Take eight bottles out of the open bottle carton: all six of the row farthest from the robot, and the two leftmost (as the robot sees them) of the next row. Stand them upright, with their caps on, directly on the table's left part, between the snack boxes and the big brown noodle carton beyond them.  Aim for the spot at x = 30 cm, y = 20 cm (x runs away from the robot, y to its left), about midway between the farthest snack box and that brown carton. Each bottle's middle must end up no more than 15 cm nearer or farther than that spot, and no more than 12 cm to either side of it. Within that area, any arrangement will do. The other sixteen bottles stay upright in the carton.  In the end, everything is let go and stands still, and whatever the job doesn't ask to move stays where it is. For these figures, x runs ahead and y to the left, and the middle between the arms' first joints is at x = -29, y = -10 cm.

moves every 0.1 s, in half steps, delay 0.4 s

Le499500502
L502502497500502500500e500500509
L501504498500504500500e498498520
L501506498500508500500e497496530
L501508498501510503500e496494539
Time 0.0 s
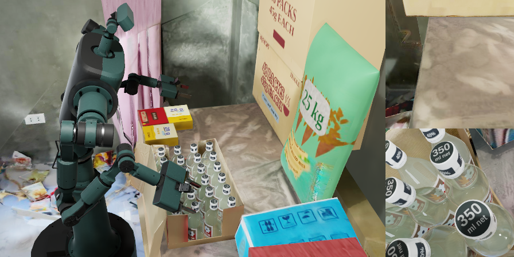C534 R504769540576563513481541411086e396775531 L496783748593535512513500401086e358771730

L500510500503510504500e496492548
L501512503505512503500e495488557
L500514504504514505500e498484565
L499514506504514505500e500478573
L501514507506516506500e503474580
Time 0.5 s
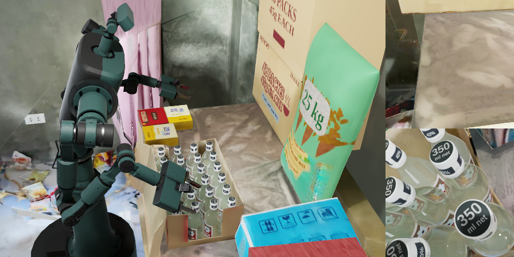C534 R504769540576563513481541411086e396775531 L496785749593537508508502400086e357770737

L501514510506518506500e508468585
L503510515506518506500e512462589
L504508518507518508500e519454593
L507506520507518508500e525448594
L511502522508518509500e532440594
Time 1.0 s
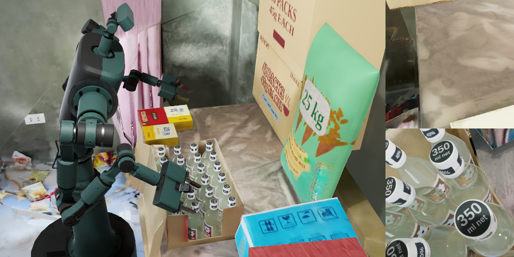C534 R504769540576563513481541411086e396775531 L496789752591541498494509401086e357764756

L512496523508518509500e539434591
L517490523508518507500e545426587
L522486522509518508500e554418583
L527480517508518509500e563414576
L533472514508518509500e571408570
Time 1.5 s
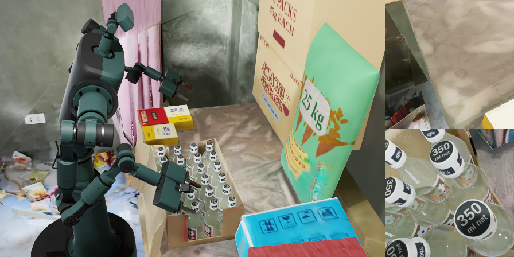C534 R504769540576563513481541411086e396775531 L498790758586549487477516404086e364750781

L539466508509518508500e577404559
L543462501510518506500e584398550
L548458492508518507500e590398537
L551454478508518507500e596398524
L555450467506516506500e600396510
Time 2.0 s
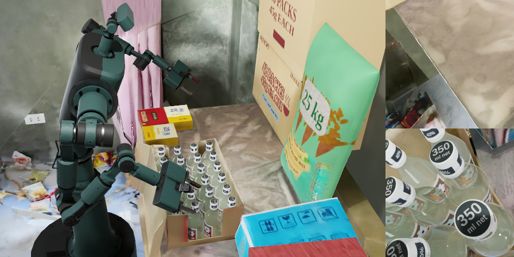C534 R504769540576563513481541411086e396775531 L505785763579557478460522411086e380727801

L557448452507518504500e603398496
L555452439506518506500e604404483
L556448426507520504500e604404469
L551452409503518504500e602412457
L546456397504520505500e600416444
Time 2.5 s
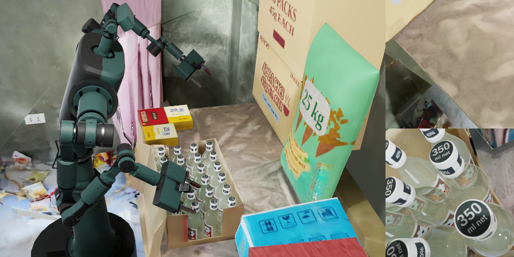C534 R504769540576563513481541411086e396775531 L519772759572563471445526421086e405700808

L540462385503520506500e597424433
L531468375501520507500e592432423
L519474368499518506500e584440416
L510480361496516507500e575450411
L499490355499522506500e571454402
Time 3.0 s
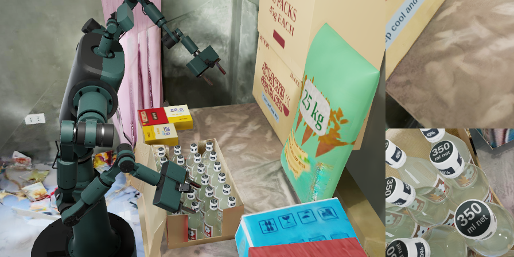C534 R504769540576563513481541411086e396775531 L533759736563567462430528434086e433676797

L489496356501522507500e563464400
L478502355500518509500e556470396
L469506356497518510500e549478397
L458512362496516511500e539482398
L453516368497516510500e533488401
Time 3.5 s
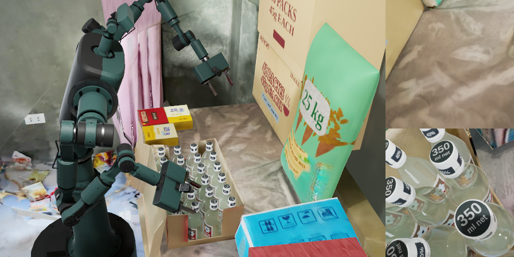C534 R504769540576563513481541411086e396775531 L536754699551571451418523448086e454661774

L448520377497514510500e526494405
L442522387498512512500e520498411
L439524397498512512500e515500417
L440522407499512511500e512506426
L442522419497510510500e509508436
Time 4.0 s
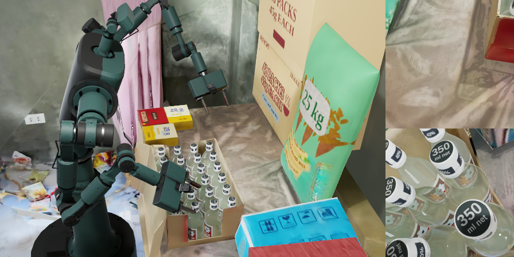C534 R504769540576563513481541411086e396775531 L526757662536573442409515462086e465656747

L445522430497510510500e505508443
L451520440500506509500e502506448
L459514454499506506500e501506462
L468512463499504506500e500504468
L478508474e499504477
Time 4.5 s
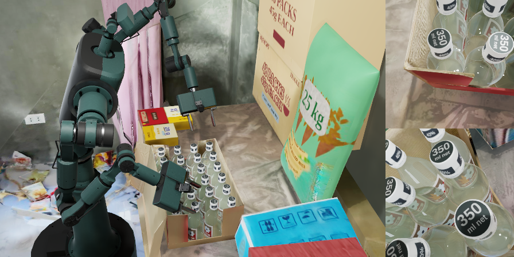C534 R504769540576563513481541411086e396775531 L510763636522575438404505472086e469656726

L489504487499502502500e500502488
L497500496e499500497
hold
hold
hold
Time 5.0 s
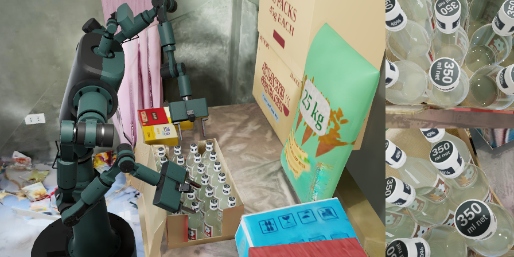C534 R504769540576563513481541411086e396775531 L501766626515576437403501477086e469658717

hold
L503510499500498500466
L504522497500498500466
L502524497499498502480
L502520497499500502495
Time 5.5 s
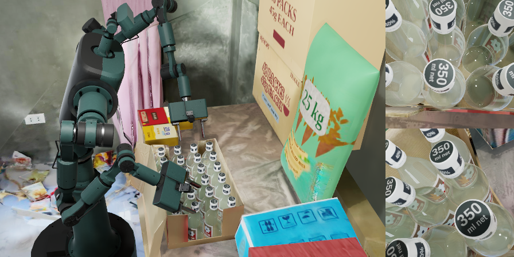C534 R504769540576563513481541411086e396775531 L500767625515576436403500478086e469658716

L502518497
L501516498
L501514498
L501514498
L501512498
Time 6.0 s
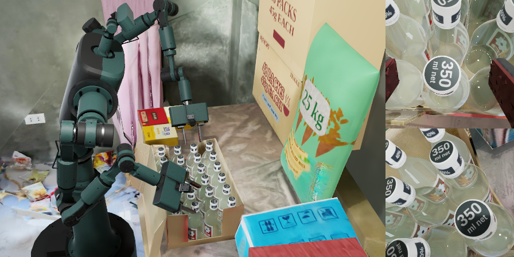C534 R504769540576563513481541411086e396775531 L501771625515576436403500477053e470661714

L501510498
L501510498
L501510498
L501508498
L501508498
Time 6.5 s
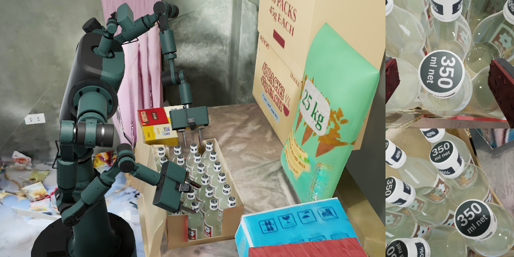C534 R504769540576563513481541411086e396775531 L501775624515576436403500477053e471663711

L503508499
L502506501
L500506500
L501506498
L501506498
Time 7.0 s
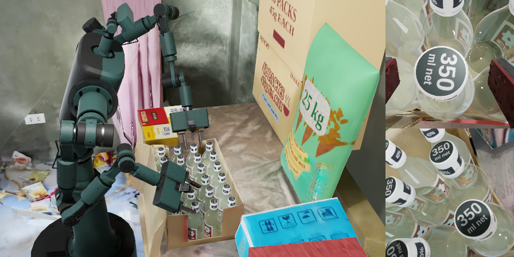C534 R504769540576563513481541411086e396775531 L502777624515576436403500477053e471665709

L501506498
L501506498
L503508499
L502506501
hold
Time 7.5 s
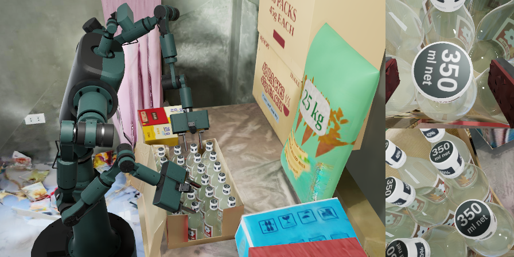C534 R504769540576563513481541411086e396775531 L502779624515576436403500477053e471666708

hold
hold
hold
L500500500500500500460
L500500500500500500460
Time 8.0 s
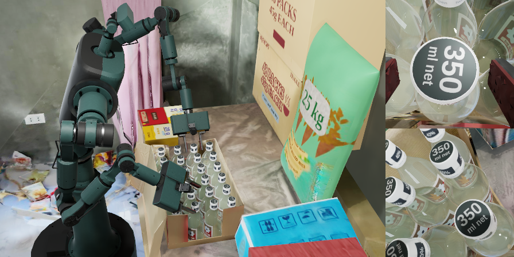C534 R504769540576563513481541411086e396775531 L502780623515576436403500477053e471667708

L500500500500500500462
L500500500500500500473
L500500500500500500473
L500500500500500500473
L500494500
L500488500
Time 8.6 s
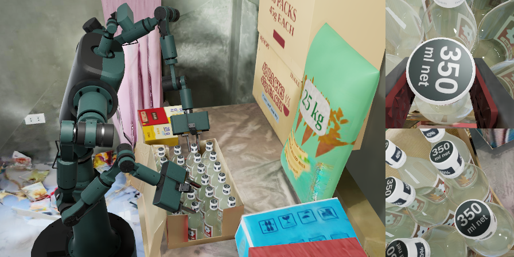C534 R504769540576563513481541411086e396775531 L502780623515575436403500477028e471667708

L500480500
L501474498
L501472498
L500470500
L502470501
L503472499
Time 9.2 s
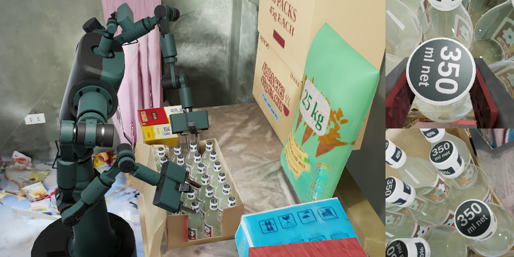C534 R504769540576563513481541411086e396775531 L501778624514576437403499477028e471666710

L503472499
L500470500e485472494
L500478500e489480499
L503480499
L501474498
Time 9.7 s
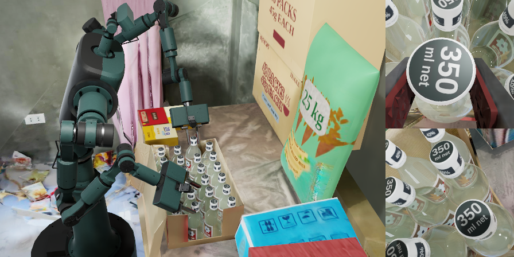C534 R504769540576563513481541411086e396775531 L502771624514576437403499477027e470661713

L500470500
L500470500
L503470499
L503472499
L500472500
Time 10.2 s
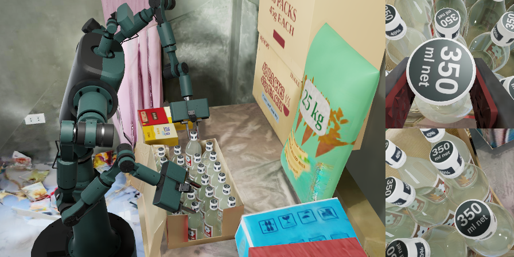C534 R504769540576563513481541411086e396775531 L502764624514576437403499477027e466655711

L500470500
L500478500
L500480500
L500474500
L501470498
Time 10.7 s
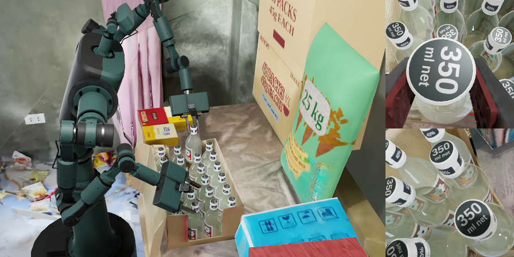C534 R504769540576563513481541411086e396775531 L502757624514576437403499477027e461648708

L501470498
L503470499
L503472499
L500472500
L500470500
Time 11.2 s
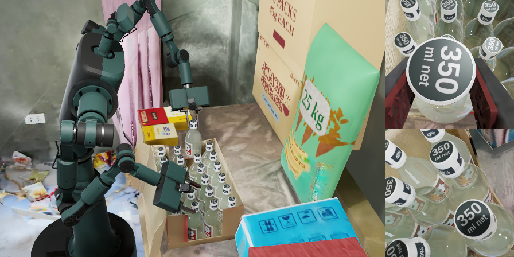C534 R504769540576563513481541411086e396775531 L502750624514576437403500477027e456643706

L502478501
L502480501
L501474498
L501470498
L500470500
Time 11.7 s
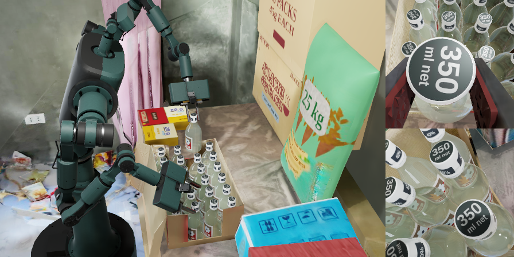C534 R504769540576563513481541411086e396775531 L502743624514576437403500477027e450638704

L502472501
L503472499
L501470498
L500478500
L502492501
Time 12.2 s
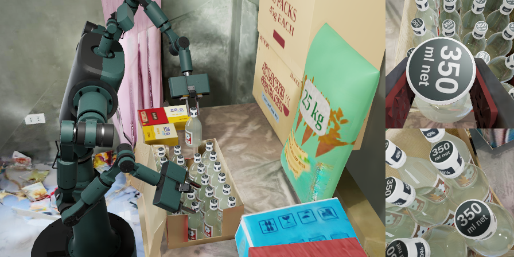C534 R504769540576563513481541411086e396775531 L502736624514576437403500477027e446635703

hold
hold
hold
hold
hold
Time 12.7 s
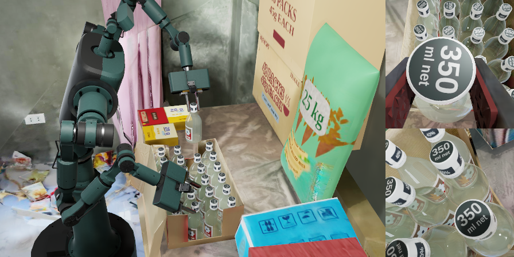C534 R504769540576563513481541411086e396775531 L502732624514576437403500477027e443633702

L509498500498496499490e501500503
L536498506497486498490e509504508
L573498518495472497490e523512513
L606500532492458498490e533518519
L632506551491448500490e542526524
L650514575490438501490e549532527
L657524604490428501490e551540531
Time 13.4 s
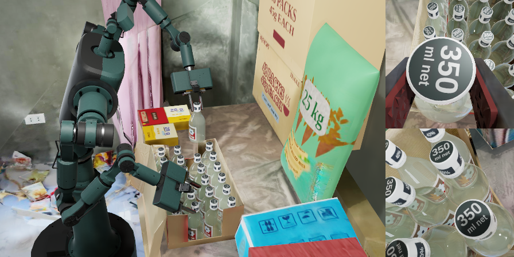C534 R504769540576563513481541411086e396775531 L507731625520575437405500470027e445634704

L653540636490422501490e554544535
L641556665491416504490e556552536
L621572689492412509490e555558538
L591584705498414508490e546558521
L558588711500414509490e545562534
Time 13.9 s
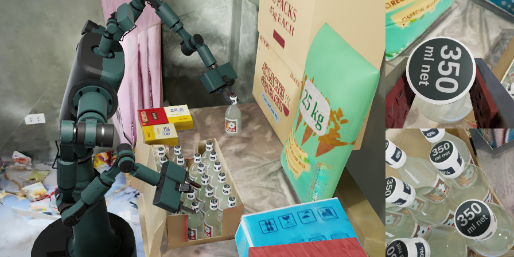C534 R504769540576563513481541411086e396775531 L546734645554569452437496423027e456642711

L524596706500420512490e540564534
L497594698503424511490e535562531
L473586678506432510490e529560530
L460576649507442508490e523552524
L458560619507452508490e517544519
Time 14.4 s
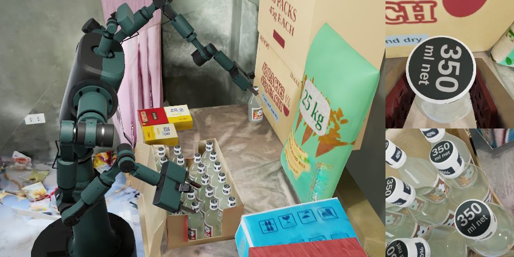C534 R504769540576563513481541411086e396775531 L572754698569572504514491401027e469657720

L464544585506466506490e511532513
L475526548503482504490e505518507
L491508516e501506503
hold
hold
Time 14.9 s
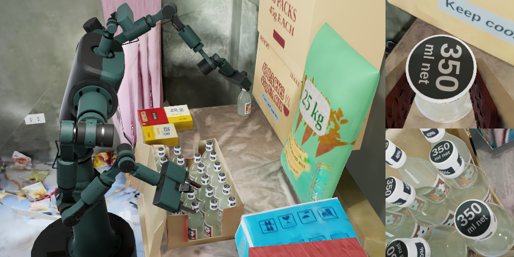C534 R504769540576563513481541411086e396775531 L564773739550576542566499425027e476671727

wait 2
L506502506
L511506509
L511508509
L508508507
L508506507
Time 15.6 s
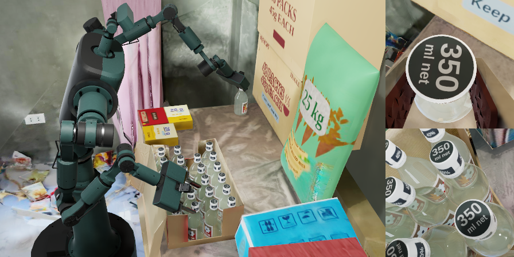C534 R504769540576563513481541411086e396775531 L562776744547576545570500428027e476673728

L509506505
L507506504
L505506503
L504504505
L504504505
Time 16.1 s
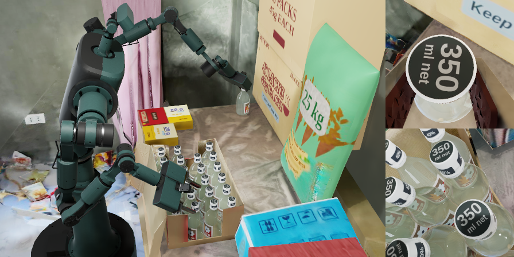C534 R504769540576563513481541411086e396775531 L565777746547576545569500428027e477676729

L503502502
L500504500
L500508500
L500508500
L500508500
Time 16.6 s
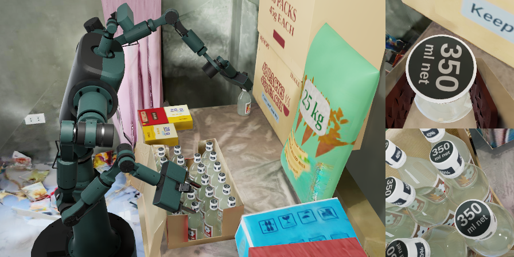C534 R504769540576563513481541411086e396775531 L567778747547576545569500428027e478678729

L500506500
L500508500
L501508498
L500508500
L500504500
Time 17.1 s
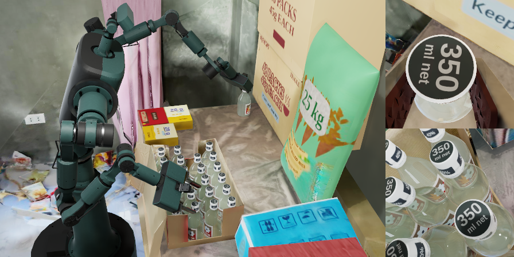C534 R504769540576563513481541411086e396775531 L567780747546576545570500428027e478680729

hold
hold
hold
hold
L498500499500500500525
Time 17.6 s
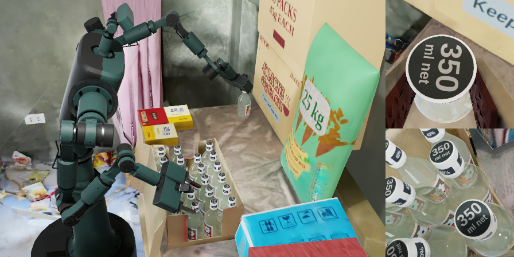C534 R504769540576563513481541411086e396775531 L567781747547576545570500428027e478680729

L498498499500500500525
L498494499500500500518
L499488497
L497480496
L496474495
L496472495
L495472497
L493472496
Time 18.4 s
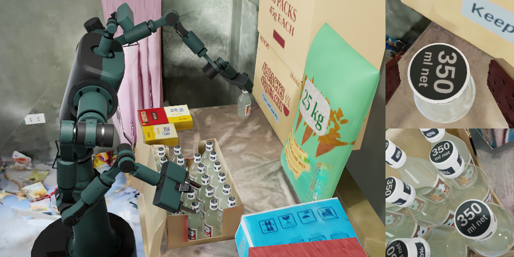C534 R504769540576563513481541411086e396775531 L567779747547575546570500428052e478679729

L496472495
L496470495
L497480498
L498494499
hold
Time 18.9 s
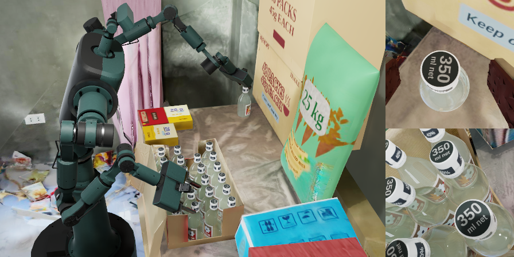C534 R504769540576563513481541411086e396775531 L566772745547575546569500428052e476673729

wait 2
L500500479499506502500e499498493
L500502422499524506500e496492482
L496504353496548511500e494484469
L482504292495566513500e490476457
L456502248495582513500e486474448
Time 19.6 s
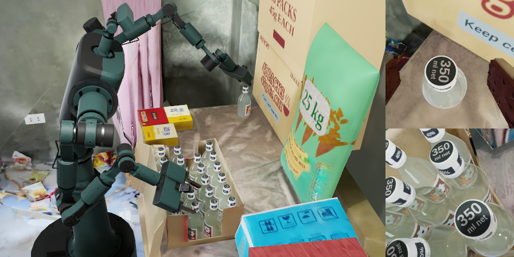C534 R504769540576563513481541411086e396775531 L565769744547575545569500427052e475670729

L422500227497592514500e481472444
L392496231498594512500e480474443
L367496246499594511500e479476444
L352494281499588506500e478480449
L357496330498574503500e480482459
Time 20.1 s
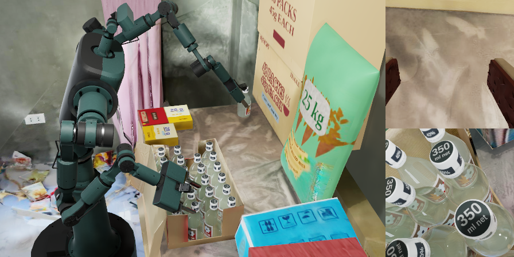C534 R504769540576563513481541411086e396775531 L558770693555583512517503401052e473665719

L381498378499556502500e484488468
L428498432499532502500e490494481
L472500477499512502500e495496493
L497500498
hold
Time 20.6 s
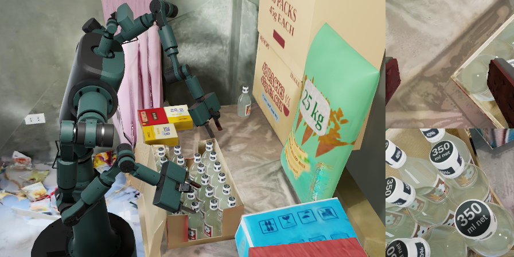C534 R504769540576563513481541411086e396775531 L522769635541586470441500419052e468660707

hold
hold
L501508498501500498488
L502518497501500498488
L505520496500502500495
L505518496e506516497
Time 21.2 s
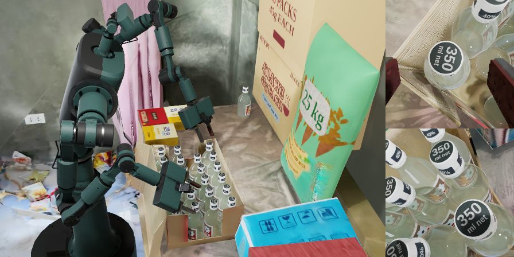C534 R504769540576563513481541411086e396775531 L515769629537587466433500426052e466659704

L502516497
L502514497
L502512497
L501512498
L501510498
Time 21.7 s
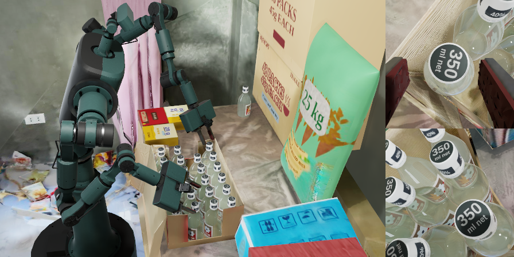C534 R504769540576563513481541411086e396775531 L517773629537586466433500426041e467661702

L501510498
L503508499
L503508499
L501508498
L501508498
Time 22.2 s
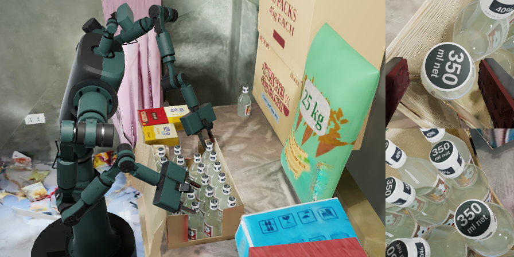C534 R504769540576563513481541411086e396775531 L517776628537586466433500426040e467663700

L501508498
L501506498
L501506498
L501508498
L501508498
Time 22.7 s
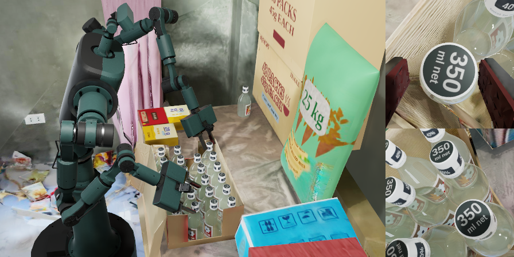C534 R504769540576563513481541411086e396775531 L518778628537586466433500426040e468665699

L501506498
L501506498
L501504498
hold
hold
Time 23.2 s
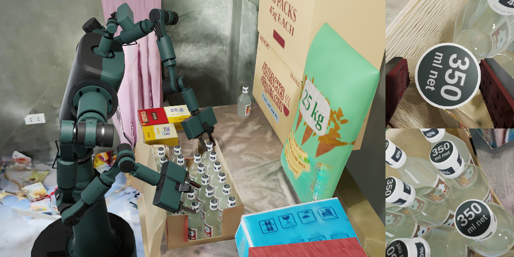C534 R504769540576563513481541411086e396775531 L518780627537586466433500426040e468666698

hold
L500500500500500500460
L500500500500500500460
L500500500502500501472
L500500500500500500472
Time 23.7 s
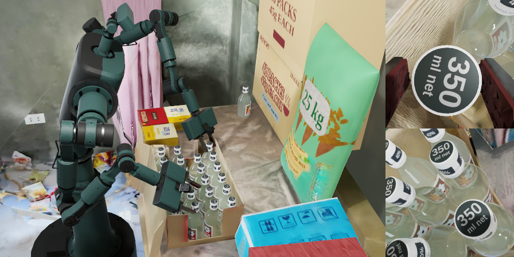C534 R504769540576563513481541411086e396775531 L518780627537586466433500426040e468667698

L499502502500498500472
L501492503
L500488500
L501480498
L500474500
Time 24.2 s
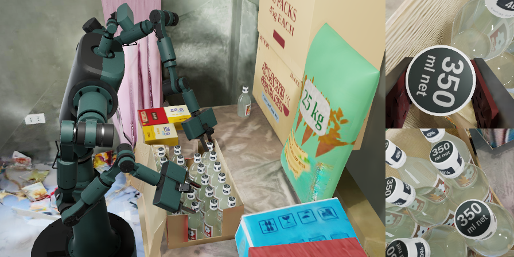C534 R504769540576563513481541411086e396775531 L518780627537586466433499426028e468667698

L500472500
L500472500
L502472501
L502470501
L500470500
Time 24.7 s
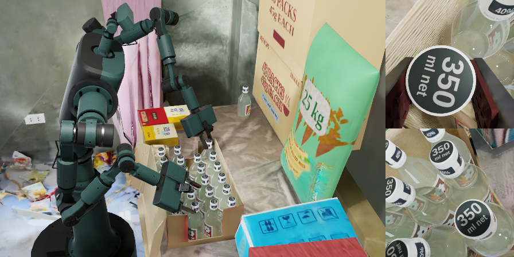C534 R504769540576563513481541411086e396775531 L518776627537587467432500426028e468665700

L500472500
L500480500
L501480498
L502474501
L502472501
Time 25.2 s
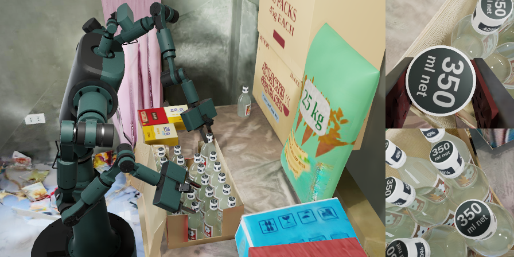C534 R504769540576563513481541411086e396775531 L518769627537587467433500426028e468662704

L500472500
L500472500
L502470501
L502472501
L500472500
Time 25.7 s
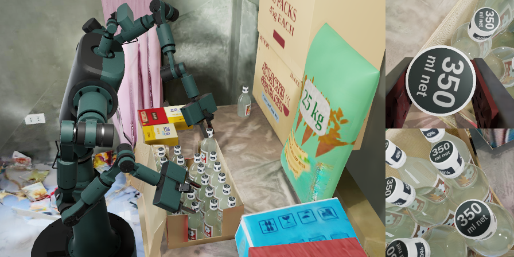C534 R504769540576563513481541411086e396775531 L518763627537587467433500426028e468660707

L500480500
L500480500
L500474500
L500470500
L500470500
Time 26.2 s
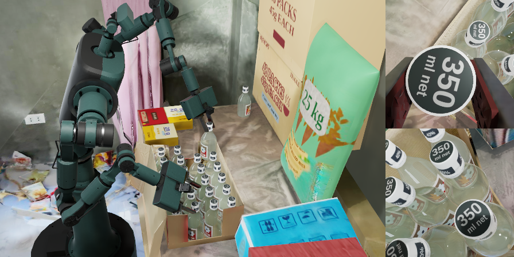C534 R504769540576563513481541411086e396775531 L518756627537587467433500426028e467658710

L501472498
L501472498
L500472500
L500470500
L500480500
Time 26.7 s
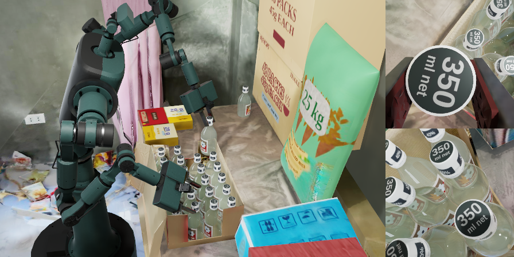C534 R504769540576563513481541411086e396775531 L518749627537587467433500426028e466656712

L500480500
L498474499
L501470498
L500472500
L498472499
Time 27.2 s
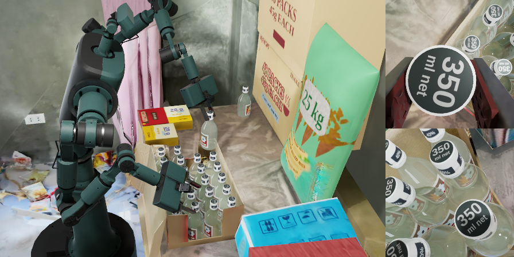C534 R504769540576563513481541411086e396775531 L518742627537587467433500426028e466654714

L499472497
L501480498
L500492500
hold
hold
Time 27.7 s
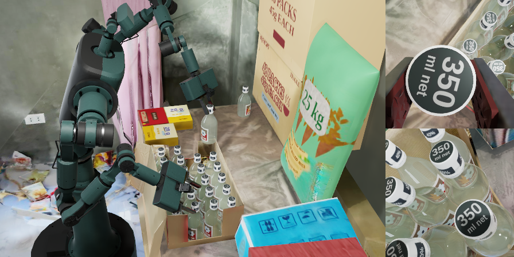C534 R504769540576563513481541411086e396775531 L518735628537587468433501426028e465652715

hold
L508500507500496500490e503502506
L529504535497488501490e507506520
L556512573497474501490e511510538
L575522607500462500490e515516550
L587532639500454500490e517524564
L589544667500446500490e516530578
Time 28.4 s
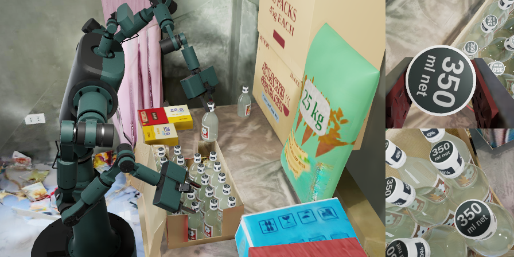C534 R504769540576563513481541411086e396775531 L519733629537587468435500424028e465653717

L581556686500442500490e514536586
L568568701499438502490e509542590
L548580708499438502490e504546592
L527586708500442500490e497548590
L506588696502446501490e492548583
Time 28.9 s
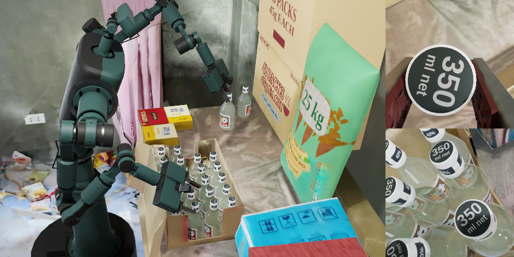C534 R504769540576563513481541411086e396775531 L541742664547587486472499404028e468658733

L490584678502450501490e488548574
L479578656502456501490e486544566
L474564623502466501490e486536554
L475548589502476501490e487528539
L485528551500486500490e492516523
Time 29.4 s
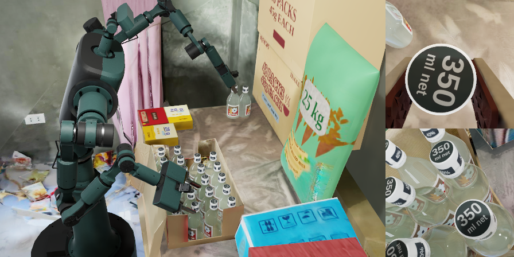C534 R504769540576563513481541411086e396775531 L549764718548587513527499404028e469670756

L494510519e498506508
hold
hold
hold
hold
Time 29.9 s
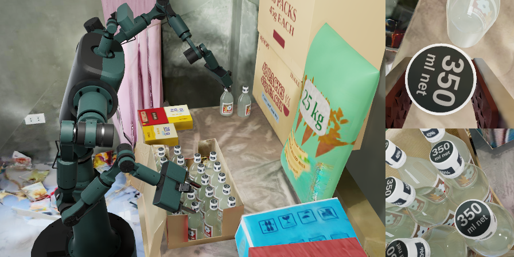C534 R504769540576563513481541411086e396775531 L544777743543587525550500413028e466678767

L503502499
L500508500
L500510500
L500508500
L500506500
L500508500
L500508500
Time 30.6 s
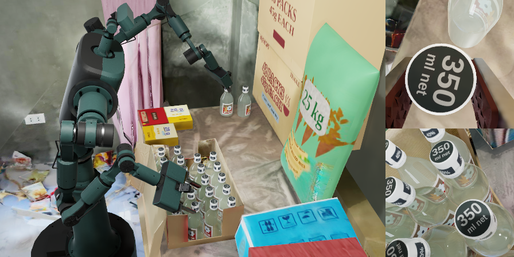C534 R504769540576563513481541411086e396775531 L544778744543587525550500413028e466678768

L500508500
L500506500
L500508500
L500508500
L500508500
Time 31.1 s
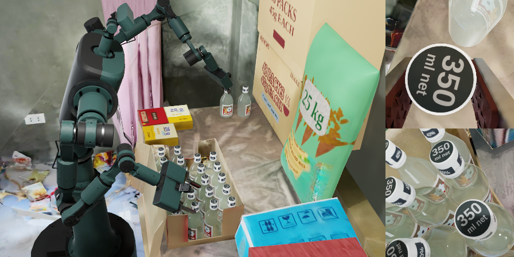C534 R504769540576563513481541411086e396775531 L544780744543587525550500413028e466679768

L500504500
hold
hold
hold
hold
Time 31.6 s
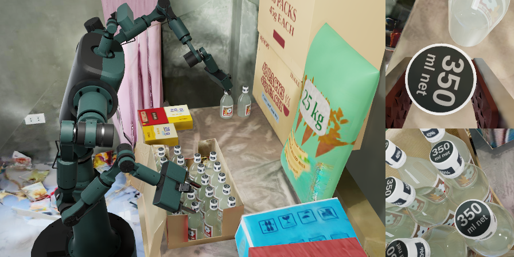C534 R504769540576563513481541411086e396775531 L544781744543587525550500413028e466680767

L498500499500500500525
L498500499500500500525
L498494499500500500518
L498488499
L497480498
L493474496
L493472496
L495474497
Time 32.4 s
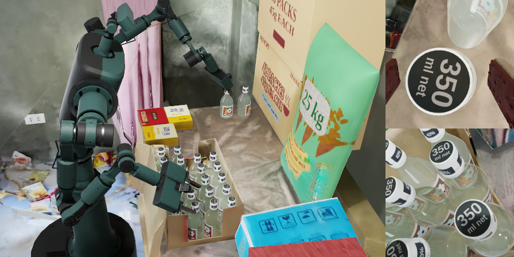C534 R504769540576563513481541411086e396775531 L545780744544586525550500413052e466680767

L495474497
L495472497
L495472497
L497484498
L498496499
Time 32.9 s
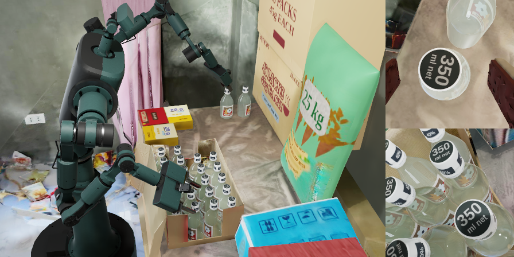C534 R504769540576563513481541411086e396775531 L543773743544586525550500413052e465676768

hold
hold
hold
L503496486500502500500e505498491
L513490448501514498500e513492473
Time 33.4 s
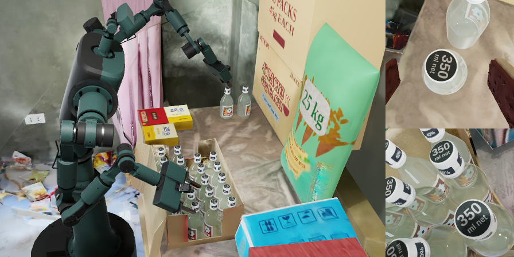C534 R504769540576563513481541411086e396775531 L543769742544586525550500413052e464673767

L523482398502528497500e524486449
L525476349502540497500e532482424
L517476307502548497500e534480402
L499478277500556496500e532482387
L473486255502562497500e524484376
L444494246503564499500e515490366
L415504243502566501500e504494362
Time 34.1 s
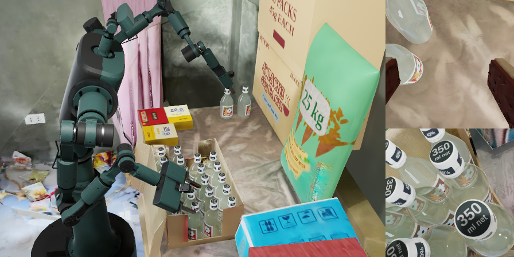C534 R504769540576563513481541411086e396775531 L547765716550585515528500404052e468670755

L390514259502564501500e495500366
L378520289501558503500e487506380
L371526322501550503500e482508393
L379528361501542503500e478510412
L403522399501534503500e481508436
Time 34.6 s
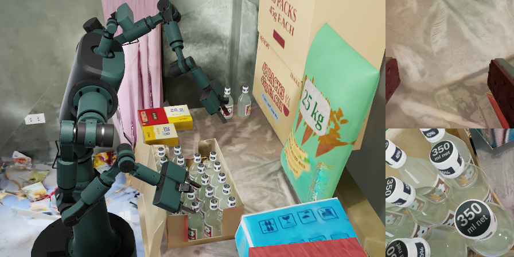C534 R504769540576563513481541411086e396775531 L533763650551584485469501405052e473667722

L444514445501518503500e488506464
L479506481e496502486
L495502497
hold
hold
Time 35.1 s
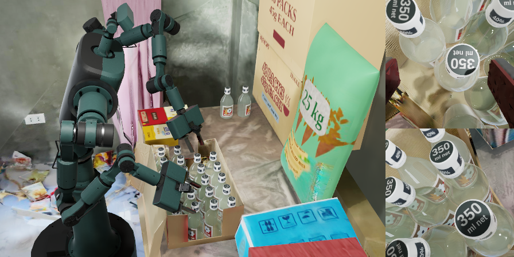C534 R504769540576563513481541411086e396775531 L504769611539586466435500424052e469669698

hold
L503510499
L505518496
L505518496
L502518497
L504516497
L504514497
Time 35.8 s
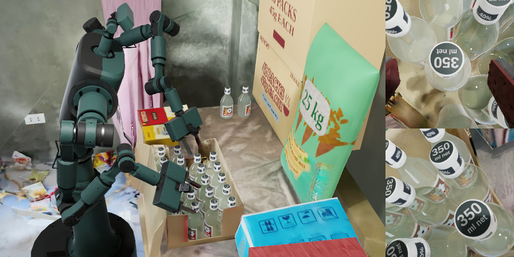C534 R504769540576563513481541411086e396775531 L503770610539586466434500425052e468670697

L502512497
L501512498
L501512498
L502510497
L501508498
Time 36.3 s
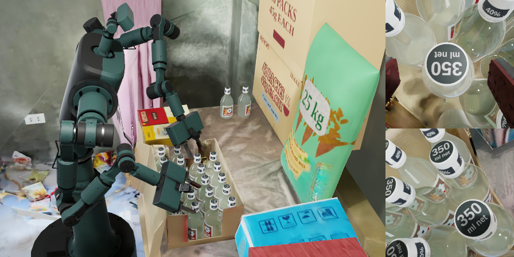C534 R504769540576563513481541411086e396775531 L504774609538586466434500425052e469673695

L501508498
L501508498
L501508498
L501506498
L501506498
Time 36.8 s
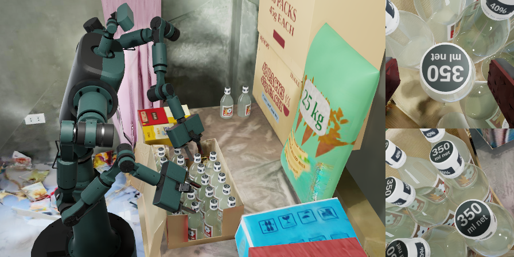C534 R504769540576563513481541411086e396775531 L505776609539586466434500425052e469675694

L501508498
L501508498
L501508498
L501508498
L501506498
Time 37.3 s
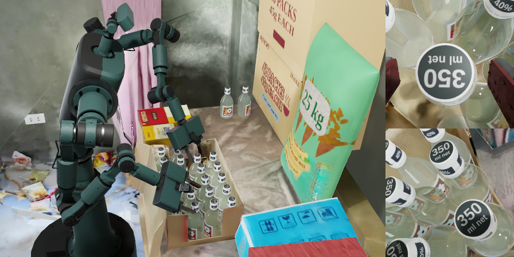C534 R504769540576563513481541411086e396775531 L505778608538586466434500425052e469676693

hold
hold
hold
hold
L500502500500500500460
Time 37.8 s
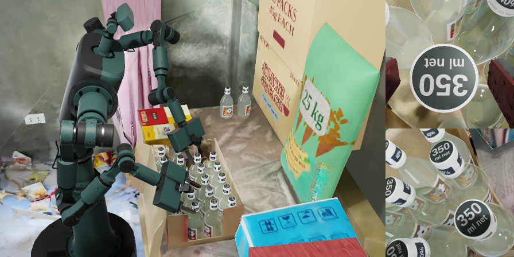C534 R504769540576563513481541411086e396775531 L506780608538586466434500425052e469678692

L500502500500500500460
L500500500500500500463
L500500500500500500472
L500500500500500500472
L500500500500500500472
L500494500
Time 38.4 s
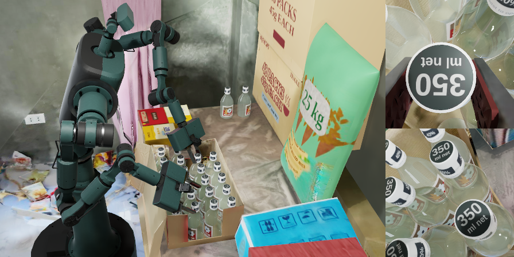C534 R504769540576563513481541411086e396775531 L506780608538586466434500425028e469678692

L500488500
L500480500
L500472500
L502470501
L502470501
L503472499
L503472499
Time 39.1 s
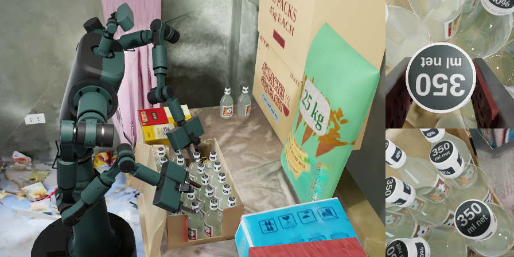C534 R504769540576563513481541411086e396775531 L505778608538586466434500425028e469676693

L500470500
L500470500
L503480499
L503480499
L500474500
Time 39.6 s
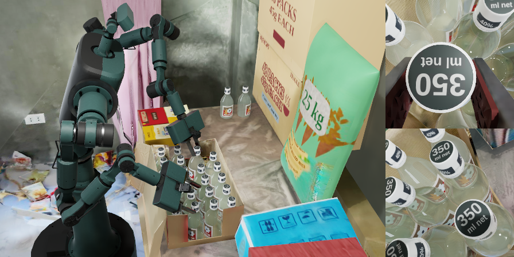C534 R504769540576563513481541411086e396775531 L505771608538586467434500425028e468672695

L500470500
L503470499
L503472499
L500472500
L500470500
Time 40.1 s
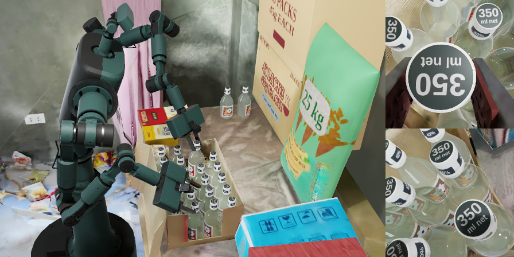C534 R504769540576563513481541411086e396775531 L505764608538586467434500425028e468669696

L501470498
L503480499
L502480501
L500474500
L501470498
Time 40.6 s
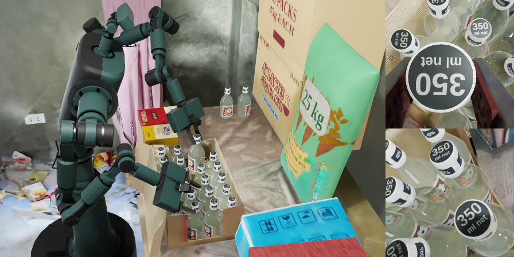C534 R504769540576563513481541411086e396775531 L505757608538586467434500425028e467666698

L500470500
L502470501
L503472499
L501472498
L500470500
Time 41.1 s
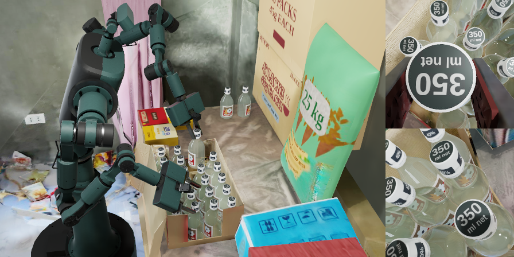C534 R504769540576563513481541411086e396775531 L505750608538586467434500425028e467664700

L502480501
L500480500
L500474500
L503470499
L501470498
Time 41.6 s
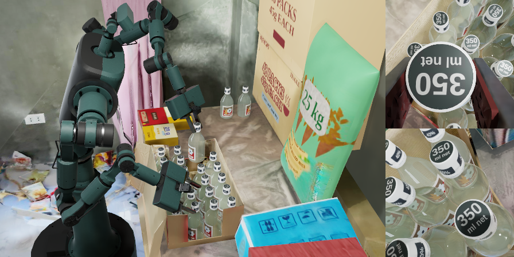C534 R504769540576563513481541411086e396775531 L505743608538586467434500425028e466661701

L500470500
L500480500
L501492498
hold
hold
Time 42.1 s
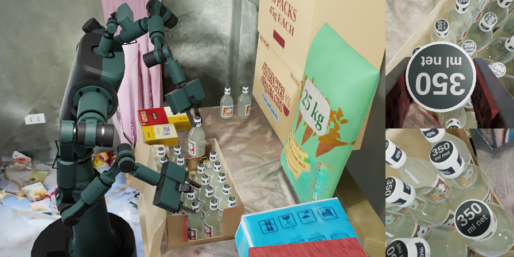C534 R504769540576563513481541411086e396775531 L505736608538586467434500425028e465659702

hold
L506498506e503500506
L520496521498498499490e510502524
L538492542497494498490e518508545
L557492566495490497490e525514567
L569496589494488499490e527520586
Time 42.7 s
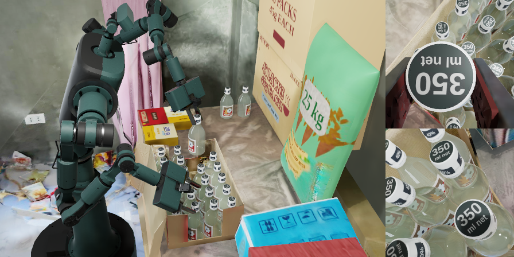C534 R504769540576563513481541411086e396775531 L505734608538586467434500425028e465659703

L577502612494486499490e526530604
L578514631494482499490e523542618
L574528650493480501490e515552628
L571542668495478502490e503562637
L556556678497476501490e490570637
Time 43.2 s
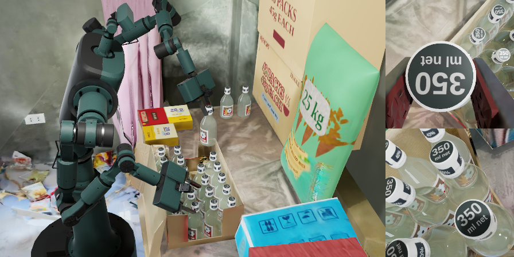C534 R504769540576563513481541411086e396775531 L519733625542584466440498420028e470663719

L539566687499474502490e473576638
L522576689499476502490e457578634
L503584683501476503490e442578623
L486584680503476504490e429574614
L469582669503478504490e420566602
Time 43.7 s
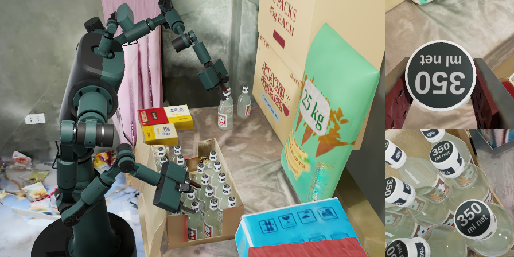C534 R504769540576563513481541411086e396775531 L537743668548583472457495410028e470678754

L458574653505478503490e417556586
L451566636505480503490e419546571
L452554613505484503490e425536556
L456542590505486503490e435528542
L466530564503490502490e452518528
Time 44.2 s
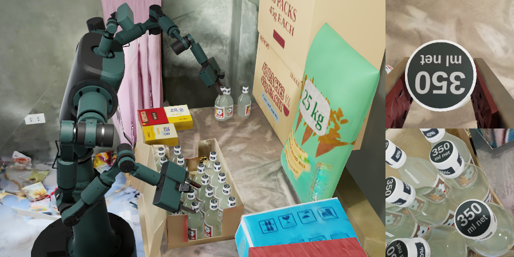C534 R504769540576563513481541411086e396775531 L534764715551584485477497403028e454696784

L480518535e471510516
L493506512e490504506
hold
hold
hold
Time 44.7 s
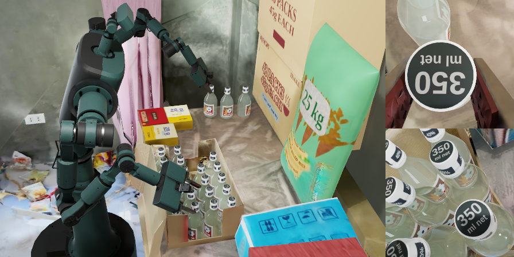C534 R504769540576563513481541411086e396775531 L523776739551586495489500401028e438705797

hold
L500502500
L500506500
L500508500
L499510502
L499510502
L500508500
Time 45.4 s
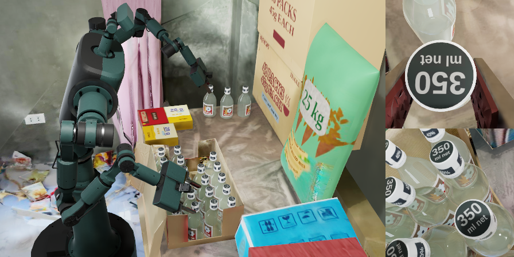C534 R504769540576563513481541411086e396775531 L523777740551586495489500401028e437705797

L500508500
L498508499
L498508499
L500508500
L500508500
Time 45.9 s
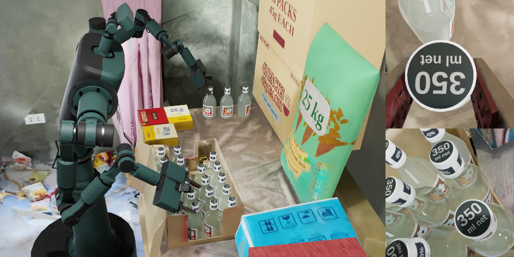C534 R504769540576563513481541411086e396775531 L522779740551586494488500401028e436706797

L500508500
L500506500
hold
hold
hold
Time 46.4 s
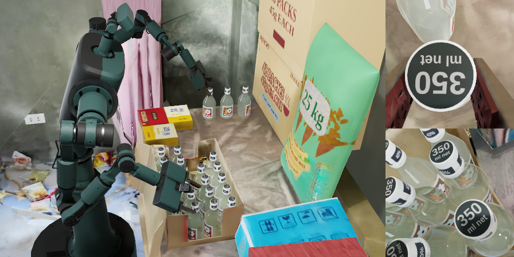C534 R504769540576563513481541411086e396775531 L522781740551586495489500401028e436707797

hold
L497500501500500500525
L498498499500500500525
L497492501500500500518
L497488501
L496480500
L493476501
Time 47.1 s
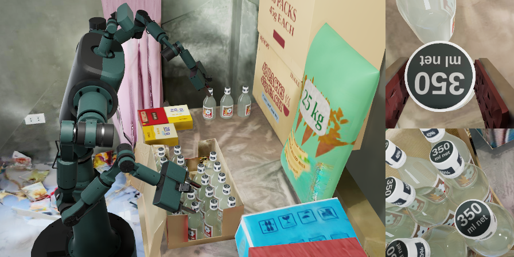C534 R504769540576563513481541411086e396775531 L522781740551586495489500401042e436707797

L493472501
L493472501
L495472502
L493472501
L493472501
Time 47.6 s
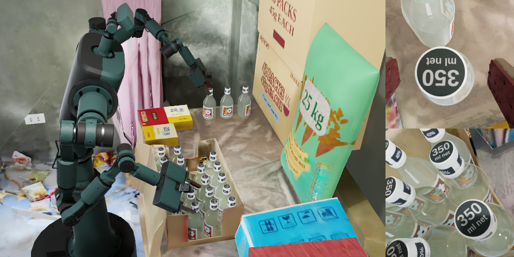C534 R504769540576563513481541411086e396775531 L522776740551586494489500401052e436705798

L496484503
L499496502
hold
hold
hold
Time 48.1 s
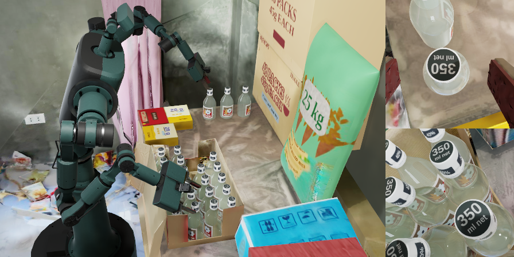C534 R504769540576563513481541411086e396775531 L520769740552585494489500401052e435702799

L503500490e509498496
L519500462498508499500e527498485
L538500425497518496500e551498471
L548502387497526494500e571498455
L552504355494534490500e583496439
L550504326494540490500e593496421
L540502302494542490500e596498403
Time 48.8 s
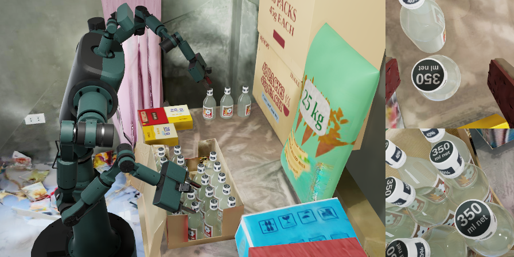C534 R504769540576563513481541411086e396775531 L523769735552585492485500401052e439702796

L524502282492546489500e592498386
L504500273492548486500e581498376
L482498267491548488500e568500371
L465496281492546489500e555500370
L448496294492542489500e540500376
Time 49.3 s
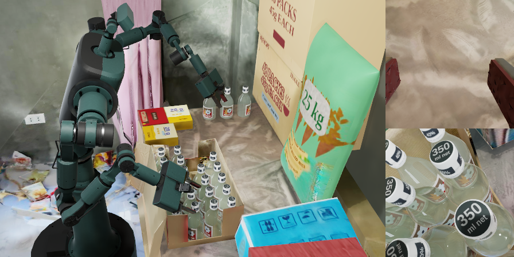C534 R504769540576563513481541411086e396775531 L536769690553579469452497412052e461701776

L441496320492538491500e527502387
L438496353493532492500e515502408
L451496395496522495500e507502430
L470498439497514498500e502500460
L487500479e501500487
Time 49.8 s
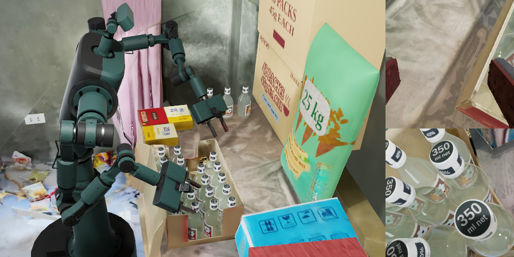C534 R504769540576563513481541411086e396775531 L528769633542570442420499440052e477701744

L497500496
hold
hold
hold
L501510498501500498488
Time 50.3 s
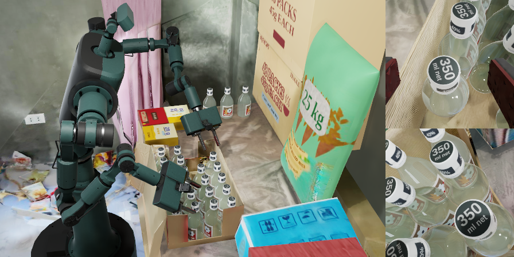C534 R504769540576563513481541411086e396775531 L520768613535566434412500453052e479702730

L503518495500500500488
L501520494500500500495
L500518496
L502516497
L502514497
L500512496
L500512496
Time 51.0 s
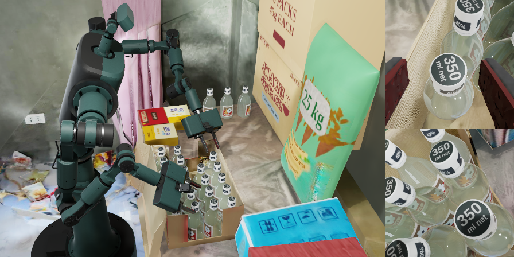C534 R504769540576563513481541411086e396775531 L521771613536566434412500452041e478704729

L502512497
L502510497
L499508497
L499508497
L501508498
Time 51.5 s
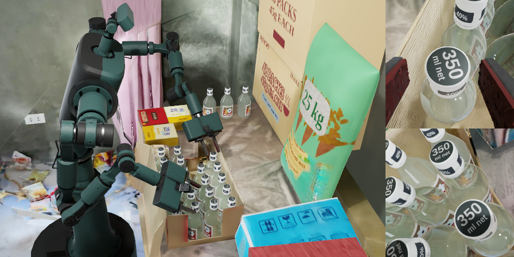C534 R504769540576563513481541411086e396775531 L521775612536566434412500452041e478707728

L501506498
L501506498
L501508498
L499508497
L499508497
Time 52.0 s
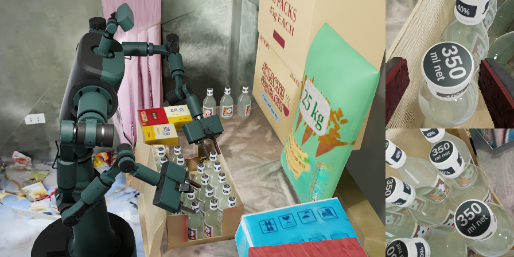C534 R504769540576563513481541411086e396775531 L521777611536566434412500452041e478709727

L501508498
L501508498
L501506498
hold
hold
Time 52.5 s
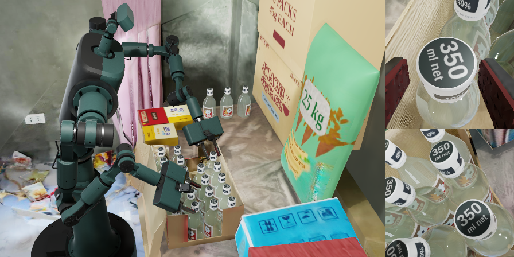C534 R504769540576563513481541411086e396775531 L522779611536566434412500452040e478710726

hold
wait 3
L500502500500500500460
L500500500500500500460
L500500500500500500472
L500500500500500500472
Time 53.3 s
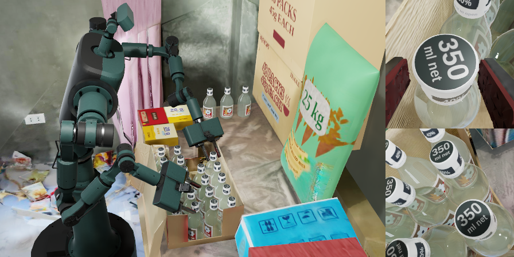C534 R504769540576563513481541411086e396775531 L522780610536566434412500452040e478711725

L500500500500500500472
L500494500
L500488500
L500480500
L501472498
L501468498
L501470498
L501470498
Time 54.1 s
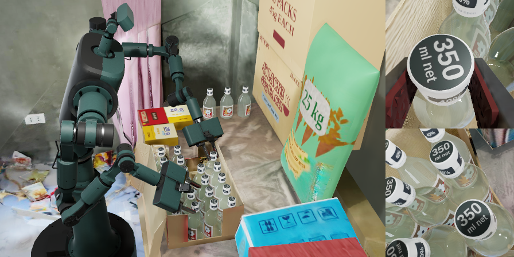C534 R504769540576563513481541411086e396775531 L521779610535567435412500452028e478710725

L501470498
L502470501
L500470500
L501478498
L501478498
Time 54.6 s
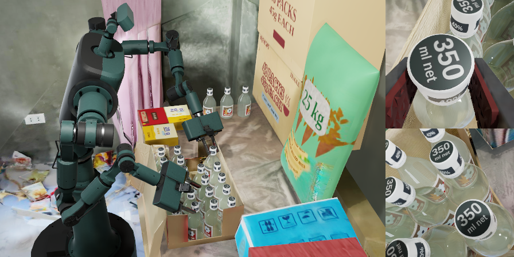C534 R504769540576563513481541411086e396775531 L521772610535567435412500452028e478703726

L499472497
L501468498
L500470500
L500470500
L501468498
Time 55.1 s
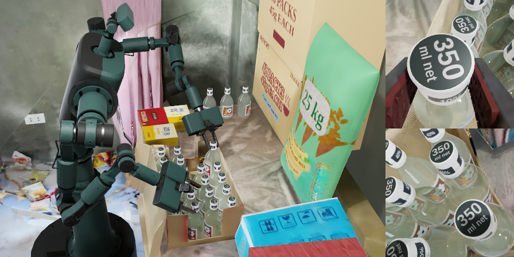C534 R504769540576563513481541411086e396775531 L521766610535567435412500452028e479697726

L501470498
L501470498
L501478498
L501478498
L500472500
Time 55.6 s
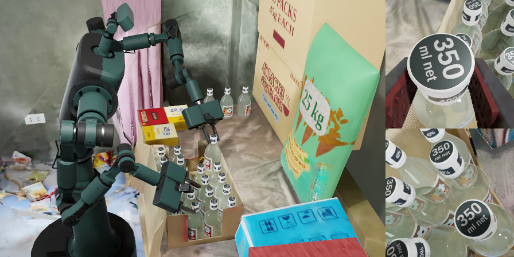C534 R504769540576563513481541411086e396775531 L521758610535567435412500452028e479691726

L500468500
L501470498
L501470498
L499468497
L499470497
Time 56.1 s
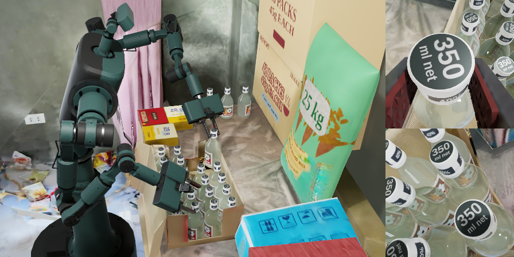C534 R504769540576563513481541411086e396775531 L521752610535567435412500452028e478685726

L500470500
L500478500
L501478498
L501472498
L501468498
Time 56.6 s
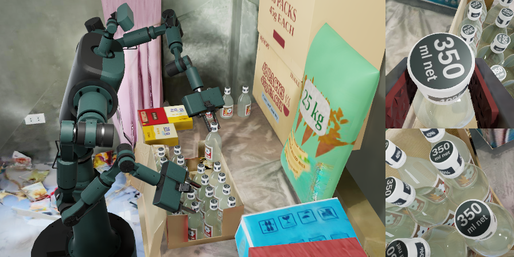C534 R504769540576563513481541411086e396775531 L521744610535567435412500452028e477680726

L500470500
L500470500
L499470497
L501470498
L501478498
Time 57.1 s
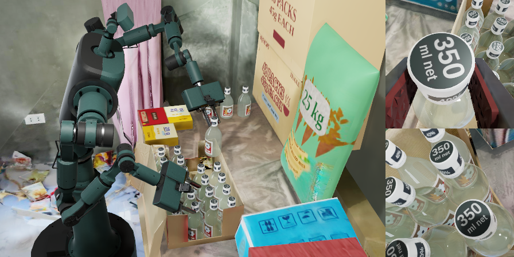C534 R504769540576563513481541411086e396775531 L521738610535567435412500453028e476676726

L499490497
hold
hold
hold
hold
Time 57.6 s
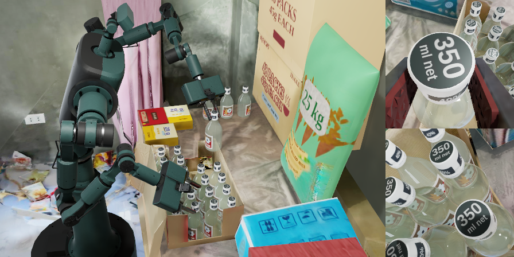C534 R504769540576563513481541411086e396775531 L521732610535567435412500452028e475674727

hold
L508502507499496502490e501502503
L529508526501490503490e500506512
L556518552502480501490e503510523
L578528578502472501490e504516534
L593538603502466501490e502522545
L601546626501458503490e503528552
L604554646501454503490e500532557
L601562663502452501490e497534563
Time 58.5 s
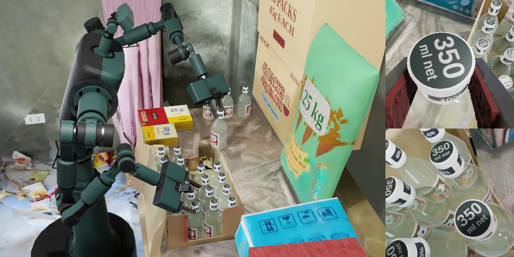C534 R504769540576563513481541411086e396775531 L530734618541568439418499443028e476675730

L591568677502450501490e493536565
L576572683500450500490e489538565
L562574684501452498490e485538563
L545574681503456499490e483538559
L530570671503460499490e480536555
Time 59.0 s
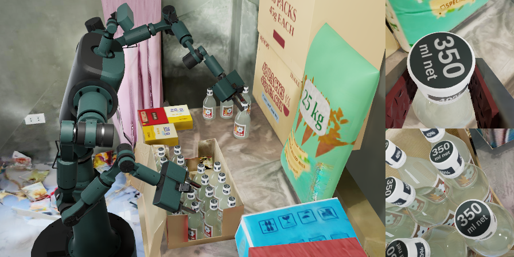C534 R504769540576563513481541411086e396775531 L557748656561569462449498414028e475683745

L517566657502464497490e480534551
L506558636502470497490e480530544
L499546607501476498490e483524534
L497534579501482498490e487516523
L498520545501490498490e493510512
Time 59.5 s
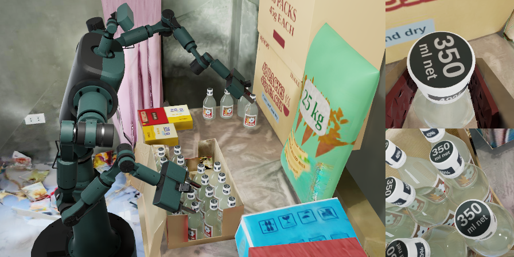C534 R504769540576563513481541411086e396775531 L570767703572568491489499401028e471693760

L500508516e497504505
L501500503
hold
hold
hold
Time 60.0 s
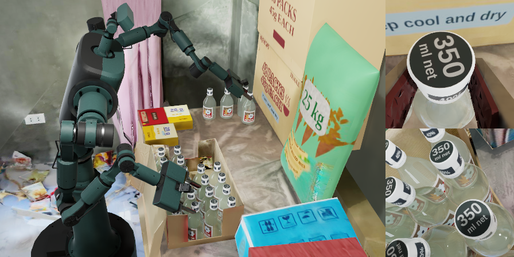C534 R504769540576563513481541411086e396775531 L570777725574567504506500400028e468698768

L499504502
L499508502
L499508502
L500508500
L500508500
L500506500
L501506503
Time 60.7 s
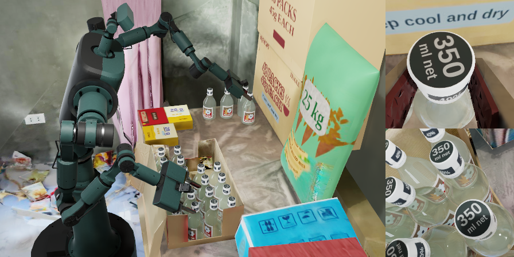C534 R504769540576563513481541411086e396775531 L570778725574567504506500400028e468698768

L499508502
L500508500
L500506500
L500506500
L500508500
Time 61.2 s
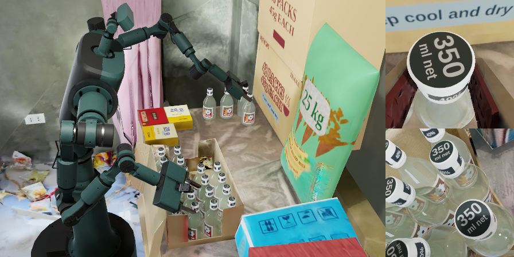C534 R504769540576563513481541411086e396775531 L570780726574567505506500400028e468700768

L499506502
hold
hold
hold
hold
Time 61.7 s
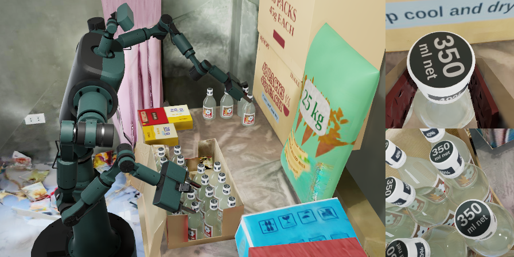C534 R504769540576563513481541411086e396775531 L570781726574567505506500400028e468701768

L500500500500500500524
L500498500500500500524
L498492499500500500518
L497488501
L496480500
L495474502
L495472502
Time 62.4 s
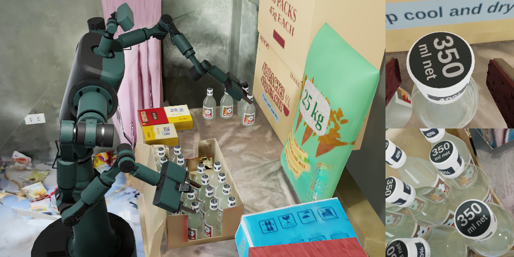C534 R504769540576563513481541411086e396775531 L570781726575566505506500400051e468701768

L493472501
L494472499
L496472500
L495472502
L497482501
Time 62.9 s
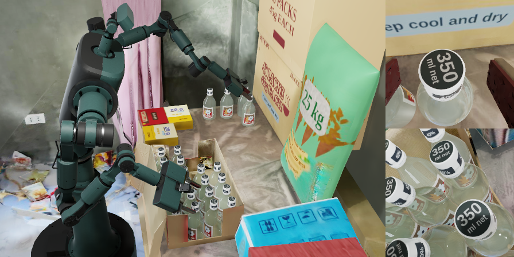C534 R504769540576563513481541411086e396775531 L569775726575566505506500400051e467697769

L500494500
hold
hold
hold
L502498488502502501500e505496491
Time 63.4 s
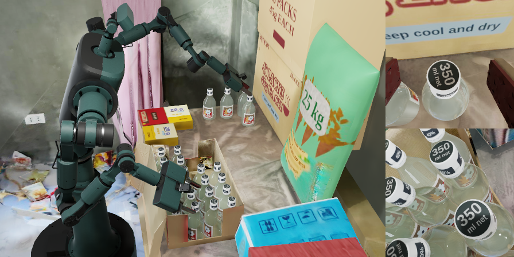C534 R504769540576563513481541411086e396775531 L568769726575566505506500400051e466693770

L506496453502508501500e516496472
L508494401503514499500e529498448
L504492353503520499500e540500421
L496492316503526502500e543500400
L478496286503532502500e539502382
L455498259501534503500e532504366
L430500249503536504500e521508356
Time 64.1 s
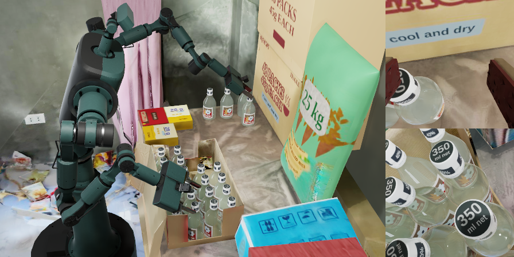C534 R504769540576563513481541411086e396775531 L569767711575566501499502400051e470692762

L409504254502536505500e507510357
L388506263499536506500e495512357
L374508287499532506500e483512371
L374508317502528505500e476512383
L383508349502524505500e473510405
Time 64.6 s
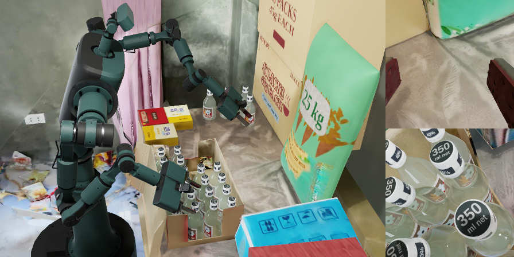C534 R504769540576563513481541411086e396775531 L558766651570568480469503405051e478694729

L405506391500520504500e476508432
L442504440498512503500e486504464
L480502479e494502485
L497500496
hold
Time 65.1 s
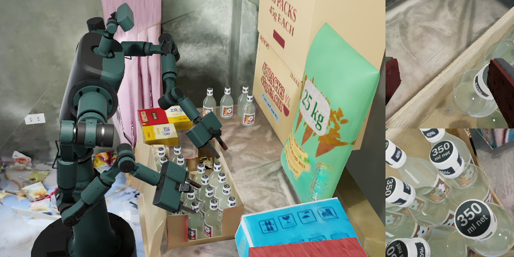C534 R504769540576563513481541411086e396775531 L527768601559572462445501417051e474696699

hold
hold
L501510498500500500488
L504518497500500500488
L505520496500500500495
L505518496
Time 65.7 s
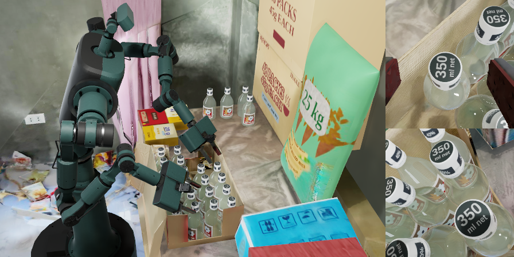C534 R504769540576563513481541411086e396775531 L522768596557572460442500418051e472697695

L504516497
L504514497
L502512497
L501512498
L501510498
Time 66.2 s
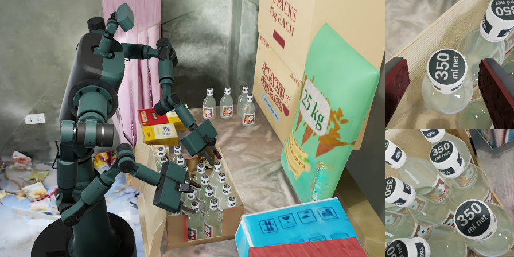C534 R504769540576563513481541411086e396775531 L524773596556572460443499418040e472700694

L503508499
L503508499
L501508498
L501508498
L502506497
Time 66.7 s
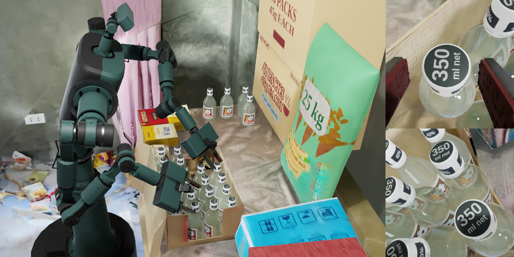C534 R504769540576563513481541411086e396775531 L524776595556572460443499418040e472702693

L503506499
L503508499
L501508498
L501506498
L501506498
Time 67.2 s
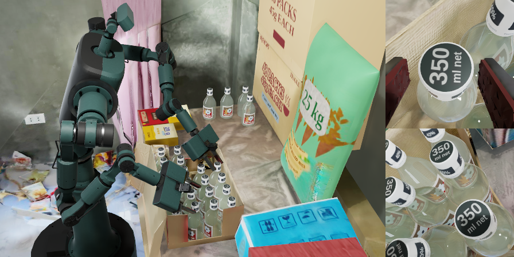C534 R504769540576563513481541411086e396775531 L525778595556572460443499418040e471703692

L503508499
L503506499
hold
hold
hold
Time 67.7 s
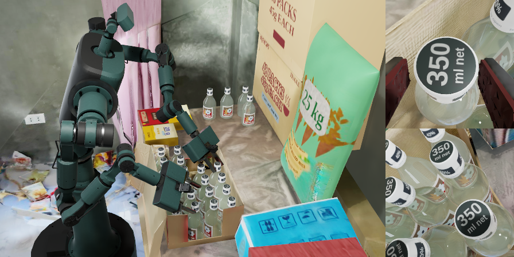C534 R504769540576563513481541411086e396775531 L525780594556572460443499418040e471704692

hold
L500500500500500500460
L500500500500500500460
L500500500502500501472
L500500500500500500472
L500500500500500500472
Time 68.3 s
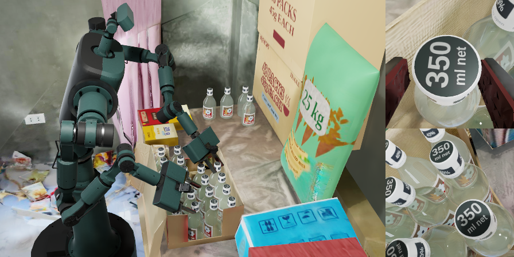C534 R504769540576563513481541411086e396775531 L525780594556572460443499418034e471705691

L500494500
L500488500
L500480500
L501472498
L501472498
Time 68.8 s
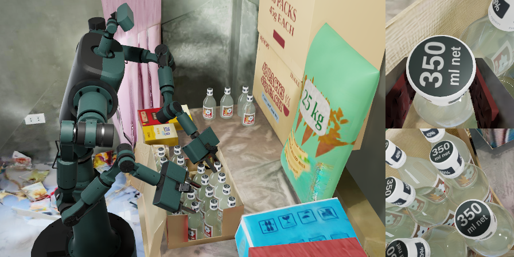C534 R504769540576563513481541411086e396775531 L525780594556572460442500418028e470704691

L500472500
L500470500
L503470499
L503470499
L500472500
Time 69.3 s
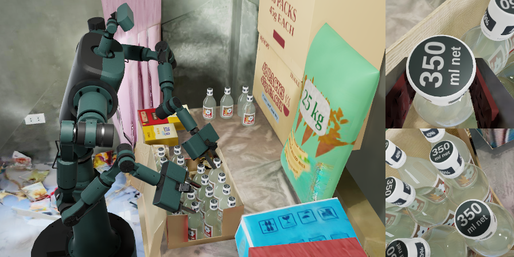C534 R504769540576563513481541411086e396775531 L524775594556573460442500419028e471701691

L500480500
L501480498
L501472498
L500470500
L500470500
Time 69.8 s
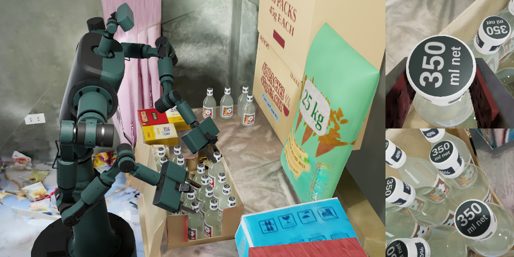C534 R504769540576563513481541411086e396775531 L524768594556573460442500418028e471697692

L503470499
L503472499
L500472500
L500470500
L501478498
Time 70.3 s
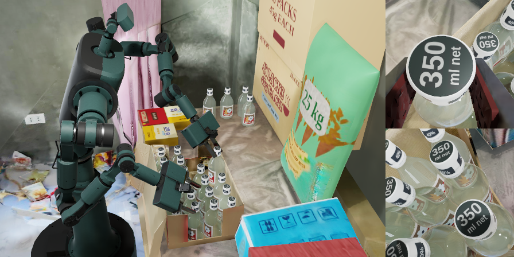C534 R504769540576563513481541411086e396775531 L524761594556573460442500418028e472693693

L501480498
L500474500
L500470500
L500472500
L502472501
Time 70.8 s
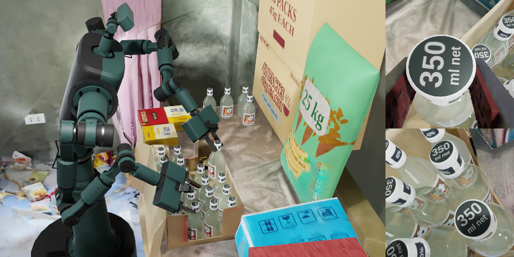C534 R504769540576563513481541411086e396775531 L525754594556573460442500418028e471689694

L501470498
L501470498
L501470498
L500480500
L500480500
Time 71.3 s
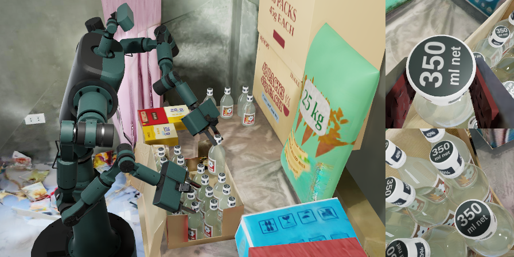C534 R504769540576563513481541411086e396775531 L525747594556573460442500418028e471686694

L500474500
L501470498
L501470498
L500472500
L500480500
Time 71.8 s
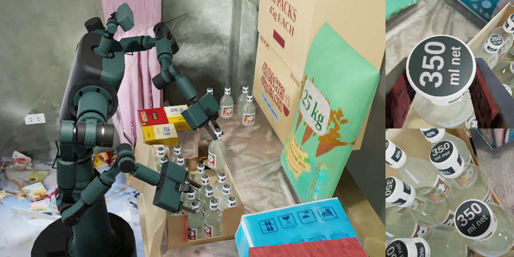C534 R504769540576563513481541411086e396775531 L525741594556573460442500418028e471682694

L501492498
hold
hold
hold
hold
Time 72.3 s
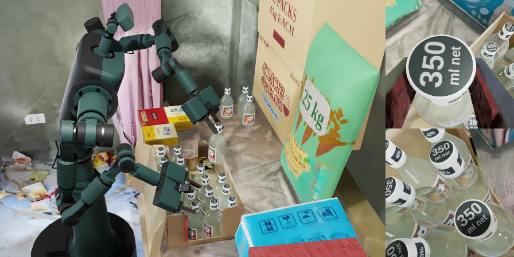C534 R504769540576563513481541411086e396775531 L525735594556573460442500418028e470680695

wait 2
L505500507e503500506
L526500531498496499490e511504525
L553502562497490498490e521510548
L573506594497486498490e528518573
L584516623497484498490e529526595
L590528649497480498490e528534614
L586542673497478498490e520544628
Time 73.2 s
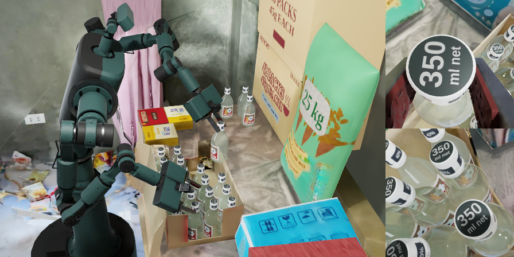C534 R504769540576563513481541411086e396775531 L528735599557572461444499417028e472681699

L579556694497476501490e507552642
L562568707499476502490e494558646
L542578712499476502490e477562648
L523584712499474502490e461562643
L498586703501476503490e446560633
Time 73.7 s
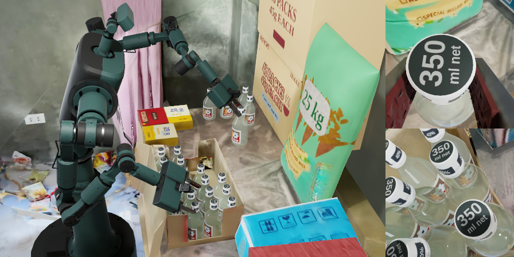C534 R504769540576563513481541411086e396775531 L551742637564570469459498409028e477689727

L481582689503480502490e437554620
L468574668503482502490e432544604
L461564643503484504490e433536586
L461550614503486504490e440528565
L468536578503490502490e454518545
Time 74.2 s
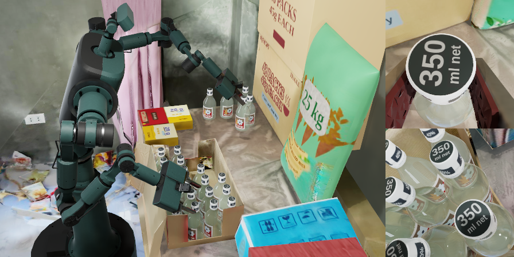C534 R504769540576563513481541411086e396775531 L557763691569571484479498402028e469704763

L481520549e472510525
L492508518e487504511
hold
hold
hold
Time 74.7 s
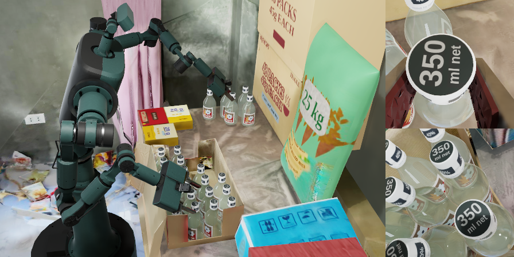C534 R504769540576563513481541411086e396775531 L548776722569573494491501400028e454712783

hold
L500504500
L500508500
L500508500
L500508500
L501508498
L500508500
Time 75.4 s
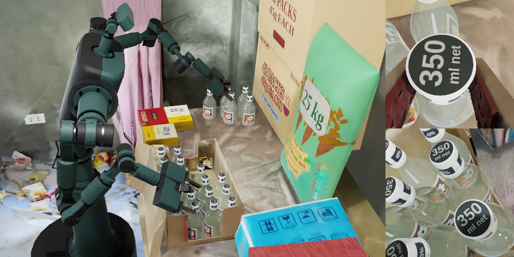C534 R504769540576563513481541411086e396775531 L548777723569573495491501400028e453713784

L500506500
L500506500
L500508500
L500508500
L498508499
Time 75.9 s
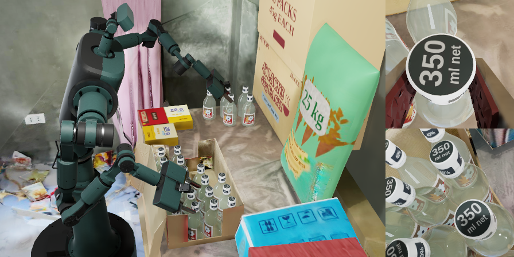C534 R504769540576563513481541411086e396775531 L548779723568573494491501400028e453714783

L498508499
L500506500
hold
hold
hold
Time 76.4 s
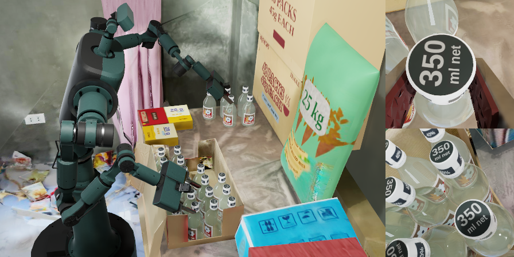C534 R504769540576563513481541411086e396775531 L548781723569572494491501400028e453715783

hold
L498498499500500500524
L500498500500500500524
L498494499499500502518
L496488500
L495480502
L495476502
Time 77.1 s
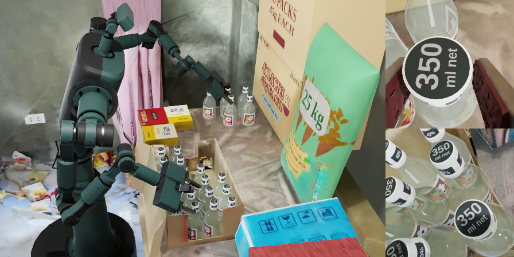C534 R504769540576563513481541411086e396775531 L548781723569572494491500400042e453715783

L495474502
L495474502
L495474502
L493472501
L493472501
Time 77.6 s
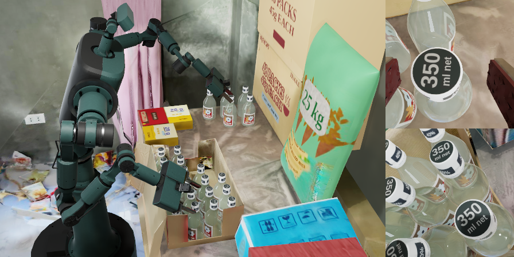C534 R504769540576563513481541411086e396775531 L547776723569572494491500400051e453713784

L495476502
L496486503
hold
hold
hold
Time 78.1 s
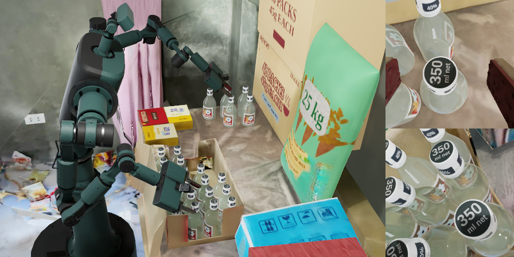C534 R504769540576563513481541411086e396775531 L545769723569572494491500400051e452709785

hold
L503502490e505502496
L511506467498504499500e519500483
L519508433498512499500e536498465
L526510400497516498500e551496446
L531510371497518498500e562494427
L528510344497522498500e568492408
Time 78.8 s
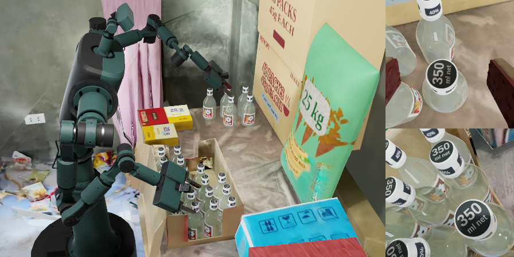C534 R504769540576563513481541411086e396775531 L546768721569572493491500400051e453708784

L521508324495526497500e565490392
L511506304496530495500e561488376
L498504292498530495500e552486362
L483500286498530495500e541484353
L469496285497532494500e525484353
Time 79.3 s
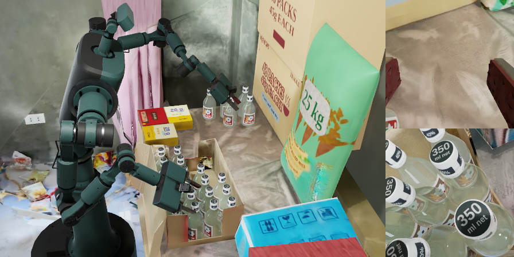C534 R504769540576563513481541411086e396775531 L553771689568571479474497404051e467707765

L454492288496532491500e509486354
L440490296496532491500e497488358
L432488315498530492500e484490369
L427486335498526492500e476492383
L425488357498524492500e472494399
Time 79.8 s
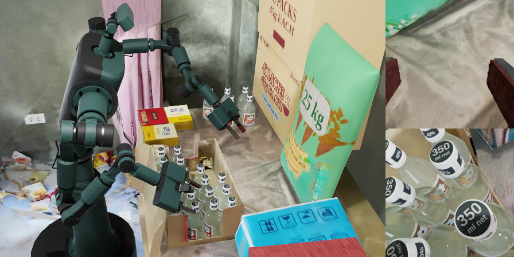C534 R504769540576563513481541411086e396775531 L549771633562566459448496415051e478703729

L432490384498520492500e473496421
L448492418498514495500e477498443
L468496455499508497500e487498470
L487498481e495498488
L497500496
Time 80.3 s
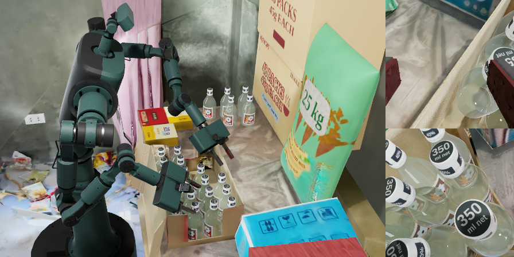C534 R504769540576563513481541411086e396775531 L531768589555560442428499431051e474701699

hold
hold
hold
L504510497500500500488
L505520496500500500488
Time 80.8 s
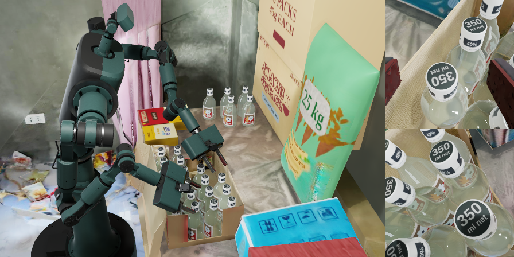C534 R504769540576563513481541411086e396775531 L526767580553559439424500435051e471701691

L504520497499500502495
L502518497
L500518496
L502518497
L502516497
L502512497
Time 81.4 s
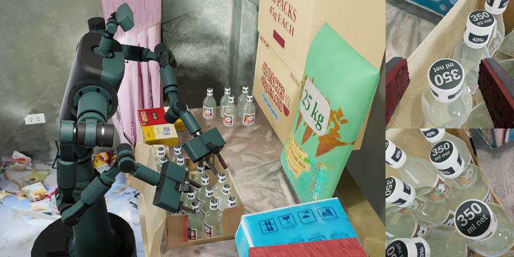C534 R504769540576563513481541411086e396775531 L527770579553559439425500434040e470703690

L502512497
L501512498
L499510497
L501508498
L501508498
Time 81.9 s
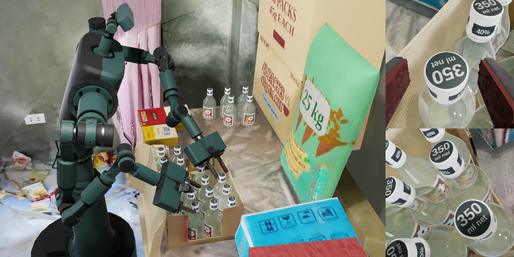C534 R504769540576563513481541411086e396775531 L528774579553559439425500434040e469706689

L501508498
L499508497
L499508497
L501506498
L501506498
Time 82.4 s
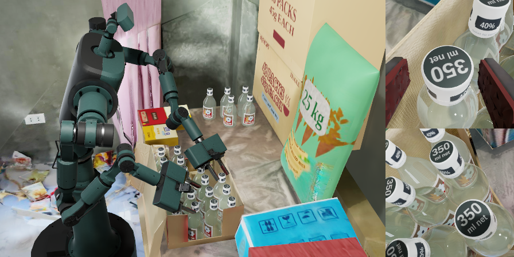C534 R504769540576563513481541411086e396775531 L528777578553559439425500434040e468708687

L501508498
L500506500
L500506500
L501506498
L501506498
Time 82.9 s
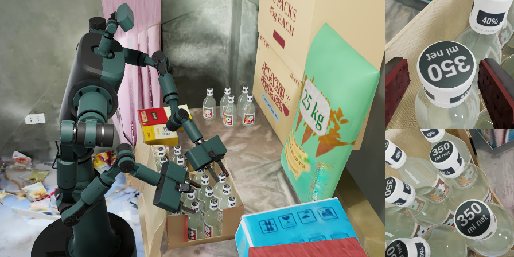C534 R504769540576563513481541411086e396775531 L529778578553559439424500434040e467710686

hold
hold
hold
hold
L500500500501500498460
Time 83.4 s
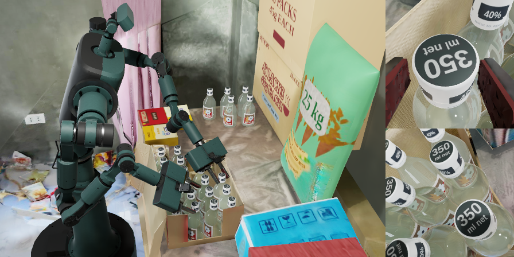C534 R504769540576563513481541411086e396775531 L529780577553559439424500434040e467711686

L500500500500500500460
L500500500500500500473
L500500500500500500473
L500500500500500500473
L500492500
L500488500
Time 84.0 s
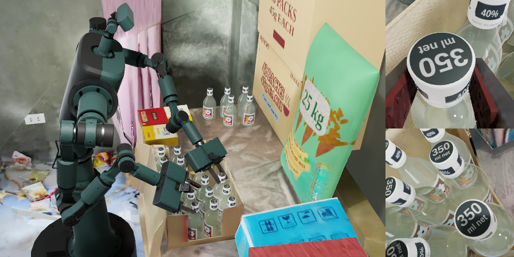C534 R504769540576563513481541411086e396775531 L529780577553559439424500435027e467711686

L502478501
L502472501
L502470501
L500470500
L501470498
L501470498
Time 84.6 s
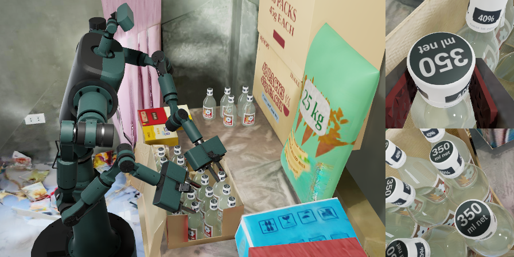C534 R504769540576563513481541411086e396775531 L528778577553559439424500435027e467709686

L500470500
L502470501
L503480499
L501478498
L500474500
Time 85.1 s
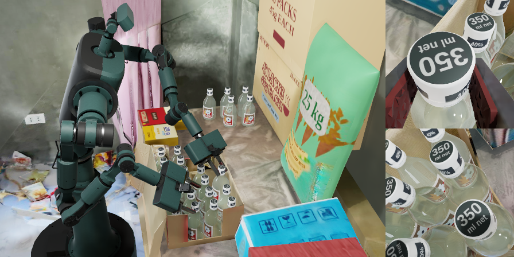C534 R504769540576563513481541411086e396775531 L528770577552559439424500435027e469702687

L502470501
L500470500
L501470498
L503470499
L500470500
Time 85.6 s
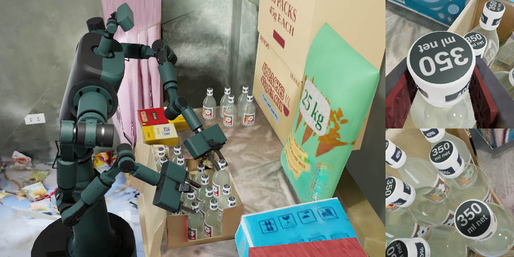C534 R504769540576563513481541411086e396775531 L528764577552559439424500435027e469697687

L500470500
L501480498
L503480499
L500474500
L500470500
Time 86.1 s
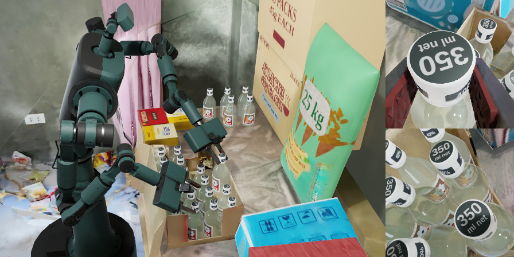C534 R504769540576563513481541411086e396775531 L528756577552559439424500435027e469691687

L500470500
L502470501
L503470499
L503468499
L502470501
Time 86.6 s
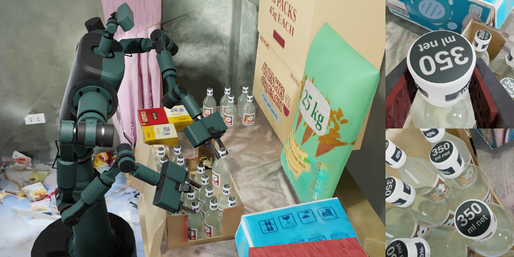C534 R504769540576563513481541411086e396775531 L528750577552560439424500435027e468686688

L500480500
L500480500
L500472500
L501468498
L501470498
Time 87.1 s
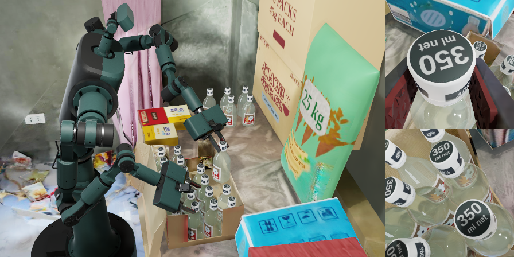C534 R504769540576563513481541411086e396775531 L528743577552560439424500435027e468681688

L502472501
L500472500
L500480500
L501490498
L501496498
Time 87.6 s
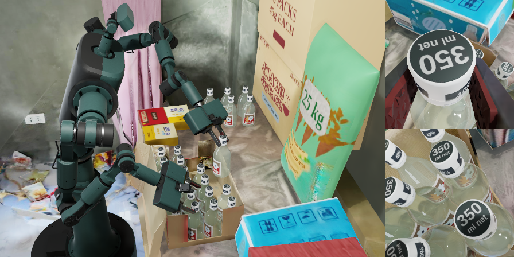C534 R504769540576563513481541411086e396775531 L528736577552560439424500435027e467678689

hold
hold
hold
L506500506e503500506
L517502523e512502520
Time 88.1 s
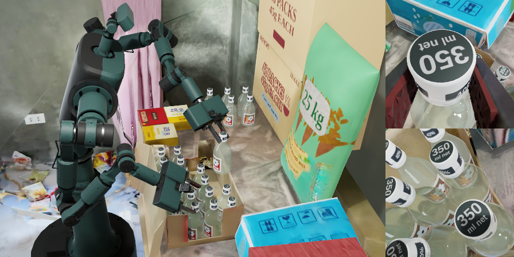C534 R504769540576563513481541411086e396775531 L528733577552560439424500435027e467677690

L534504546500496500490e520504539
L548510570500492500490e526510556
L556516591499490502490e532516573
L563524611499488502490e534522590
L565534629499488502490e531530604
L563544645501488503490e526540618
L555552659501486503490e517548629
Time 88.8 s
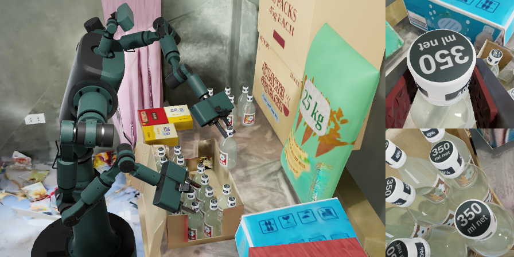C534 R504769540576563513481541411086e396775531 L536735589554560441426500432027e471679700

L541560668499484502490e505556638
L527566676498484503490e489560645
L508572677498486503490e472564643
L495572681499484502490e456566643
L480570675500484500490e440564636
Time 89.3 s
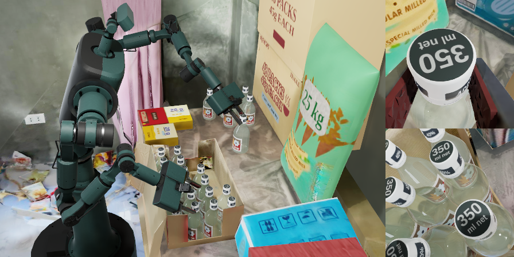C534 R504769540576563513481541411086e396775531 L551746627560560448435498424027e477688730

L465566664500484500490e425560625
L451558652500484500490e416552613
L444550641500486500490e408544602
L440540627501488498490e404536588
L439532613501486498490e405526575
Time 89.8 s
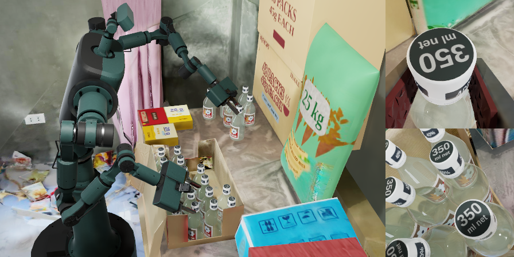C534 R504769540576563513481541411086e396775531 L551764673566561456447497416027e467704767

L442522596501488498490e413518561
L447516578501490498490e422512548
L456510562501492498490e435506534
L468506544503496499490e452502524
L482504524e474502513
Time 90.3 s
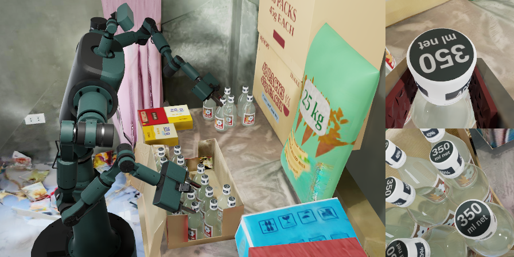C534 R504769540576563513481541411086e396775531 L535774707572560465457498410027e444714791

L493500508e491500504
hold
hold
hold
hold
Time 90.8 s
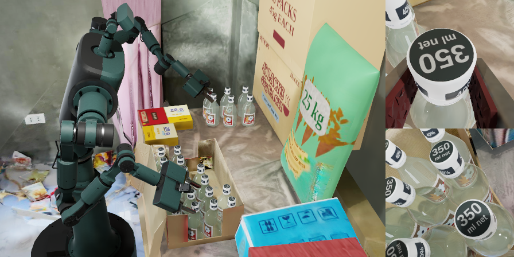C534 R504769540576563513481541411086e396775531 L526777719574560469462500408027e430716799

L500504500
L500508500
L499508502
L498508499
L500508500
L500508500
L500506500
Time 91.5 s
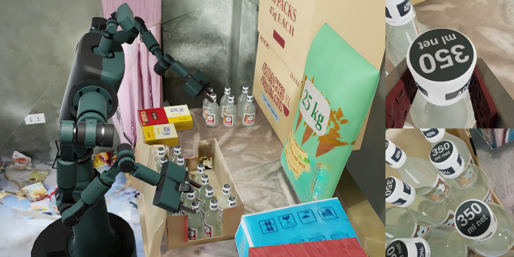C534 R504769540576563513481541411086e396775531 L526777719574560469461500408027e430716799

L500506500
L499508502
L497508501
L498508499
L500508500
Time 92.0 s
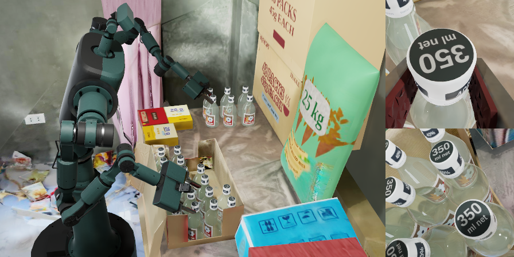C534 R504769540576563513481541411086e396775531 L526779720574560469462500408027e429718798

L500504500
hold
hold
hold
hold
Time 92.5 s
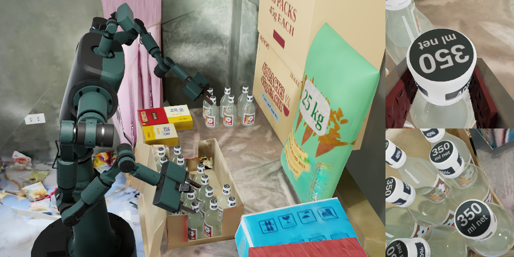C534 R504769540576563513481541411086e396775531 L526781720574559469462500408027e429719798

L500500500500498500525
L500498500500498500525
L497494501500500500518
L496490503
L496480503
L495474502
L495472502
L495472504
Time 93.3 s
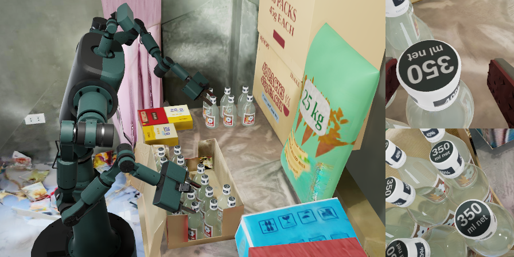C534 R504769540576563513481541411086e396775531 L526779719575559469461500408052e429718798

L494472506
L495472504
L495472504
L495474504
L498488503
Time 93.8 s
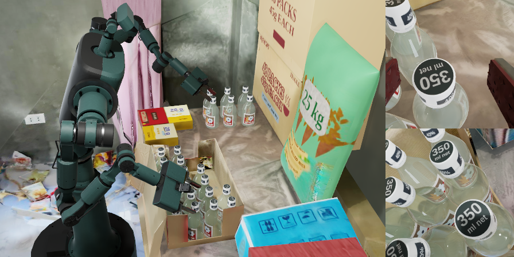C534 R504769540576563513481541411086e396775531 L524773720575559469461500408052e428715800

hold
hold
hold
L504494530502490501500e491496504
L508482603503466506500e469480515
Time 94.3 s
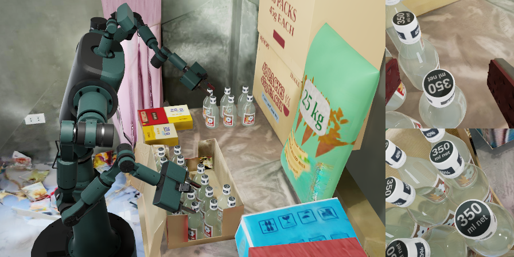C534 R504769540576563513481541411086e396775531 L523767720575559469461500408052e426711801

L500470672504442514500e448464523
L475464695502434517500e436462524
L455468670499440518500e436472519
L463478607498462512500e457484510
L482494540500486504500e482494504
L498498508
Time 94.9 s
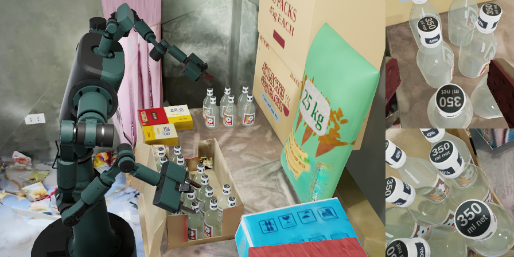C534 R504769540576563513481541411086e396775531 L523763746576565494491501400052e420707804

hold
hold
hold
R500488500
R500476500
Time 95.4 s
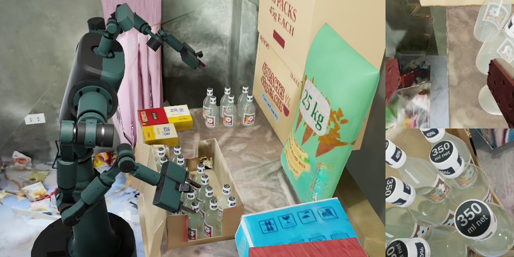C534 R504769540576563513481541411086e396775531 L517760765570570510514500401052e411703807

R500472500
R500472500
R503482499
R503494499
hold
hold
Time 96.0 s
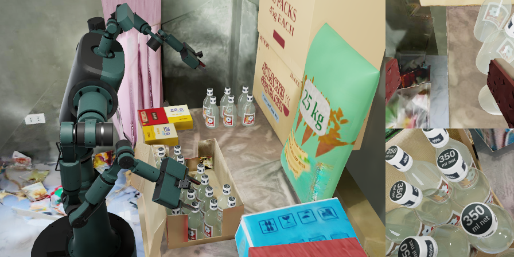C534 R504765540576564513481541411086e402777530 L517760765570570510514500401052e411703807

hold
R500500496e498500495
R503498486495502497500e496498475
R508494470490502494500e493494448
R510490458487502495500e495488424
R514486451483502493500e495478403
R517482445478500490500e488466387
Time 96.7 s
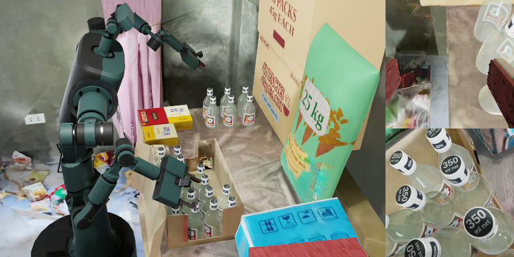C534 R504763539577563512481541411086e406777527 L517760765570570510514500401052e411703807

R516478447478498490500e486450378
R518474453478494490500e492436372
R518470460476492489500e496420372
R516470472478488490500e501408376
R514472483479484493500e508396388
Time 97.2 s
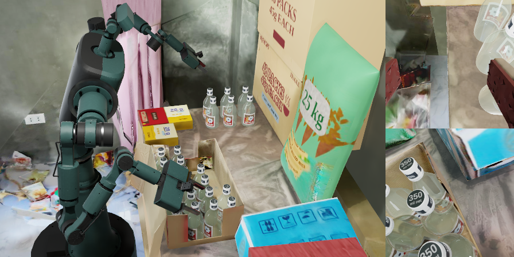C534 R508759527581558502482529406086e404771505 L517760765570570510514500401052e411703807

R514476492478482494500e518388395
R511480501480480498500e525384411
R506486510484480500500e527386428
R502492513486482501500e527394444
R500496512487484502500e528404458
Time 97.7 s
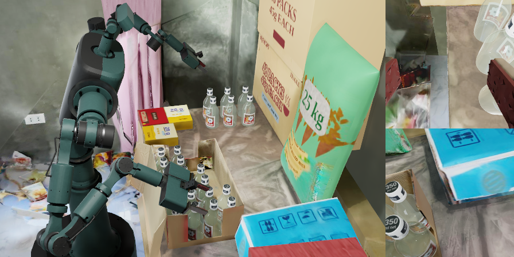C534 R512751519586551501494512401086e404748473 L517760765570570510514500401052e411703807

R499498513489486503500e526420471
R499500511492488502500e521442482
R499500506496494503500e510466490
Re506490497
hold
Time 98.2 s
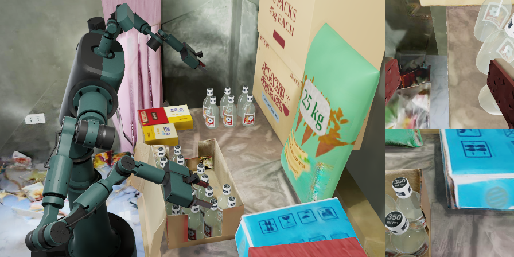C534 R514748522585552508510499401086e410721456 L517760765570570510514500401052e411703807

hold
hold
hold
R501502494e498490499
R506504478495502502500e502466492
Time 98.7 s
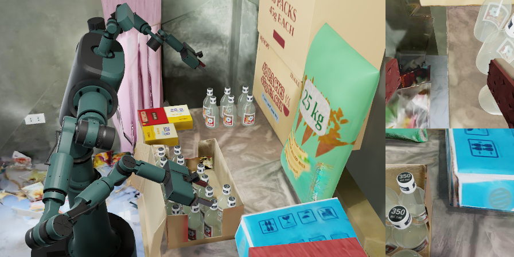C534 R513748524584553510514497401086e413712454 L517760765570570510514500401052e411703807

R510502462489506503500e517434486
R518500453485506503500e531402485
R527498456483502502500e548382492
R536498472482496504500e570372503
R545498498485490503500e598374518
R550504530489486503500e621382534
R552516566494480506500e642400553
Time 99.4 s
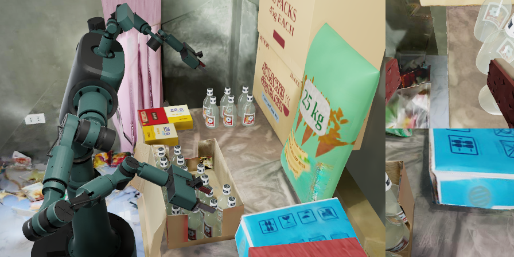C534 R516749515583555503510490401086e419697452 L517760765570570510514500401052e411703807

R544534598500474509500e645430565
R531544625505470512500e646458575
R513556636510470515500e634484580
R500554635514474515500e615504576
R488552624514478517500e597516568
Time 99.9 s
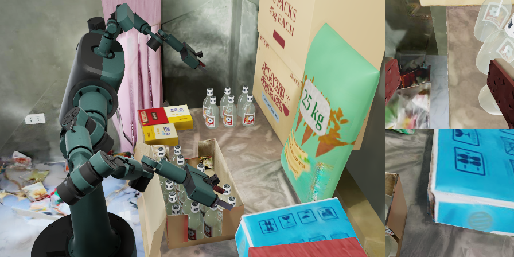C534 R529751522581559508522482404086e447669460 L517760765570570510514500401052e411703807

R483540596511484513500e571520554
R487524555505492507500e540514531
R494508522e515506513
R498502503
hold
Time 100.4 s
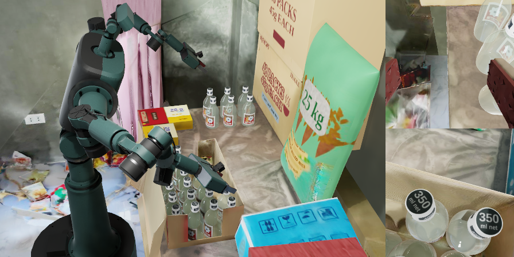C534 R531764556568566532545497411086e477666478 L517760765570570510514500401052e411703807

hold
hold
R503512502500500500466
R506522501500500500466
R504522500500500500480
R503520502500500500495
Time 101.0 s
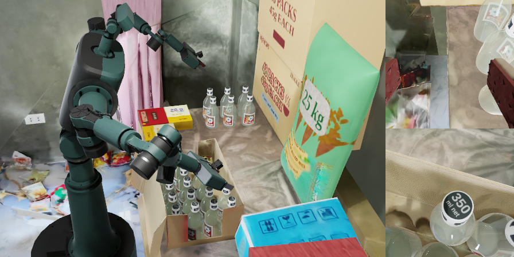C534 R529766562565567535548499412086e483668483 L517760765570570510514500401052e411703807

R503518502
R503516502
R504516500
R504514500
R502512501
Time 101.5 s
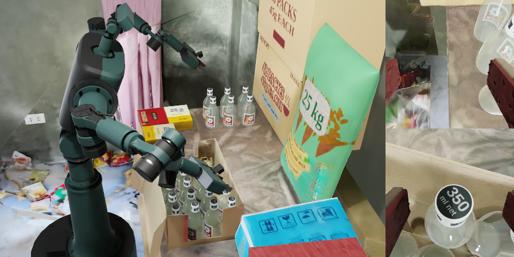C534 R530771561565567535547500412054e485671484 L517760765570570510514500401052e411703807

R502510501
R502510501
R502510501
R502508501
R502506501
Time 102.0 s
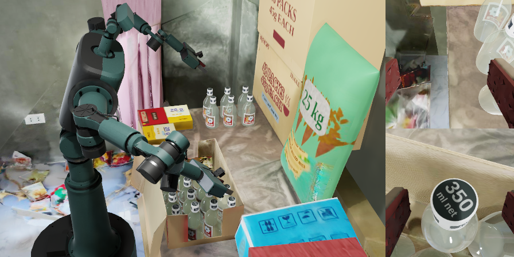C534 R531775561565567535547500412053e487674485 L517760765570570510514500401052e411703807

R503506499
R503506499
R500506500
R500504500
R502502501
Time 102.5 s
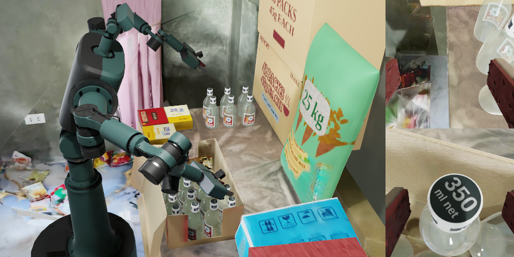C534 R532777561565567535547500412053e488675486 L517760765570570510514500401052e411703807

R502502501
R502504501
R500506500
R500506500
R503504499
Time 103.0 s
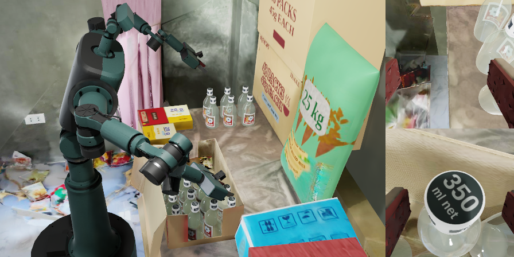C534 R532778562565567535547499412053e489676486 L517760765570570510514500401052e411703807

R502504501
R502504501
R502504501
hold
hold
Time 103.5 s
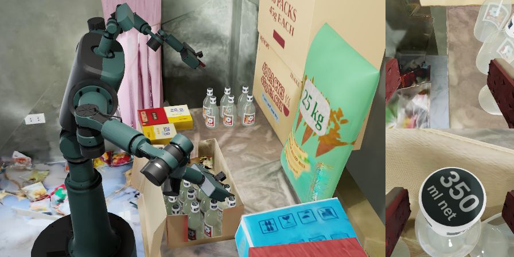C534 R533780562565567535547499412053e490677487 L517760765570570510514500401052e411703807

hold
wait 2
R500500500500500500460
R500500500500500500460
R500500500500500500462
R500500500500500500473
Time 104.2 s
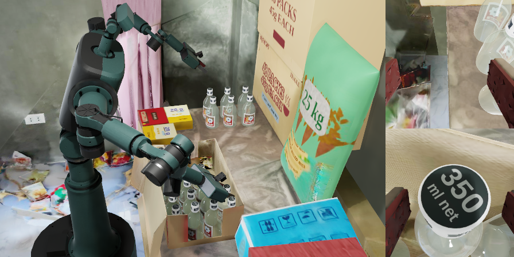C534 R533780562565567535547500412053e490678487 L517760765570570510514500401052e411703807

R500502500500500500473
R501500498500500500473
R498494499
R500488500
R500480500
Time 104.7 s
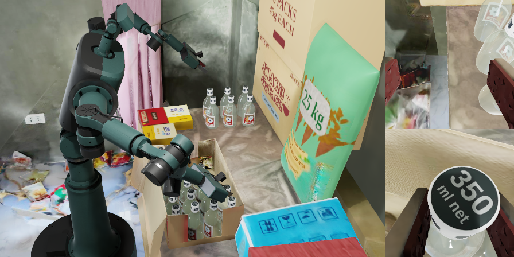C534 R533780562565567535548500412028e490677487 L517760765570570510514500401052e411703807

R500472500
R502472501
R502472501
R500470500
R502470501
R502472501
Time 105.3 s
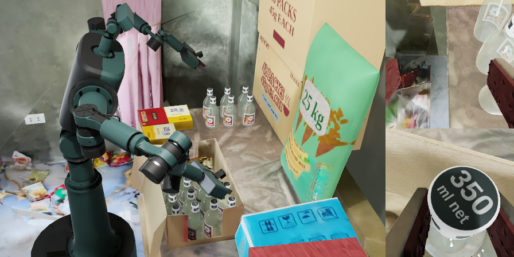C534 R532776562565568535548500412028e488674486 L517760765570570510514500401052e411703807

R500470500
R502478501
R501478503
R499474502
R502470501
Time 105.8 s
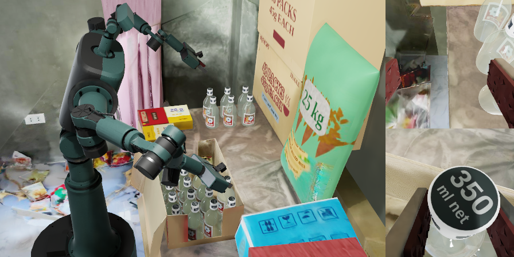C534 R532769562564568535548500412028e485668484 L517760765570570510514500401052e411703807

R502470501
R502470501
R502470501
R502470501
R502472501
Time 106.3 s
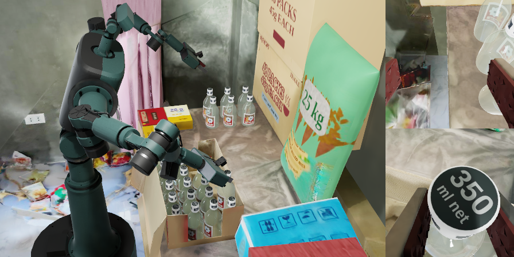C534 R532762562564568535548500412028e481663483 L517760765570570510514500401052e411703807

R500480500
R499478502
R501472503
R502470501
R502470501
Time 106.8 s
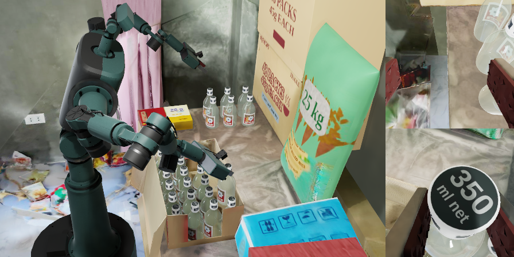C534 R532755562565568535548500412028e476658482 L517760765570570510514500401052e411703807

R502470501
R500470500
R500470500
R502470501
R502480501
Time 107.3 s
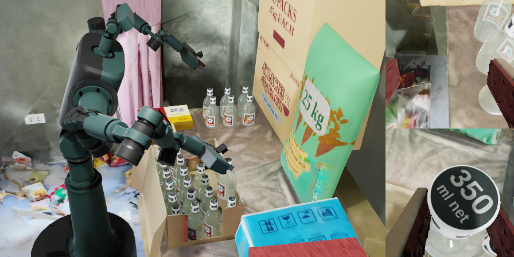C534 R533748562565568535547500412028e471653481 L517760765570570510514500401052e411703807

R502478501
R501472503
R501470503
R500472500
R500470500
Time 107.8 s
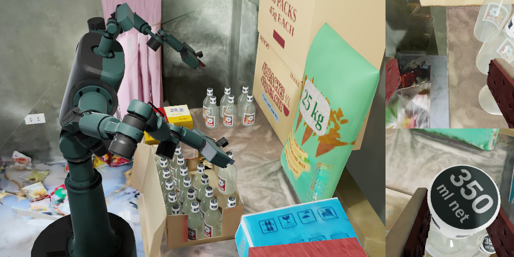C534 R533742561565568535547500412028e466648481 L517760765570570510514500401052e411703807

R502470501
R502480501
R502492501
hold
hold
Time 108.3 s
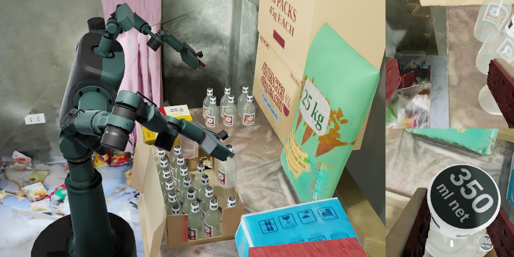C534 R532734562565568535547500412028e460642482 L517760765570570510514500401052e411703807

hold
R503498502e503502499
R515500506499498497490e511500509
R530504512496496495490e522496522
R542508519493492496490e536494534
R552512529491490495490e545494546
R562516542491486492490e556498559
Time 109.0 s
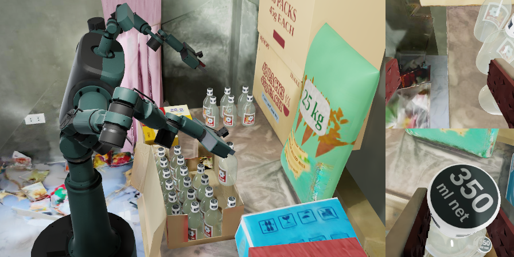C534 R533733562565567535548500412028e460641484 L517760765570570510514500401052e411703807

R566522558491484492490e565504569
R567528572488480493490e569510580
R562536590490478494490e572520589
R557542610491474495490e573530599
R546552629492472498490e571540606
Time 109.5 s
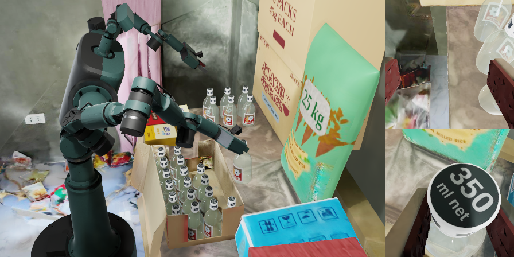C534 R547736570565566536555492417028e471640496 L517760765570570510514500401052e411703807

R533558645492472498490e566552611
R517564657493474501490e560562614
R505566666495474502490e549572617
R489566670499476502490e538578616
R473566675501478503490e525584615
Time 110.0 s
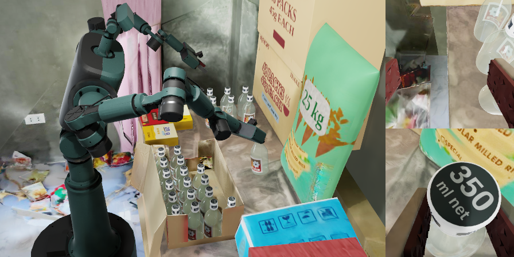C534 R563746598559567545571482432028e489648521 L517760765570570510514500401052e411703807

R461560671504482505490e513586611
R451556668505484507490e501586604
R445546655505488507490e491582598
R441538641508494507490e480574592
R440532627508496507490e474570582
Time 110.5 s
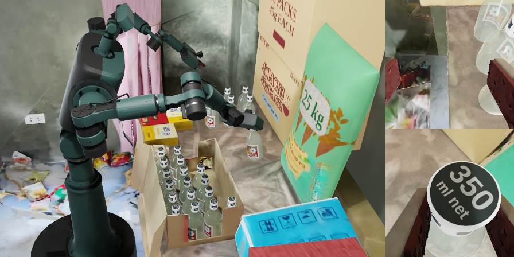C534 R562763642548569555584482449028e500667552 L517760765570570510514500401052e411703807

R442524614507500508490e470566573
R442518598507502508490e467554562
R449512582508502507490e468544553
R458510562505504507490e471536543
R468506549505504507490e474526534
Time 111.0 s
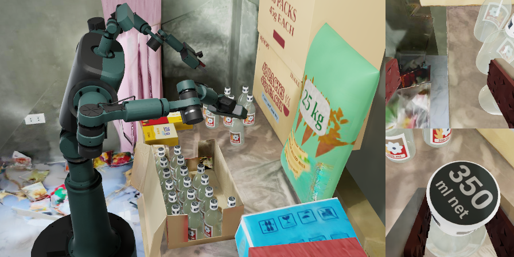C534 R548774680539568561588491453028e496686576 L517760765570570510514500401052e411703807

R477504533504502505490e480518523
R487502518e489510512
R494502506e495506504
hold
hold
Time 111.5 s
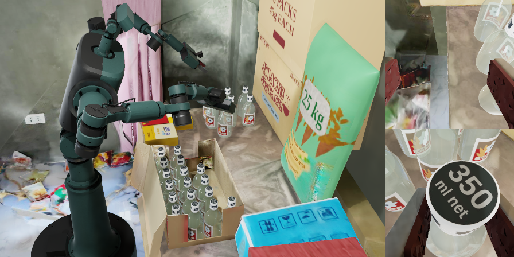C534 R538776698538568563587499450028e488696589 L517760765570570510514500401052e411703807

hold
hold
R501504503
R503506506
R502506505
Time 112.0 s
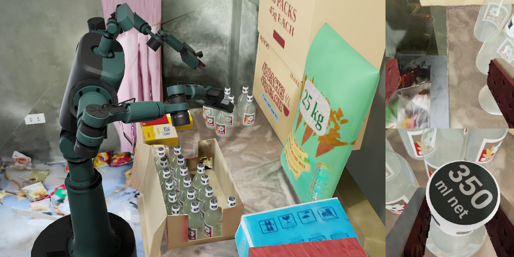C534 R536777699537567564586500450028e487698590 L517760765570570510514500401052e411703807

R502506505
R500506504
R499506502
R500506500
R500506500
R499506502
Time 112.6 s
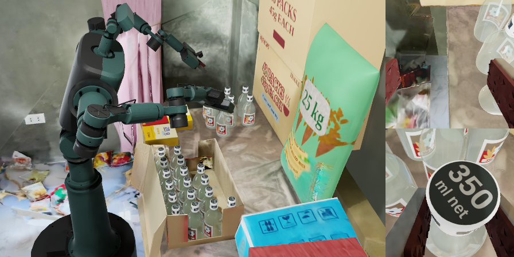C534 R537778700537567564586500450028e486700591 L517760765570570510514500401052e411703807

R500504500
R500504500
R499506502
R498506499
R498504499
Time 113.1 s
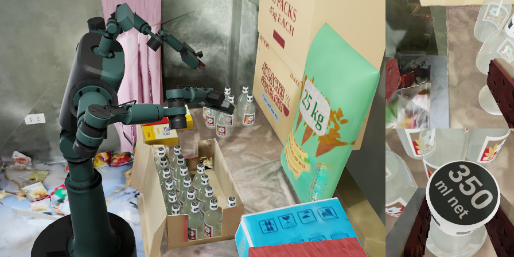C534 R537780700537567564586500450028e486702591 L517760765570570510514500401052e411703807

R500504500
R499504502
R499506502
R500506500
hold
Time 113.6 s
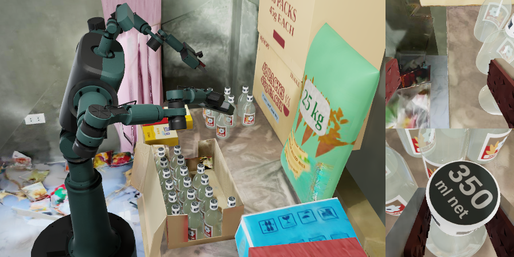C534 R537781700537567564586500450028e486702591 L517760765570570510514500401052e411703807

hold
hold
hold
R498500499499500502525
R498498499499500502525
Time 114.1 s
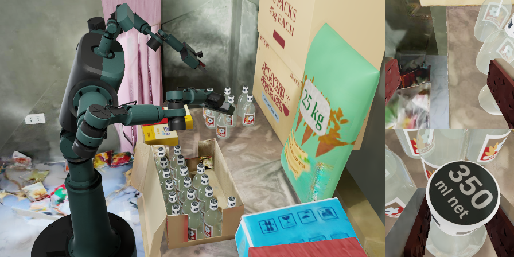C534 R537781701538567564586500450028e486703592 L517760765570570510514500401052e411703807

R498492499500500500518
R499488497
R498482495
R497474494
R498472495
R498470495
R497472494
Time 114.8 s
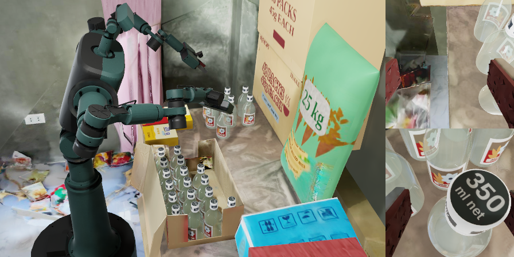C534 R536779701537567564587500450052e486701591 L517760765570570510514500401052e411703807

R497472494
R497472494
R499482497
R501494498
hold
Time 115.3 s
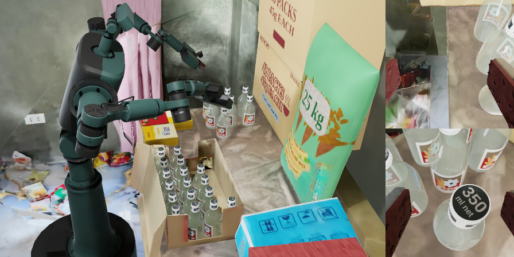C534 R535771700537567565587500450052e487693590 L517760765570570510514500401052e411703807

hold
hold
R499502497e501498498
R499504493502500501500e507498492
R502508485505498503500e515498481
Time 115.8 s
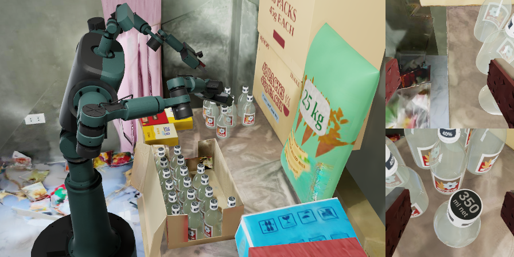C534 R535768699537567565587500450052e488690588 L517760765570570510514500401052e411703807

R506514473508498502500e522498469
R508516461508500502500e527496460
R511518449510500503500e533494450
R515518437511502504500e536492440
R521514422511506504500e537490431
R524510408514510503500e539490419
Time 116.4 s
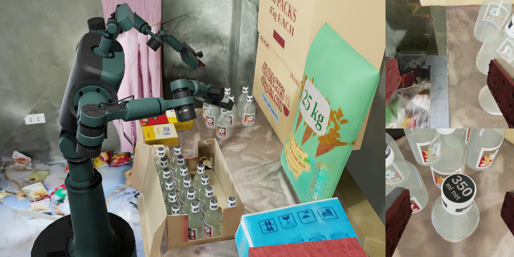C534 R535771695535565568587504451052e492689583 L517760765570570510514500401052e411703807

R532508385517520507500e539488407
R538504375513524505500e530484407
R536500362511528504500e524482404
R537496349511534504500e518482398
R539496334508540502500e510482396
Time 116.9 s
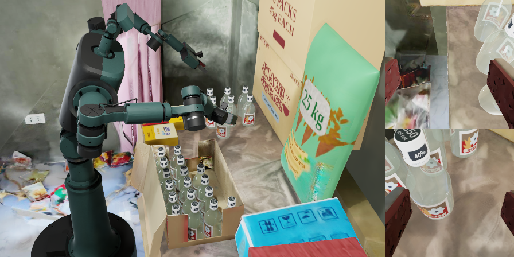C534 R539774675537557573585512448052e501687566 L517760765570570510514500401052e411703807

R530494324503544502500e503480396
R522492315499546502500e497478395
R510492311496548503500e489480397
R497494310493548505500e482482401
R485492315489546508500e477482407
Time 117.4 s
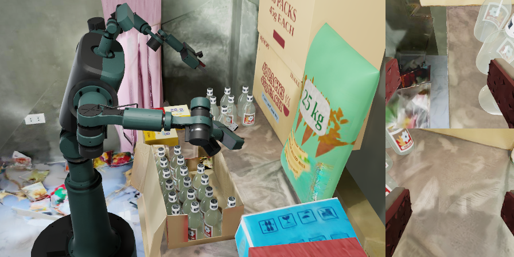C534 R548773636556551565565521427052e506682540 L517760765570570510514500401052e411703807

R471490323487544507500e474482412
R459492337484540507500e472488423
R450490352483536509500e470488430
R449490375485532510500e472490440
R450490396488526509500e474494449
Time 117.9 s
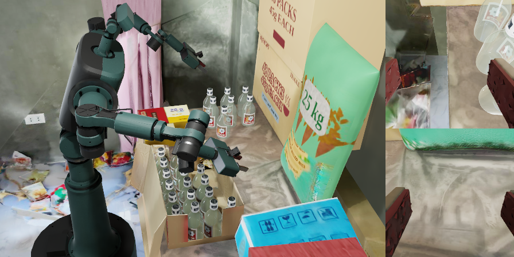C534 R548771586576557532528516405052e502677514 L517760765570570510514500401052e411703807

R455490422491518508500e477494459
R465492444493514505500e483496472
R481496469495508504500e492500486
R492500489e497498494
R497500496
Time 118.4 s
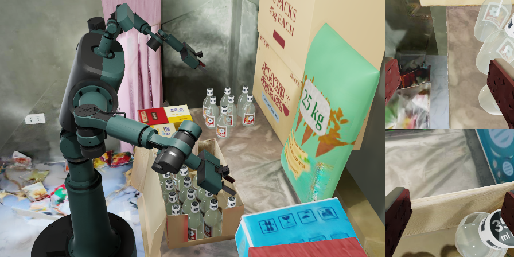C534 R536768552576565501499504400052e496674498 L517760765570570510514500401052e411703807

hold
hold
hold
R501512498500500500488
R505520498500500500488
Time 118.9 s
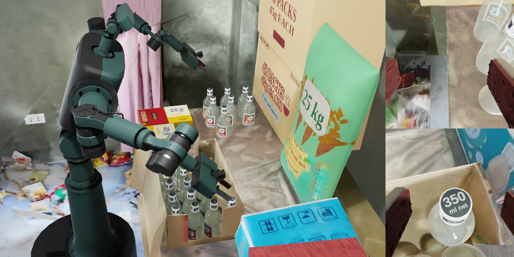C534 R533767546574567495493500400052e493674494 L517760765570570510514500401052e411703807

R505520498500500500495
R504518500
R504516500
R504514500
R503514499
R503514499
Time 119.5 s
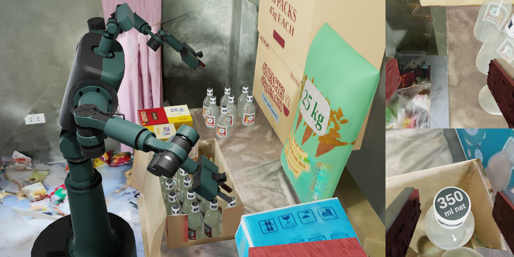C534 R534771545574566495492500400041e494676494 L517760765570570510514500401052e411703807

R503512499
R502510501
R502508501
R503508499
R503508499
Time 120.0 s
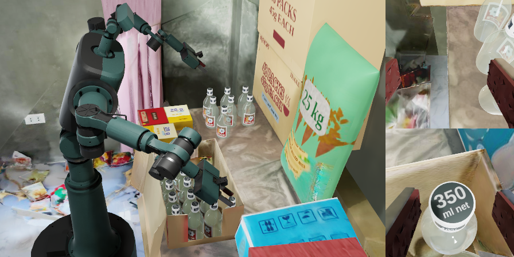C534 R535775545574567494492500400041e495678495 L517760765570570510514500401052e411703807

R502506501
R500506500
R501506498
R501504498
R500504500
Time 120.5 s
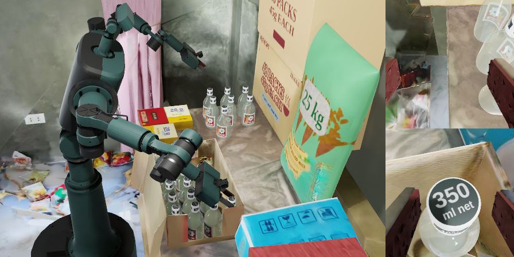C534 R535777545574567495493500400041e496680496 L517760765570570510514500401052e411703807

R500506500
R503506499
R503504499
R500504500
R500504500
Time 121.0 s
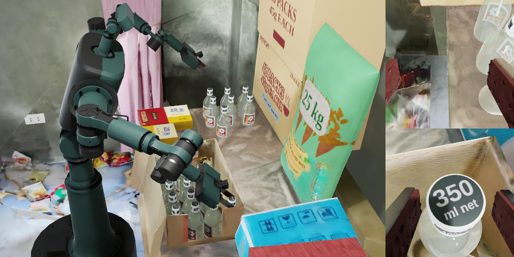C534 R535778545574567495493500400041e497681496 L517760765570570510514500401052e411703807

R500504500
R501504498
R501504498
hold
hold
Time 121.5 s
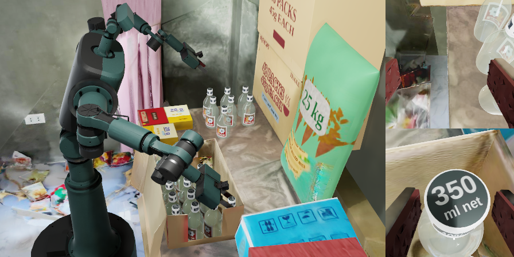C534 R536779545574567495493500400041e497681497 L517760765570570510514500401052e411703807

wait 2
R500502500500500500460
R500502500500500500460
R500500500500500500472
R500500500500500500473
R500500500500500500473
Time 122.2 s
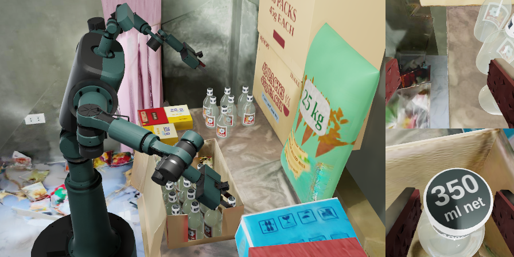C534 R536780545574567495493501400034e497682497 L517760765570570510514500401052e411703807

R500494500
R500488500
R500480500
R502472501
R502470501
R500472500
R500472500
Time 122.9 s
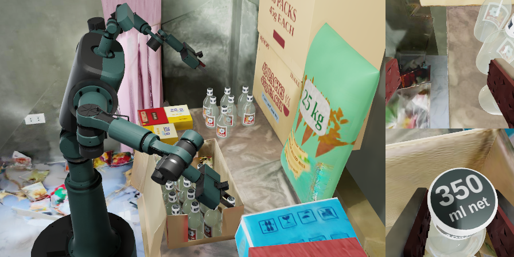C534 R535779545574567495493500400028e497681497 L517760765570570510514500401052e411703807

R502470501
R502470501
R502470501
R502480501
R502480501
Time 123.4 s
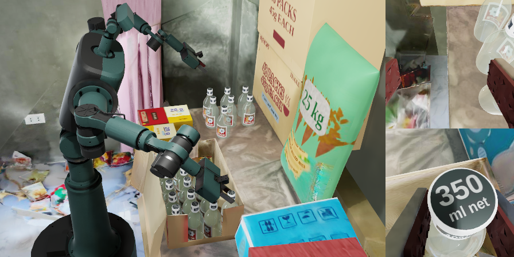C534 R535772545574568495493500400028e494675494 L517760765570570510514500401052e411703807

R500474500
R500470500
R502470501
R502470501
R502470501
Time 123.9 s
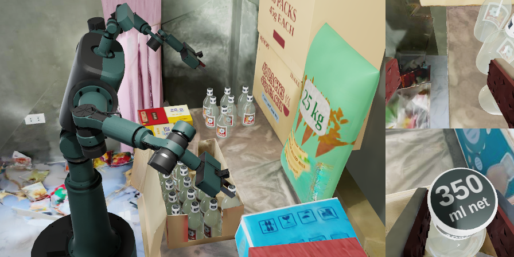C534 R535765545574568495493500400028e491671492 L517760765570570510514500401052e411703807

R502470501
R502470501
R500480500
R500478500
R502472501
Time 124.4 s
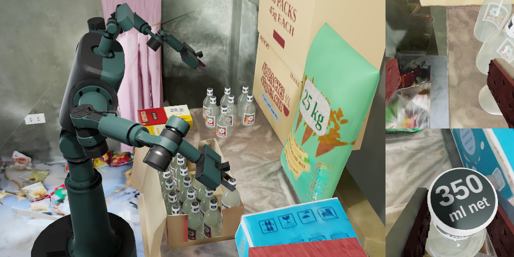C534 R535758545573568495493500400028e488665490 L517760765570570510514500401052e411703807

R502470501
R500472500
R502472501
R502470501
R502470501
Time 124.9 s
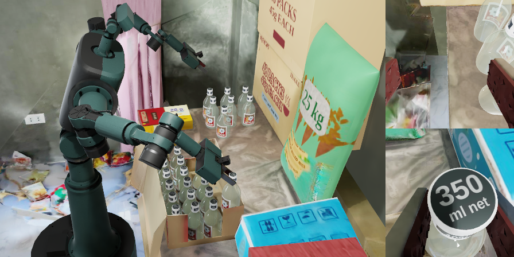C534 R535751545573568495493500400028e484661488 L517760765570570510514500401052e411703807

R502470501
R500478500
R500478500
R502474501
R502470501
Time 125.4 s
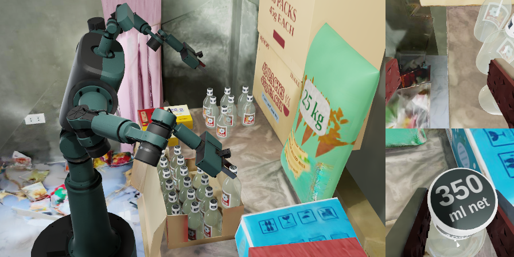C534 R536744545573568495493500400028e480657486 L517760765570570510514500401052e411703807

R499470502
R501470503
R502470501
R502470501
R502480501
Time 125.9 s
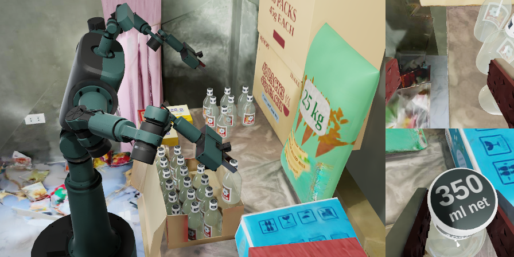C534 R536737545573568495493500400028e476654484 L517760765570570510514500401052e411703807

R500492500
hold
hold
hold
hold
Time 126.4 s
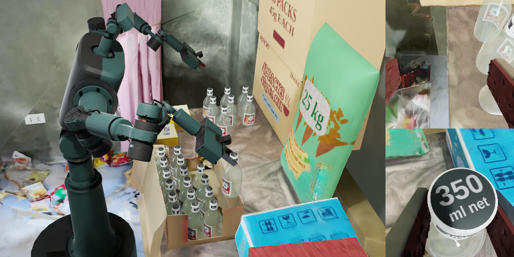C534 R535731545573568495493500400028e473651483 L517760765570570510514500401052e411703807

R506500506e506500506
R519504520499494497490e516500516
R535510540497488496490e525500528
R548516561499482497490e539502540
R559522583500476496490e547506552
R564528603498472495490e555510565
R564534623498466495490e562516578
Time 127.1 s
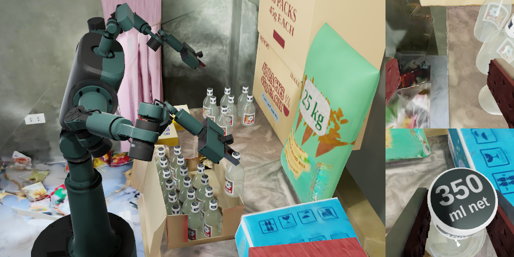C534 R538732548574567497496500400028e475651485 L517760765570570510514500401052e411703807

R557542644498460495490e561524587
R546552663497454496490e562534597
R527558680498450499490e558540604
R508562690498448499490e553548610
R485566698497446501490e544556614
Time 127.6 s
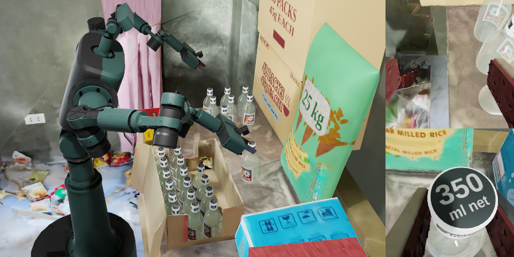C534 R555739575576563516522499402028e488654502 L517760765570570510514500401052e411703807

R465568696497446501490e534560615
R446566694499446502490e522564616
R427562684498448503490e511564612
R412558669498452503490e500562606
R405552653497454505490e492560599
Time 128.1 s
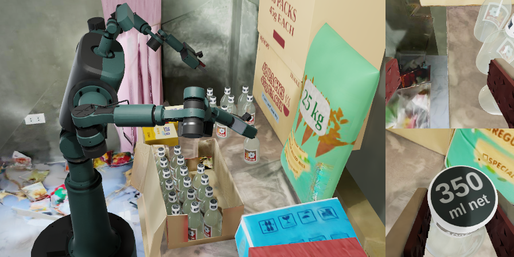C534 R558755624561563549565497424028e502667530 L517760765570570510514500401052e411703807

R399544638497456505490e485556592
R400534620498462503490e479550582
R407528599498468503490e477542570
R420518581498474503490e477534558
R434514559498480503490e479526546
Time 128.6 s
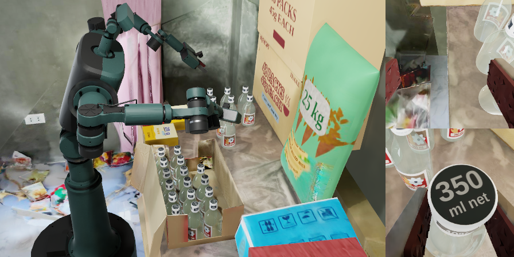C534 R537770670530565569592498461028e503683558 L517760765570570510514500401052e411703807

R453508542499486502490e485518531
R470504525500492500490e490510517
R489502508e497504505
hold
hold
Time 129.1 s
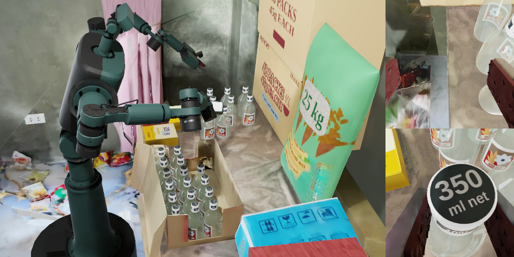C534 R517776692510567573599500486028e498692575 L517760765570570510514500401052e411703807

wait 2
R503502506
R508504511
R508504511
R506504510
R504504509
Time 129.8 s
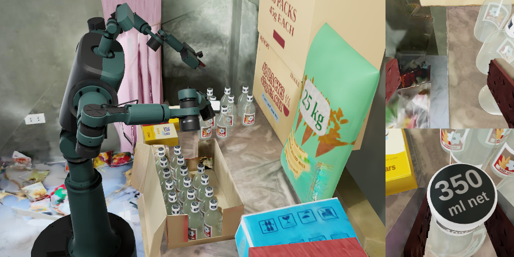C534 R514776694509567574599500488028e497694577 L517760765570570510514500401052e411703807

R505502507
R505502507
R503504506
R503502506
R503502504
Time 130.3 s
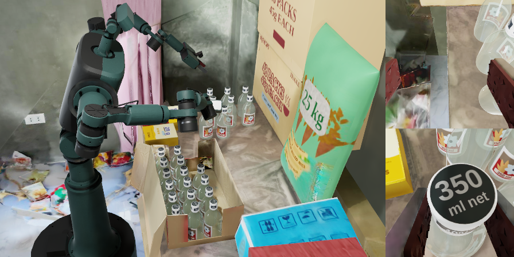C534 R516778697509567574599500488028e495696579 L517760765570570510514500401052e411703807

R502504501
R500506500
R499504502
R499504502
R500504500
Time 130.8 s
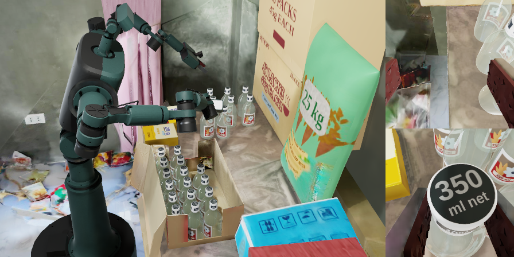C534 R517778698509567574599500488028e494698581 L517760765570570510514500401052e411703807

R500504500
R500504500
R498506499
R498506499
R500504500
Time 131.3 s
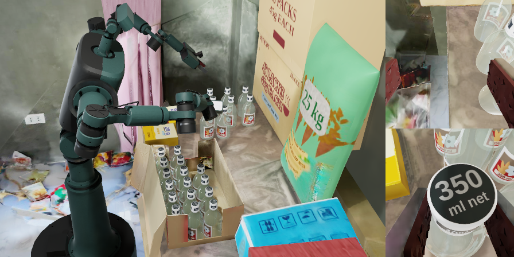C534 R517779698509567574599500488028e494699581 L517760765570570510514500401052e411703807

R500506500
R500506500
hold
hold
hold
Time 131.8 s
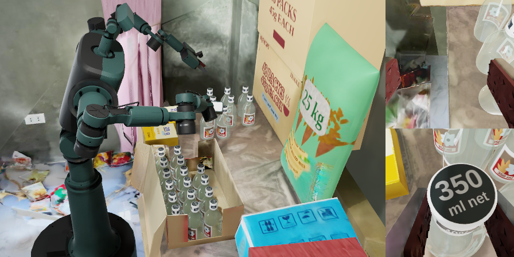C534 R517780698509567574599500488028e494700581 L517760765570570510514500401052e411703807

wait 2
R498500499500500500525
R500498500500500500525
R501494498500500500518
R499488497
R500480496
R499474493
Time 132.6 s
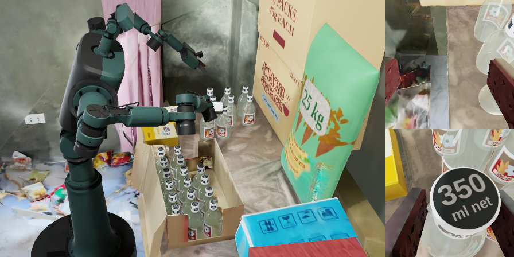C534 R518780699509567574599500488042e494700581 L517760765570570510514500401052e411703807

R499472493
R501474494
R499472493
R499472493
R499472493
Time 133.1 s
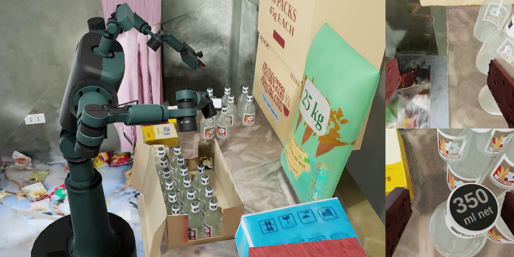C534 R516775698508567574599500489052e495696580 L517760765570570510514500401052e411703807

R499472493
R501482494
R500482496
R498476495
R499472493
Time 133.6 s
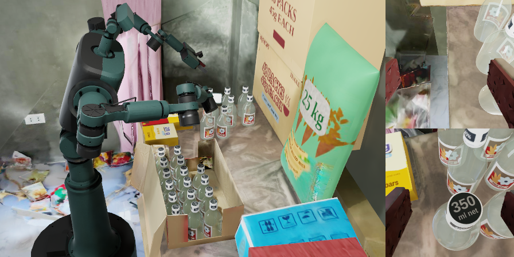C534 R516768697508567574599500489052e496689578 L517760765570570510514500401052e411703807

R501478494
R502490497
hold
hold
hold
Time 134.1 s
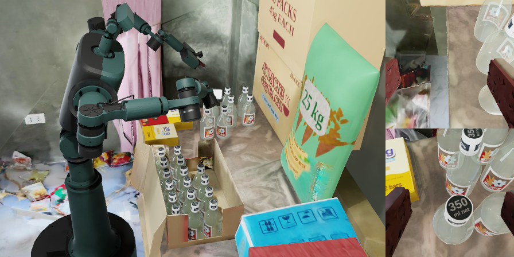C534 R516763695509567574599499489052e496683576 L517760765570570510514500401052e411703807

hold
hold
hold
hold
hold
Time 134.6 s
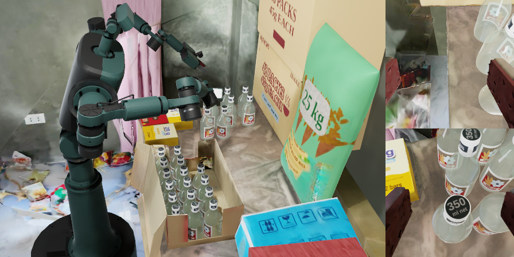C534 R516762695509567574599499489052e496682576 L517760765570570510514500401052e411703807

hold
hold
hold
hold
hold
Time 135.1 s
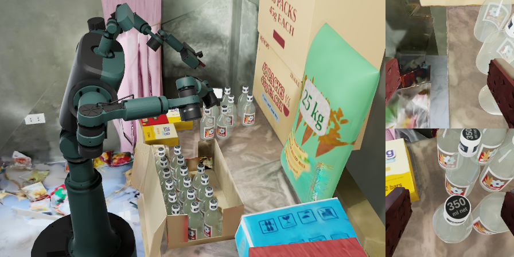C534 R516762695509567574599499489052e496682576 L517760765570570510514500401052e411703807

done
